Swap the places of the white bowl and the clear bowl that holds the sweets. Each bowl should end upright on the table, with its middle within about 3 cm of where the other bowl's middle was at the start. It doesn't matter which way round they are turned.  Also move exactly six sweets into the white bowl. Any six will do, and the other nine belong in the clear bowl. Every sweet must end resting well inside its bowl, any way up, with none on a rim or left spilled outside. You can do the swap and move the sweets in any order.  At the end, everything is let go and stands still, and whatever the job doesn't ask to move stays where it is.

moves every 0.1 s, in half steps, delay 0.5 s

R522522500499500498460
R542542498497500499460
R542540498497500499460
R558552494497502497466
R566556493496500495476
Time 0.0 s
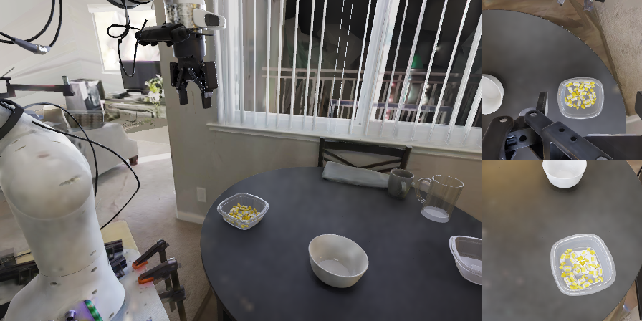C524 R471537413504600497426505567087e388472327

R576564491495500493486
R562550492496498495500
R563552492496498495500
R569554494496498495500
R577562493496500495500
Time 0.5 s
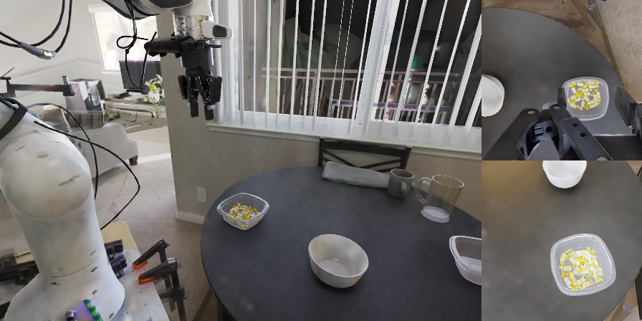C524 R477544414504600497427505569044e391470330

R563550492
R565554491496498495500
R568556492496498495500
R575562494495498493500
R562550492496498495500
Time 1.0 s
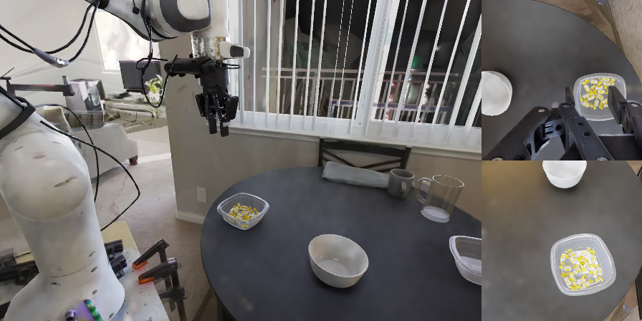C524 R488555413506600495428508569040e397467336

R564554494494498496500
R569556494496498495500
R578560495496498495500
R565546495
R569550496494500496500
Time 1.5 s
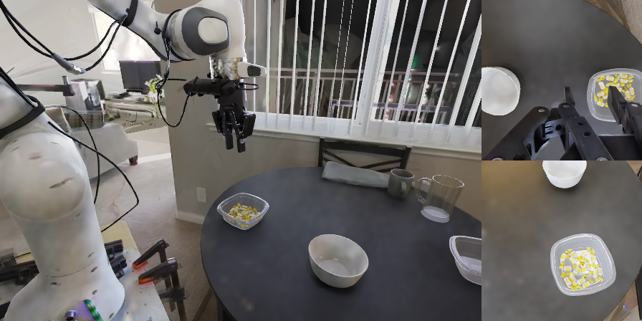C524 R499566413508599493429511570040e405465343

R575550498494498496500
R584556499496500495500
R571546499
R573550499496502495500
R577554499494500496500
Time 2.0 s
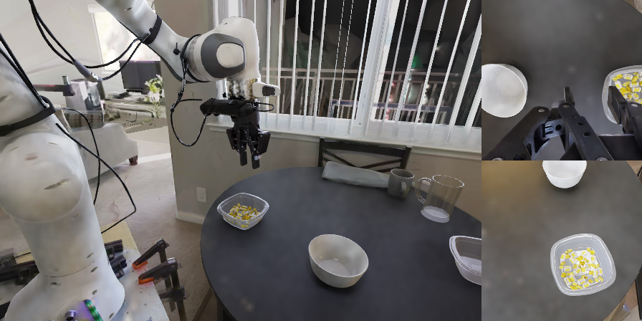C524 R508577412509599491429513570040e415464350

R584560499493500494500
R571548499496502495500
R574552501496502495500
R576554502496504495500
R584560501495504493500
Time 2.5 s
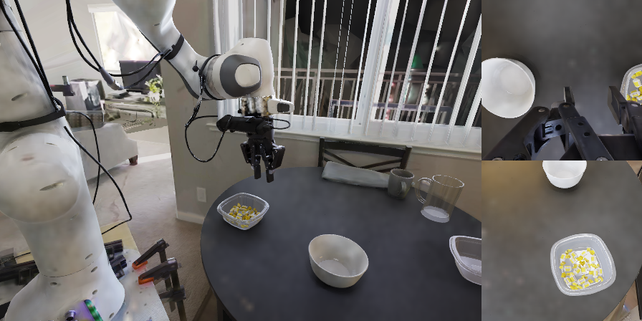C524 R518586411511599489429515569040e426464357

R572548501495504493500
R574554501495502493500
R576556502495502493500
R584562499495502493500
R571550499496502495500
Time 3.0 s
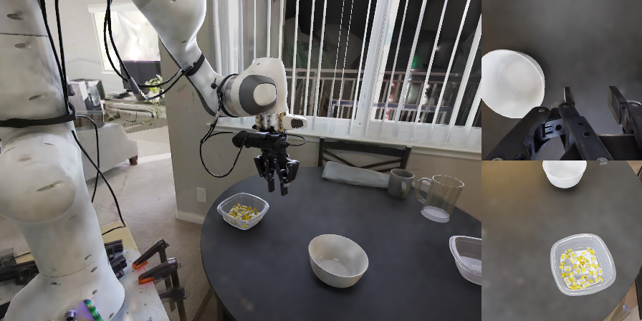C524 R529597410512598487430518569040e438467363

R570556498496502495500
R573562499497502493500
R570560498497502493500
R566562497497504493500
R559560496496502495500
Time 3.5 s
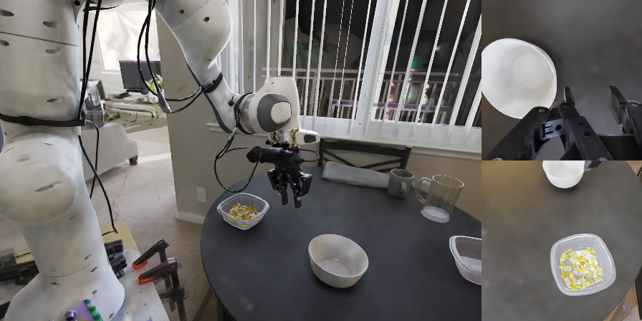C524 R539608410514598485431521569040e450473369

R555552497496502495500
R545536499498502494500
R539528500498502494500
R532524498498502494500
R529520497498500494500
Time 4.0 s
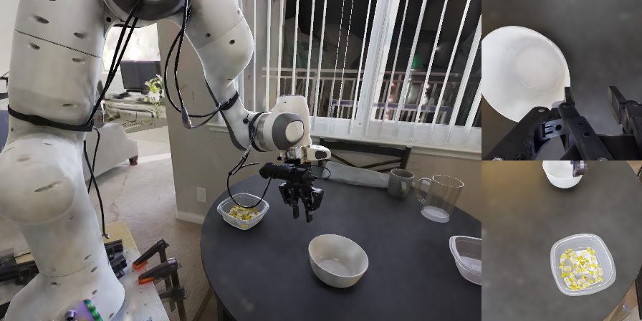C524 R547619409515597483432523570040e460479374

R527518498498500494500
R525516498
R523516499
R523516497
R523516497
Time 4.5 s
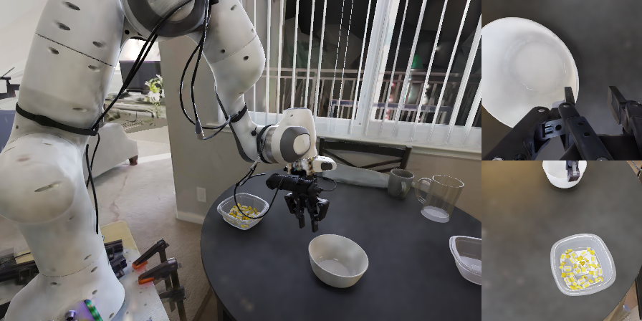C524 R551626408515597482432524570040e465484376

R521510498
R519504499
R517500500
R517496500
R515496500
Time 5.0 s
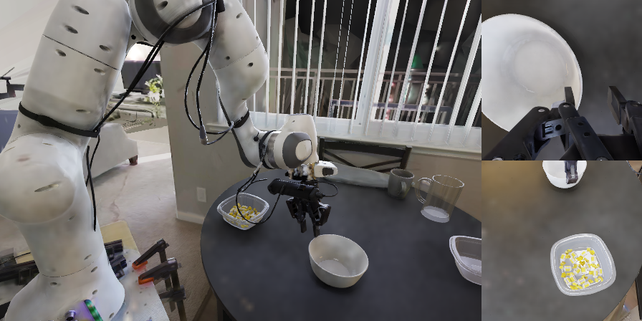C524 R553629408516597482432524570040e467486377

R515496500
R515496500
R515496500
R515496500
R513498499
R509500501
R504502500
hold
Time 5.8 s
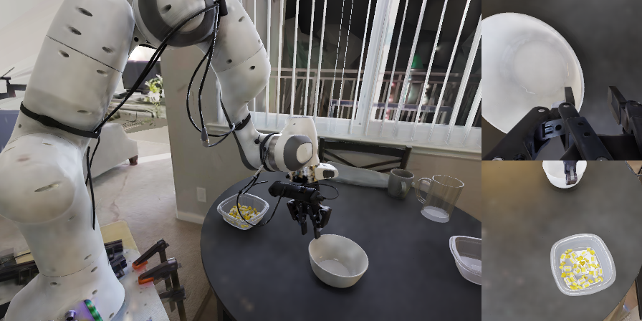C524 R553630407516597482432524570040e468487378

hold
R503518497
R503534492
R504540490
R507542491
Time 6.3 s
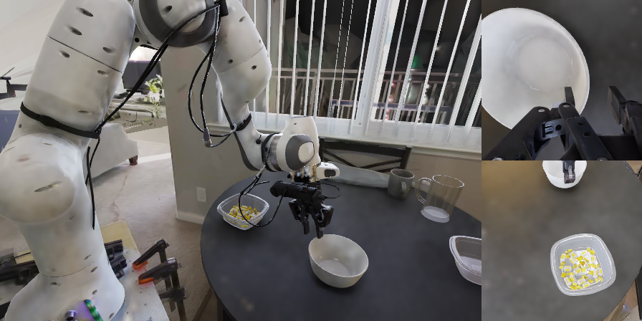C524 R555630407517597481433526570040e469488378

R511536496
R512528497
R513524499
R511516500
R506514498
R500514496
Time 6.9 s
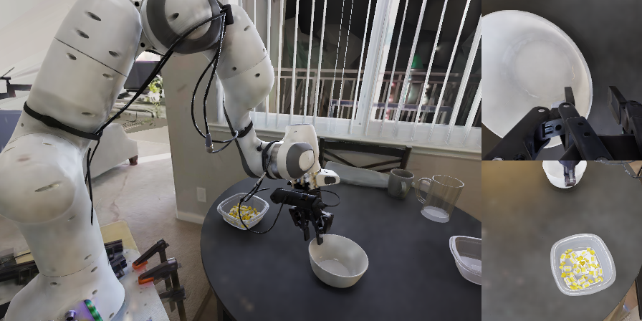C524 R555636406517597481433526570040e471491379

R495516493
R495512493
R496508495
R495502498
R496498500
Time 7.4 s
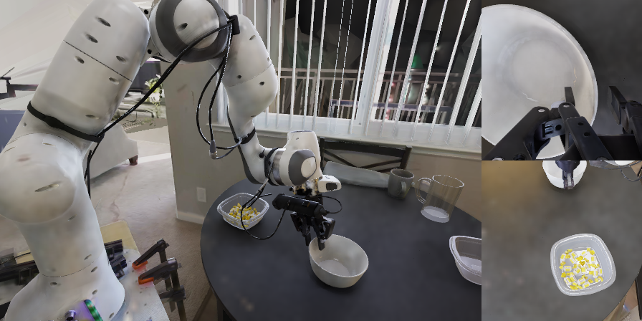C524 R557639405518597481433526570040e473494380

R496498500
R496498500
R497498499
R497498499
R497498499
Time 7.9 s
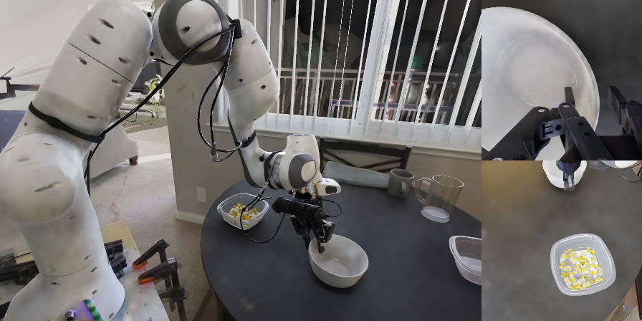C524 R557641405518597481433526570040e474495380

R497498499
R497498499
R497498499
R497498499
R497498499
R497498499500500500460
R497498499500500500460
R496498500500500500462
R496498500500500500473
R496498500500500500483
R497498497500500500493
R497498497500500500495
R497498497500500500495
R495498498500500500495
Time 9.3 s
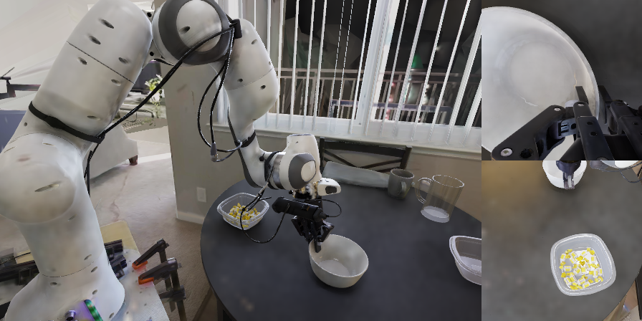C524 R557641405518597481433526570007e474495380

R497498497
R497498497
R497498497
R497498497
R487470501
R478442504
R451438511
R428440520
R406448525
R423460518
R421468517
R422474514
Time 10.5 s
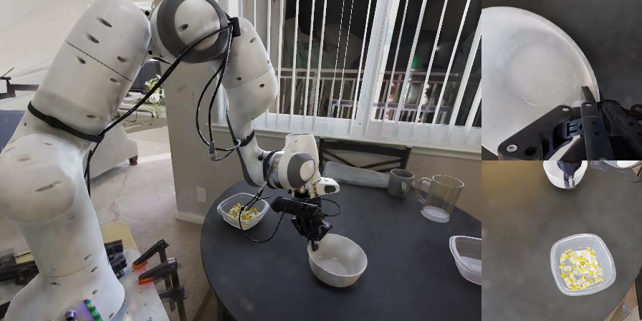C524 R555639405518597481433526570005e472492380

R416476516
R434478513
R431476517
R430476519
R421476523
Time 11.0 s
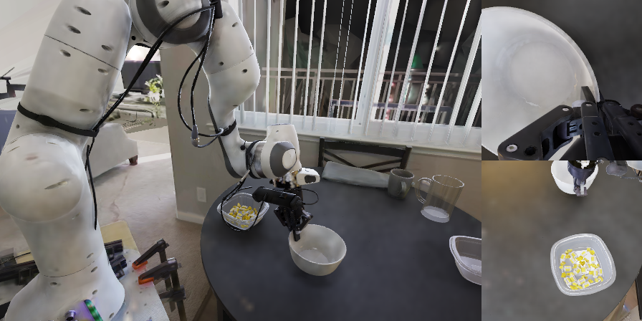C524 R540635410517597481433526570005e464486381

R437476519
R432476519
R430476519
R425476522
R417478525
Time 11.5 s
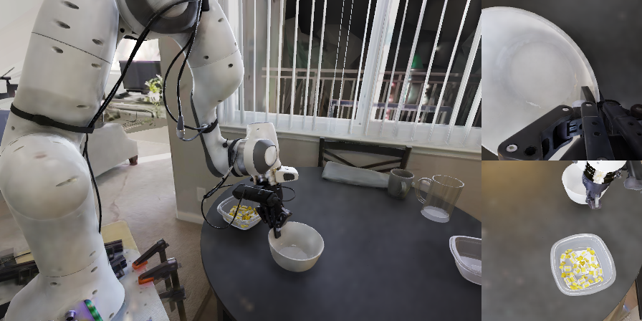C524 R525636414517597481433526570005e458482382

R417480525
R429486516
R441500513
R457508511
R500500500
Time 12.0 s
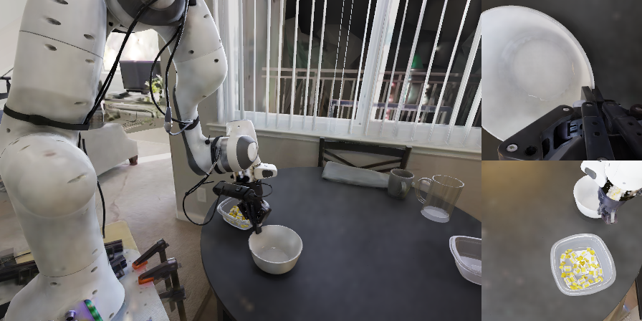C524 R511634419518597481433526570003e452479383

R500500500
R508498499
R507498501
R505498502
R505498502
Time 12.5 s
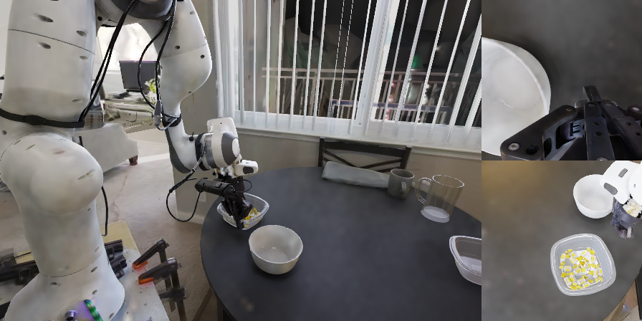C524 R499635422518597481433526569000e447477384

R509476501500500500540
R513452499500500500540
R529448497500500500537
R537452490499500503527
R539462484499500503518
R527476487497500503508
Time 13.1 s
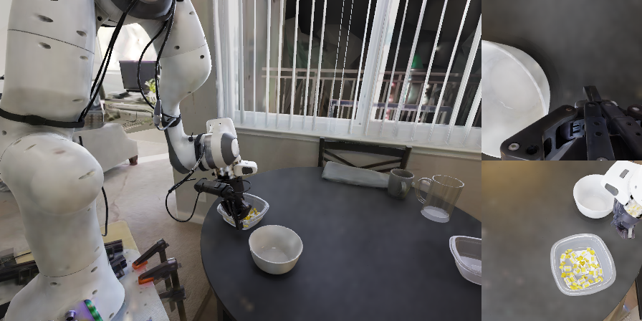C524 R499635421518597481433526570003e447476383

R522486491
R521492494496498506500
R523494497496498506500
R526494496495498504500
R523496497
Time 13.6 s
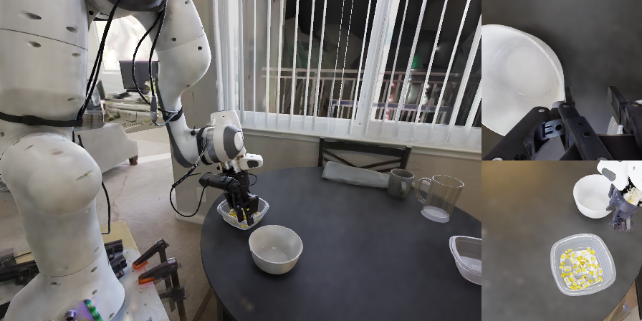C524 R506628420520597483434526571040e446474380

R522498500
R523500499495500504500
R523500499495500504500
R519502499496500506500
R515504500496500506500
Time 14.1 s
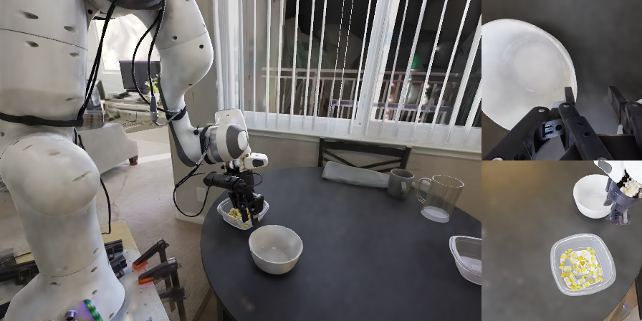C524 R508627419520597483434526570040e446474378

R511504500496500506500
R510504503495500504500
R508504503495500504500
R508504503495500504500
R508504503495500504500
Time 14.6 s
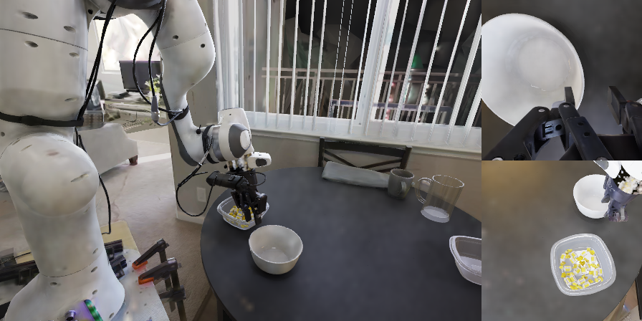C524 R511627419520597483434526570040e447474378

R508504503495500504500
R506504504
R504504505
R501504504
hold
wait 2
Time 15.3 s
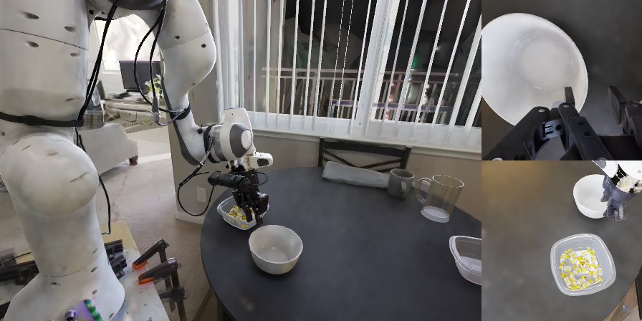C524 R511627419519596482434526570040e447474378

R504518494
R507536491
R506536493
R514544497
R520542501
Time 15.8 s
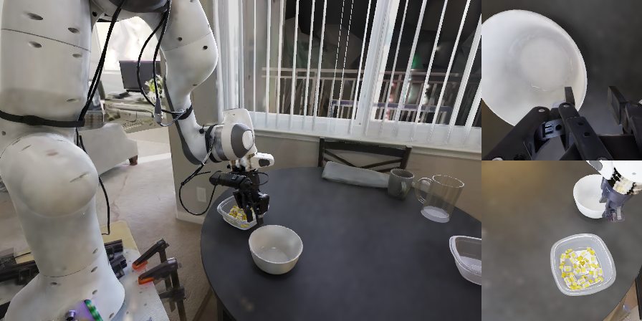C524 R512627419518597481433526570040e448475380

R522540502
R520530503
R518526501
R515522500505498496500
R514522498505498496500
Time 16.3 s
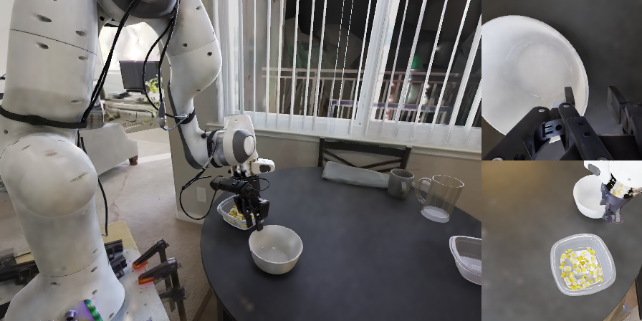C524 R512633417516597480433526570040e451478382

R514520497505498496500
R510518494502498495500
R506516493502498495500
R504514494504498494500
R504510499504498494500
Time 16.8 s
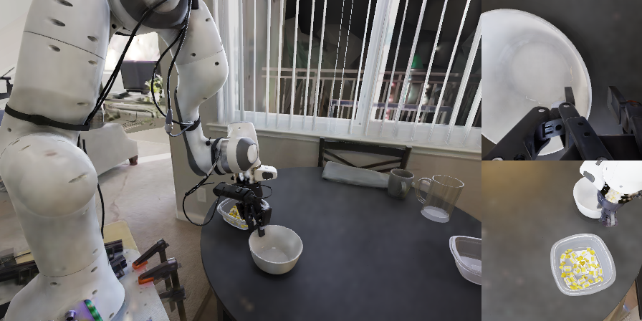C524 R513638417515597480433525570040e454481385

R502506499504498494500
R503502501504500494500
R503500501504500494500
R503500501504500494500
R503500501502500495460
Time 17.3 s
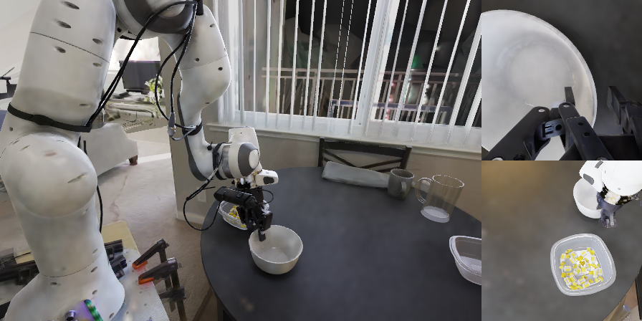C524 R514641416515597480433525570040e456483386

R501500502502500495460
R501500502502500495463
R501500502502500495473
R501500502502500495483
R501500502502500495493
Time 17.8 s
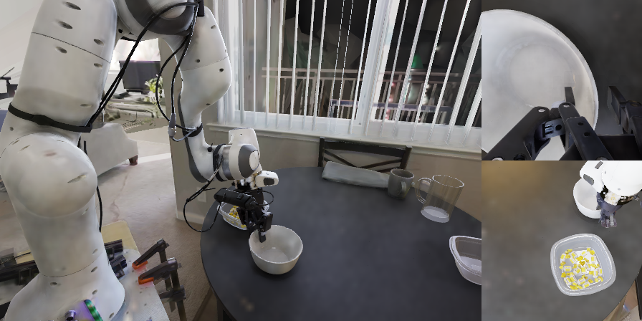C524 R514641416515597480433525570037e456483386

R501500502503500497495
R500500500503500497495
R500500500504500499495
hold
hold
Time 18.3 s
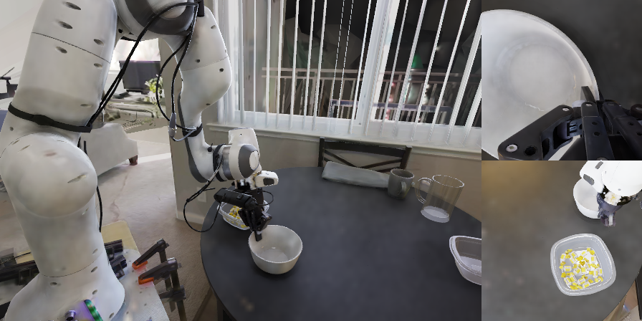C524 R514641416516597480433525570005e456483386

hold
hold
R494476500
R487452501
R461442511
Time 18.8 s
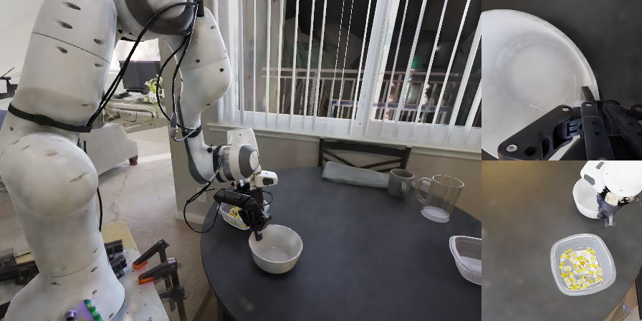C524 R514641416517597481433526570005e456483386

R435434520
R434440518
R425454517
R430468513
R442476506
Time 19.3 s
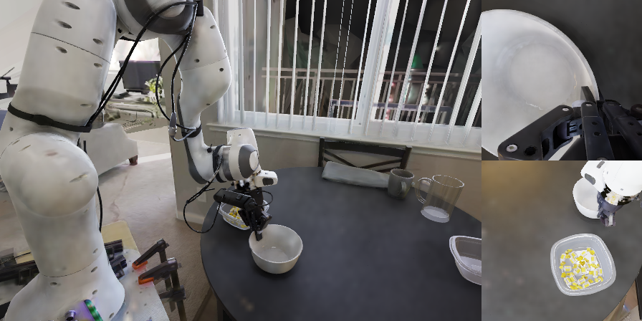C524 R514640417517597482433525570005e455482386

R454488503494502500495
R466496501493502499495
R476498499
R484498498
R492502497
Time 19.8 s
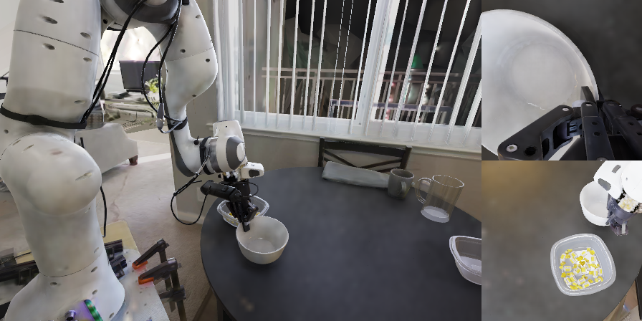C524 R502636422517597484433523570005e449478385

R499504496
R503506497
R504504499
R507506501
R508508503
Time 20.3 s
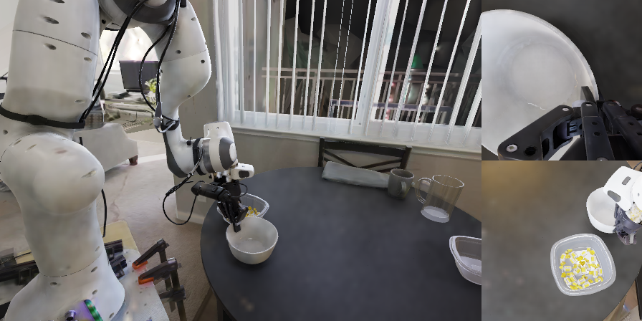C524 R496638423517597483433524570005e448478386

R510504504
R510502504
R510502504
R510502504
R510502504
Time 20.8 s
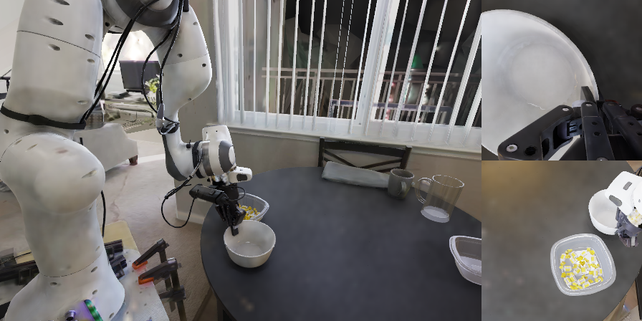C524 R495641422517597482433525570005e448480388

R510502504
R510502504
R508500503
R505500502
hold
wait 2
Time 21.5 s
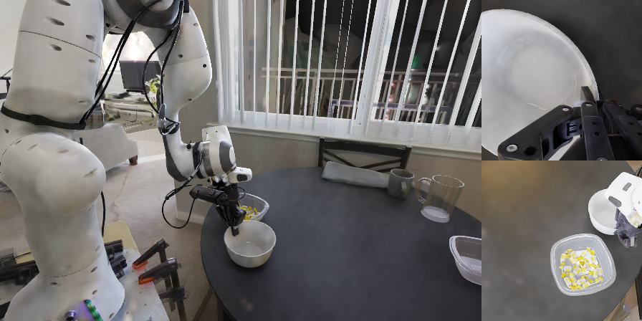C524 R496641422517597482433525570005e448480388

R499500498500498500514
R499498498500498500514
R499498498500500500514
hold
R493476503500504500500
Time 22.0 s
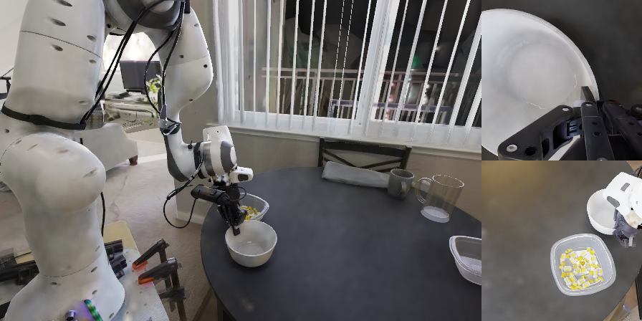C524 R496641422518597482433525570005e449480388

R488456507500508500500
R486444508498524501500
R481436507499538503500
R478436509499550503500
R477440507499554503500
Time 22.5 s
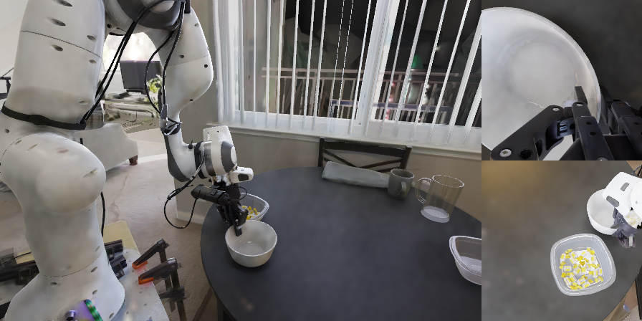C524 R497641423518597482433526570019e448480388

R478446509497556503500
R478450511498556505500
R481454516498558505500
R480458521498558505500
R483464526498558505500
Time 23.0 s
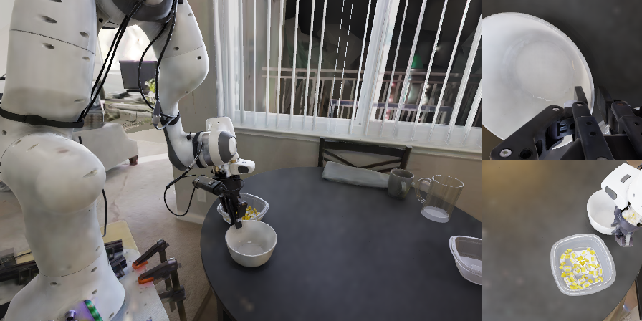C524 R497633425515597479449526582019e446477385

R482468531499556507500
R484476535499556507500
R487482538499558507500
R490492539499558507500
R490498540499558507500
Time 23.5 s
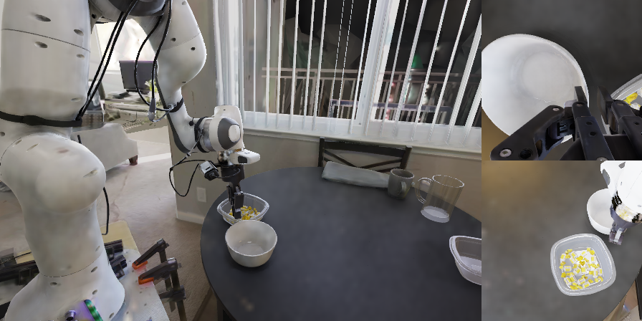C524 R497627429507596475480526594019e444476384

R491502542499558507500
R489504543499556509500
R490504545497556510500
R490504545497556510500
R492506544499558509500
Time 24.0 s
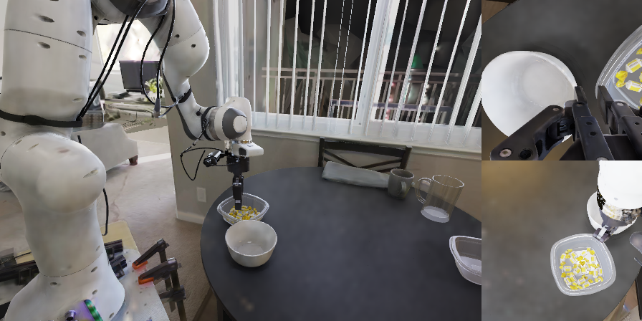C524 R499623435499597474514526596019e444477386

R491508542499556509500
R489506530499542509500
R488508524499534509500
R485510521499530509500
R482510520499528509500
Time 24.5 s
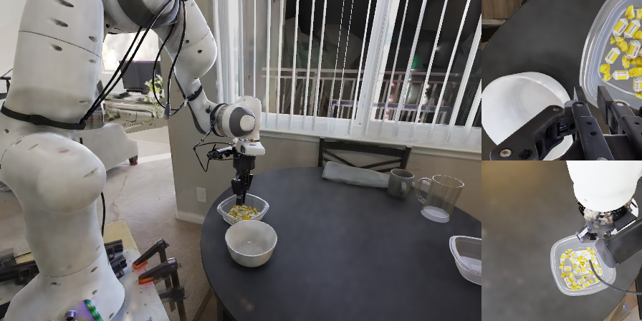C524 R500624442490597476545526585019e447481390

R481508518500524511500
R480510515502516510500
R480512510502510510500
R480512508501506508500
R481508507501506508500
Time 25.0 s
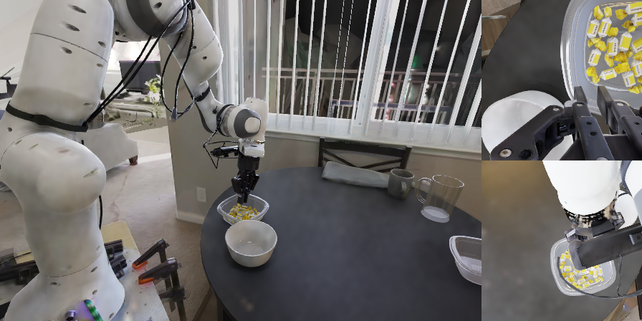C524 R502627446486597479563525573019e450484393

R481504507503506507500
R482500509503504507500
R482496509503504507500
R482496509503504507500
R482496509503504507500
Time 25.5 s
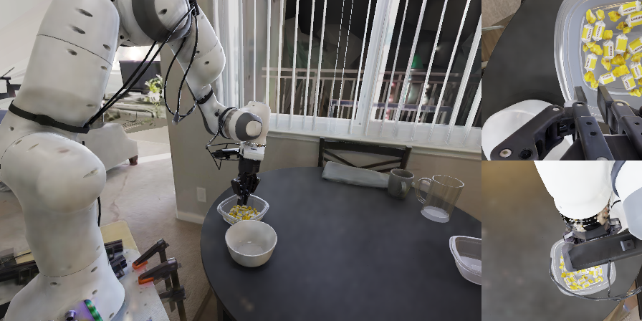C524 R501629447484596479566527570019e451486395

R481496507503504507500
R481496507503504507500
R483496505503502507500
R484496504502502506500
R486496503502502506500
R486496503502502506500
R486496503502502506500
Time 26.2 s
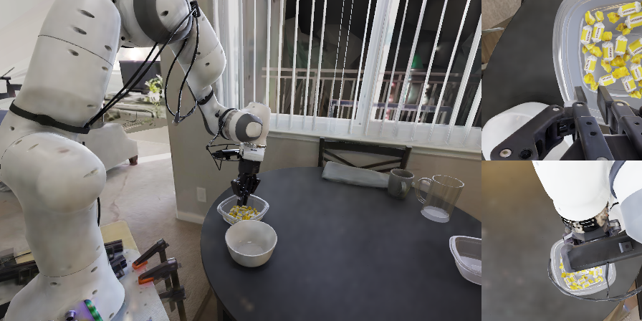C524 R501630448483596479567527569019e451486396

R486496503502502506500
R486496503502502506500
R487496501
R489496500
R493496499
R493496499
R495496498
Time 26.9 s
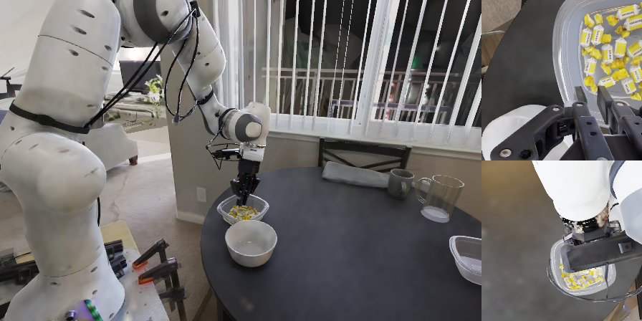C524 R500630448482596480568527568019e451486396

R495496498
R495496498
R497496499
R497496499
R497496499
R497496499
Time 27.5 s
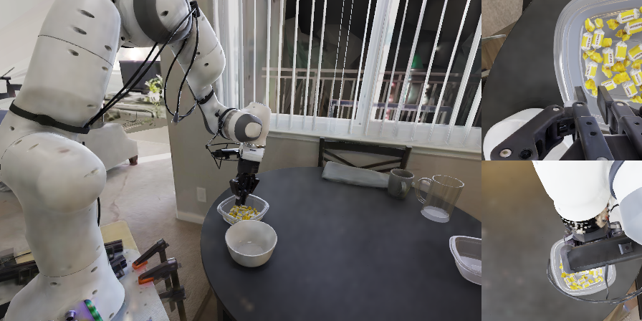C524 R499630448481596480568527568019e451486396

R497496499
R499496498
R499496498
R500496500
R500496500
R500496500
R497522497
R496548495
R497572499
R503586503
R509578507
R513570510
R513558512
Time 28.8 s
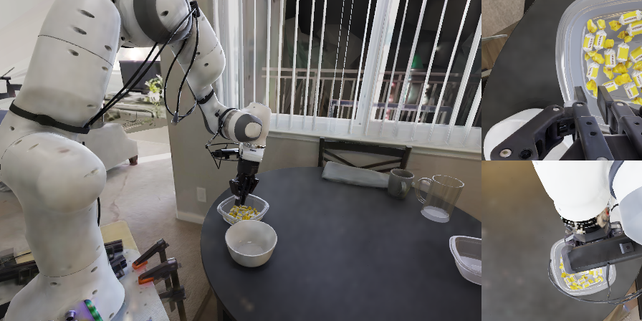C524 R499630448480596480567528569019e452487396

R513548512
R512542513
R512538513
R511530511
R513530510
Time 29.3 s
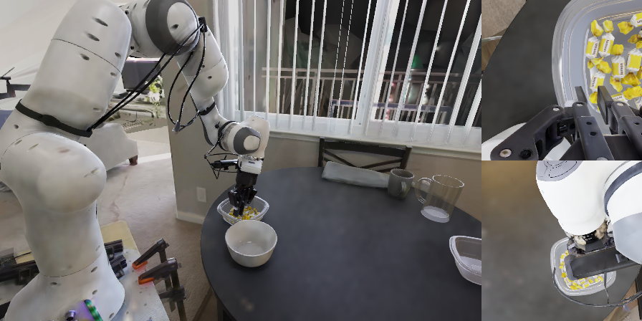C524 R498642447479596479567530568019e454492400

R513530510
R509530505
R505530502
R504528500
R504524500
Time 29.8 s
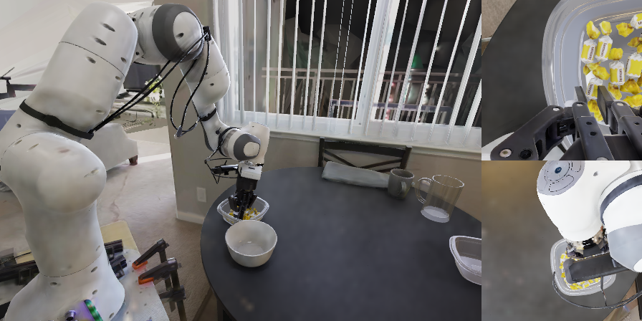C524 R498646447479596479567530568019e456495402

R505520502
R505518502
R505518502
R505518502
R505518502
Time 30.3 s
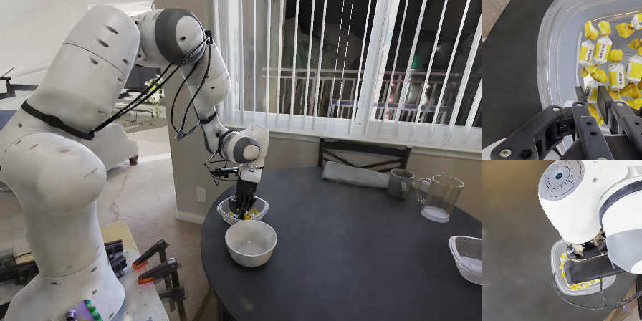C524 R498648447479596479567529568019e456497403

R504516500
R502510499
hold
hold
hold
R500500500500498500481
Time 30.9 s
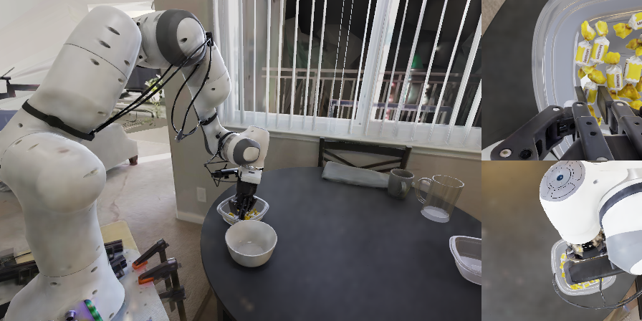C524 R498650447480596480567528569019e457497403

R500498500500498500481
R500498500500498500483
R500498500500500500485
R496470495500500500485
R494442491500500500485
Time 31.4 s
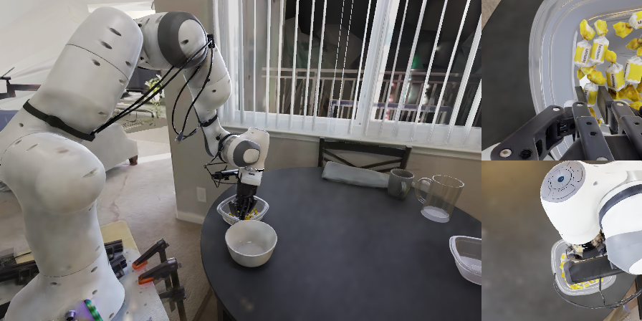C524 R498650447480596480567528569016e457498403

R496400489501492497490
R494360485503484497490
R499350449507472495490
R505354410510462494490
R507394379508460493490
R511430366508460493490
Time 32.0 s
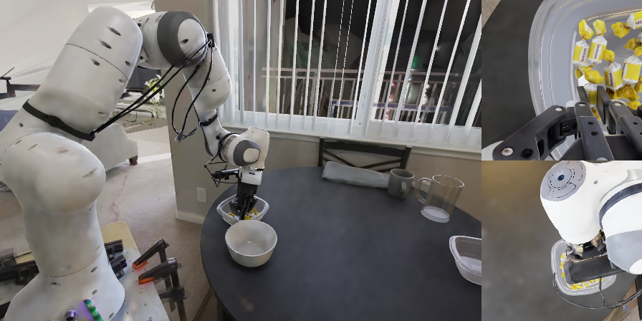C524 R499648448481596482567527570015e456495401

R512458370510464492490
R514474378510464492490
R516478384510464492490
R517476392509464490490
R518484396509464490490
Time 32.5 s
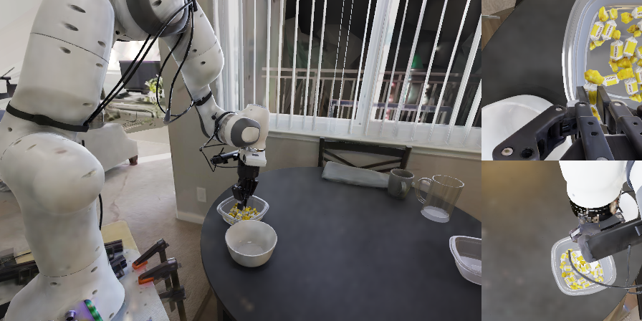C524 R502628439486598486553519583015e450482390

R519492397511462489490
R517498407510466492490
R510526427510466492490
R502550452510466494490
R495552476509472494490
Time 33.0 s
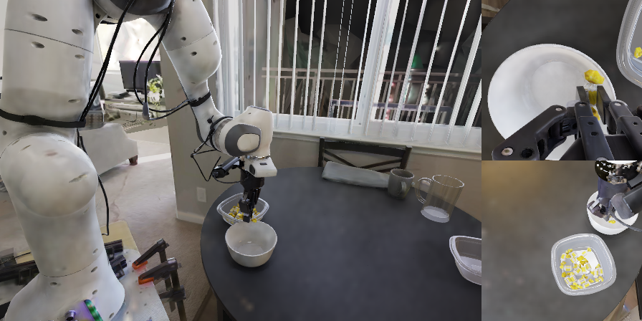C524 R507627420493599492535510593015e449476379

R493562492506480498490
R494562502504488499490
R498558505502492499490
R502540506
R505532507
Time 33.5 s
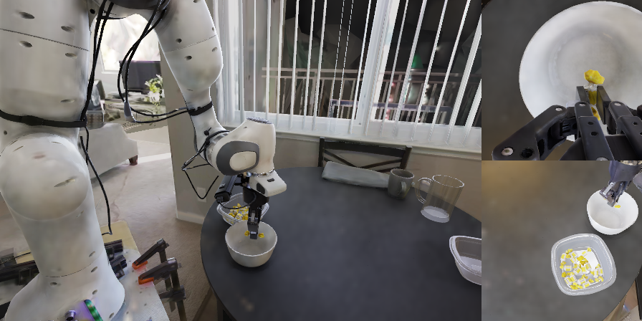C524 R510633406499600499515502599015e452475375

R507526508
R510524509
R507524508
R507518508
R504516505
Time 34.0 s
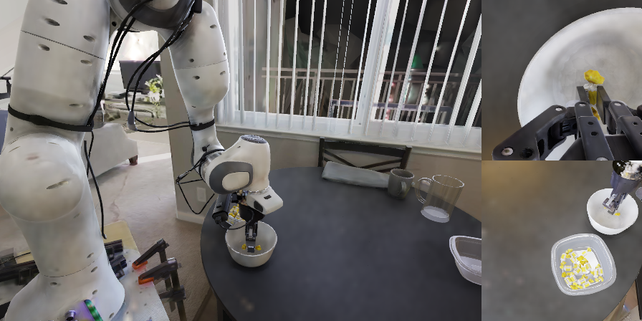C524 R508643406500600500510500600015e458480378

R501516504
R498516501
R498512501
R501508502
R501504504
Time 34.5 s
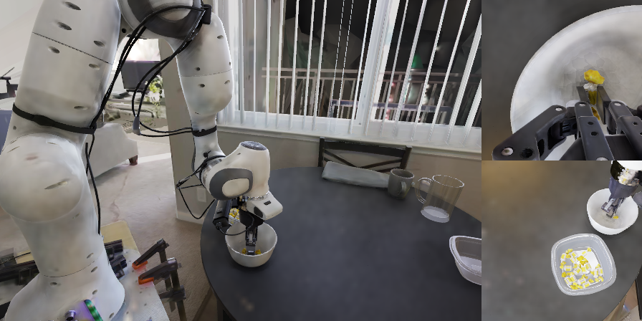C524 R508647406500600500509500600015e461483380

R503500503
R504498505
R504498505
R504498505
R504498505
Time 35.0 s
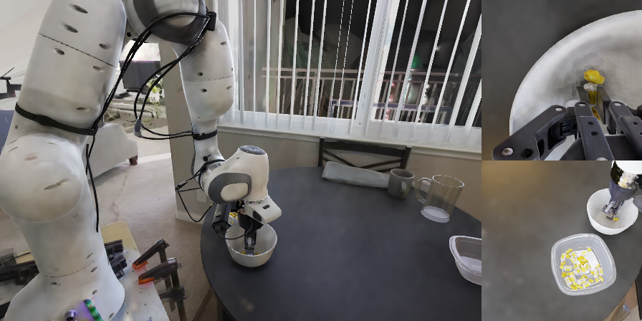C524 R508649405500600500509500600015e463485381

R504498505
R504498505
R501498504
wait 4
R499500498501500502514
hold
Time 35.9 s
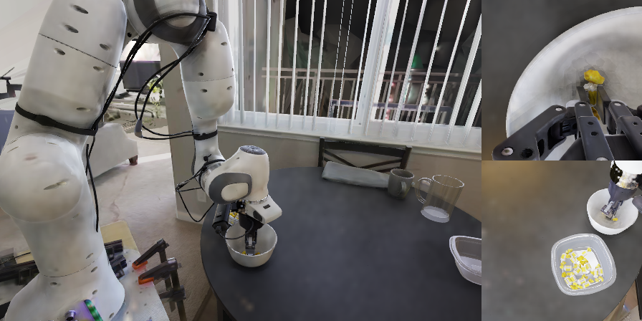C524 R508649406500600500509500600015e463485381

R499472498
R499444498498500501496
R498398501498492501490
R496360501498486501492
R493352531498474501500
R486358557498466501500
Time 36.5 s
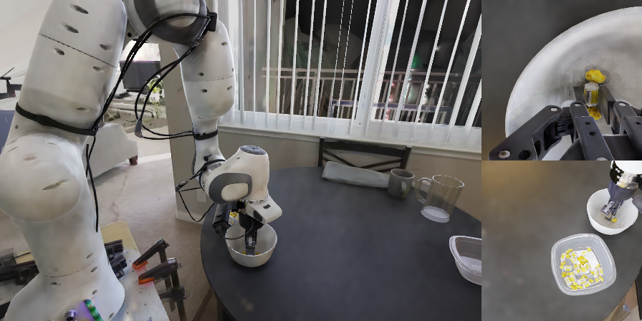C524 R508649406500600500509500600029e462483380

R482400574497464499500
R484442584497466499500
R488476589496468500500
R493496559494476502500
R500504560494476500500
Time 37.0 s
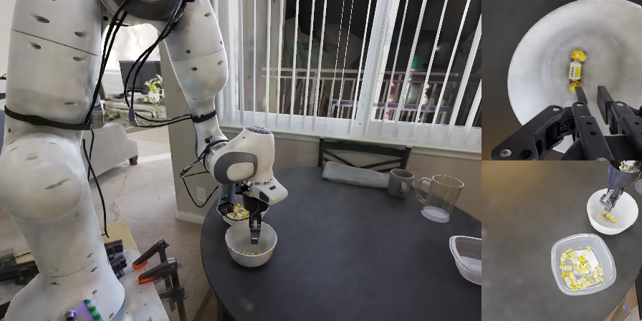C524 R511631412500600502500498600019e453476376

R506508564494476500500
R508508579494472500500
R508508562494478500500
R507508566494478500500
R509508570494476500500
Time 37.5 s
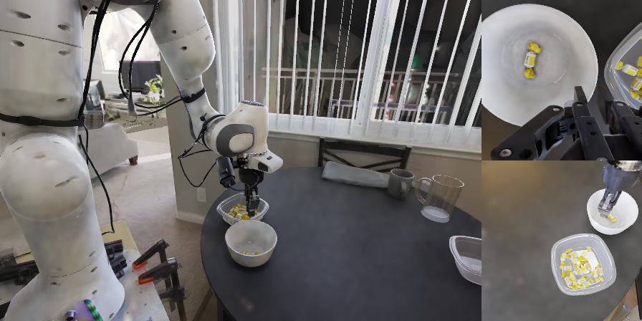C524 R508623427500600503482497598019e447473375

R509506581493472499500
R509510591493470499500
R509514593493470499500
R510516578493474499500
R512524566493478499500
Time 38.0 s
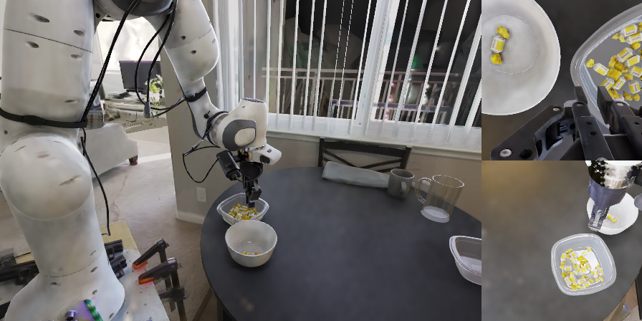C524 R508623441499600503469497595019e449476381

R513526555493480499500
R512528547493482499500
R513522532493486499500
R511522522493488499500
R509522516495490498500
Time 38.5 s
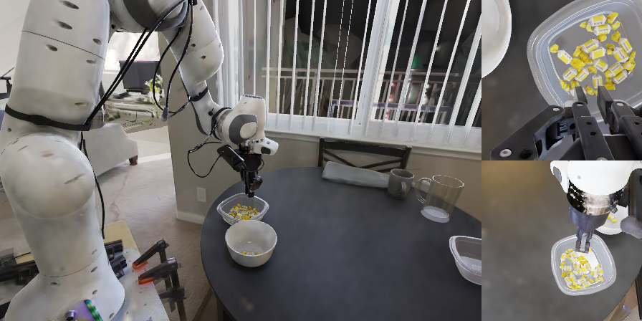C524 R508624457499600503454497589019e452481387

R507522512494490496500
R506522510494492496500
R506520509494492496500
R507520508494494496500
R509520505494496496500
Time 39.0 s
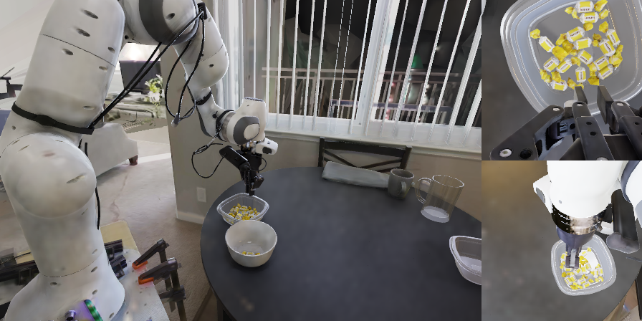C524 R509628464498600503448496585019e455486392

R508520503494496496500
R509516501496496495500
R508512499496496495500
R508506499496496495500
R508504499496498495500
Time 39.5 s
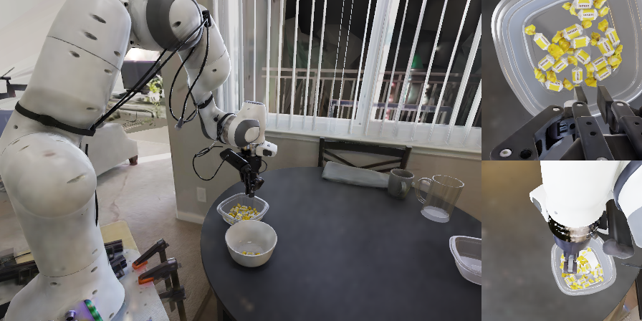C524 R509631466498600502445497584019e457488393

R508502499496498495500
R508504499496498495500
R508504499496498495500
R507504497496498495500
R507504497496498495500
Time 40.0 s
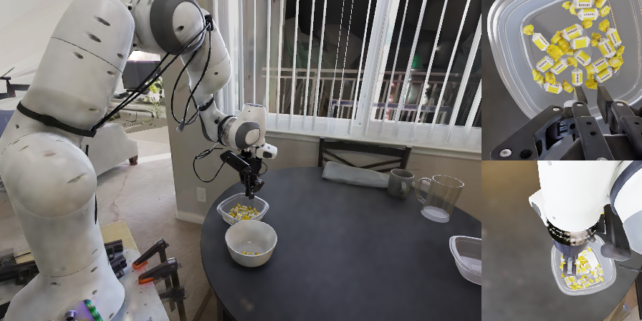C524 R509632466497600502445497584019e458490394

R507504497496498495500
R507504497496498495500
R507504497496498495500
R506504498496498495500
R506502498
R504502499
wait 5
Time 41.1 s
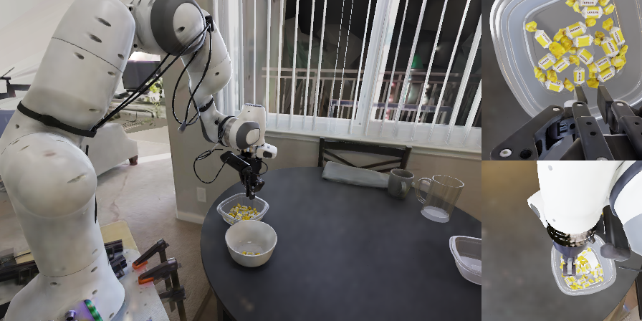C524 R509633466499600501443499582019e458490395

hold
hold
hold
hold
hold
R500522500500494500500
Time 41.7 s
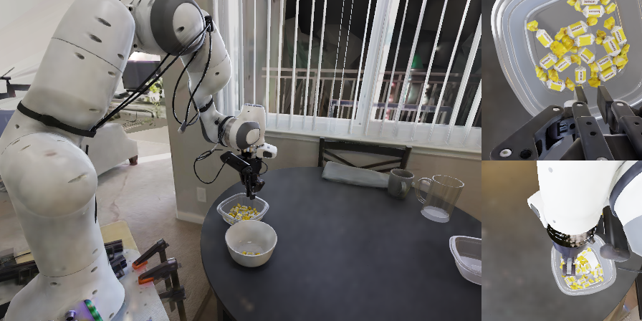C524 R510633466500600500444500583019e458490395

R501544497500486500500
R503562503500482500500
R508568510502482499500
R511556511503484501500
R511548511503488501500
R510538509504492500500
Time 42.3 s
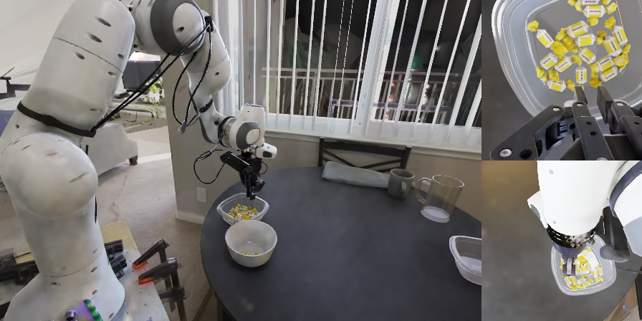C524 R509634466500600499443501582019e458491396

R509526507504494499500
R507522506
R506518504
R504512505
R504512505
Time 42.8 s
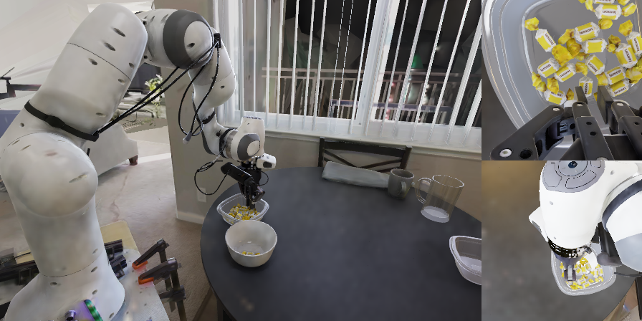C524 R510645466499600498438501578019e461497399

R504514505
R500514500
R499514496
R496512495
R497508497
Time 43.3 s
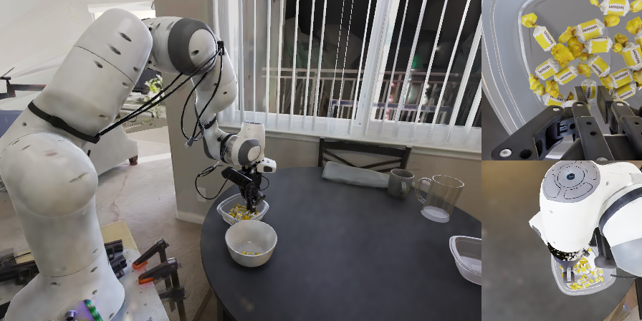C524 R510648466500600499437501578019e463500401

R497504497
hold
hold
hold
hold
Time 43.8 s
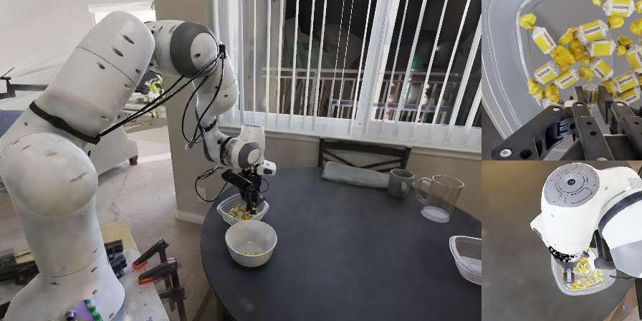C524 R510651466500600499437501578019e463501401

R499500496
R496500495
R497498497
R497498497
R497496497
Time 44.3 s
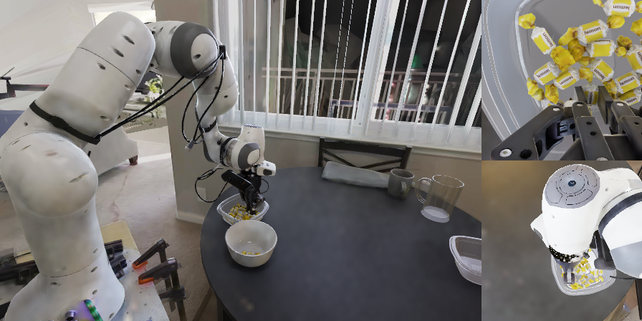C524 R510651466500600499437501578019e463501401

R497496497
R497496497
R497496497501500502481
R497496497501500502481
R497496499501500502483
R497494499501500502486
R495464493501500502486
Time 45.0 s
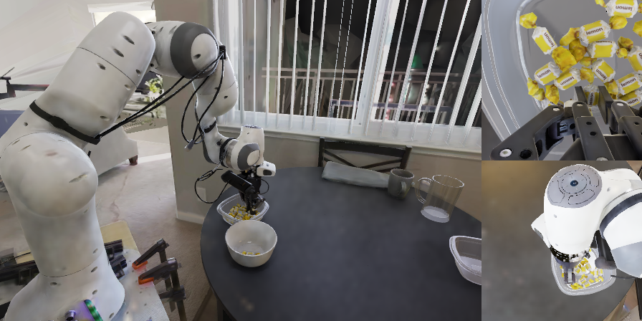C524 R510651466500600500436500577019e463501401

R492434490501500502486
R491390484
R489352478
R482360449
R474382424498502505490
R467414401499502507490
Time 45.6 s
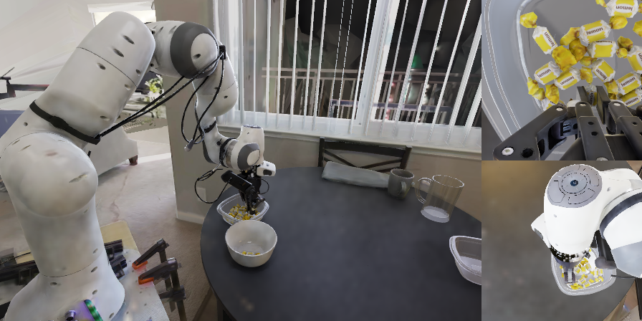C524 R510650466501600500436500577014e462499400

R466448416499502507490
R465468413499502509490
R467476412501502508490
R468480405502502506490
R474480424
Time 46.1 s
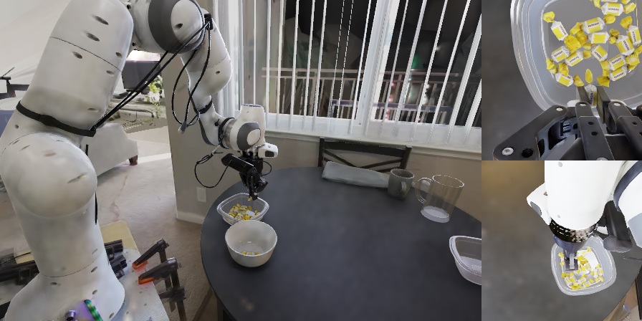C524 R512630461503600500435502576014e457488392

R477478421
R478476418
R480476407
R484476427
R484480422
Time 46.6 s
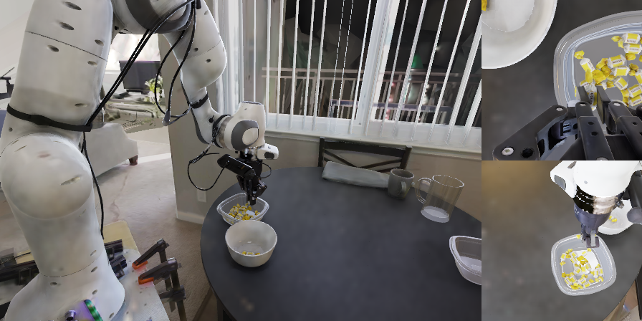C524 R509628445501600498435502576014e453480384

R483482421
R483486410
R487486430
R488512442
R488538455
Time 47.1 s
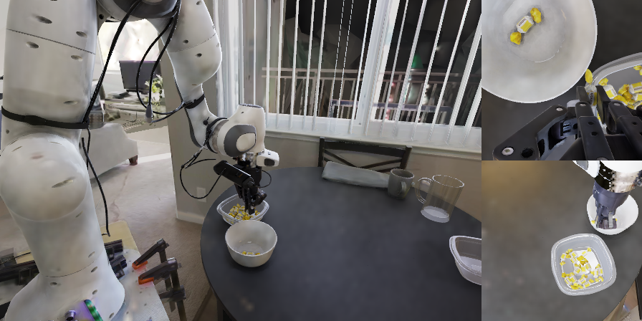C524 R507626431501600498435502576014e450476377

R488550464
R492566475
R499570487
R503568497
R504550500
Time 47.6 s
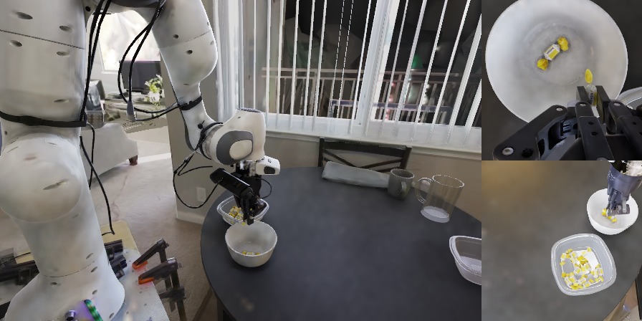C524 R506628418501600499435501576014e450474374

R508542503
R513534506
R514530507
R514530507
R512524508
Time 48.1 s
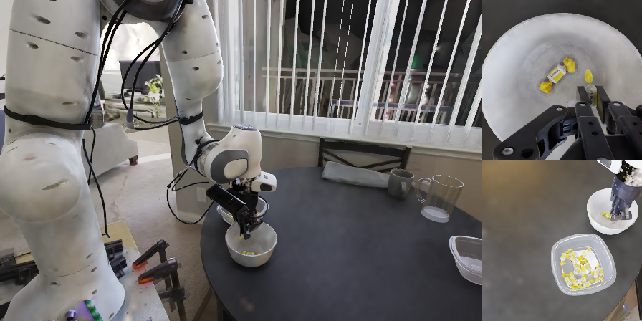C524 R503639414500600500436500577014e455478377

R509522505
R505520502
R503520501
R502518499
R503514501
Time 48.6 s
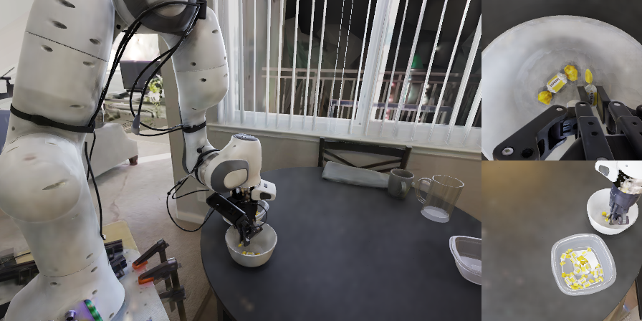C524 R503644414500600500436500577014e459481379

R505508502
R506504504
R508502503
R508502503
R508502503
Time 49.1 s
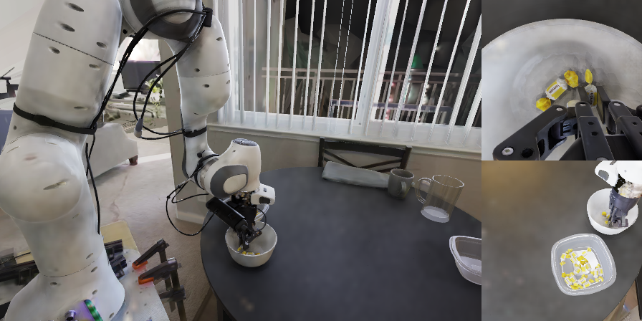C524 R503647414500600500436500577014e461483381

R508502503
R508502503
R508502503
R505502502
R503502503
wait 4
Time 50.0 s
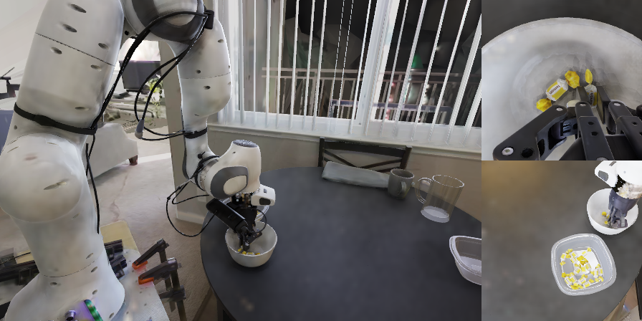C524 R503647414500600500436500577014e462484381

R497500499501500502514
R497500499501500502507
R497470499501500502507
R499442498
R499398503499492503500
R494358502499482503500
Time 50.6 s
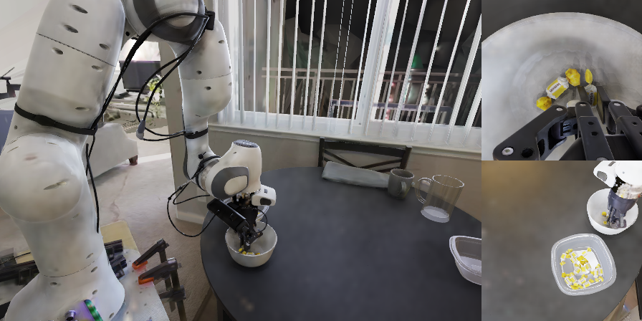C524 R504648414500600500436500577014e462484381

R491352536499470503500
R485362564501460502500
R481406581499458503500
R480446590499460503500
R486478590497464503500
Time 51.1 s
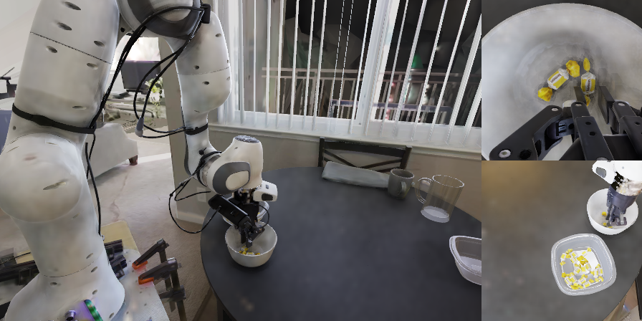C524 R505640416500600500433500574021e458480379

R490496560497474503500
R495504562497474503500
R500506569497472503500
R501506584497468503500
R499508595497466503500
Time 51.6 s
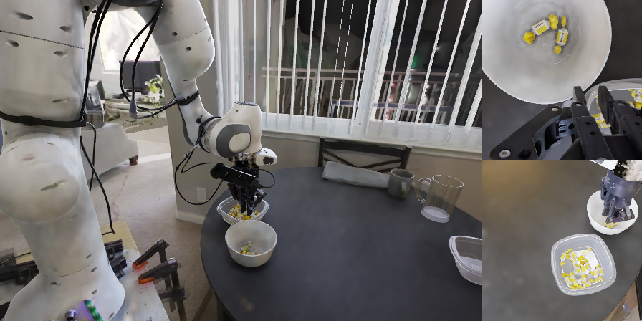C524 R504623431501600501417500555021e448473374

R500510601495464504500
R500512586495470504500
R502518575497474503500
R504522563497476503500
R504522552496478501500
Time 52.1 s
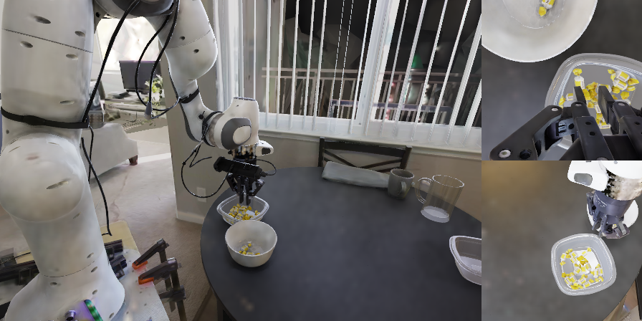C524 R503623445501600502408500539021e450476379

R502516538496484501500
R501518530496488501500
R498518522497490503500
R499518518497492503500
R500516515496492501500
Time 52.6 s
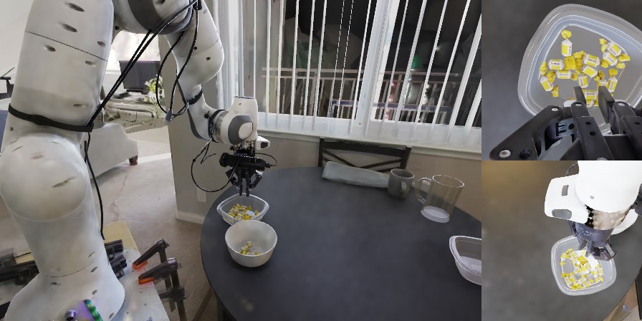C524 R503626459501600502403500523021e454481385

R499512513496492501500
R498512512496494501500
R499514507
R498514505
R499510503
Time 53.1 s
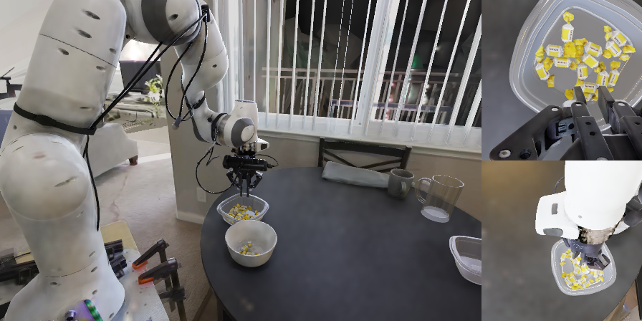C524 R503629463500600501401500517021e457485389

R501504502
R501500504
hold
hold
hold
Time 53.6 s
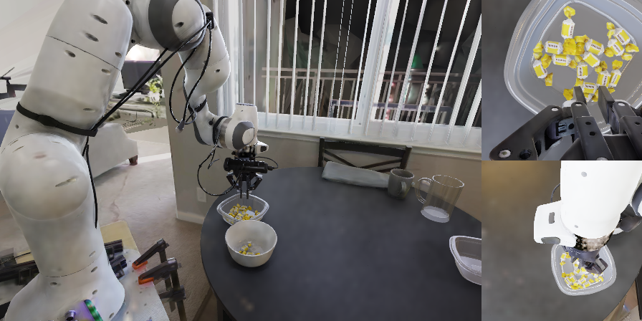C524 R503632464500600501401500514021e459487390

hold
hold
hold
hold
hold
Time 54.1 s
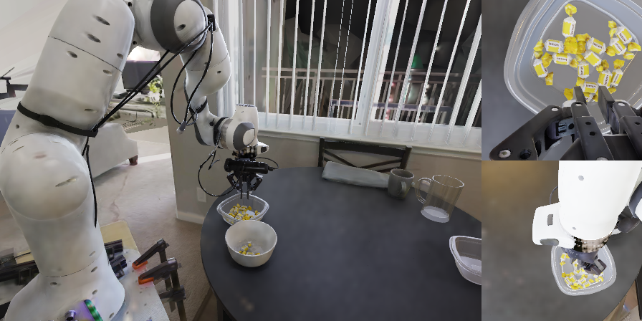C524 R504633465500600501401500514021e459488391

hold
hold
hold
hold
R499522498
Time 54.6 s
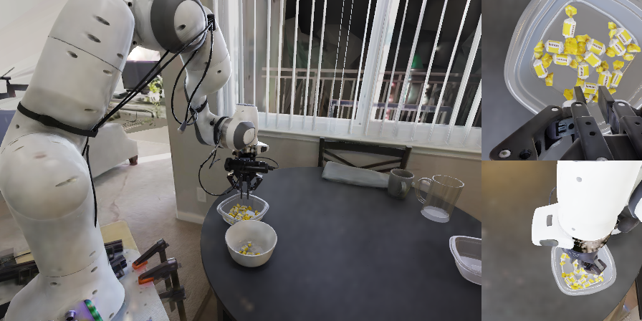C524 R503632465500600500401500513021e459488391

R499546498
R501564504500502500500
R507572512
R512558514
R512550514
R513540512505502496500
R513530510505502496500
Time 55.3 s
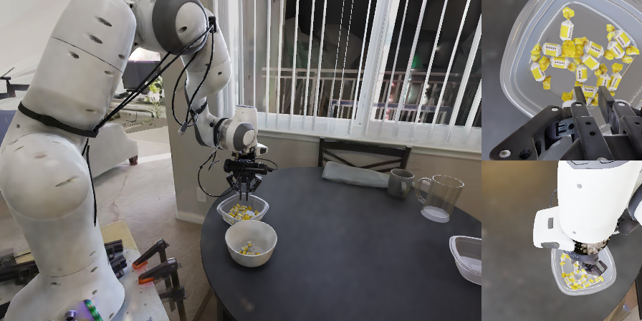C524 R502636464499600498401499514021e460490392

R510526509505500496500
R509522507
R509516505
R509516505
R509516505
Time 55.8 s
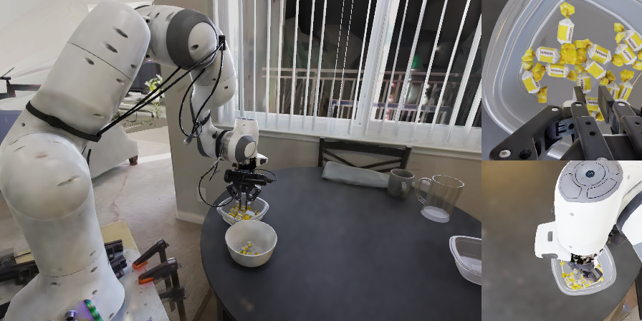C524 R502645465498600498401498515021e464496396

R507516501
R504516499
R503514497
R503510497
R503508497
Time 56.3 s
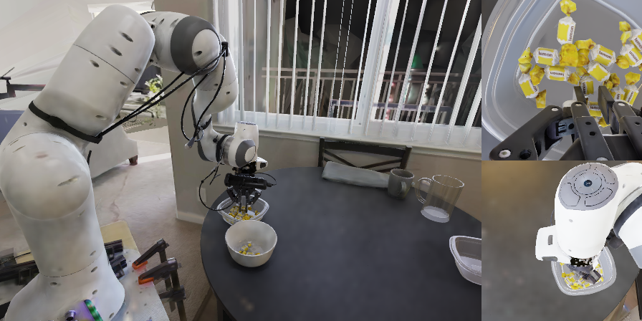C524 R502648465497600499401498515021e465498397

R504504499
R504502499
R504502499
R504502499
R504502499
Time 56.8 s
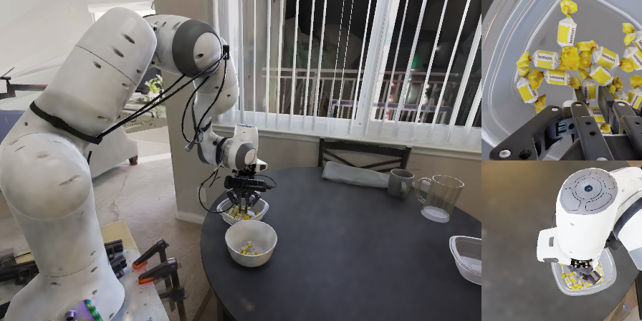C524 R502650465497600499401498515021e465499397

R504502499
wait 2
R499498496
R501496497
R501496497
R501496497
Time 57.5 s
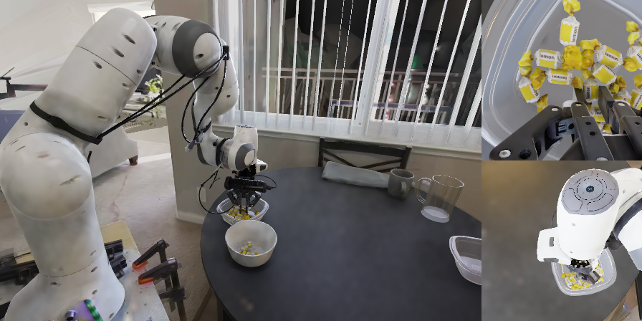C524 R503651465499600500401499515021e465499398

R499496498500500500479
R499494498500500500479
R499494496498500501481
R499494496498500501485
R495464493498500501485
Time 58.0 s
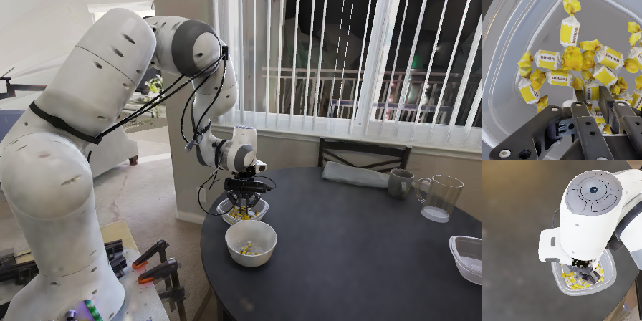C524 R503651465499600500401499515021e465499398

R494432490498500501485
R493386483
R493348477498498501490
R494360448
R497386422498496505490
R496420398497494508490
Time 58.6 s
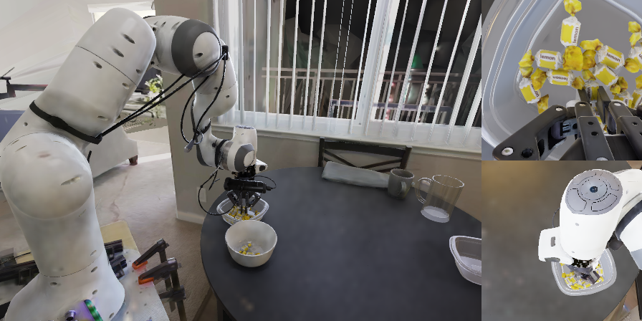C524 R503650465500600501401500515015e464497396

R494454414497494508490
R494472414499494507490
R494480414499494507490
R498482408501494508490
R499482427502494506490
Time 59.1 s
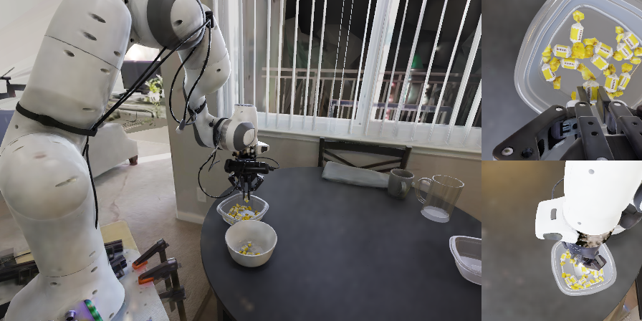C524 R506629459503600501401503514015e458485388

R504480425504494505490
R508478423504494505490
R511478416504494505490
R507480432503494503490
R510480429505494502490
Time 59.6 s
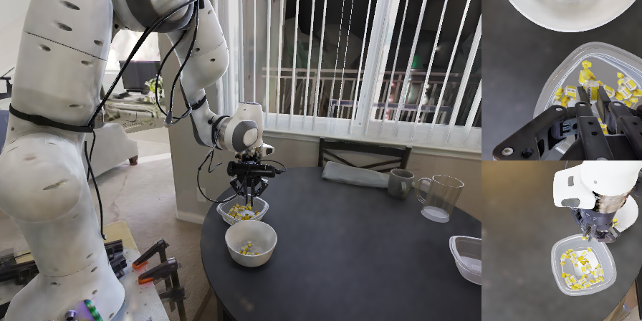C524 R508627442501600498401501512015e456479380

R510482427505494502490
R512482418505492502490
R510484434503494503490
R510506438503494501490
R507528443503494501490
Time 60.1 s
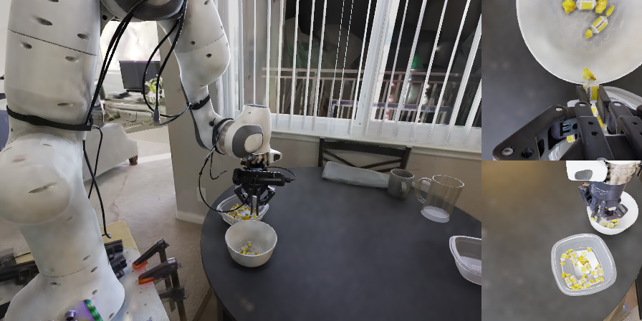C524 R511626428501600498401501510015e454476374

R506540450503492501490
R505558464503492503490
R507566480503494501490
R507568495503494501490
R507552501503494501490
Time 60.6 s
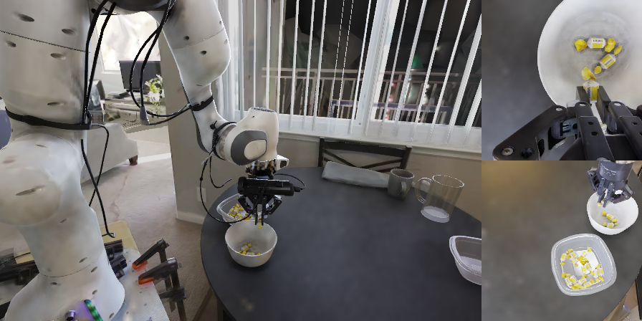C524 R514627415500600499400501508015e455475369

R507546506
R511538511
R515534511
R515530511
R515526509
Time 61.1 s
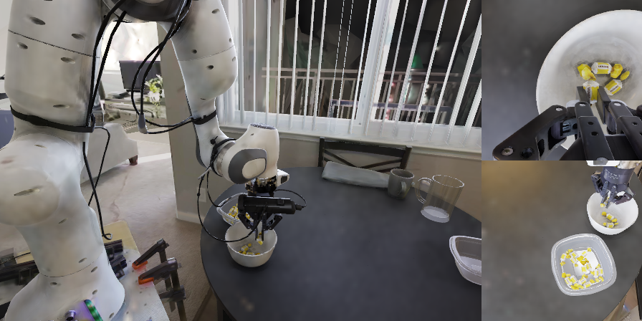C524 R513636409500600500400500506015e460478370

R512524508
R509522505
R506522504
R506520504
R506516504
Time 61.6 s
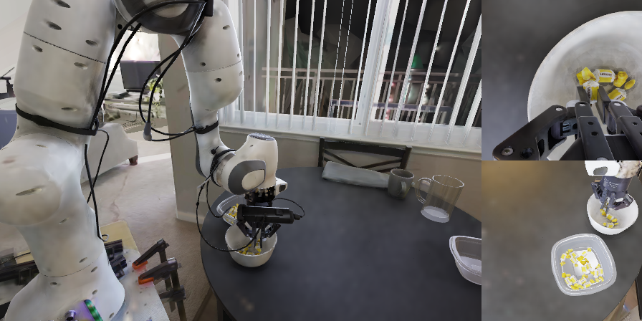C524 R513642409500600500400500505015e464482372

R509512505
R509508507
R511504506
R511504506
R511504506
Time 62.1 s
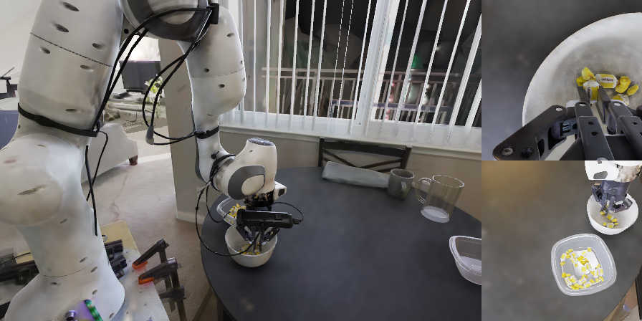C524 R512645409500600500400500505015e466483373

R511504506
R511504506
R509504507
R509504507
R507504506
R506504504
R503504503
R503502503
R503502503
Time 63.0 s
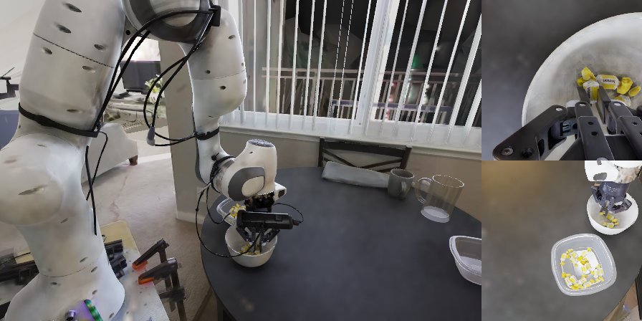C524 R513645409500600500400500505015e466484373

R503502503
R503502503
R503502503
R503502503
hold
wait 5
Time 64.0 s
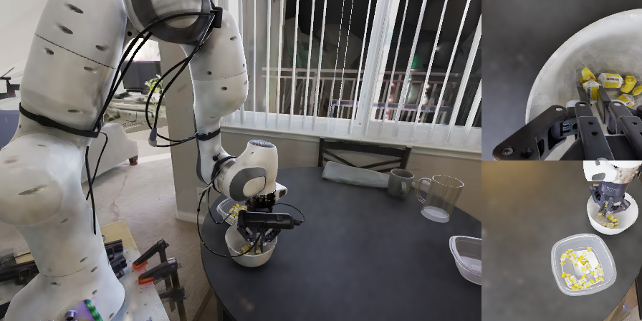C524 R514646409500600500400500505015e467484373

R497498499498500501514
R497498499498500501506
R497470499498500501506
R499442496
R498400501499500498500
R497362508500500496500
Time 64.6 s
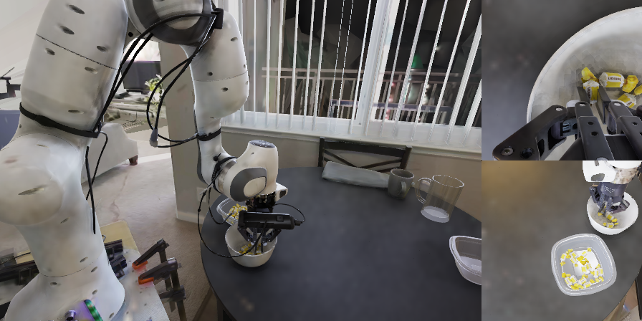C524 R514646410500600500400500505015e467484373

R484368530500502494500
R469390547500502494500
R459420558500502494500
R452454569500502496500
R453476575500502496500
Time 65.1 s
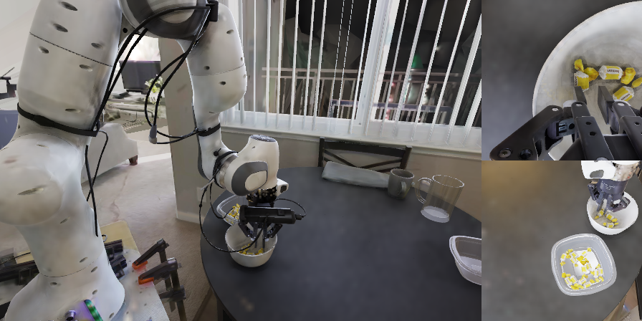C524 R515638412501600500400501504020e462481372

R460490577498502494500
R467496580498500494500
R477502582497500493500
R486506568
R493516559498502494500
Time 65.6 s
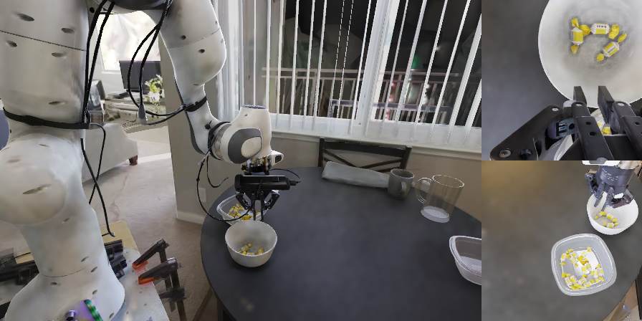C524 R512624424506600500400506504020e451474371

R496522549
R500524543
R501520530
R505522524499500498500
R506522515
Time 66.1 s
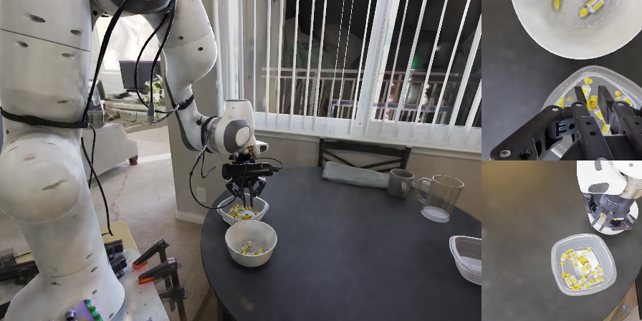C524 R506623440511599500401511504020e450475377

R505522513
R503522514
R503518514
R505520513
R506520510
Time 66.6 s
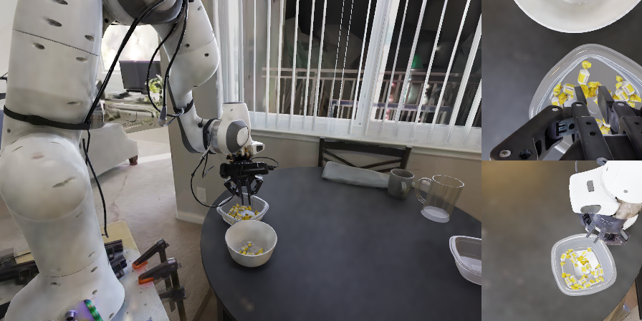C524 R505627445512599500401512505020e452478382

R507520508
R505516507
R504510505
R504506505
R504502505
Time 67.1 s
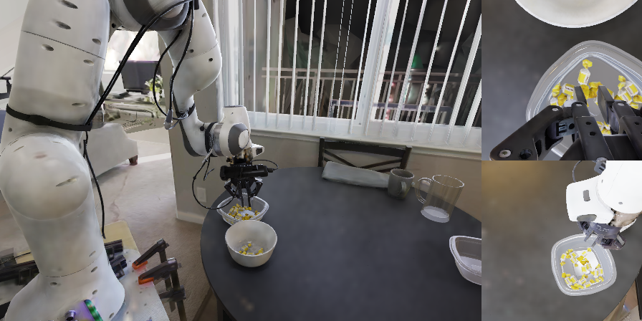C524 R505630447512599499401512505020e453480384

R504502505
R502502506
R502502506
R501502504
R501502504
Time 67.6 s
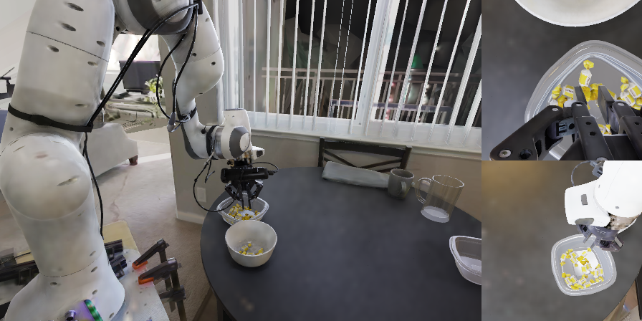C524 R505632447512599499401512505020e454481385

R501502504
R501502504
R503502503
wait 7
R498520501499486503500
R501542502499474507500
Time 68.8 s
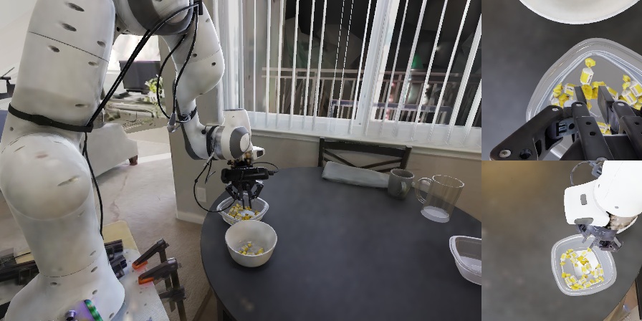C524 R506632448513599499401513505020e455482385

R505562507498464512500
R511570511501462513500
R514558514502472510500
R512550514503482507500
R507540512501490504500
R501530513501494504500
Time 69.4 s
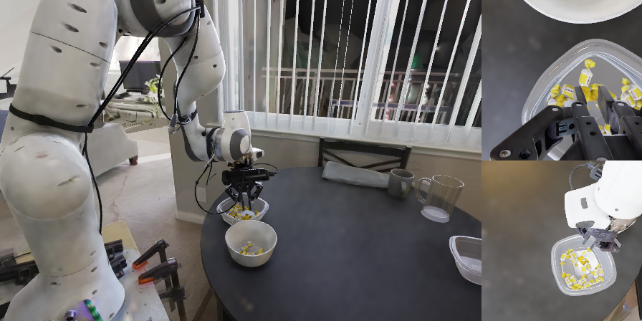C524 R505636447511599499401511496020e457484386

R500524511
R502520510
R503514507
R503514507
R504514505
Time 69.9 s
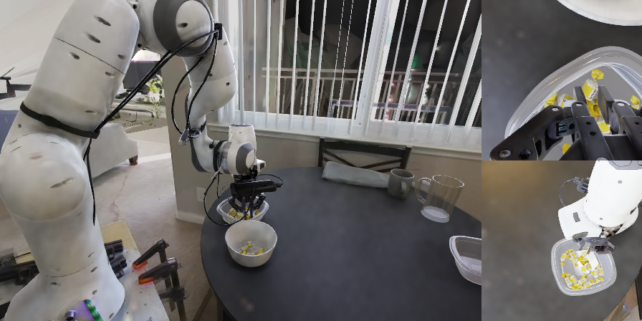C524 R506645448507600500401507485020e464490389

R501514502
R499514496
R498512494
R499508496
R497504499
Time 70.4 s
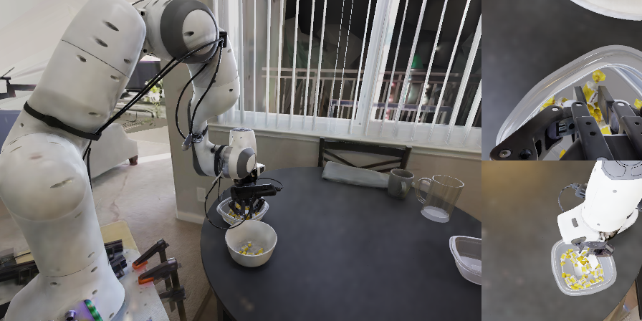C524 R506649449506600501401506485020e465493390

hold
hold
hold
R500498500500500500480
R500498500500500500480
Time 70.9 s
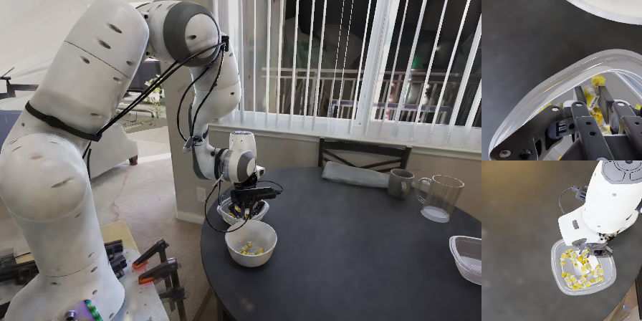C524 R506651448506600501401506484020e466494391

R500498500500500500481
R500496500500500500481
R497470497500500500481
R494444491
R494400490
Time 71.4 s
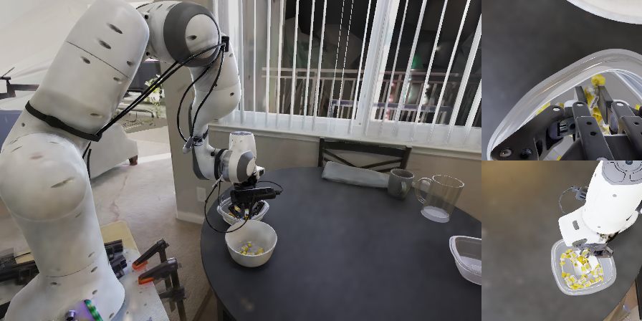C524 R506651448506600501402506484019e466494391

R490364485
R487356447498500505490
R485362409496500506490
R482400380495498509490
R479438366495498509490
R476464370495498509490
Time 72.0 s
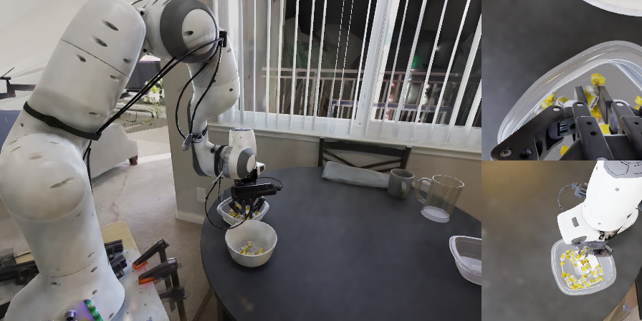C524 R507644450508600502402508484019e463489387

R476478376497500508490
R480480385499500507490
R486478396500500506490
R489482399
R491488398502498506490
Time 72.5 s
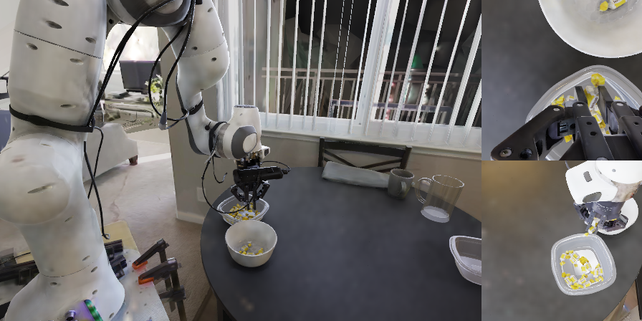C524 R508627434506600501402506484019e455477375

R491492407
R488520423
R488544442501498504490
R485548463
R489560478
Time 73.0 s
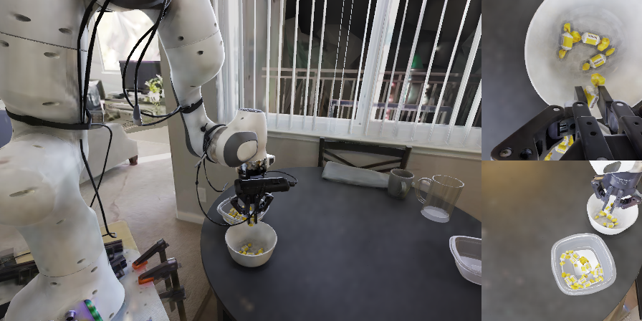C524 R509626415502600500401502484018e452473367

R492562490
R495560498
R497542503
R500536506
R505528507
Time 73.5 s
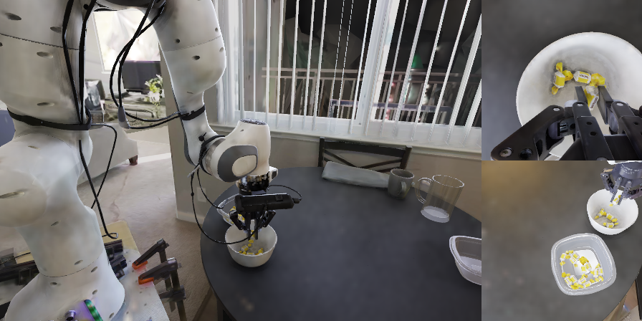C524 R508632404501600500401501484018e455474365

R506526504
R505526502
R505522502
R500520500
R497518499
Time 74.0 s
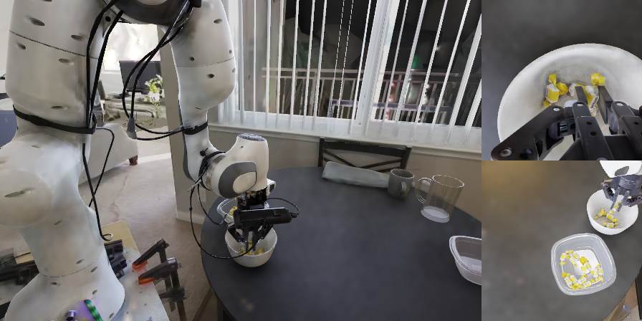C524 R507640403500600500402500482018e462479367

R495518498
R495514498
R496510500
R498506501
hold
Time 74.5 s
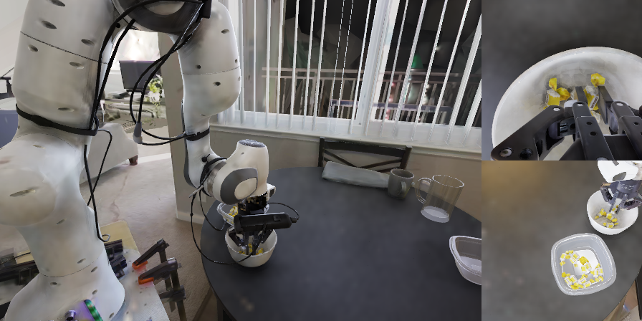C524 R506644403500600500402500482018e464481369

hold
hold
R500500500500502500514
R500500500500502500506
R500468500500502500506
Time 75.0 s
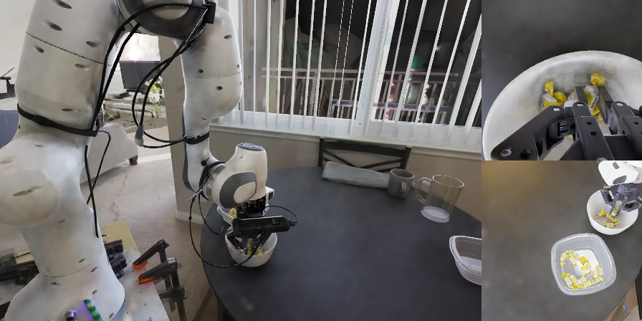C524 R506646403500600500402500482018e465482370

R500438500
R501394508498488501500
R497356510498474501500
R493368531496464501500
R488394546496460501500
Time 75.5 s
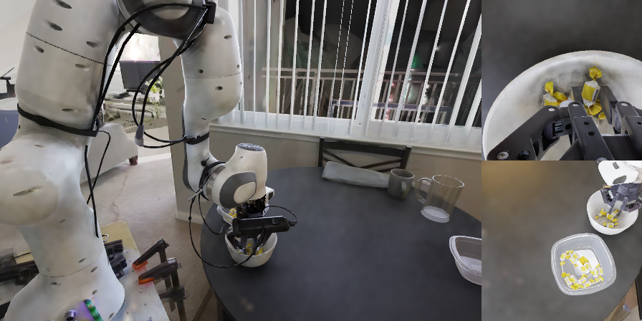C524 R506646403500600500401500483023e464481369

R481428559494460502500
R480460575498460505500
R489480584498462505500
R493492591499462507500
R495498569499472507500
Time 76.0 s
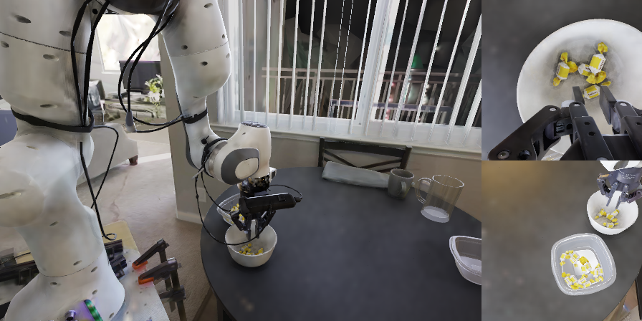C524 R509628410502600501405502470024e455474365

R498504570497470508500
R501506573496466506500
R503504587496462506500
R501504571498470505500
R500506575498470505500
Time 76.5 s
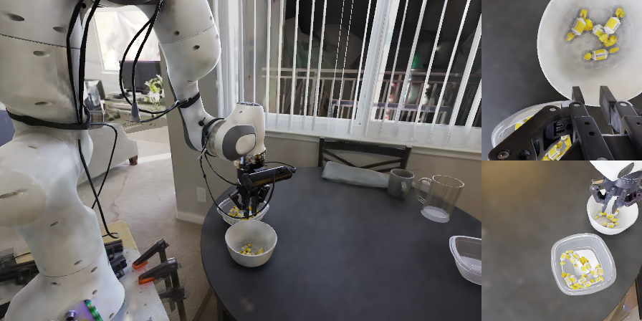C524 R507622425502600501414503450024e451473367

R501508577498468505500
R502508581495466504500
R503514583496466506500
R503520577496468506500
R503522566498470505500
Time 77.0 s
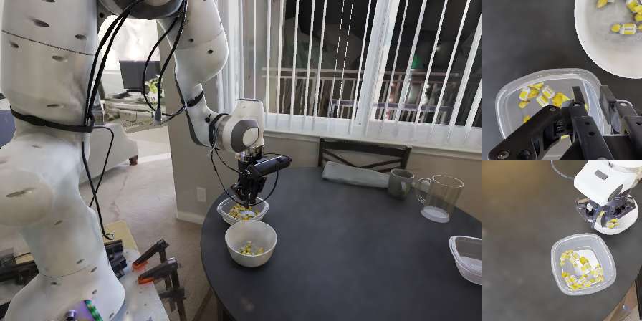C524 R507623439502600502424502435024e456477372

R502518547498478505500
R501520534498482505500
R502520525495484504500
R500520522495486504500
R501518519497486503500
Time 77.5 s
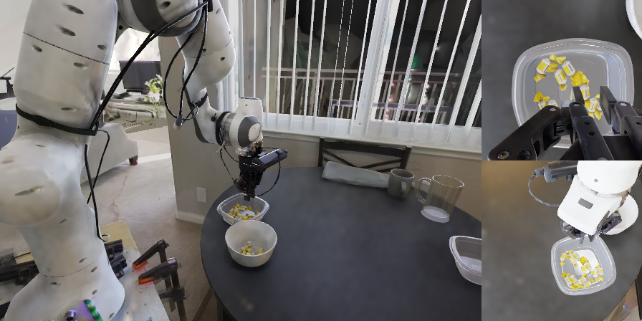C524 R507625452502600501437502423024e461481377

R500516515497488503500
R502516510497490503500
R502516506496494501500
R504516505496494501500
R503512503
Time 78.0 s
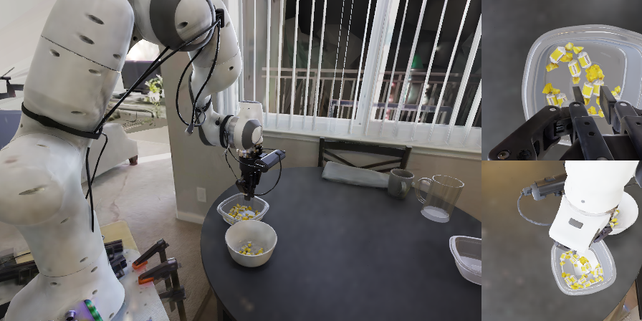C524 R507629458501600501443502418024e465486380

R501506504
hold
hold
hold
hold
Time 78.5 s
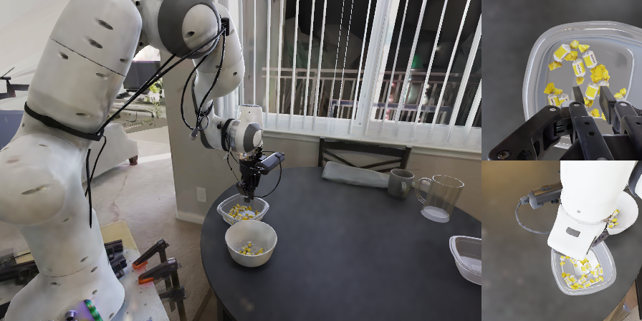C524 R507632459500600501445501416024e467488382

hold
hold
hold
hold
hold
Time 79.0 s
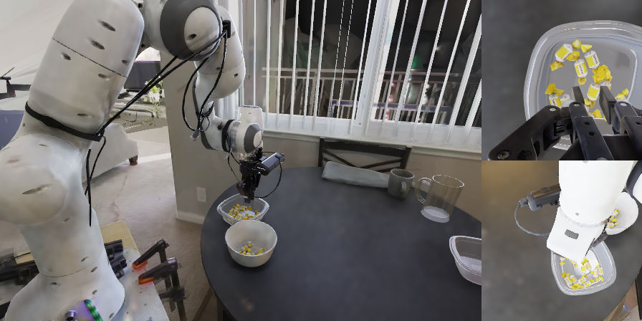C524 R508633459500600501446501416024e467489382

hold
R497522503
R498544505
R500564511
R506570515
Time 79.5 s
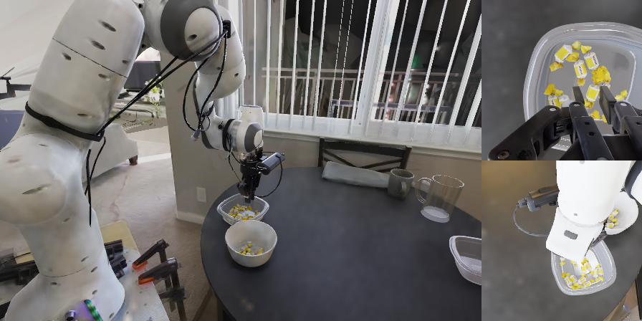C524 R508633459500600499447500415024e468490383

R509558518
R511550517
R510540515
R510530513505502496500
R507524512505502496500
R506522510505502496500
R506516509505504496500
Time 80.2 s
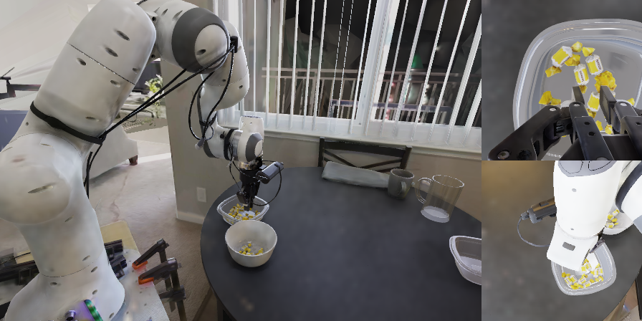C524 R507643459498600498448497415024e471495386

R506514509505504496500
R506514509505504496500
R502514506505504496500
R498516501505504496500
R498514501505504496500
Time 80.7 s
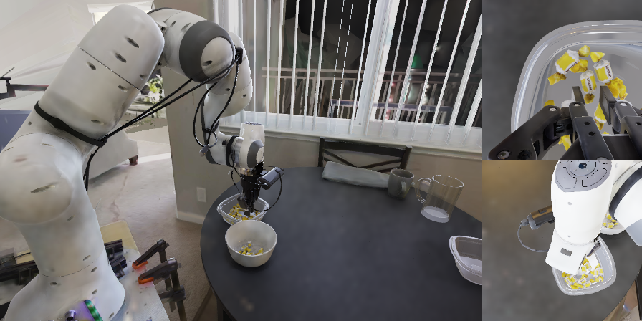C524 R507648460498600498448497414024e473499388

R498510501505504496500
R499506503505504496500
R499502503505504496500
R499500503505502496500
R499500503505502496500
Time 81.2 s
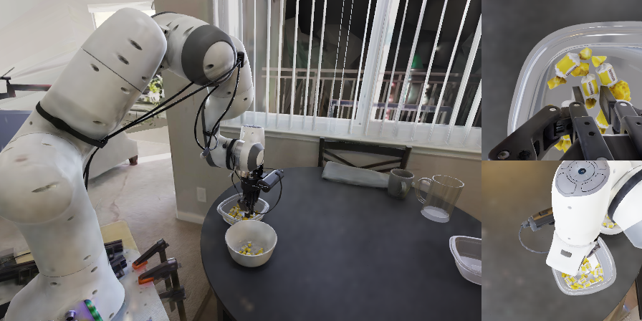C524 R507650459498600498448497415024e474500389

R499500503505502496500
R499500503505504496500
R499500503503504497500
hold
hold
hold
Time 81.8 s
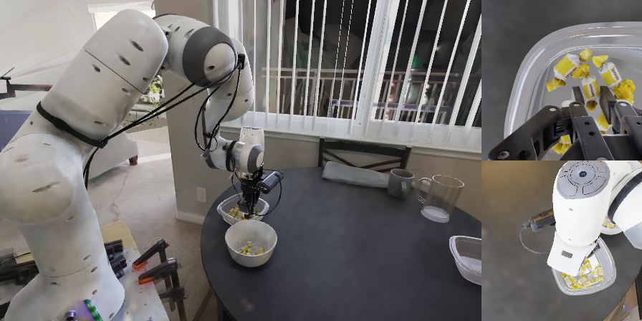C524 R507651459498600498448497414024e474501389

hold
hold
hold
hold
hold
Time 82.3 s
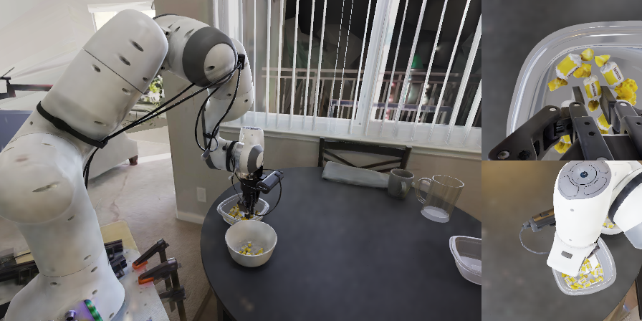C524 R508651460499600499448498415024e474501389

hold
R499496498
R499496498500500500476
R499496498500500500476
R499496498500500500478
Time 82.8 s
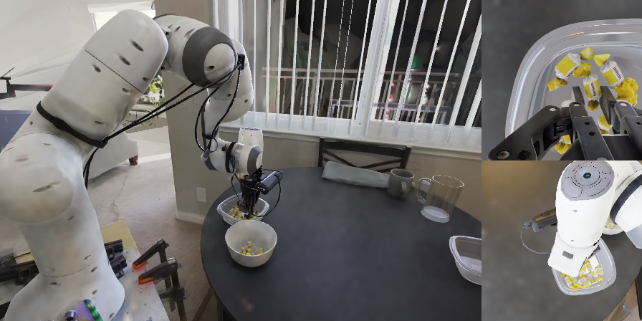C524 R507651460499600499447499415024e474501389

R499496496500500500485
R495464493500500500485
R494434490500500500485
R494386485
R494350479
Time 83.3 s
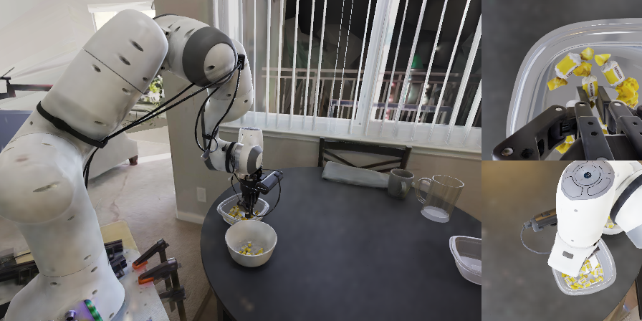C524 R507651460499600500447499415015e474500389

R494362448
R493388419
R491422398495498504490
R486454413496496506490
R488472412497496508490
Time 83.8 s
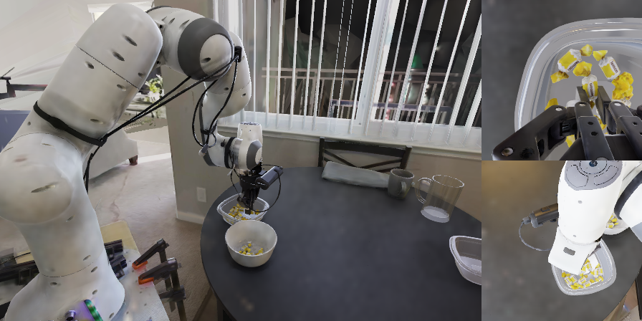C524 R508642461501600501446502416015e471495386

R492478415499496507490
R498480408500498506490
R499482429
R501480426
R500480425
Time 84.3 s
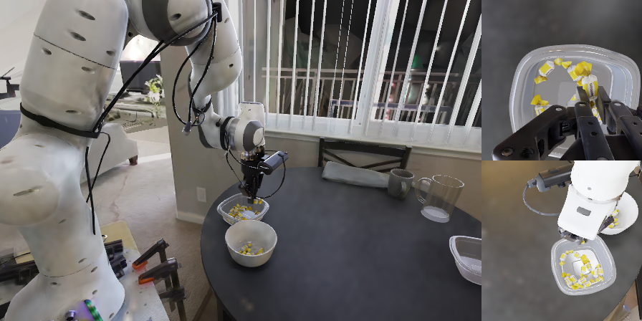C524 R509627447502600499446501416015e463483376

R501478416503496503490
R501480433
R499498434
R497516434
R497526439
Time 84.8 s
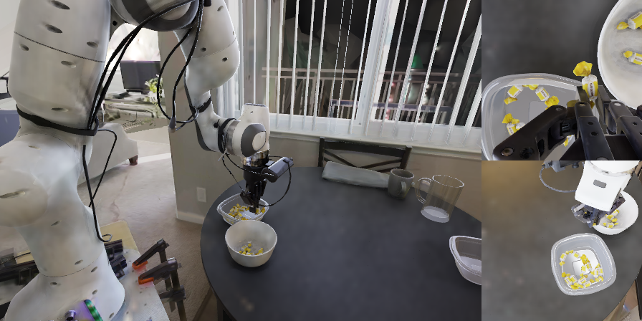C524 R511626432501600498446499416015e460478369

R499544455
R502554473
R503560492
R502548506
R503546512
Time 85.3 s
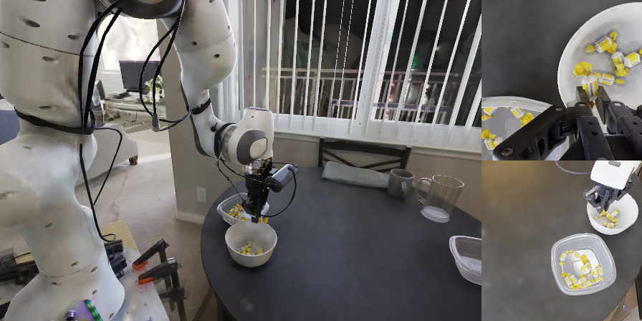C524 R511628418500600499446499416015e459476365

R508540514
R514536514
R516534513
R516528513
R513526510
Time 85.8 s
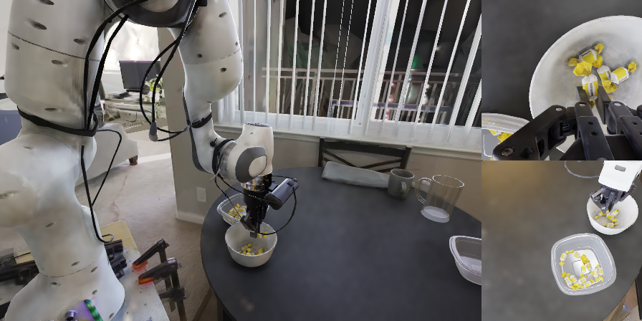C524 R510636413500600499447499415015e463479365

R510524509
R507524506
R505522507
R507518508
R507514508
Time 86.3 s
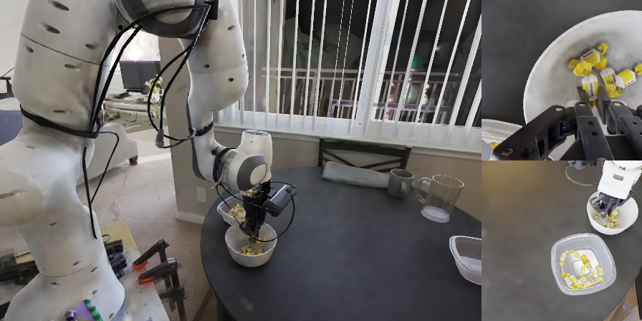C524 R510641413500600499447499415015e466482367

R510510509
R512508508
R512506508
R512506508
R512506508
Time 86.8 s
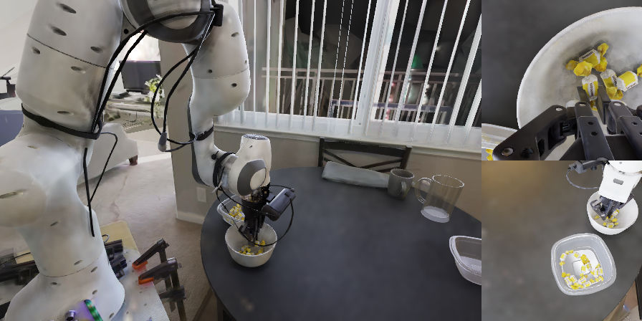C524 R509643413500600499447499415015e468483368

R512506508
R512506508
R510506509
R507506506
R504504505
R503504501
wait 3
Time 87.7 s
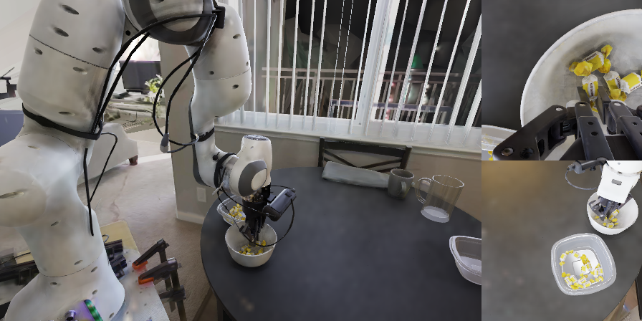C524 R510644414500600500447500415015e468484368

R500500500500500500514
R500498500500500500509
R500472500500500500509
R500444500
R499404509498488501500
R496368512494478502500
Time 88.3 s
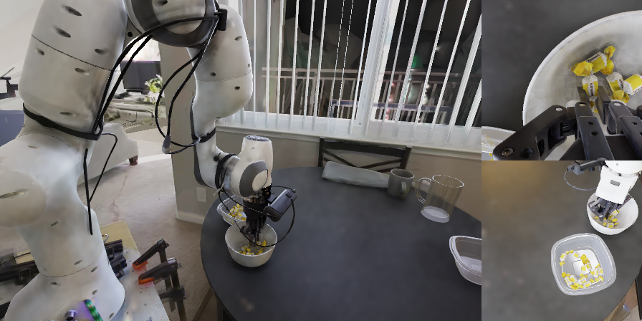C524 R510644414500600500447500415015e469484368

R493376531493470503500
R487400548493466503500
R483432561493466503500
R480462575493468505500
R483482582494468507500
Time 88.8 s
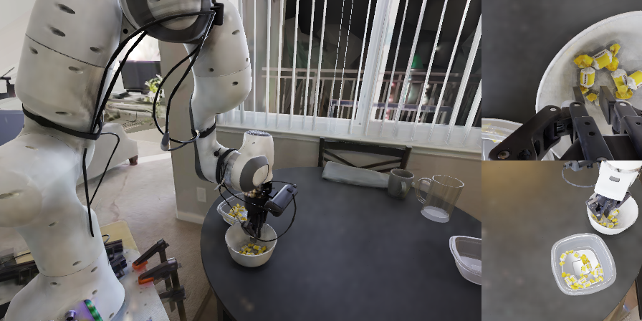C524 R512637417500600501450501413023e466482366

R489494584492470507500
R492504592493468509500
R496512592492468507500
R498514576494472507500
R499520567496476506500
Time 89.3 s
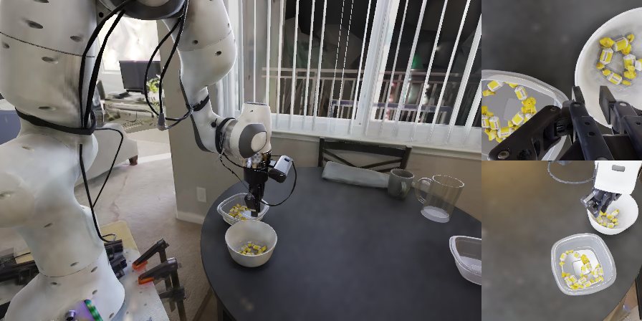C524 R511623429502600498468499405023e459477367

R499522556496478506500
R500522548494480507500
R500518532496484506500
R501518523496486506500
R502520514495488504500
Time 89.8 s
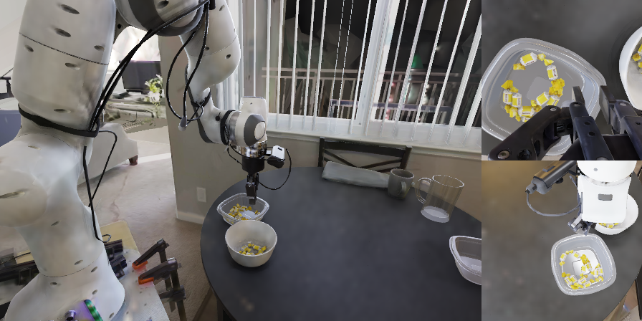C524 R510624445501600495484496401023e463481373

R502520510495488504500
R499518509495490504500
R499514509495490504500
R500514504494492502500
R501514502496494501500
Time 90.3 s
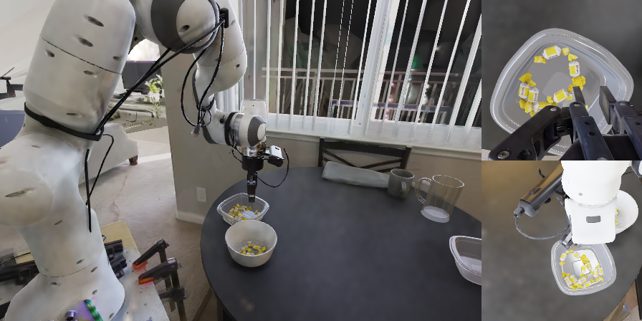C524 R510628452500600495491495401023e467486376

R499514498496494501500
R499510498
R500504500
hold
hold
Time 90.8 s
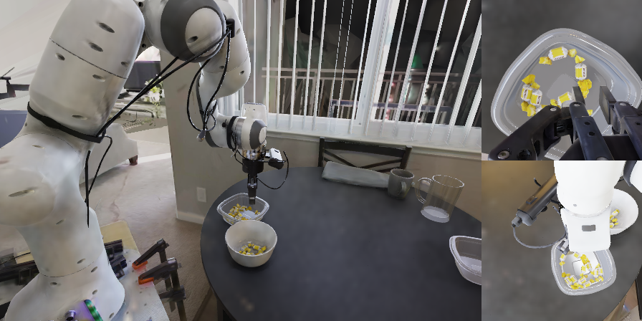C524 R510631454500600494495494400023e469489378

hold
hold
hold
hold
hold
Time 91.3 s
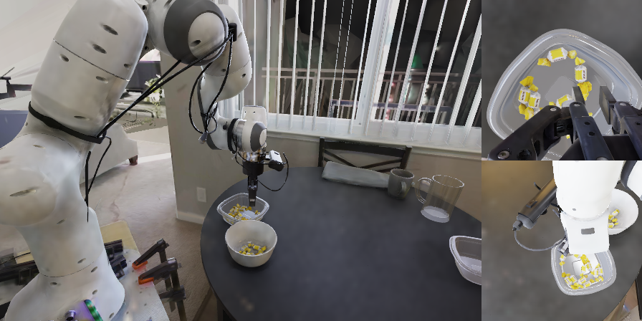C524 R510632454500600494495494400023e470490379

hold
hold
hold
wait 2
R499522498
R500546496
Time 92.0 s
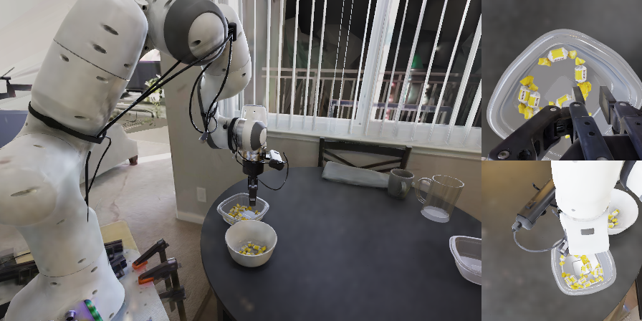C524 R510632453500600493497493400023e470490379

R504564500
R507570508
R512558513
R510550515
R510540515
R510530513505502496500
R507526512505502496500
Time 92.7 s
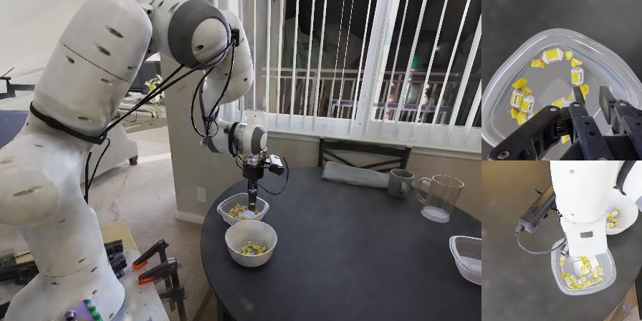C524 R510639452498600491497491400023e472493381

R506522510505502496500
R506516510504502494500
R506516510504502494500
R506516510504502494500
R502516506504502494500
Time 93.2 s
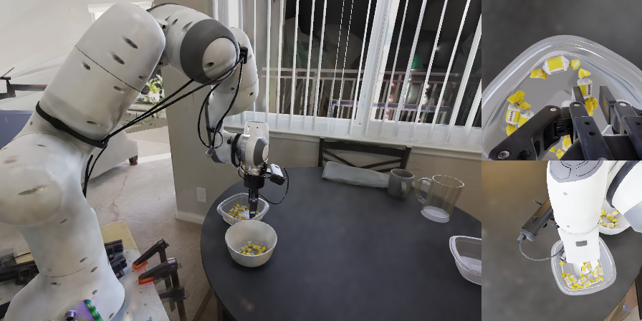C524 R510646452497600491498491400023e475498383

R499516503505502496500
R498514501505504496500
R499510503505504496500
R499506503504502494500
R501504504504502494500
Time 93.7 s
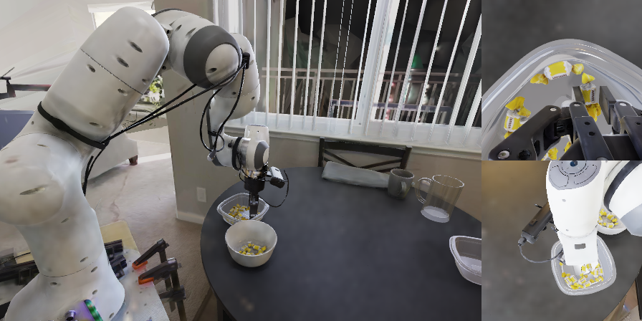C524 R511649452497600491498490400023e476500384

R500502504504502494500
R500502504505502496500
R500502504505502496500
R501502504505502496500
R501502504505502496500
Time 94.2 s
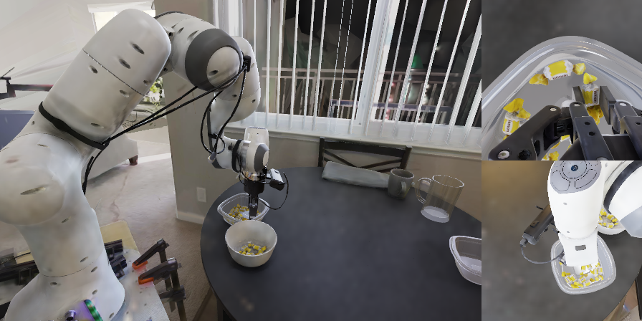C524 R510650452497599490498490400023e477501385

R500502504505502496500
R500500504505502496500
R500500504505502496500
R500500504505502496500
R500502504505502496500
R500500504505502496476
R499500503505502496476
R498500501503502497479
R498500501503502497485
R494472496503502497485
R493442492503502497485
R493406492503512497490
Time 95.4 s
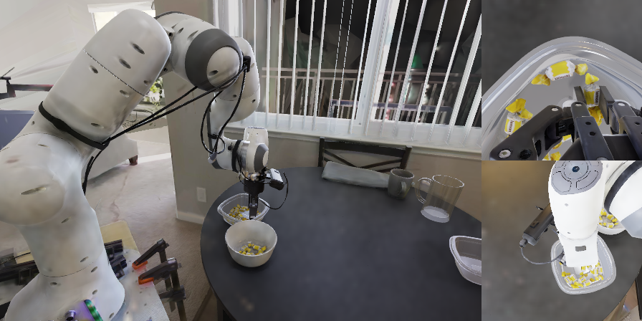C524 R511650453498600491498491400015e477501385

R489376489503520497490
R485372469502536499490
R480378450501546497490
R475406422499552498490
R469432402499556498490
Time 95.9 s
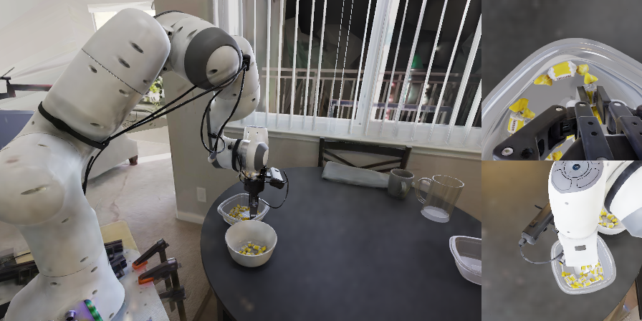C524 R511647454499600492497492400015e475498383

R466454389500556500490
R467468386502558499490
R470476387506558498490
R472478388505558496490
R478478390504558494490
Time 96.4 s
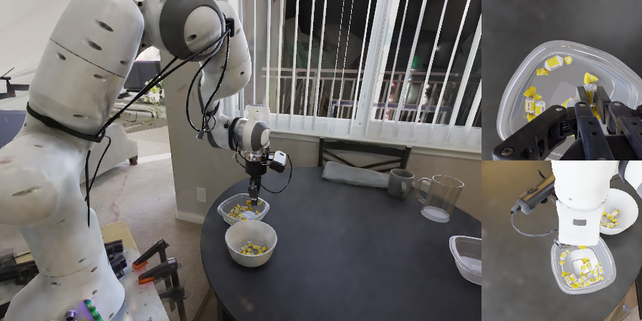C524 R512629449499600494472494404015e468487377

R481476393504558494490
R482480397504560494490
R485486398504560494490
R485510409504558494490
R483534421504558494490
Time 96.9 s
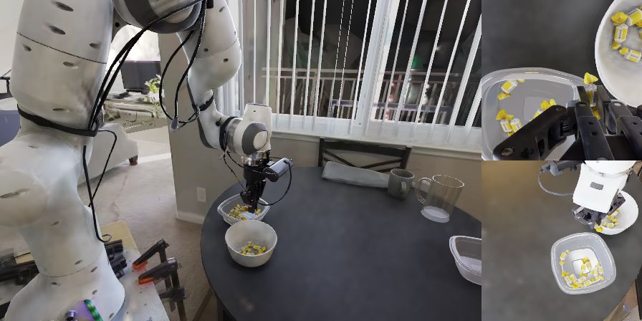C524 R509627431497600496442495419015e460478370

R483552447502548495490
R484560470503534497490
R487560490501522497490
R489554500501512497490
R494546502501508497490
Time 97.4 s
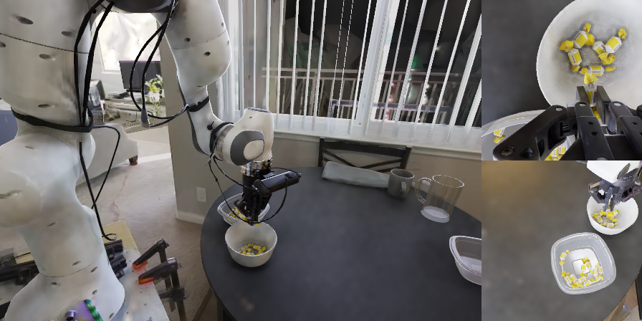C524 R509628415498600499417497444015e456475366

R499538503
R501530504
R504522505
R501518502
R498516501
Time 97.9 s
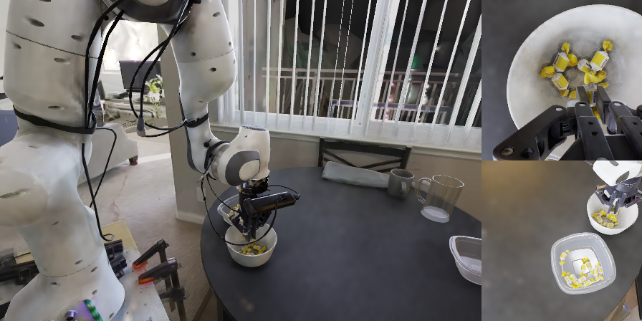C524 R506638410498600499410498456015e461478367

R495516498
R493516499
R494512500
R496506501
R496502501
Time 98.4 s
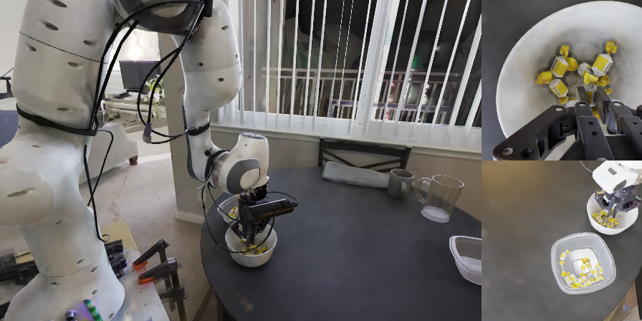C524 R506642410499600499410498457015e464481370

hold
hold
R498500501501502497529
R498500501501502497529
R498470501502500499529
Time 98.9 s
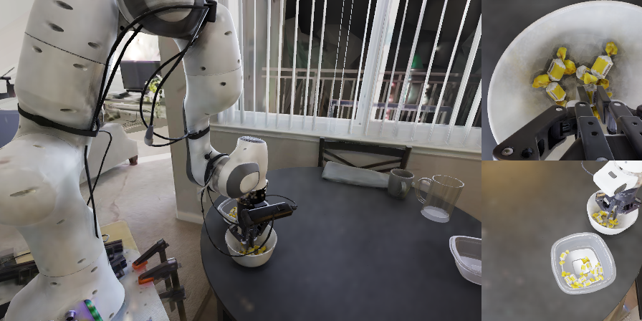C524 R506644410498600499410498457015e465482370

R496442501502500499520
R494406507500516496511
R491378506500530494500
R477382522497540493500
R462398539496544491500
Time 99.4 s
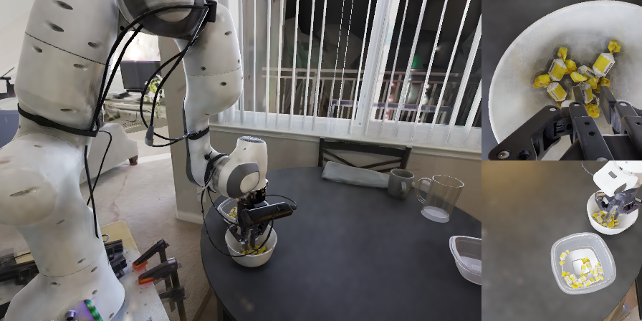C524 R506644410499600499409499458033e463481370

R455428538495538493500
R449458551496538495500
R450478559496540495500
R457490554497538497500
R464494562496538495500
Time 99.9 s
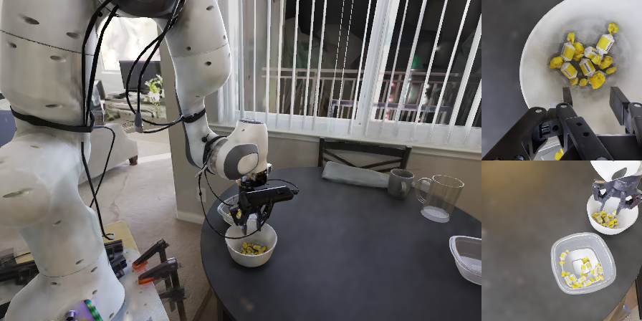C524 R508628416504600501404504472044e455475368

R473494567495540493500
R481496559495536493500
R479500567495536493500
R480504573493540494500
R483506565493536494500
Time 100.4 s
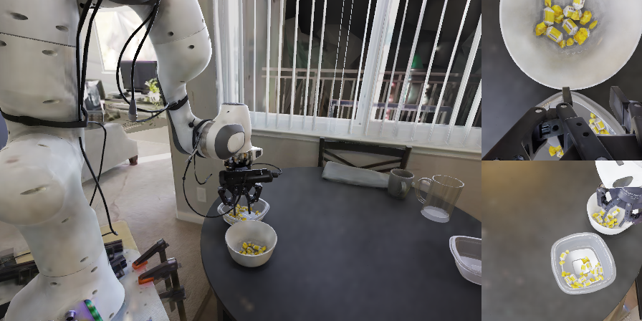C524 R499624429507600500400507494044e447472371

R482506572493536494500
R480506575495538493500
R483506565495536493500
R483508569495538493500
R482510574494540491500
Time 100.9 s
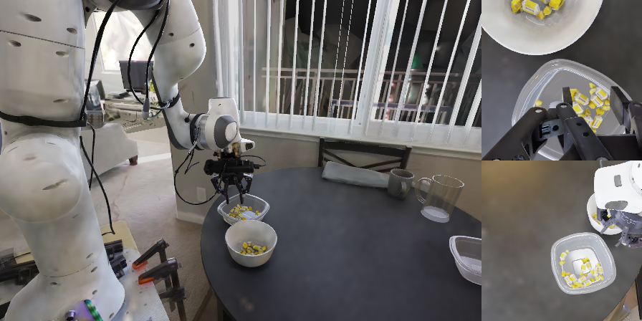C524 R494622443511599497402511517044e446473377

R486510566493534494500
R487514564493532494500
R490518556493530494500
R495520547495528493500
R500518532496520495500
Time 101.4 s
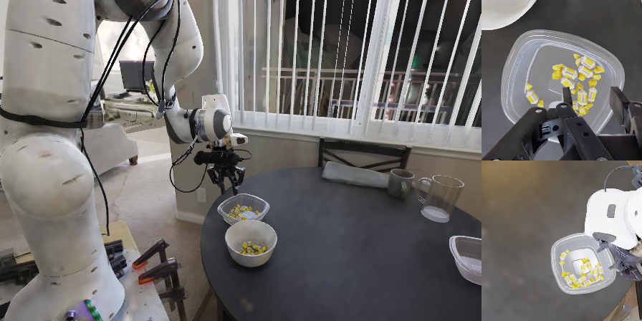C524 R489623457514599494409515539044e446477385

R501520523494516496500
R504520516494514496500
R505520513494512496500
R503518512494510496500
R502516510495508498500
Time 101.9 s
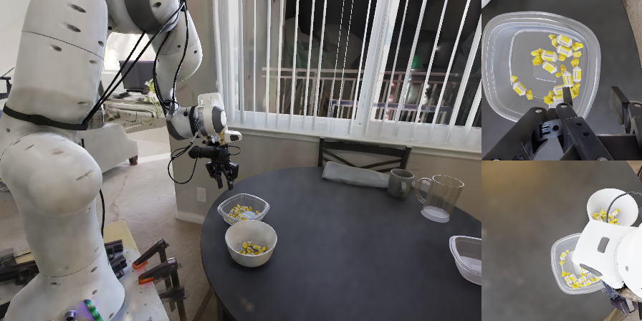C524 R485625469515598491418518554044e446481392

R504516505495506498500
R504518500495504498500
R505520496495504498500
R505514496
R505510496
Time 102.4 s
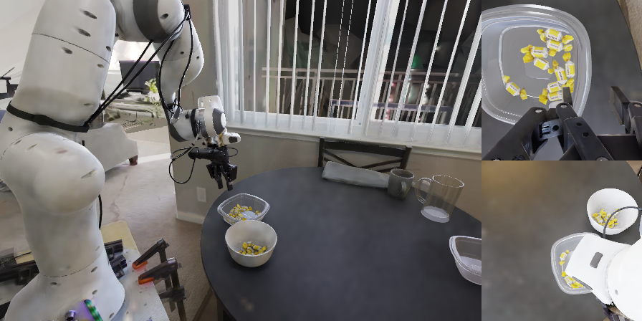C524 R485628472515598489421519559044e447484396

R506504498
R503502497
R503500497
R502500495
R502500495
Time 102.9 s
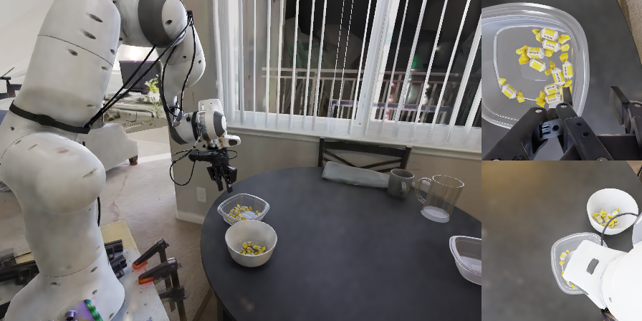C524 R485631473515598488422519560044e447486398

R502500495
R502500495
R502500495
R502500495
hold
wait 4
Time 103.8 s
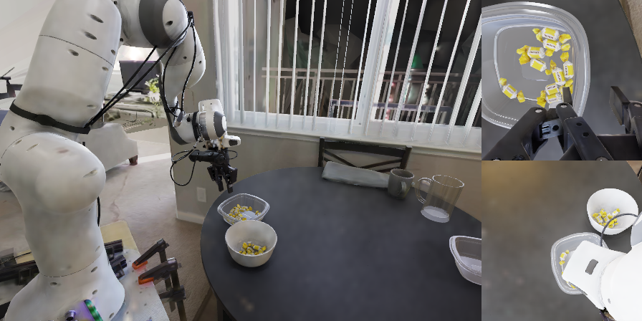C524 R486631472516598488423520560044e447487398

R501522497
R504538494500496500500
R504546494
R504548500
R505542507
R506534510
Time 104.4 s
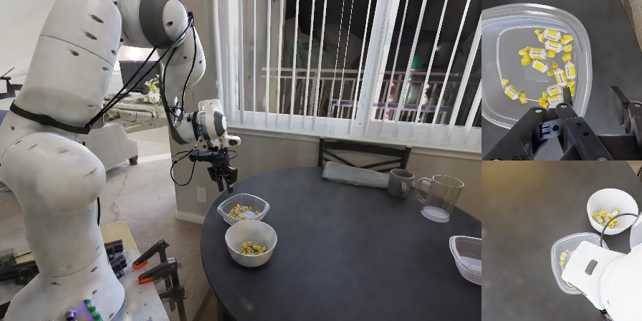C524 R486631472516598487423521560044e448487399

R507528512
R505520513506500500500
R502518510506500500500
R500518504506500500500
R498518501
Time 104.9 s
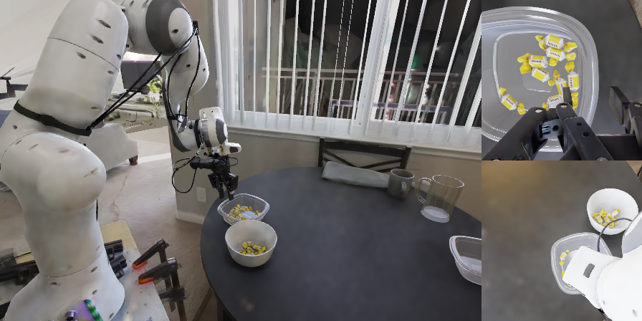C524 R487638470516597484422522559044e449490401

R498516501
R496510501
R497506503
R496502506
R496500506
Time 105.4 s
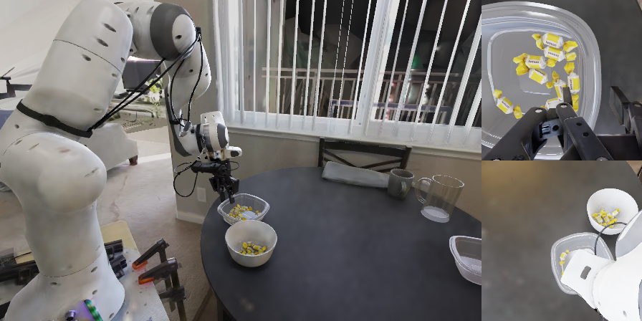C524 R487642470517597485423523559044e450493403

R498500505
R498500505
R498500505
R498500505
R498500505
hold
R497502497
R496502495
R496500495
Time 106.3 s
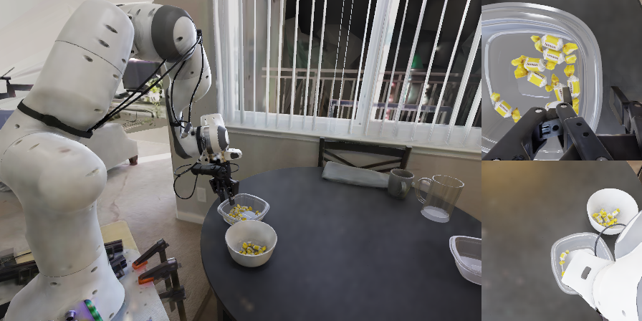C524 R487643470517597485423522559044e451493404

R497498497
R497498497
R499498496500500500460
R499498496500500500460
R499498498500500500460
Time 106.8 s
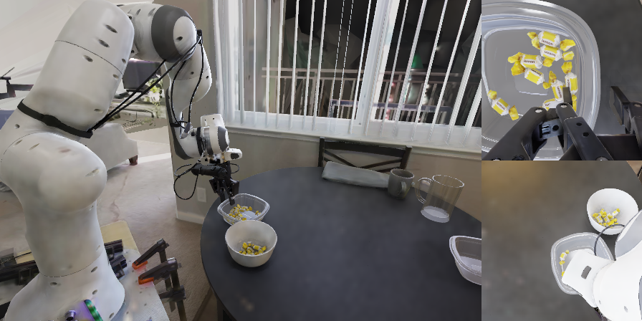C524 R487643471517598487422521559044e451493404

R499496498500500500469
R499496498500500500479
R499496498500500500482
R499496498500500500482
R499496498500500500482
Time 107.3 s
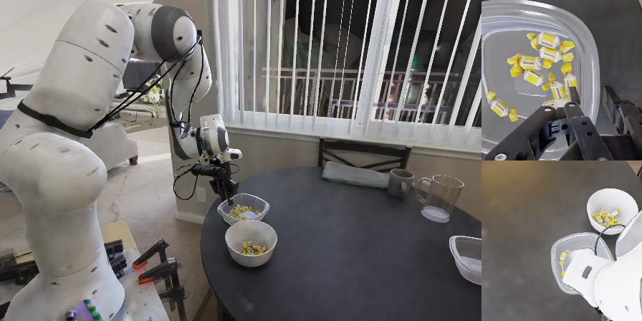C524 R487644470517598487422521559021e451493404

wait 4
R507470497
R516444496
R543440489
R568446477
R582460469
R590480466496498506490
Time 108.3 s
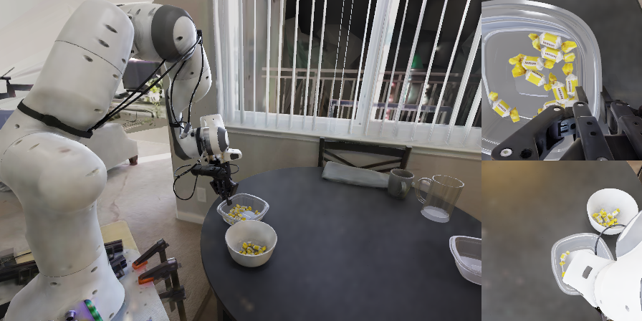C524 R487643470517598487422521559018e451493403

R592492467494498507490
R594498475496500506490
R566500488496500506490
R567506490496500506490
R569510489496498506490
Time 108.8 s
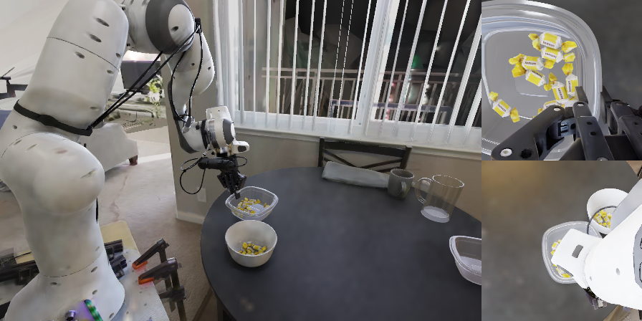C524 R499635468519598489423522560018e452489398

R582512484497498508490
R566512488497500508490
R572514480497500508490
R573514473496500506490
R578512464496500506490
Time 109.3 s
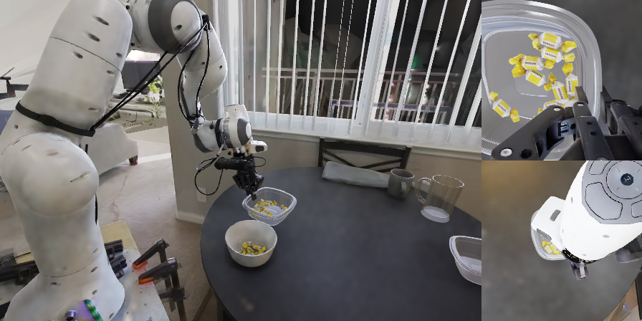C524 R513633462519597489423522560018e457490395

R560512474496500506490
R560512467499500507490
R560512461499498507490
R566512450499498507490
R552512464500498506490
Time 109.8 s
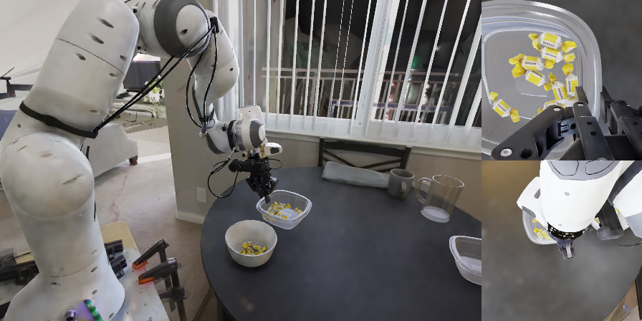C524 R526633456519597488423523560018e461491393

R549512456500500506490
R548514453
R550514441
R539514456504498505490
R532514446504498505490
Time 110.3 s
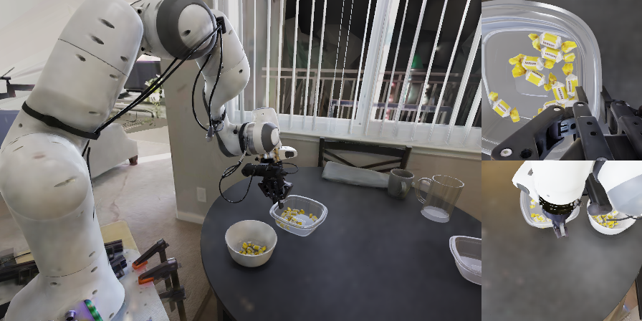C524 R536633446519597486423523559018e465492389

R525514438504498505490
R526512425502498506490
R517508441
R517502435
R515498429
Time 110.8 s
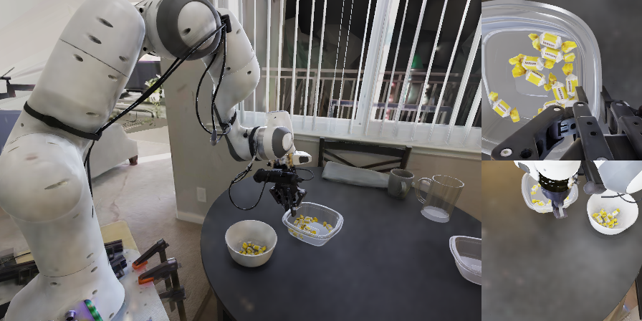C524 R545633436518597486423523560018e468492385

R514496428
R517496418
R517498420
R514498434
R511510448
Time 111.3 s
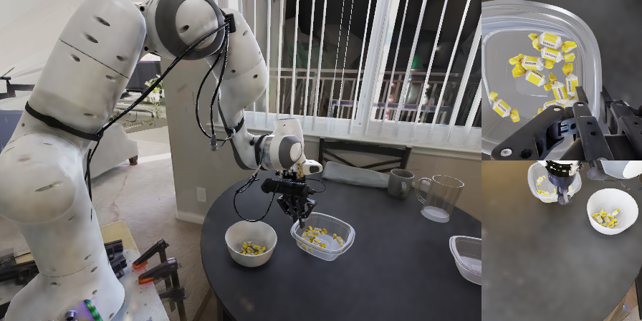C524 R549635423517597486423522560018e471491381

R510516461
R510522470
R508520482
R509524490
R509528496
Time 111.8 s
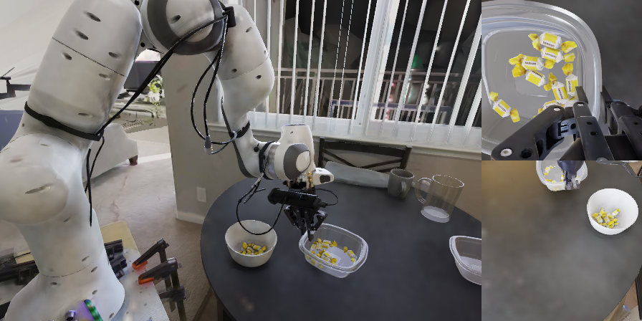C524 R552636408517598486423522560018e472490376

R510532498
R512532497
R511532496
R509530496
R510526498
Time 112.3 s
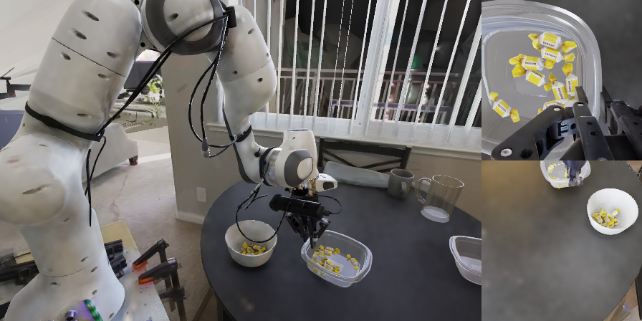C524 R552638404516598486423521560018e473490375

R511522500
R511516500
R512512502
R513510501
R513510501
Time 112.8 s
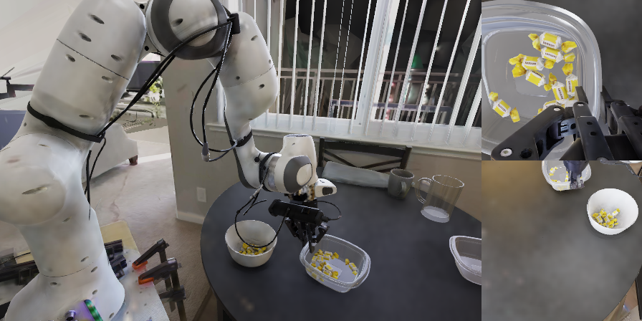C524 R551641404516598487423521560018e474492375

R512510502
R512510502
R512510502
R512510502
R512510502
R512510502
R512508502
R512506502
R510504503
R505500502
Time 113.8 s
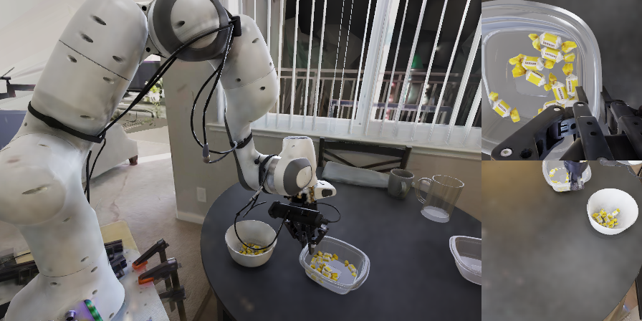C524 R551642404516598487423520560018e475493375

hold
hold
hold
hold
hold
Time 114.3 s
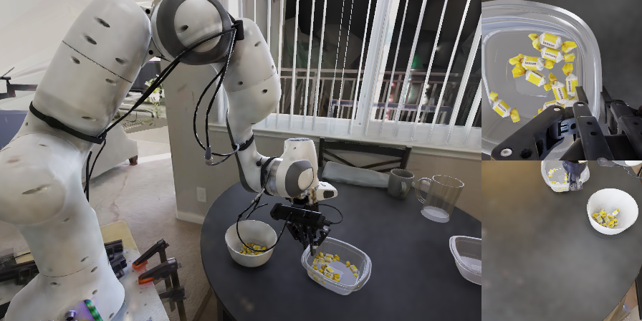C524 R553643404516598487422521559018e475494376

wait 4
R497500499500500500522
R497498499500500500522
R497498497500500500522
R497498497500500500514
R492474501500500500505
R489450504
R477416507508500510500
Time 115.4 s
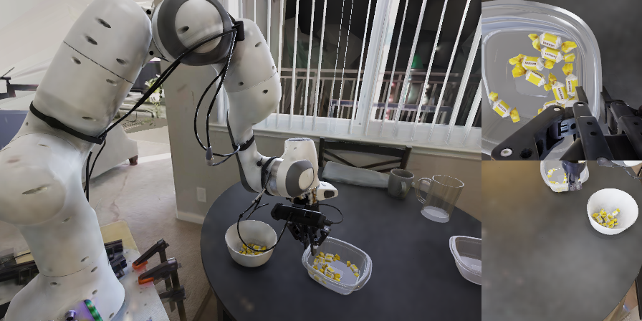C524 R553643404516598487422521559026e476494376

R464390506515500522500
R432386493522500534500
R412394475526500539500
R395426458528500538500
R389456454526500537500
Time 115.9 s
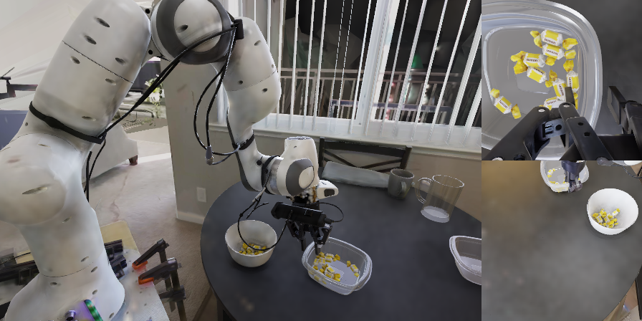C524 R554640405517598488422521559040e474491373

R403478463520500529500
R413490472518500523500
R426494482516500519500
R432494486514500518500
R448490489510500515500
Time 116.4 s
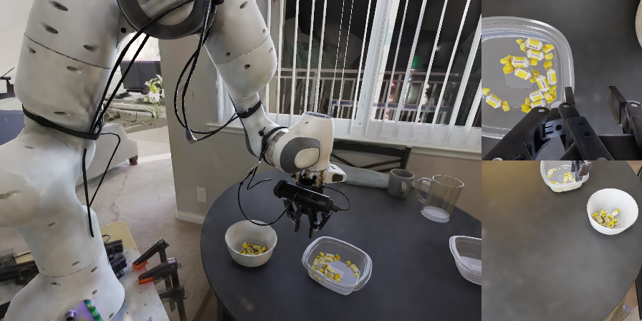C524 R543625403496600503420495560040e468482362

R457490489509500511500
R463492493508502510500
R464492495507502508500
R464494495507502508500
R468492496507502506500
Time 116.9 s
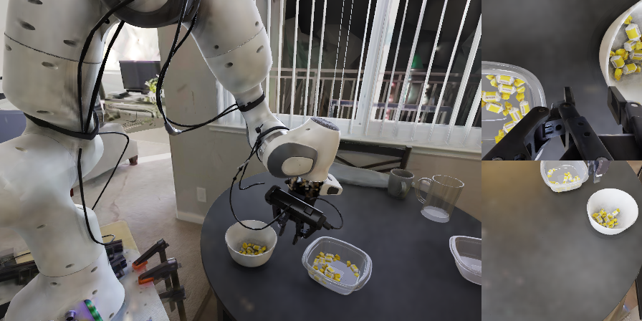C524 R532626398484598511421481558040e466479357

R471494497504502505500
R475498497504502505500
R478498500
R481496501
R486494502
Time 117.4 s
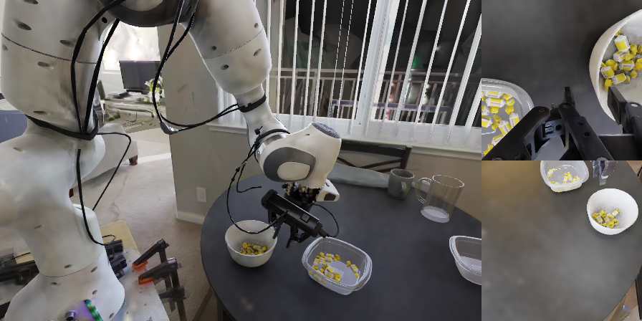C524 R528627397480597513421476557040e465479355

R488492503
R490492502
R490492502
R492492501
R493492499
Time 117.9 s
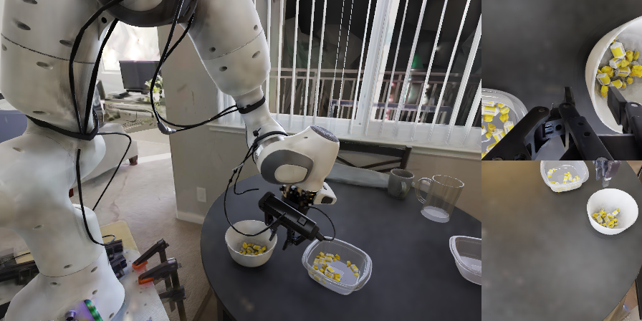C524 R526628397479597513421475557040e465479355

R496492500
R496494500
R496494501
R496494500
R497494499
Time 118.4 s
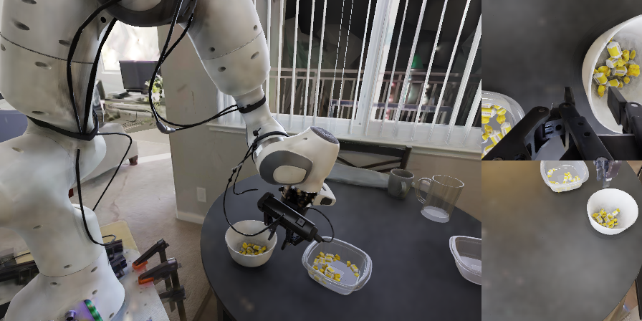C524 R525628397478596515422474557040e465479354

R497494499
R497496499
R498496501
R498496501
R498496501
R498496501
R498496501
R500496500
R494518502
R490536506
R488546507
R494554511
R499554513
R505552513
R507546512
R510540509
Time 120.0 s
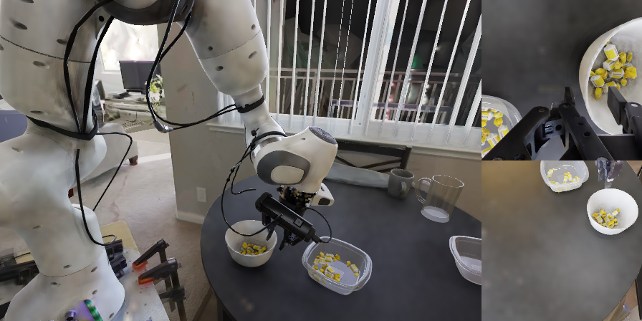C524 R523629397478596515422473557040e465479354

R510536504
R510534503
R507536501
R507534501
R509530501
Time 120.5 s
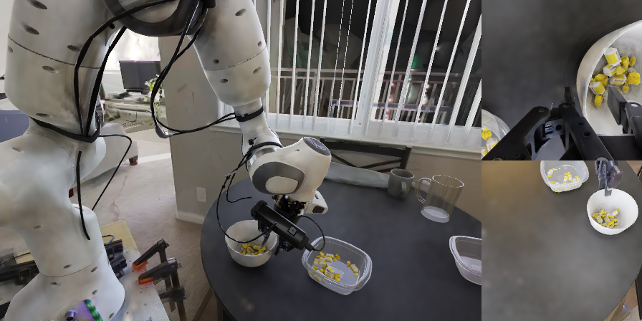C524 R521635399477596516423472557040e469482355

R509524501
R511520500
R513518499
R513518499
R513518499
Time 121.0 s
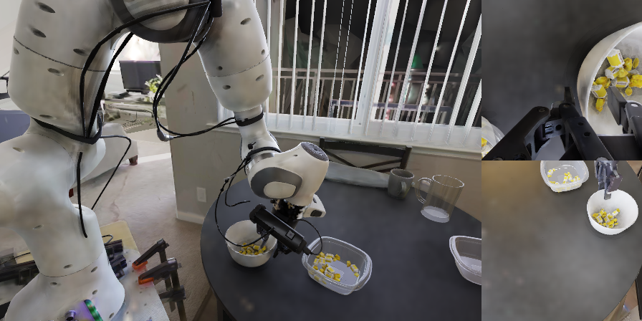C524 R520638399477596517423472557040e470483355

R513518499
R513518499
R511516500
R509512501
R507508501
R504504500
hold
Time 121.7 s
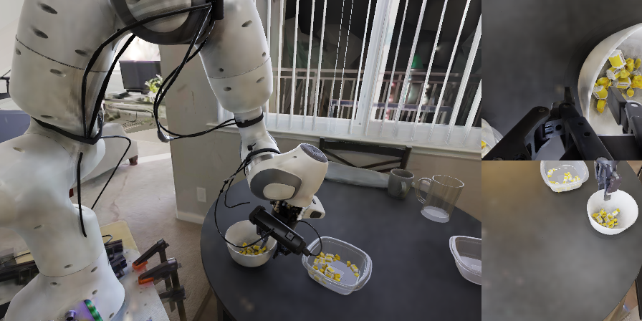C524 R521639399478596516422473557040e471484355

hold
hold
hold
hold
hold
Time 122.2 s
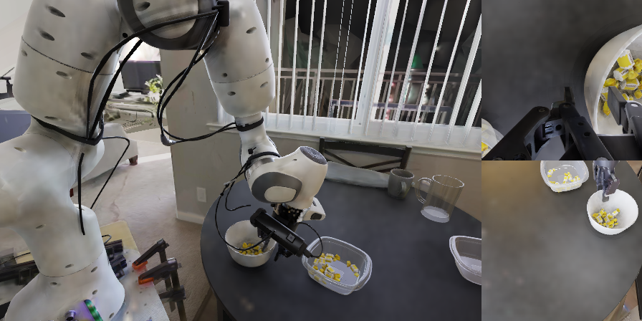C524 R522641399478596515422474557040e473485356

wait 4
R500496500499500498460
R500496500499500498460
R500496500500500500463
R498496501500500500473
R498496501500500500483
R498496501500500500493
R498496501500500500493
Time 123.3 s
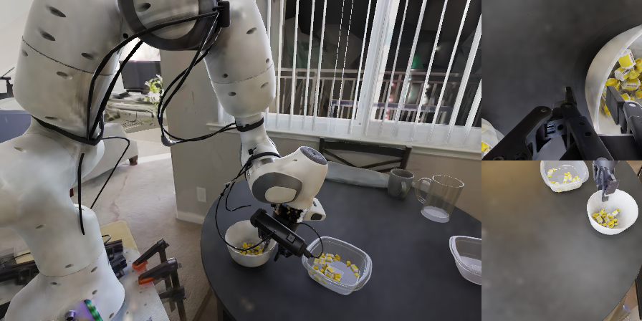C524 R522641399479597515422474557027e473485356

R498496501500500500493
hold
hold
hold
hold
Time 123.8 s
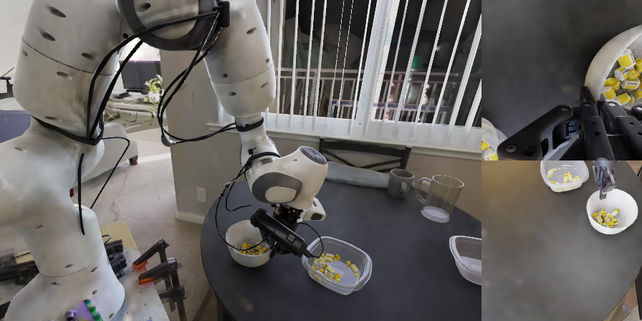C524 R522641399479597515422474557006e472485356

R497470508
R496442517
R493440546
R485444571
R480456590
R482472572
R485484575
R489490575
R492494587502502506493
R495496573502502506493
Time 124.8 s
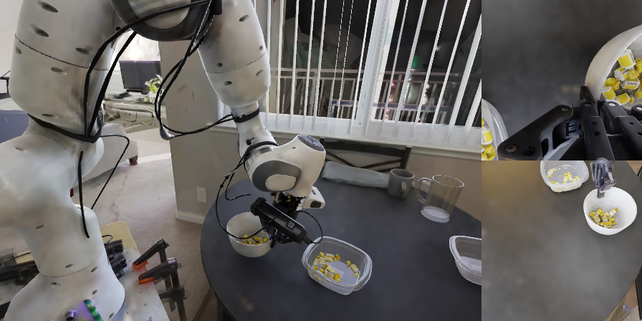C524 R522634407481597515421476557006e469482358

R494500582502502506493
R494504587502502506493
R494506593502502506493
R495506601502502506493
R497508600502500506493
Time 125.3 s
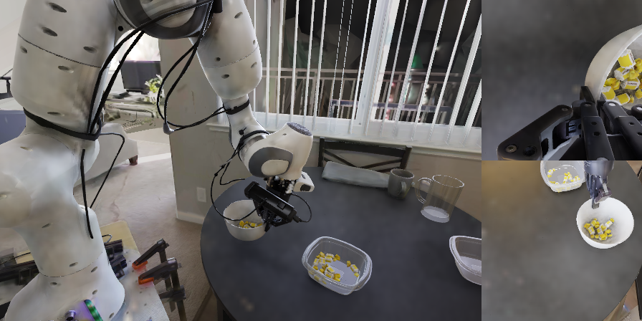C524 R519632421481597514421477557006e468482364

R502508585500500506493
R507518571500500506493
R509526555
R513532542
R511530528
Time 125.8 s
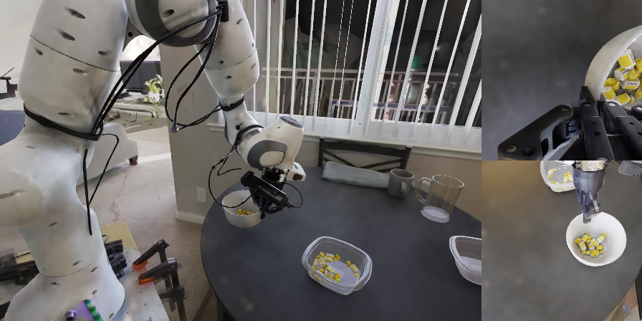C524 R517631437482597515422476557006e469485370

R512532519
R512530513
R510530509
R510528509
R509526505
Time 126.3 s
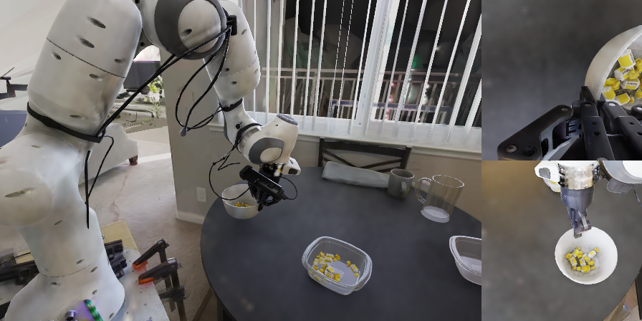C524 R516634448480597516422475557006e471489375

R505526502
R504524500
R506520500
R507516501
R510512503
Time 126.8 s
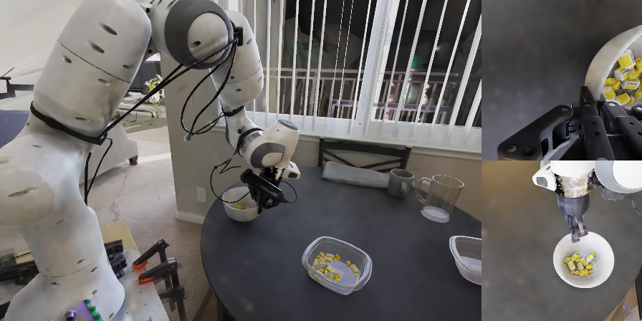C524 R516638449479597515422474557006e474492376

R510510503
R510508503
R510508503
R510508503
R510508503
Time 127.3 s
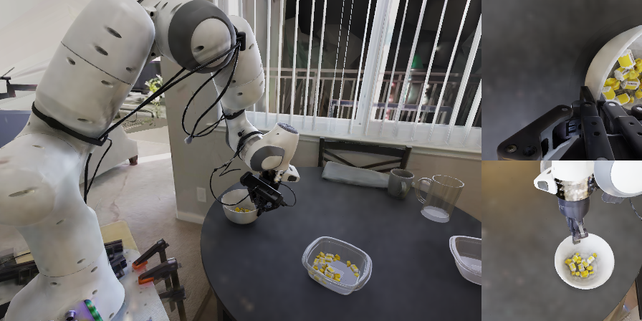C524 R515640449478596515422474557006e475493377

R510508503
R508508503
R506506504
R503506503
R501502504
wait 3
R499500498500500500540
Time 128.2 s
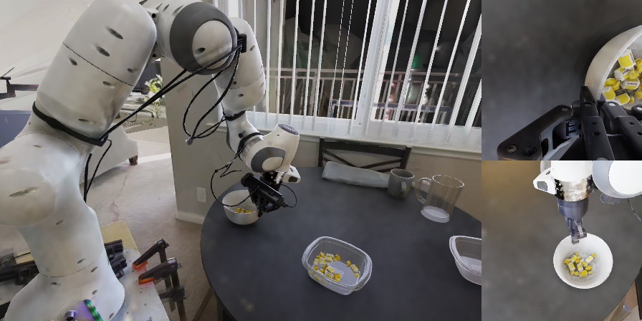C524 R516641449479597515422474557006e475494377

R499500498500500500540
R499500498500500500540
R496500495498500501540
R501476491498500501533
R506450487498500501524
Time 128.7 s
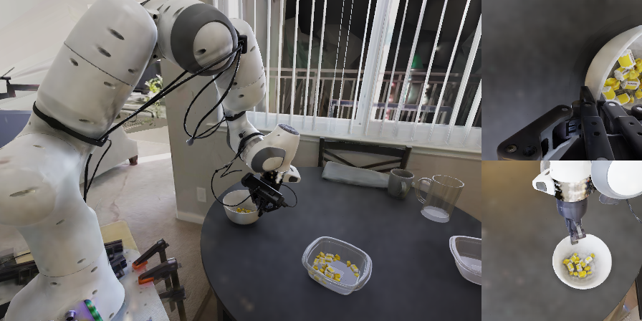C524 R516641449479597515422474557007e475494377

R503408486494500496514
R496374484489500489505
R477360492483500485500
R456362498479500480500
R442382500477500481500
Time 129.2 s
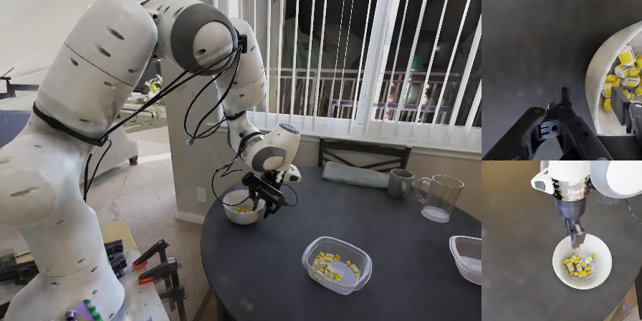C524 R518639450480597516422475557055e473492377

R438402497479500480500
R446426489481502484500
R456440481484502487500
R467458477485502491500
R474468474489502494500
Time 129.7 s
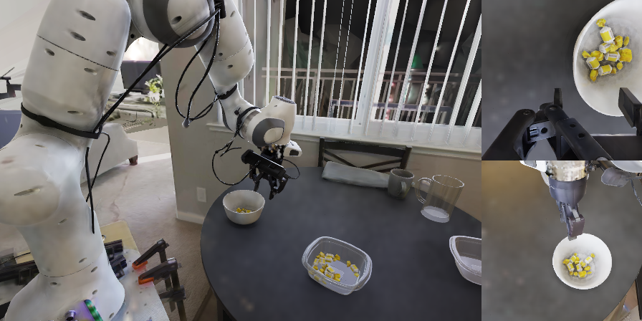C524 R518617454490599510420486558060e463483377

R481482473490502497500
R484492472491502499500
R488498470494502500500
R489502472494502500500
R487502473494502500500
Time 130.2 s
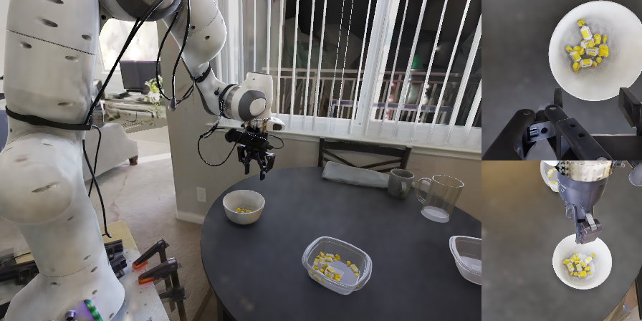C524 R512605458499600503419497558060e451476377

R488500475494502500500
R487500477
R487500477
R488500477
R488500477
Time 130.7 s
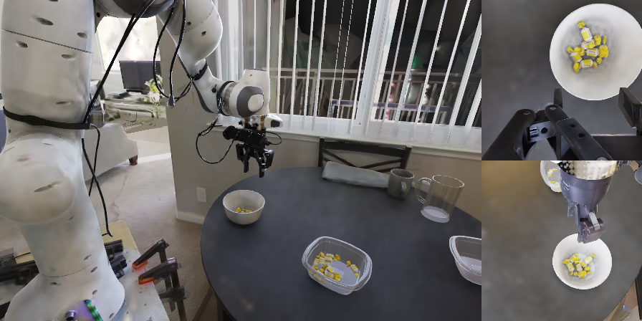C524 R511605457500600502419499559060e450475377

R488500477
R488500477
R487500477
R489498478
R491496484
R494496490
R494498491
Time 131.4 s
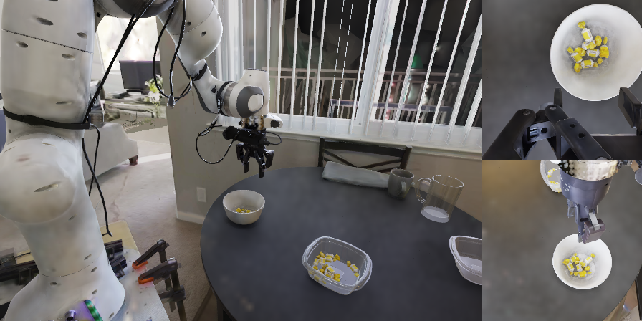C524 R511605457500600502419499559060e450475377

R494498491
R494500491
R494500491
R494500491
R497498493
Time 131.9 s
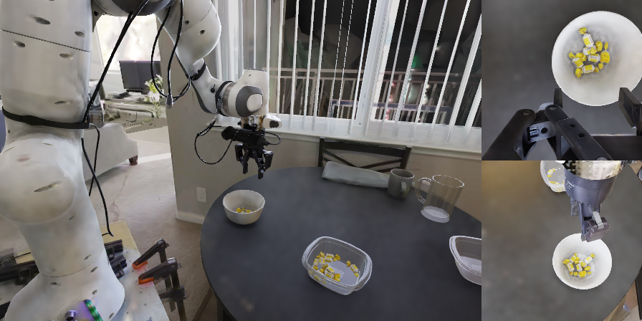C524 R510605455500600500419500559060e449474376

R497498493
R497498493
R496498495
R496498495
R496500495
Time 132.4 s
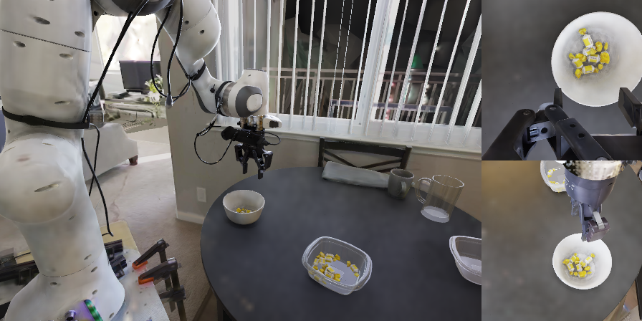C524 R510605455500600500420500559060e449474376

R498500494
R498500494
R498498494
R499498496
R499498496
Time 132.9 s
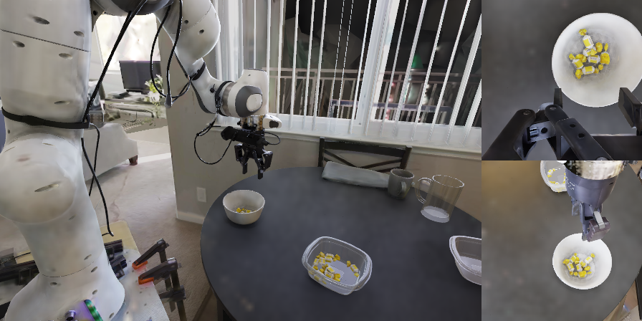C524 R510605455500600500420500559060e449474376

R499500496
R497500497
R497500497
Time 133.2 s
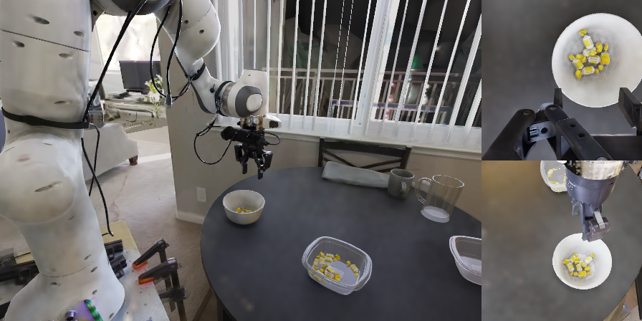C524 R510605455500600500420500559060e449474376

R497500497
R498500494
R498500494
R499498496
R499498496
done
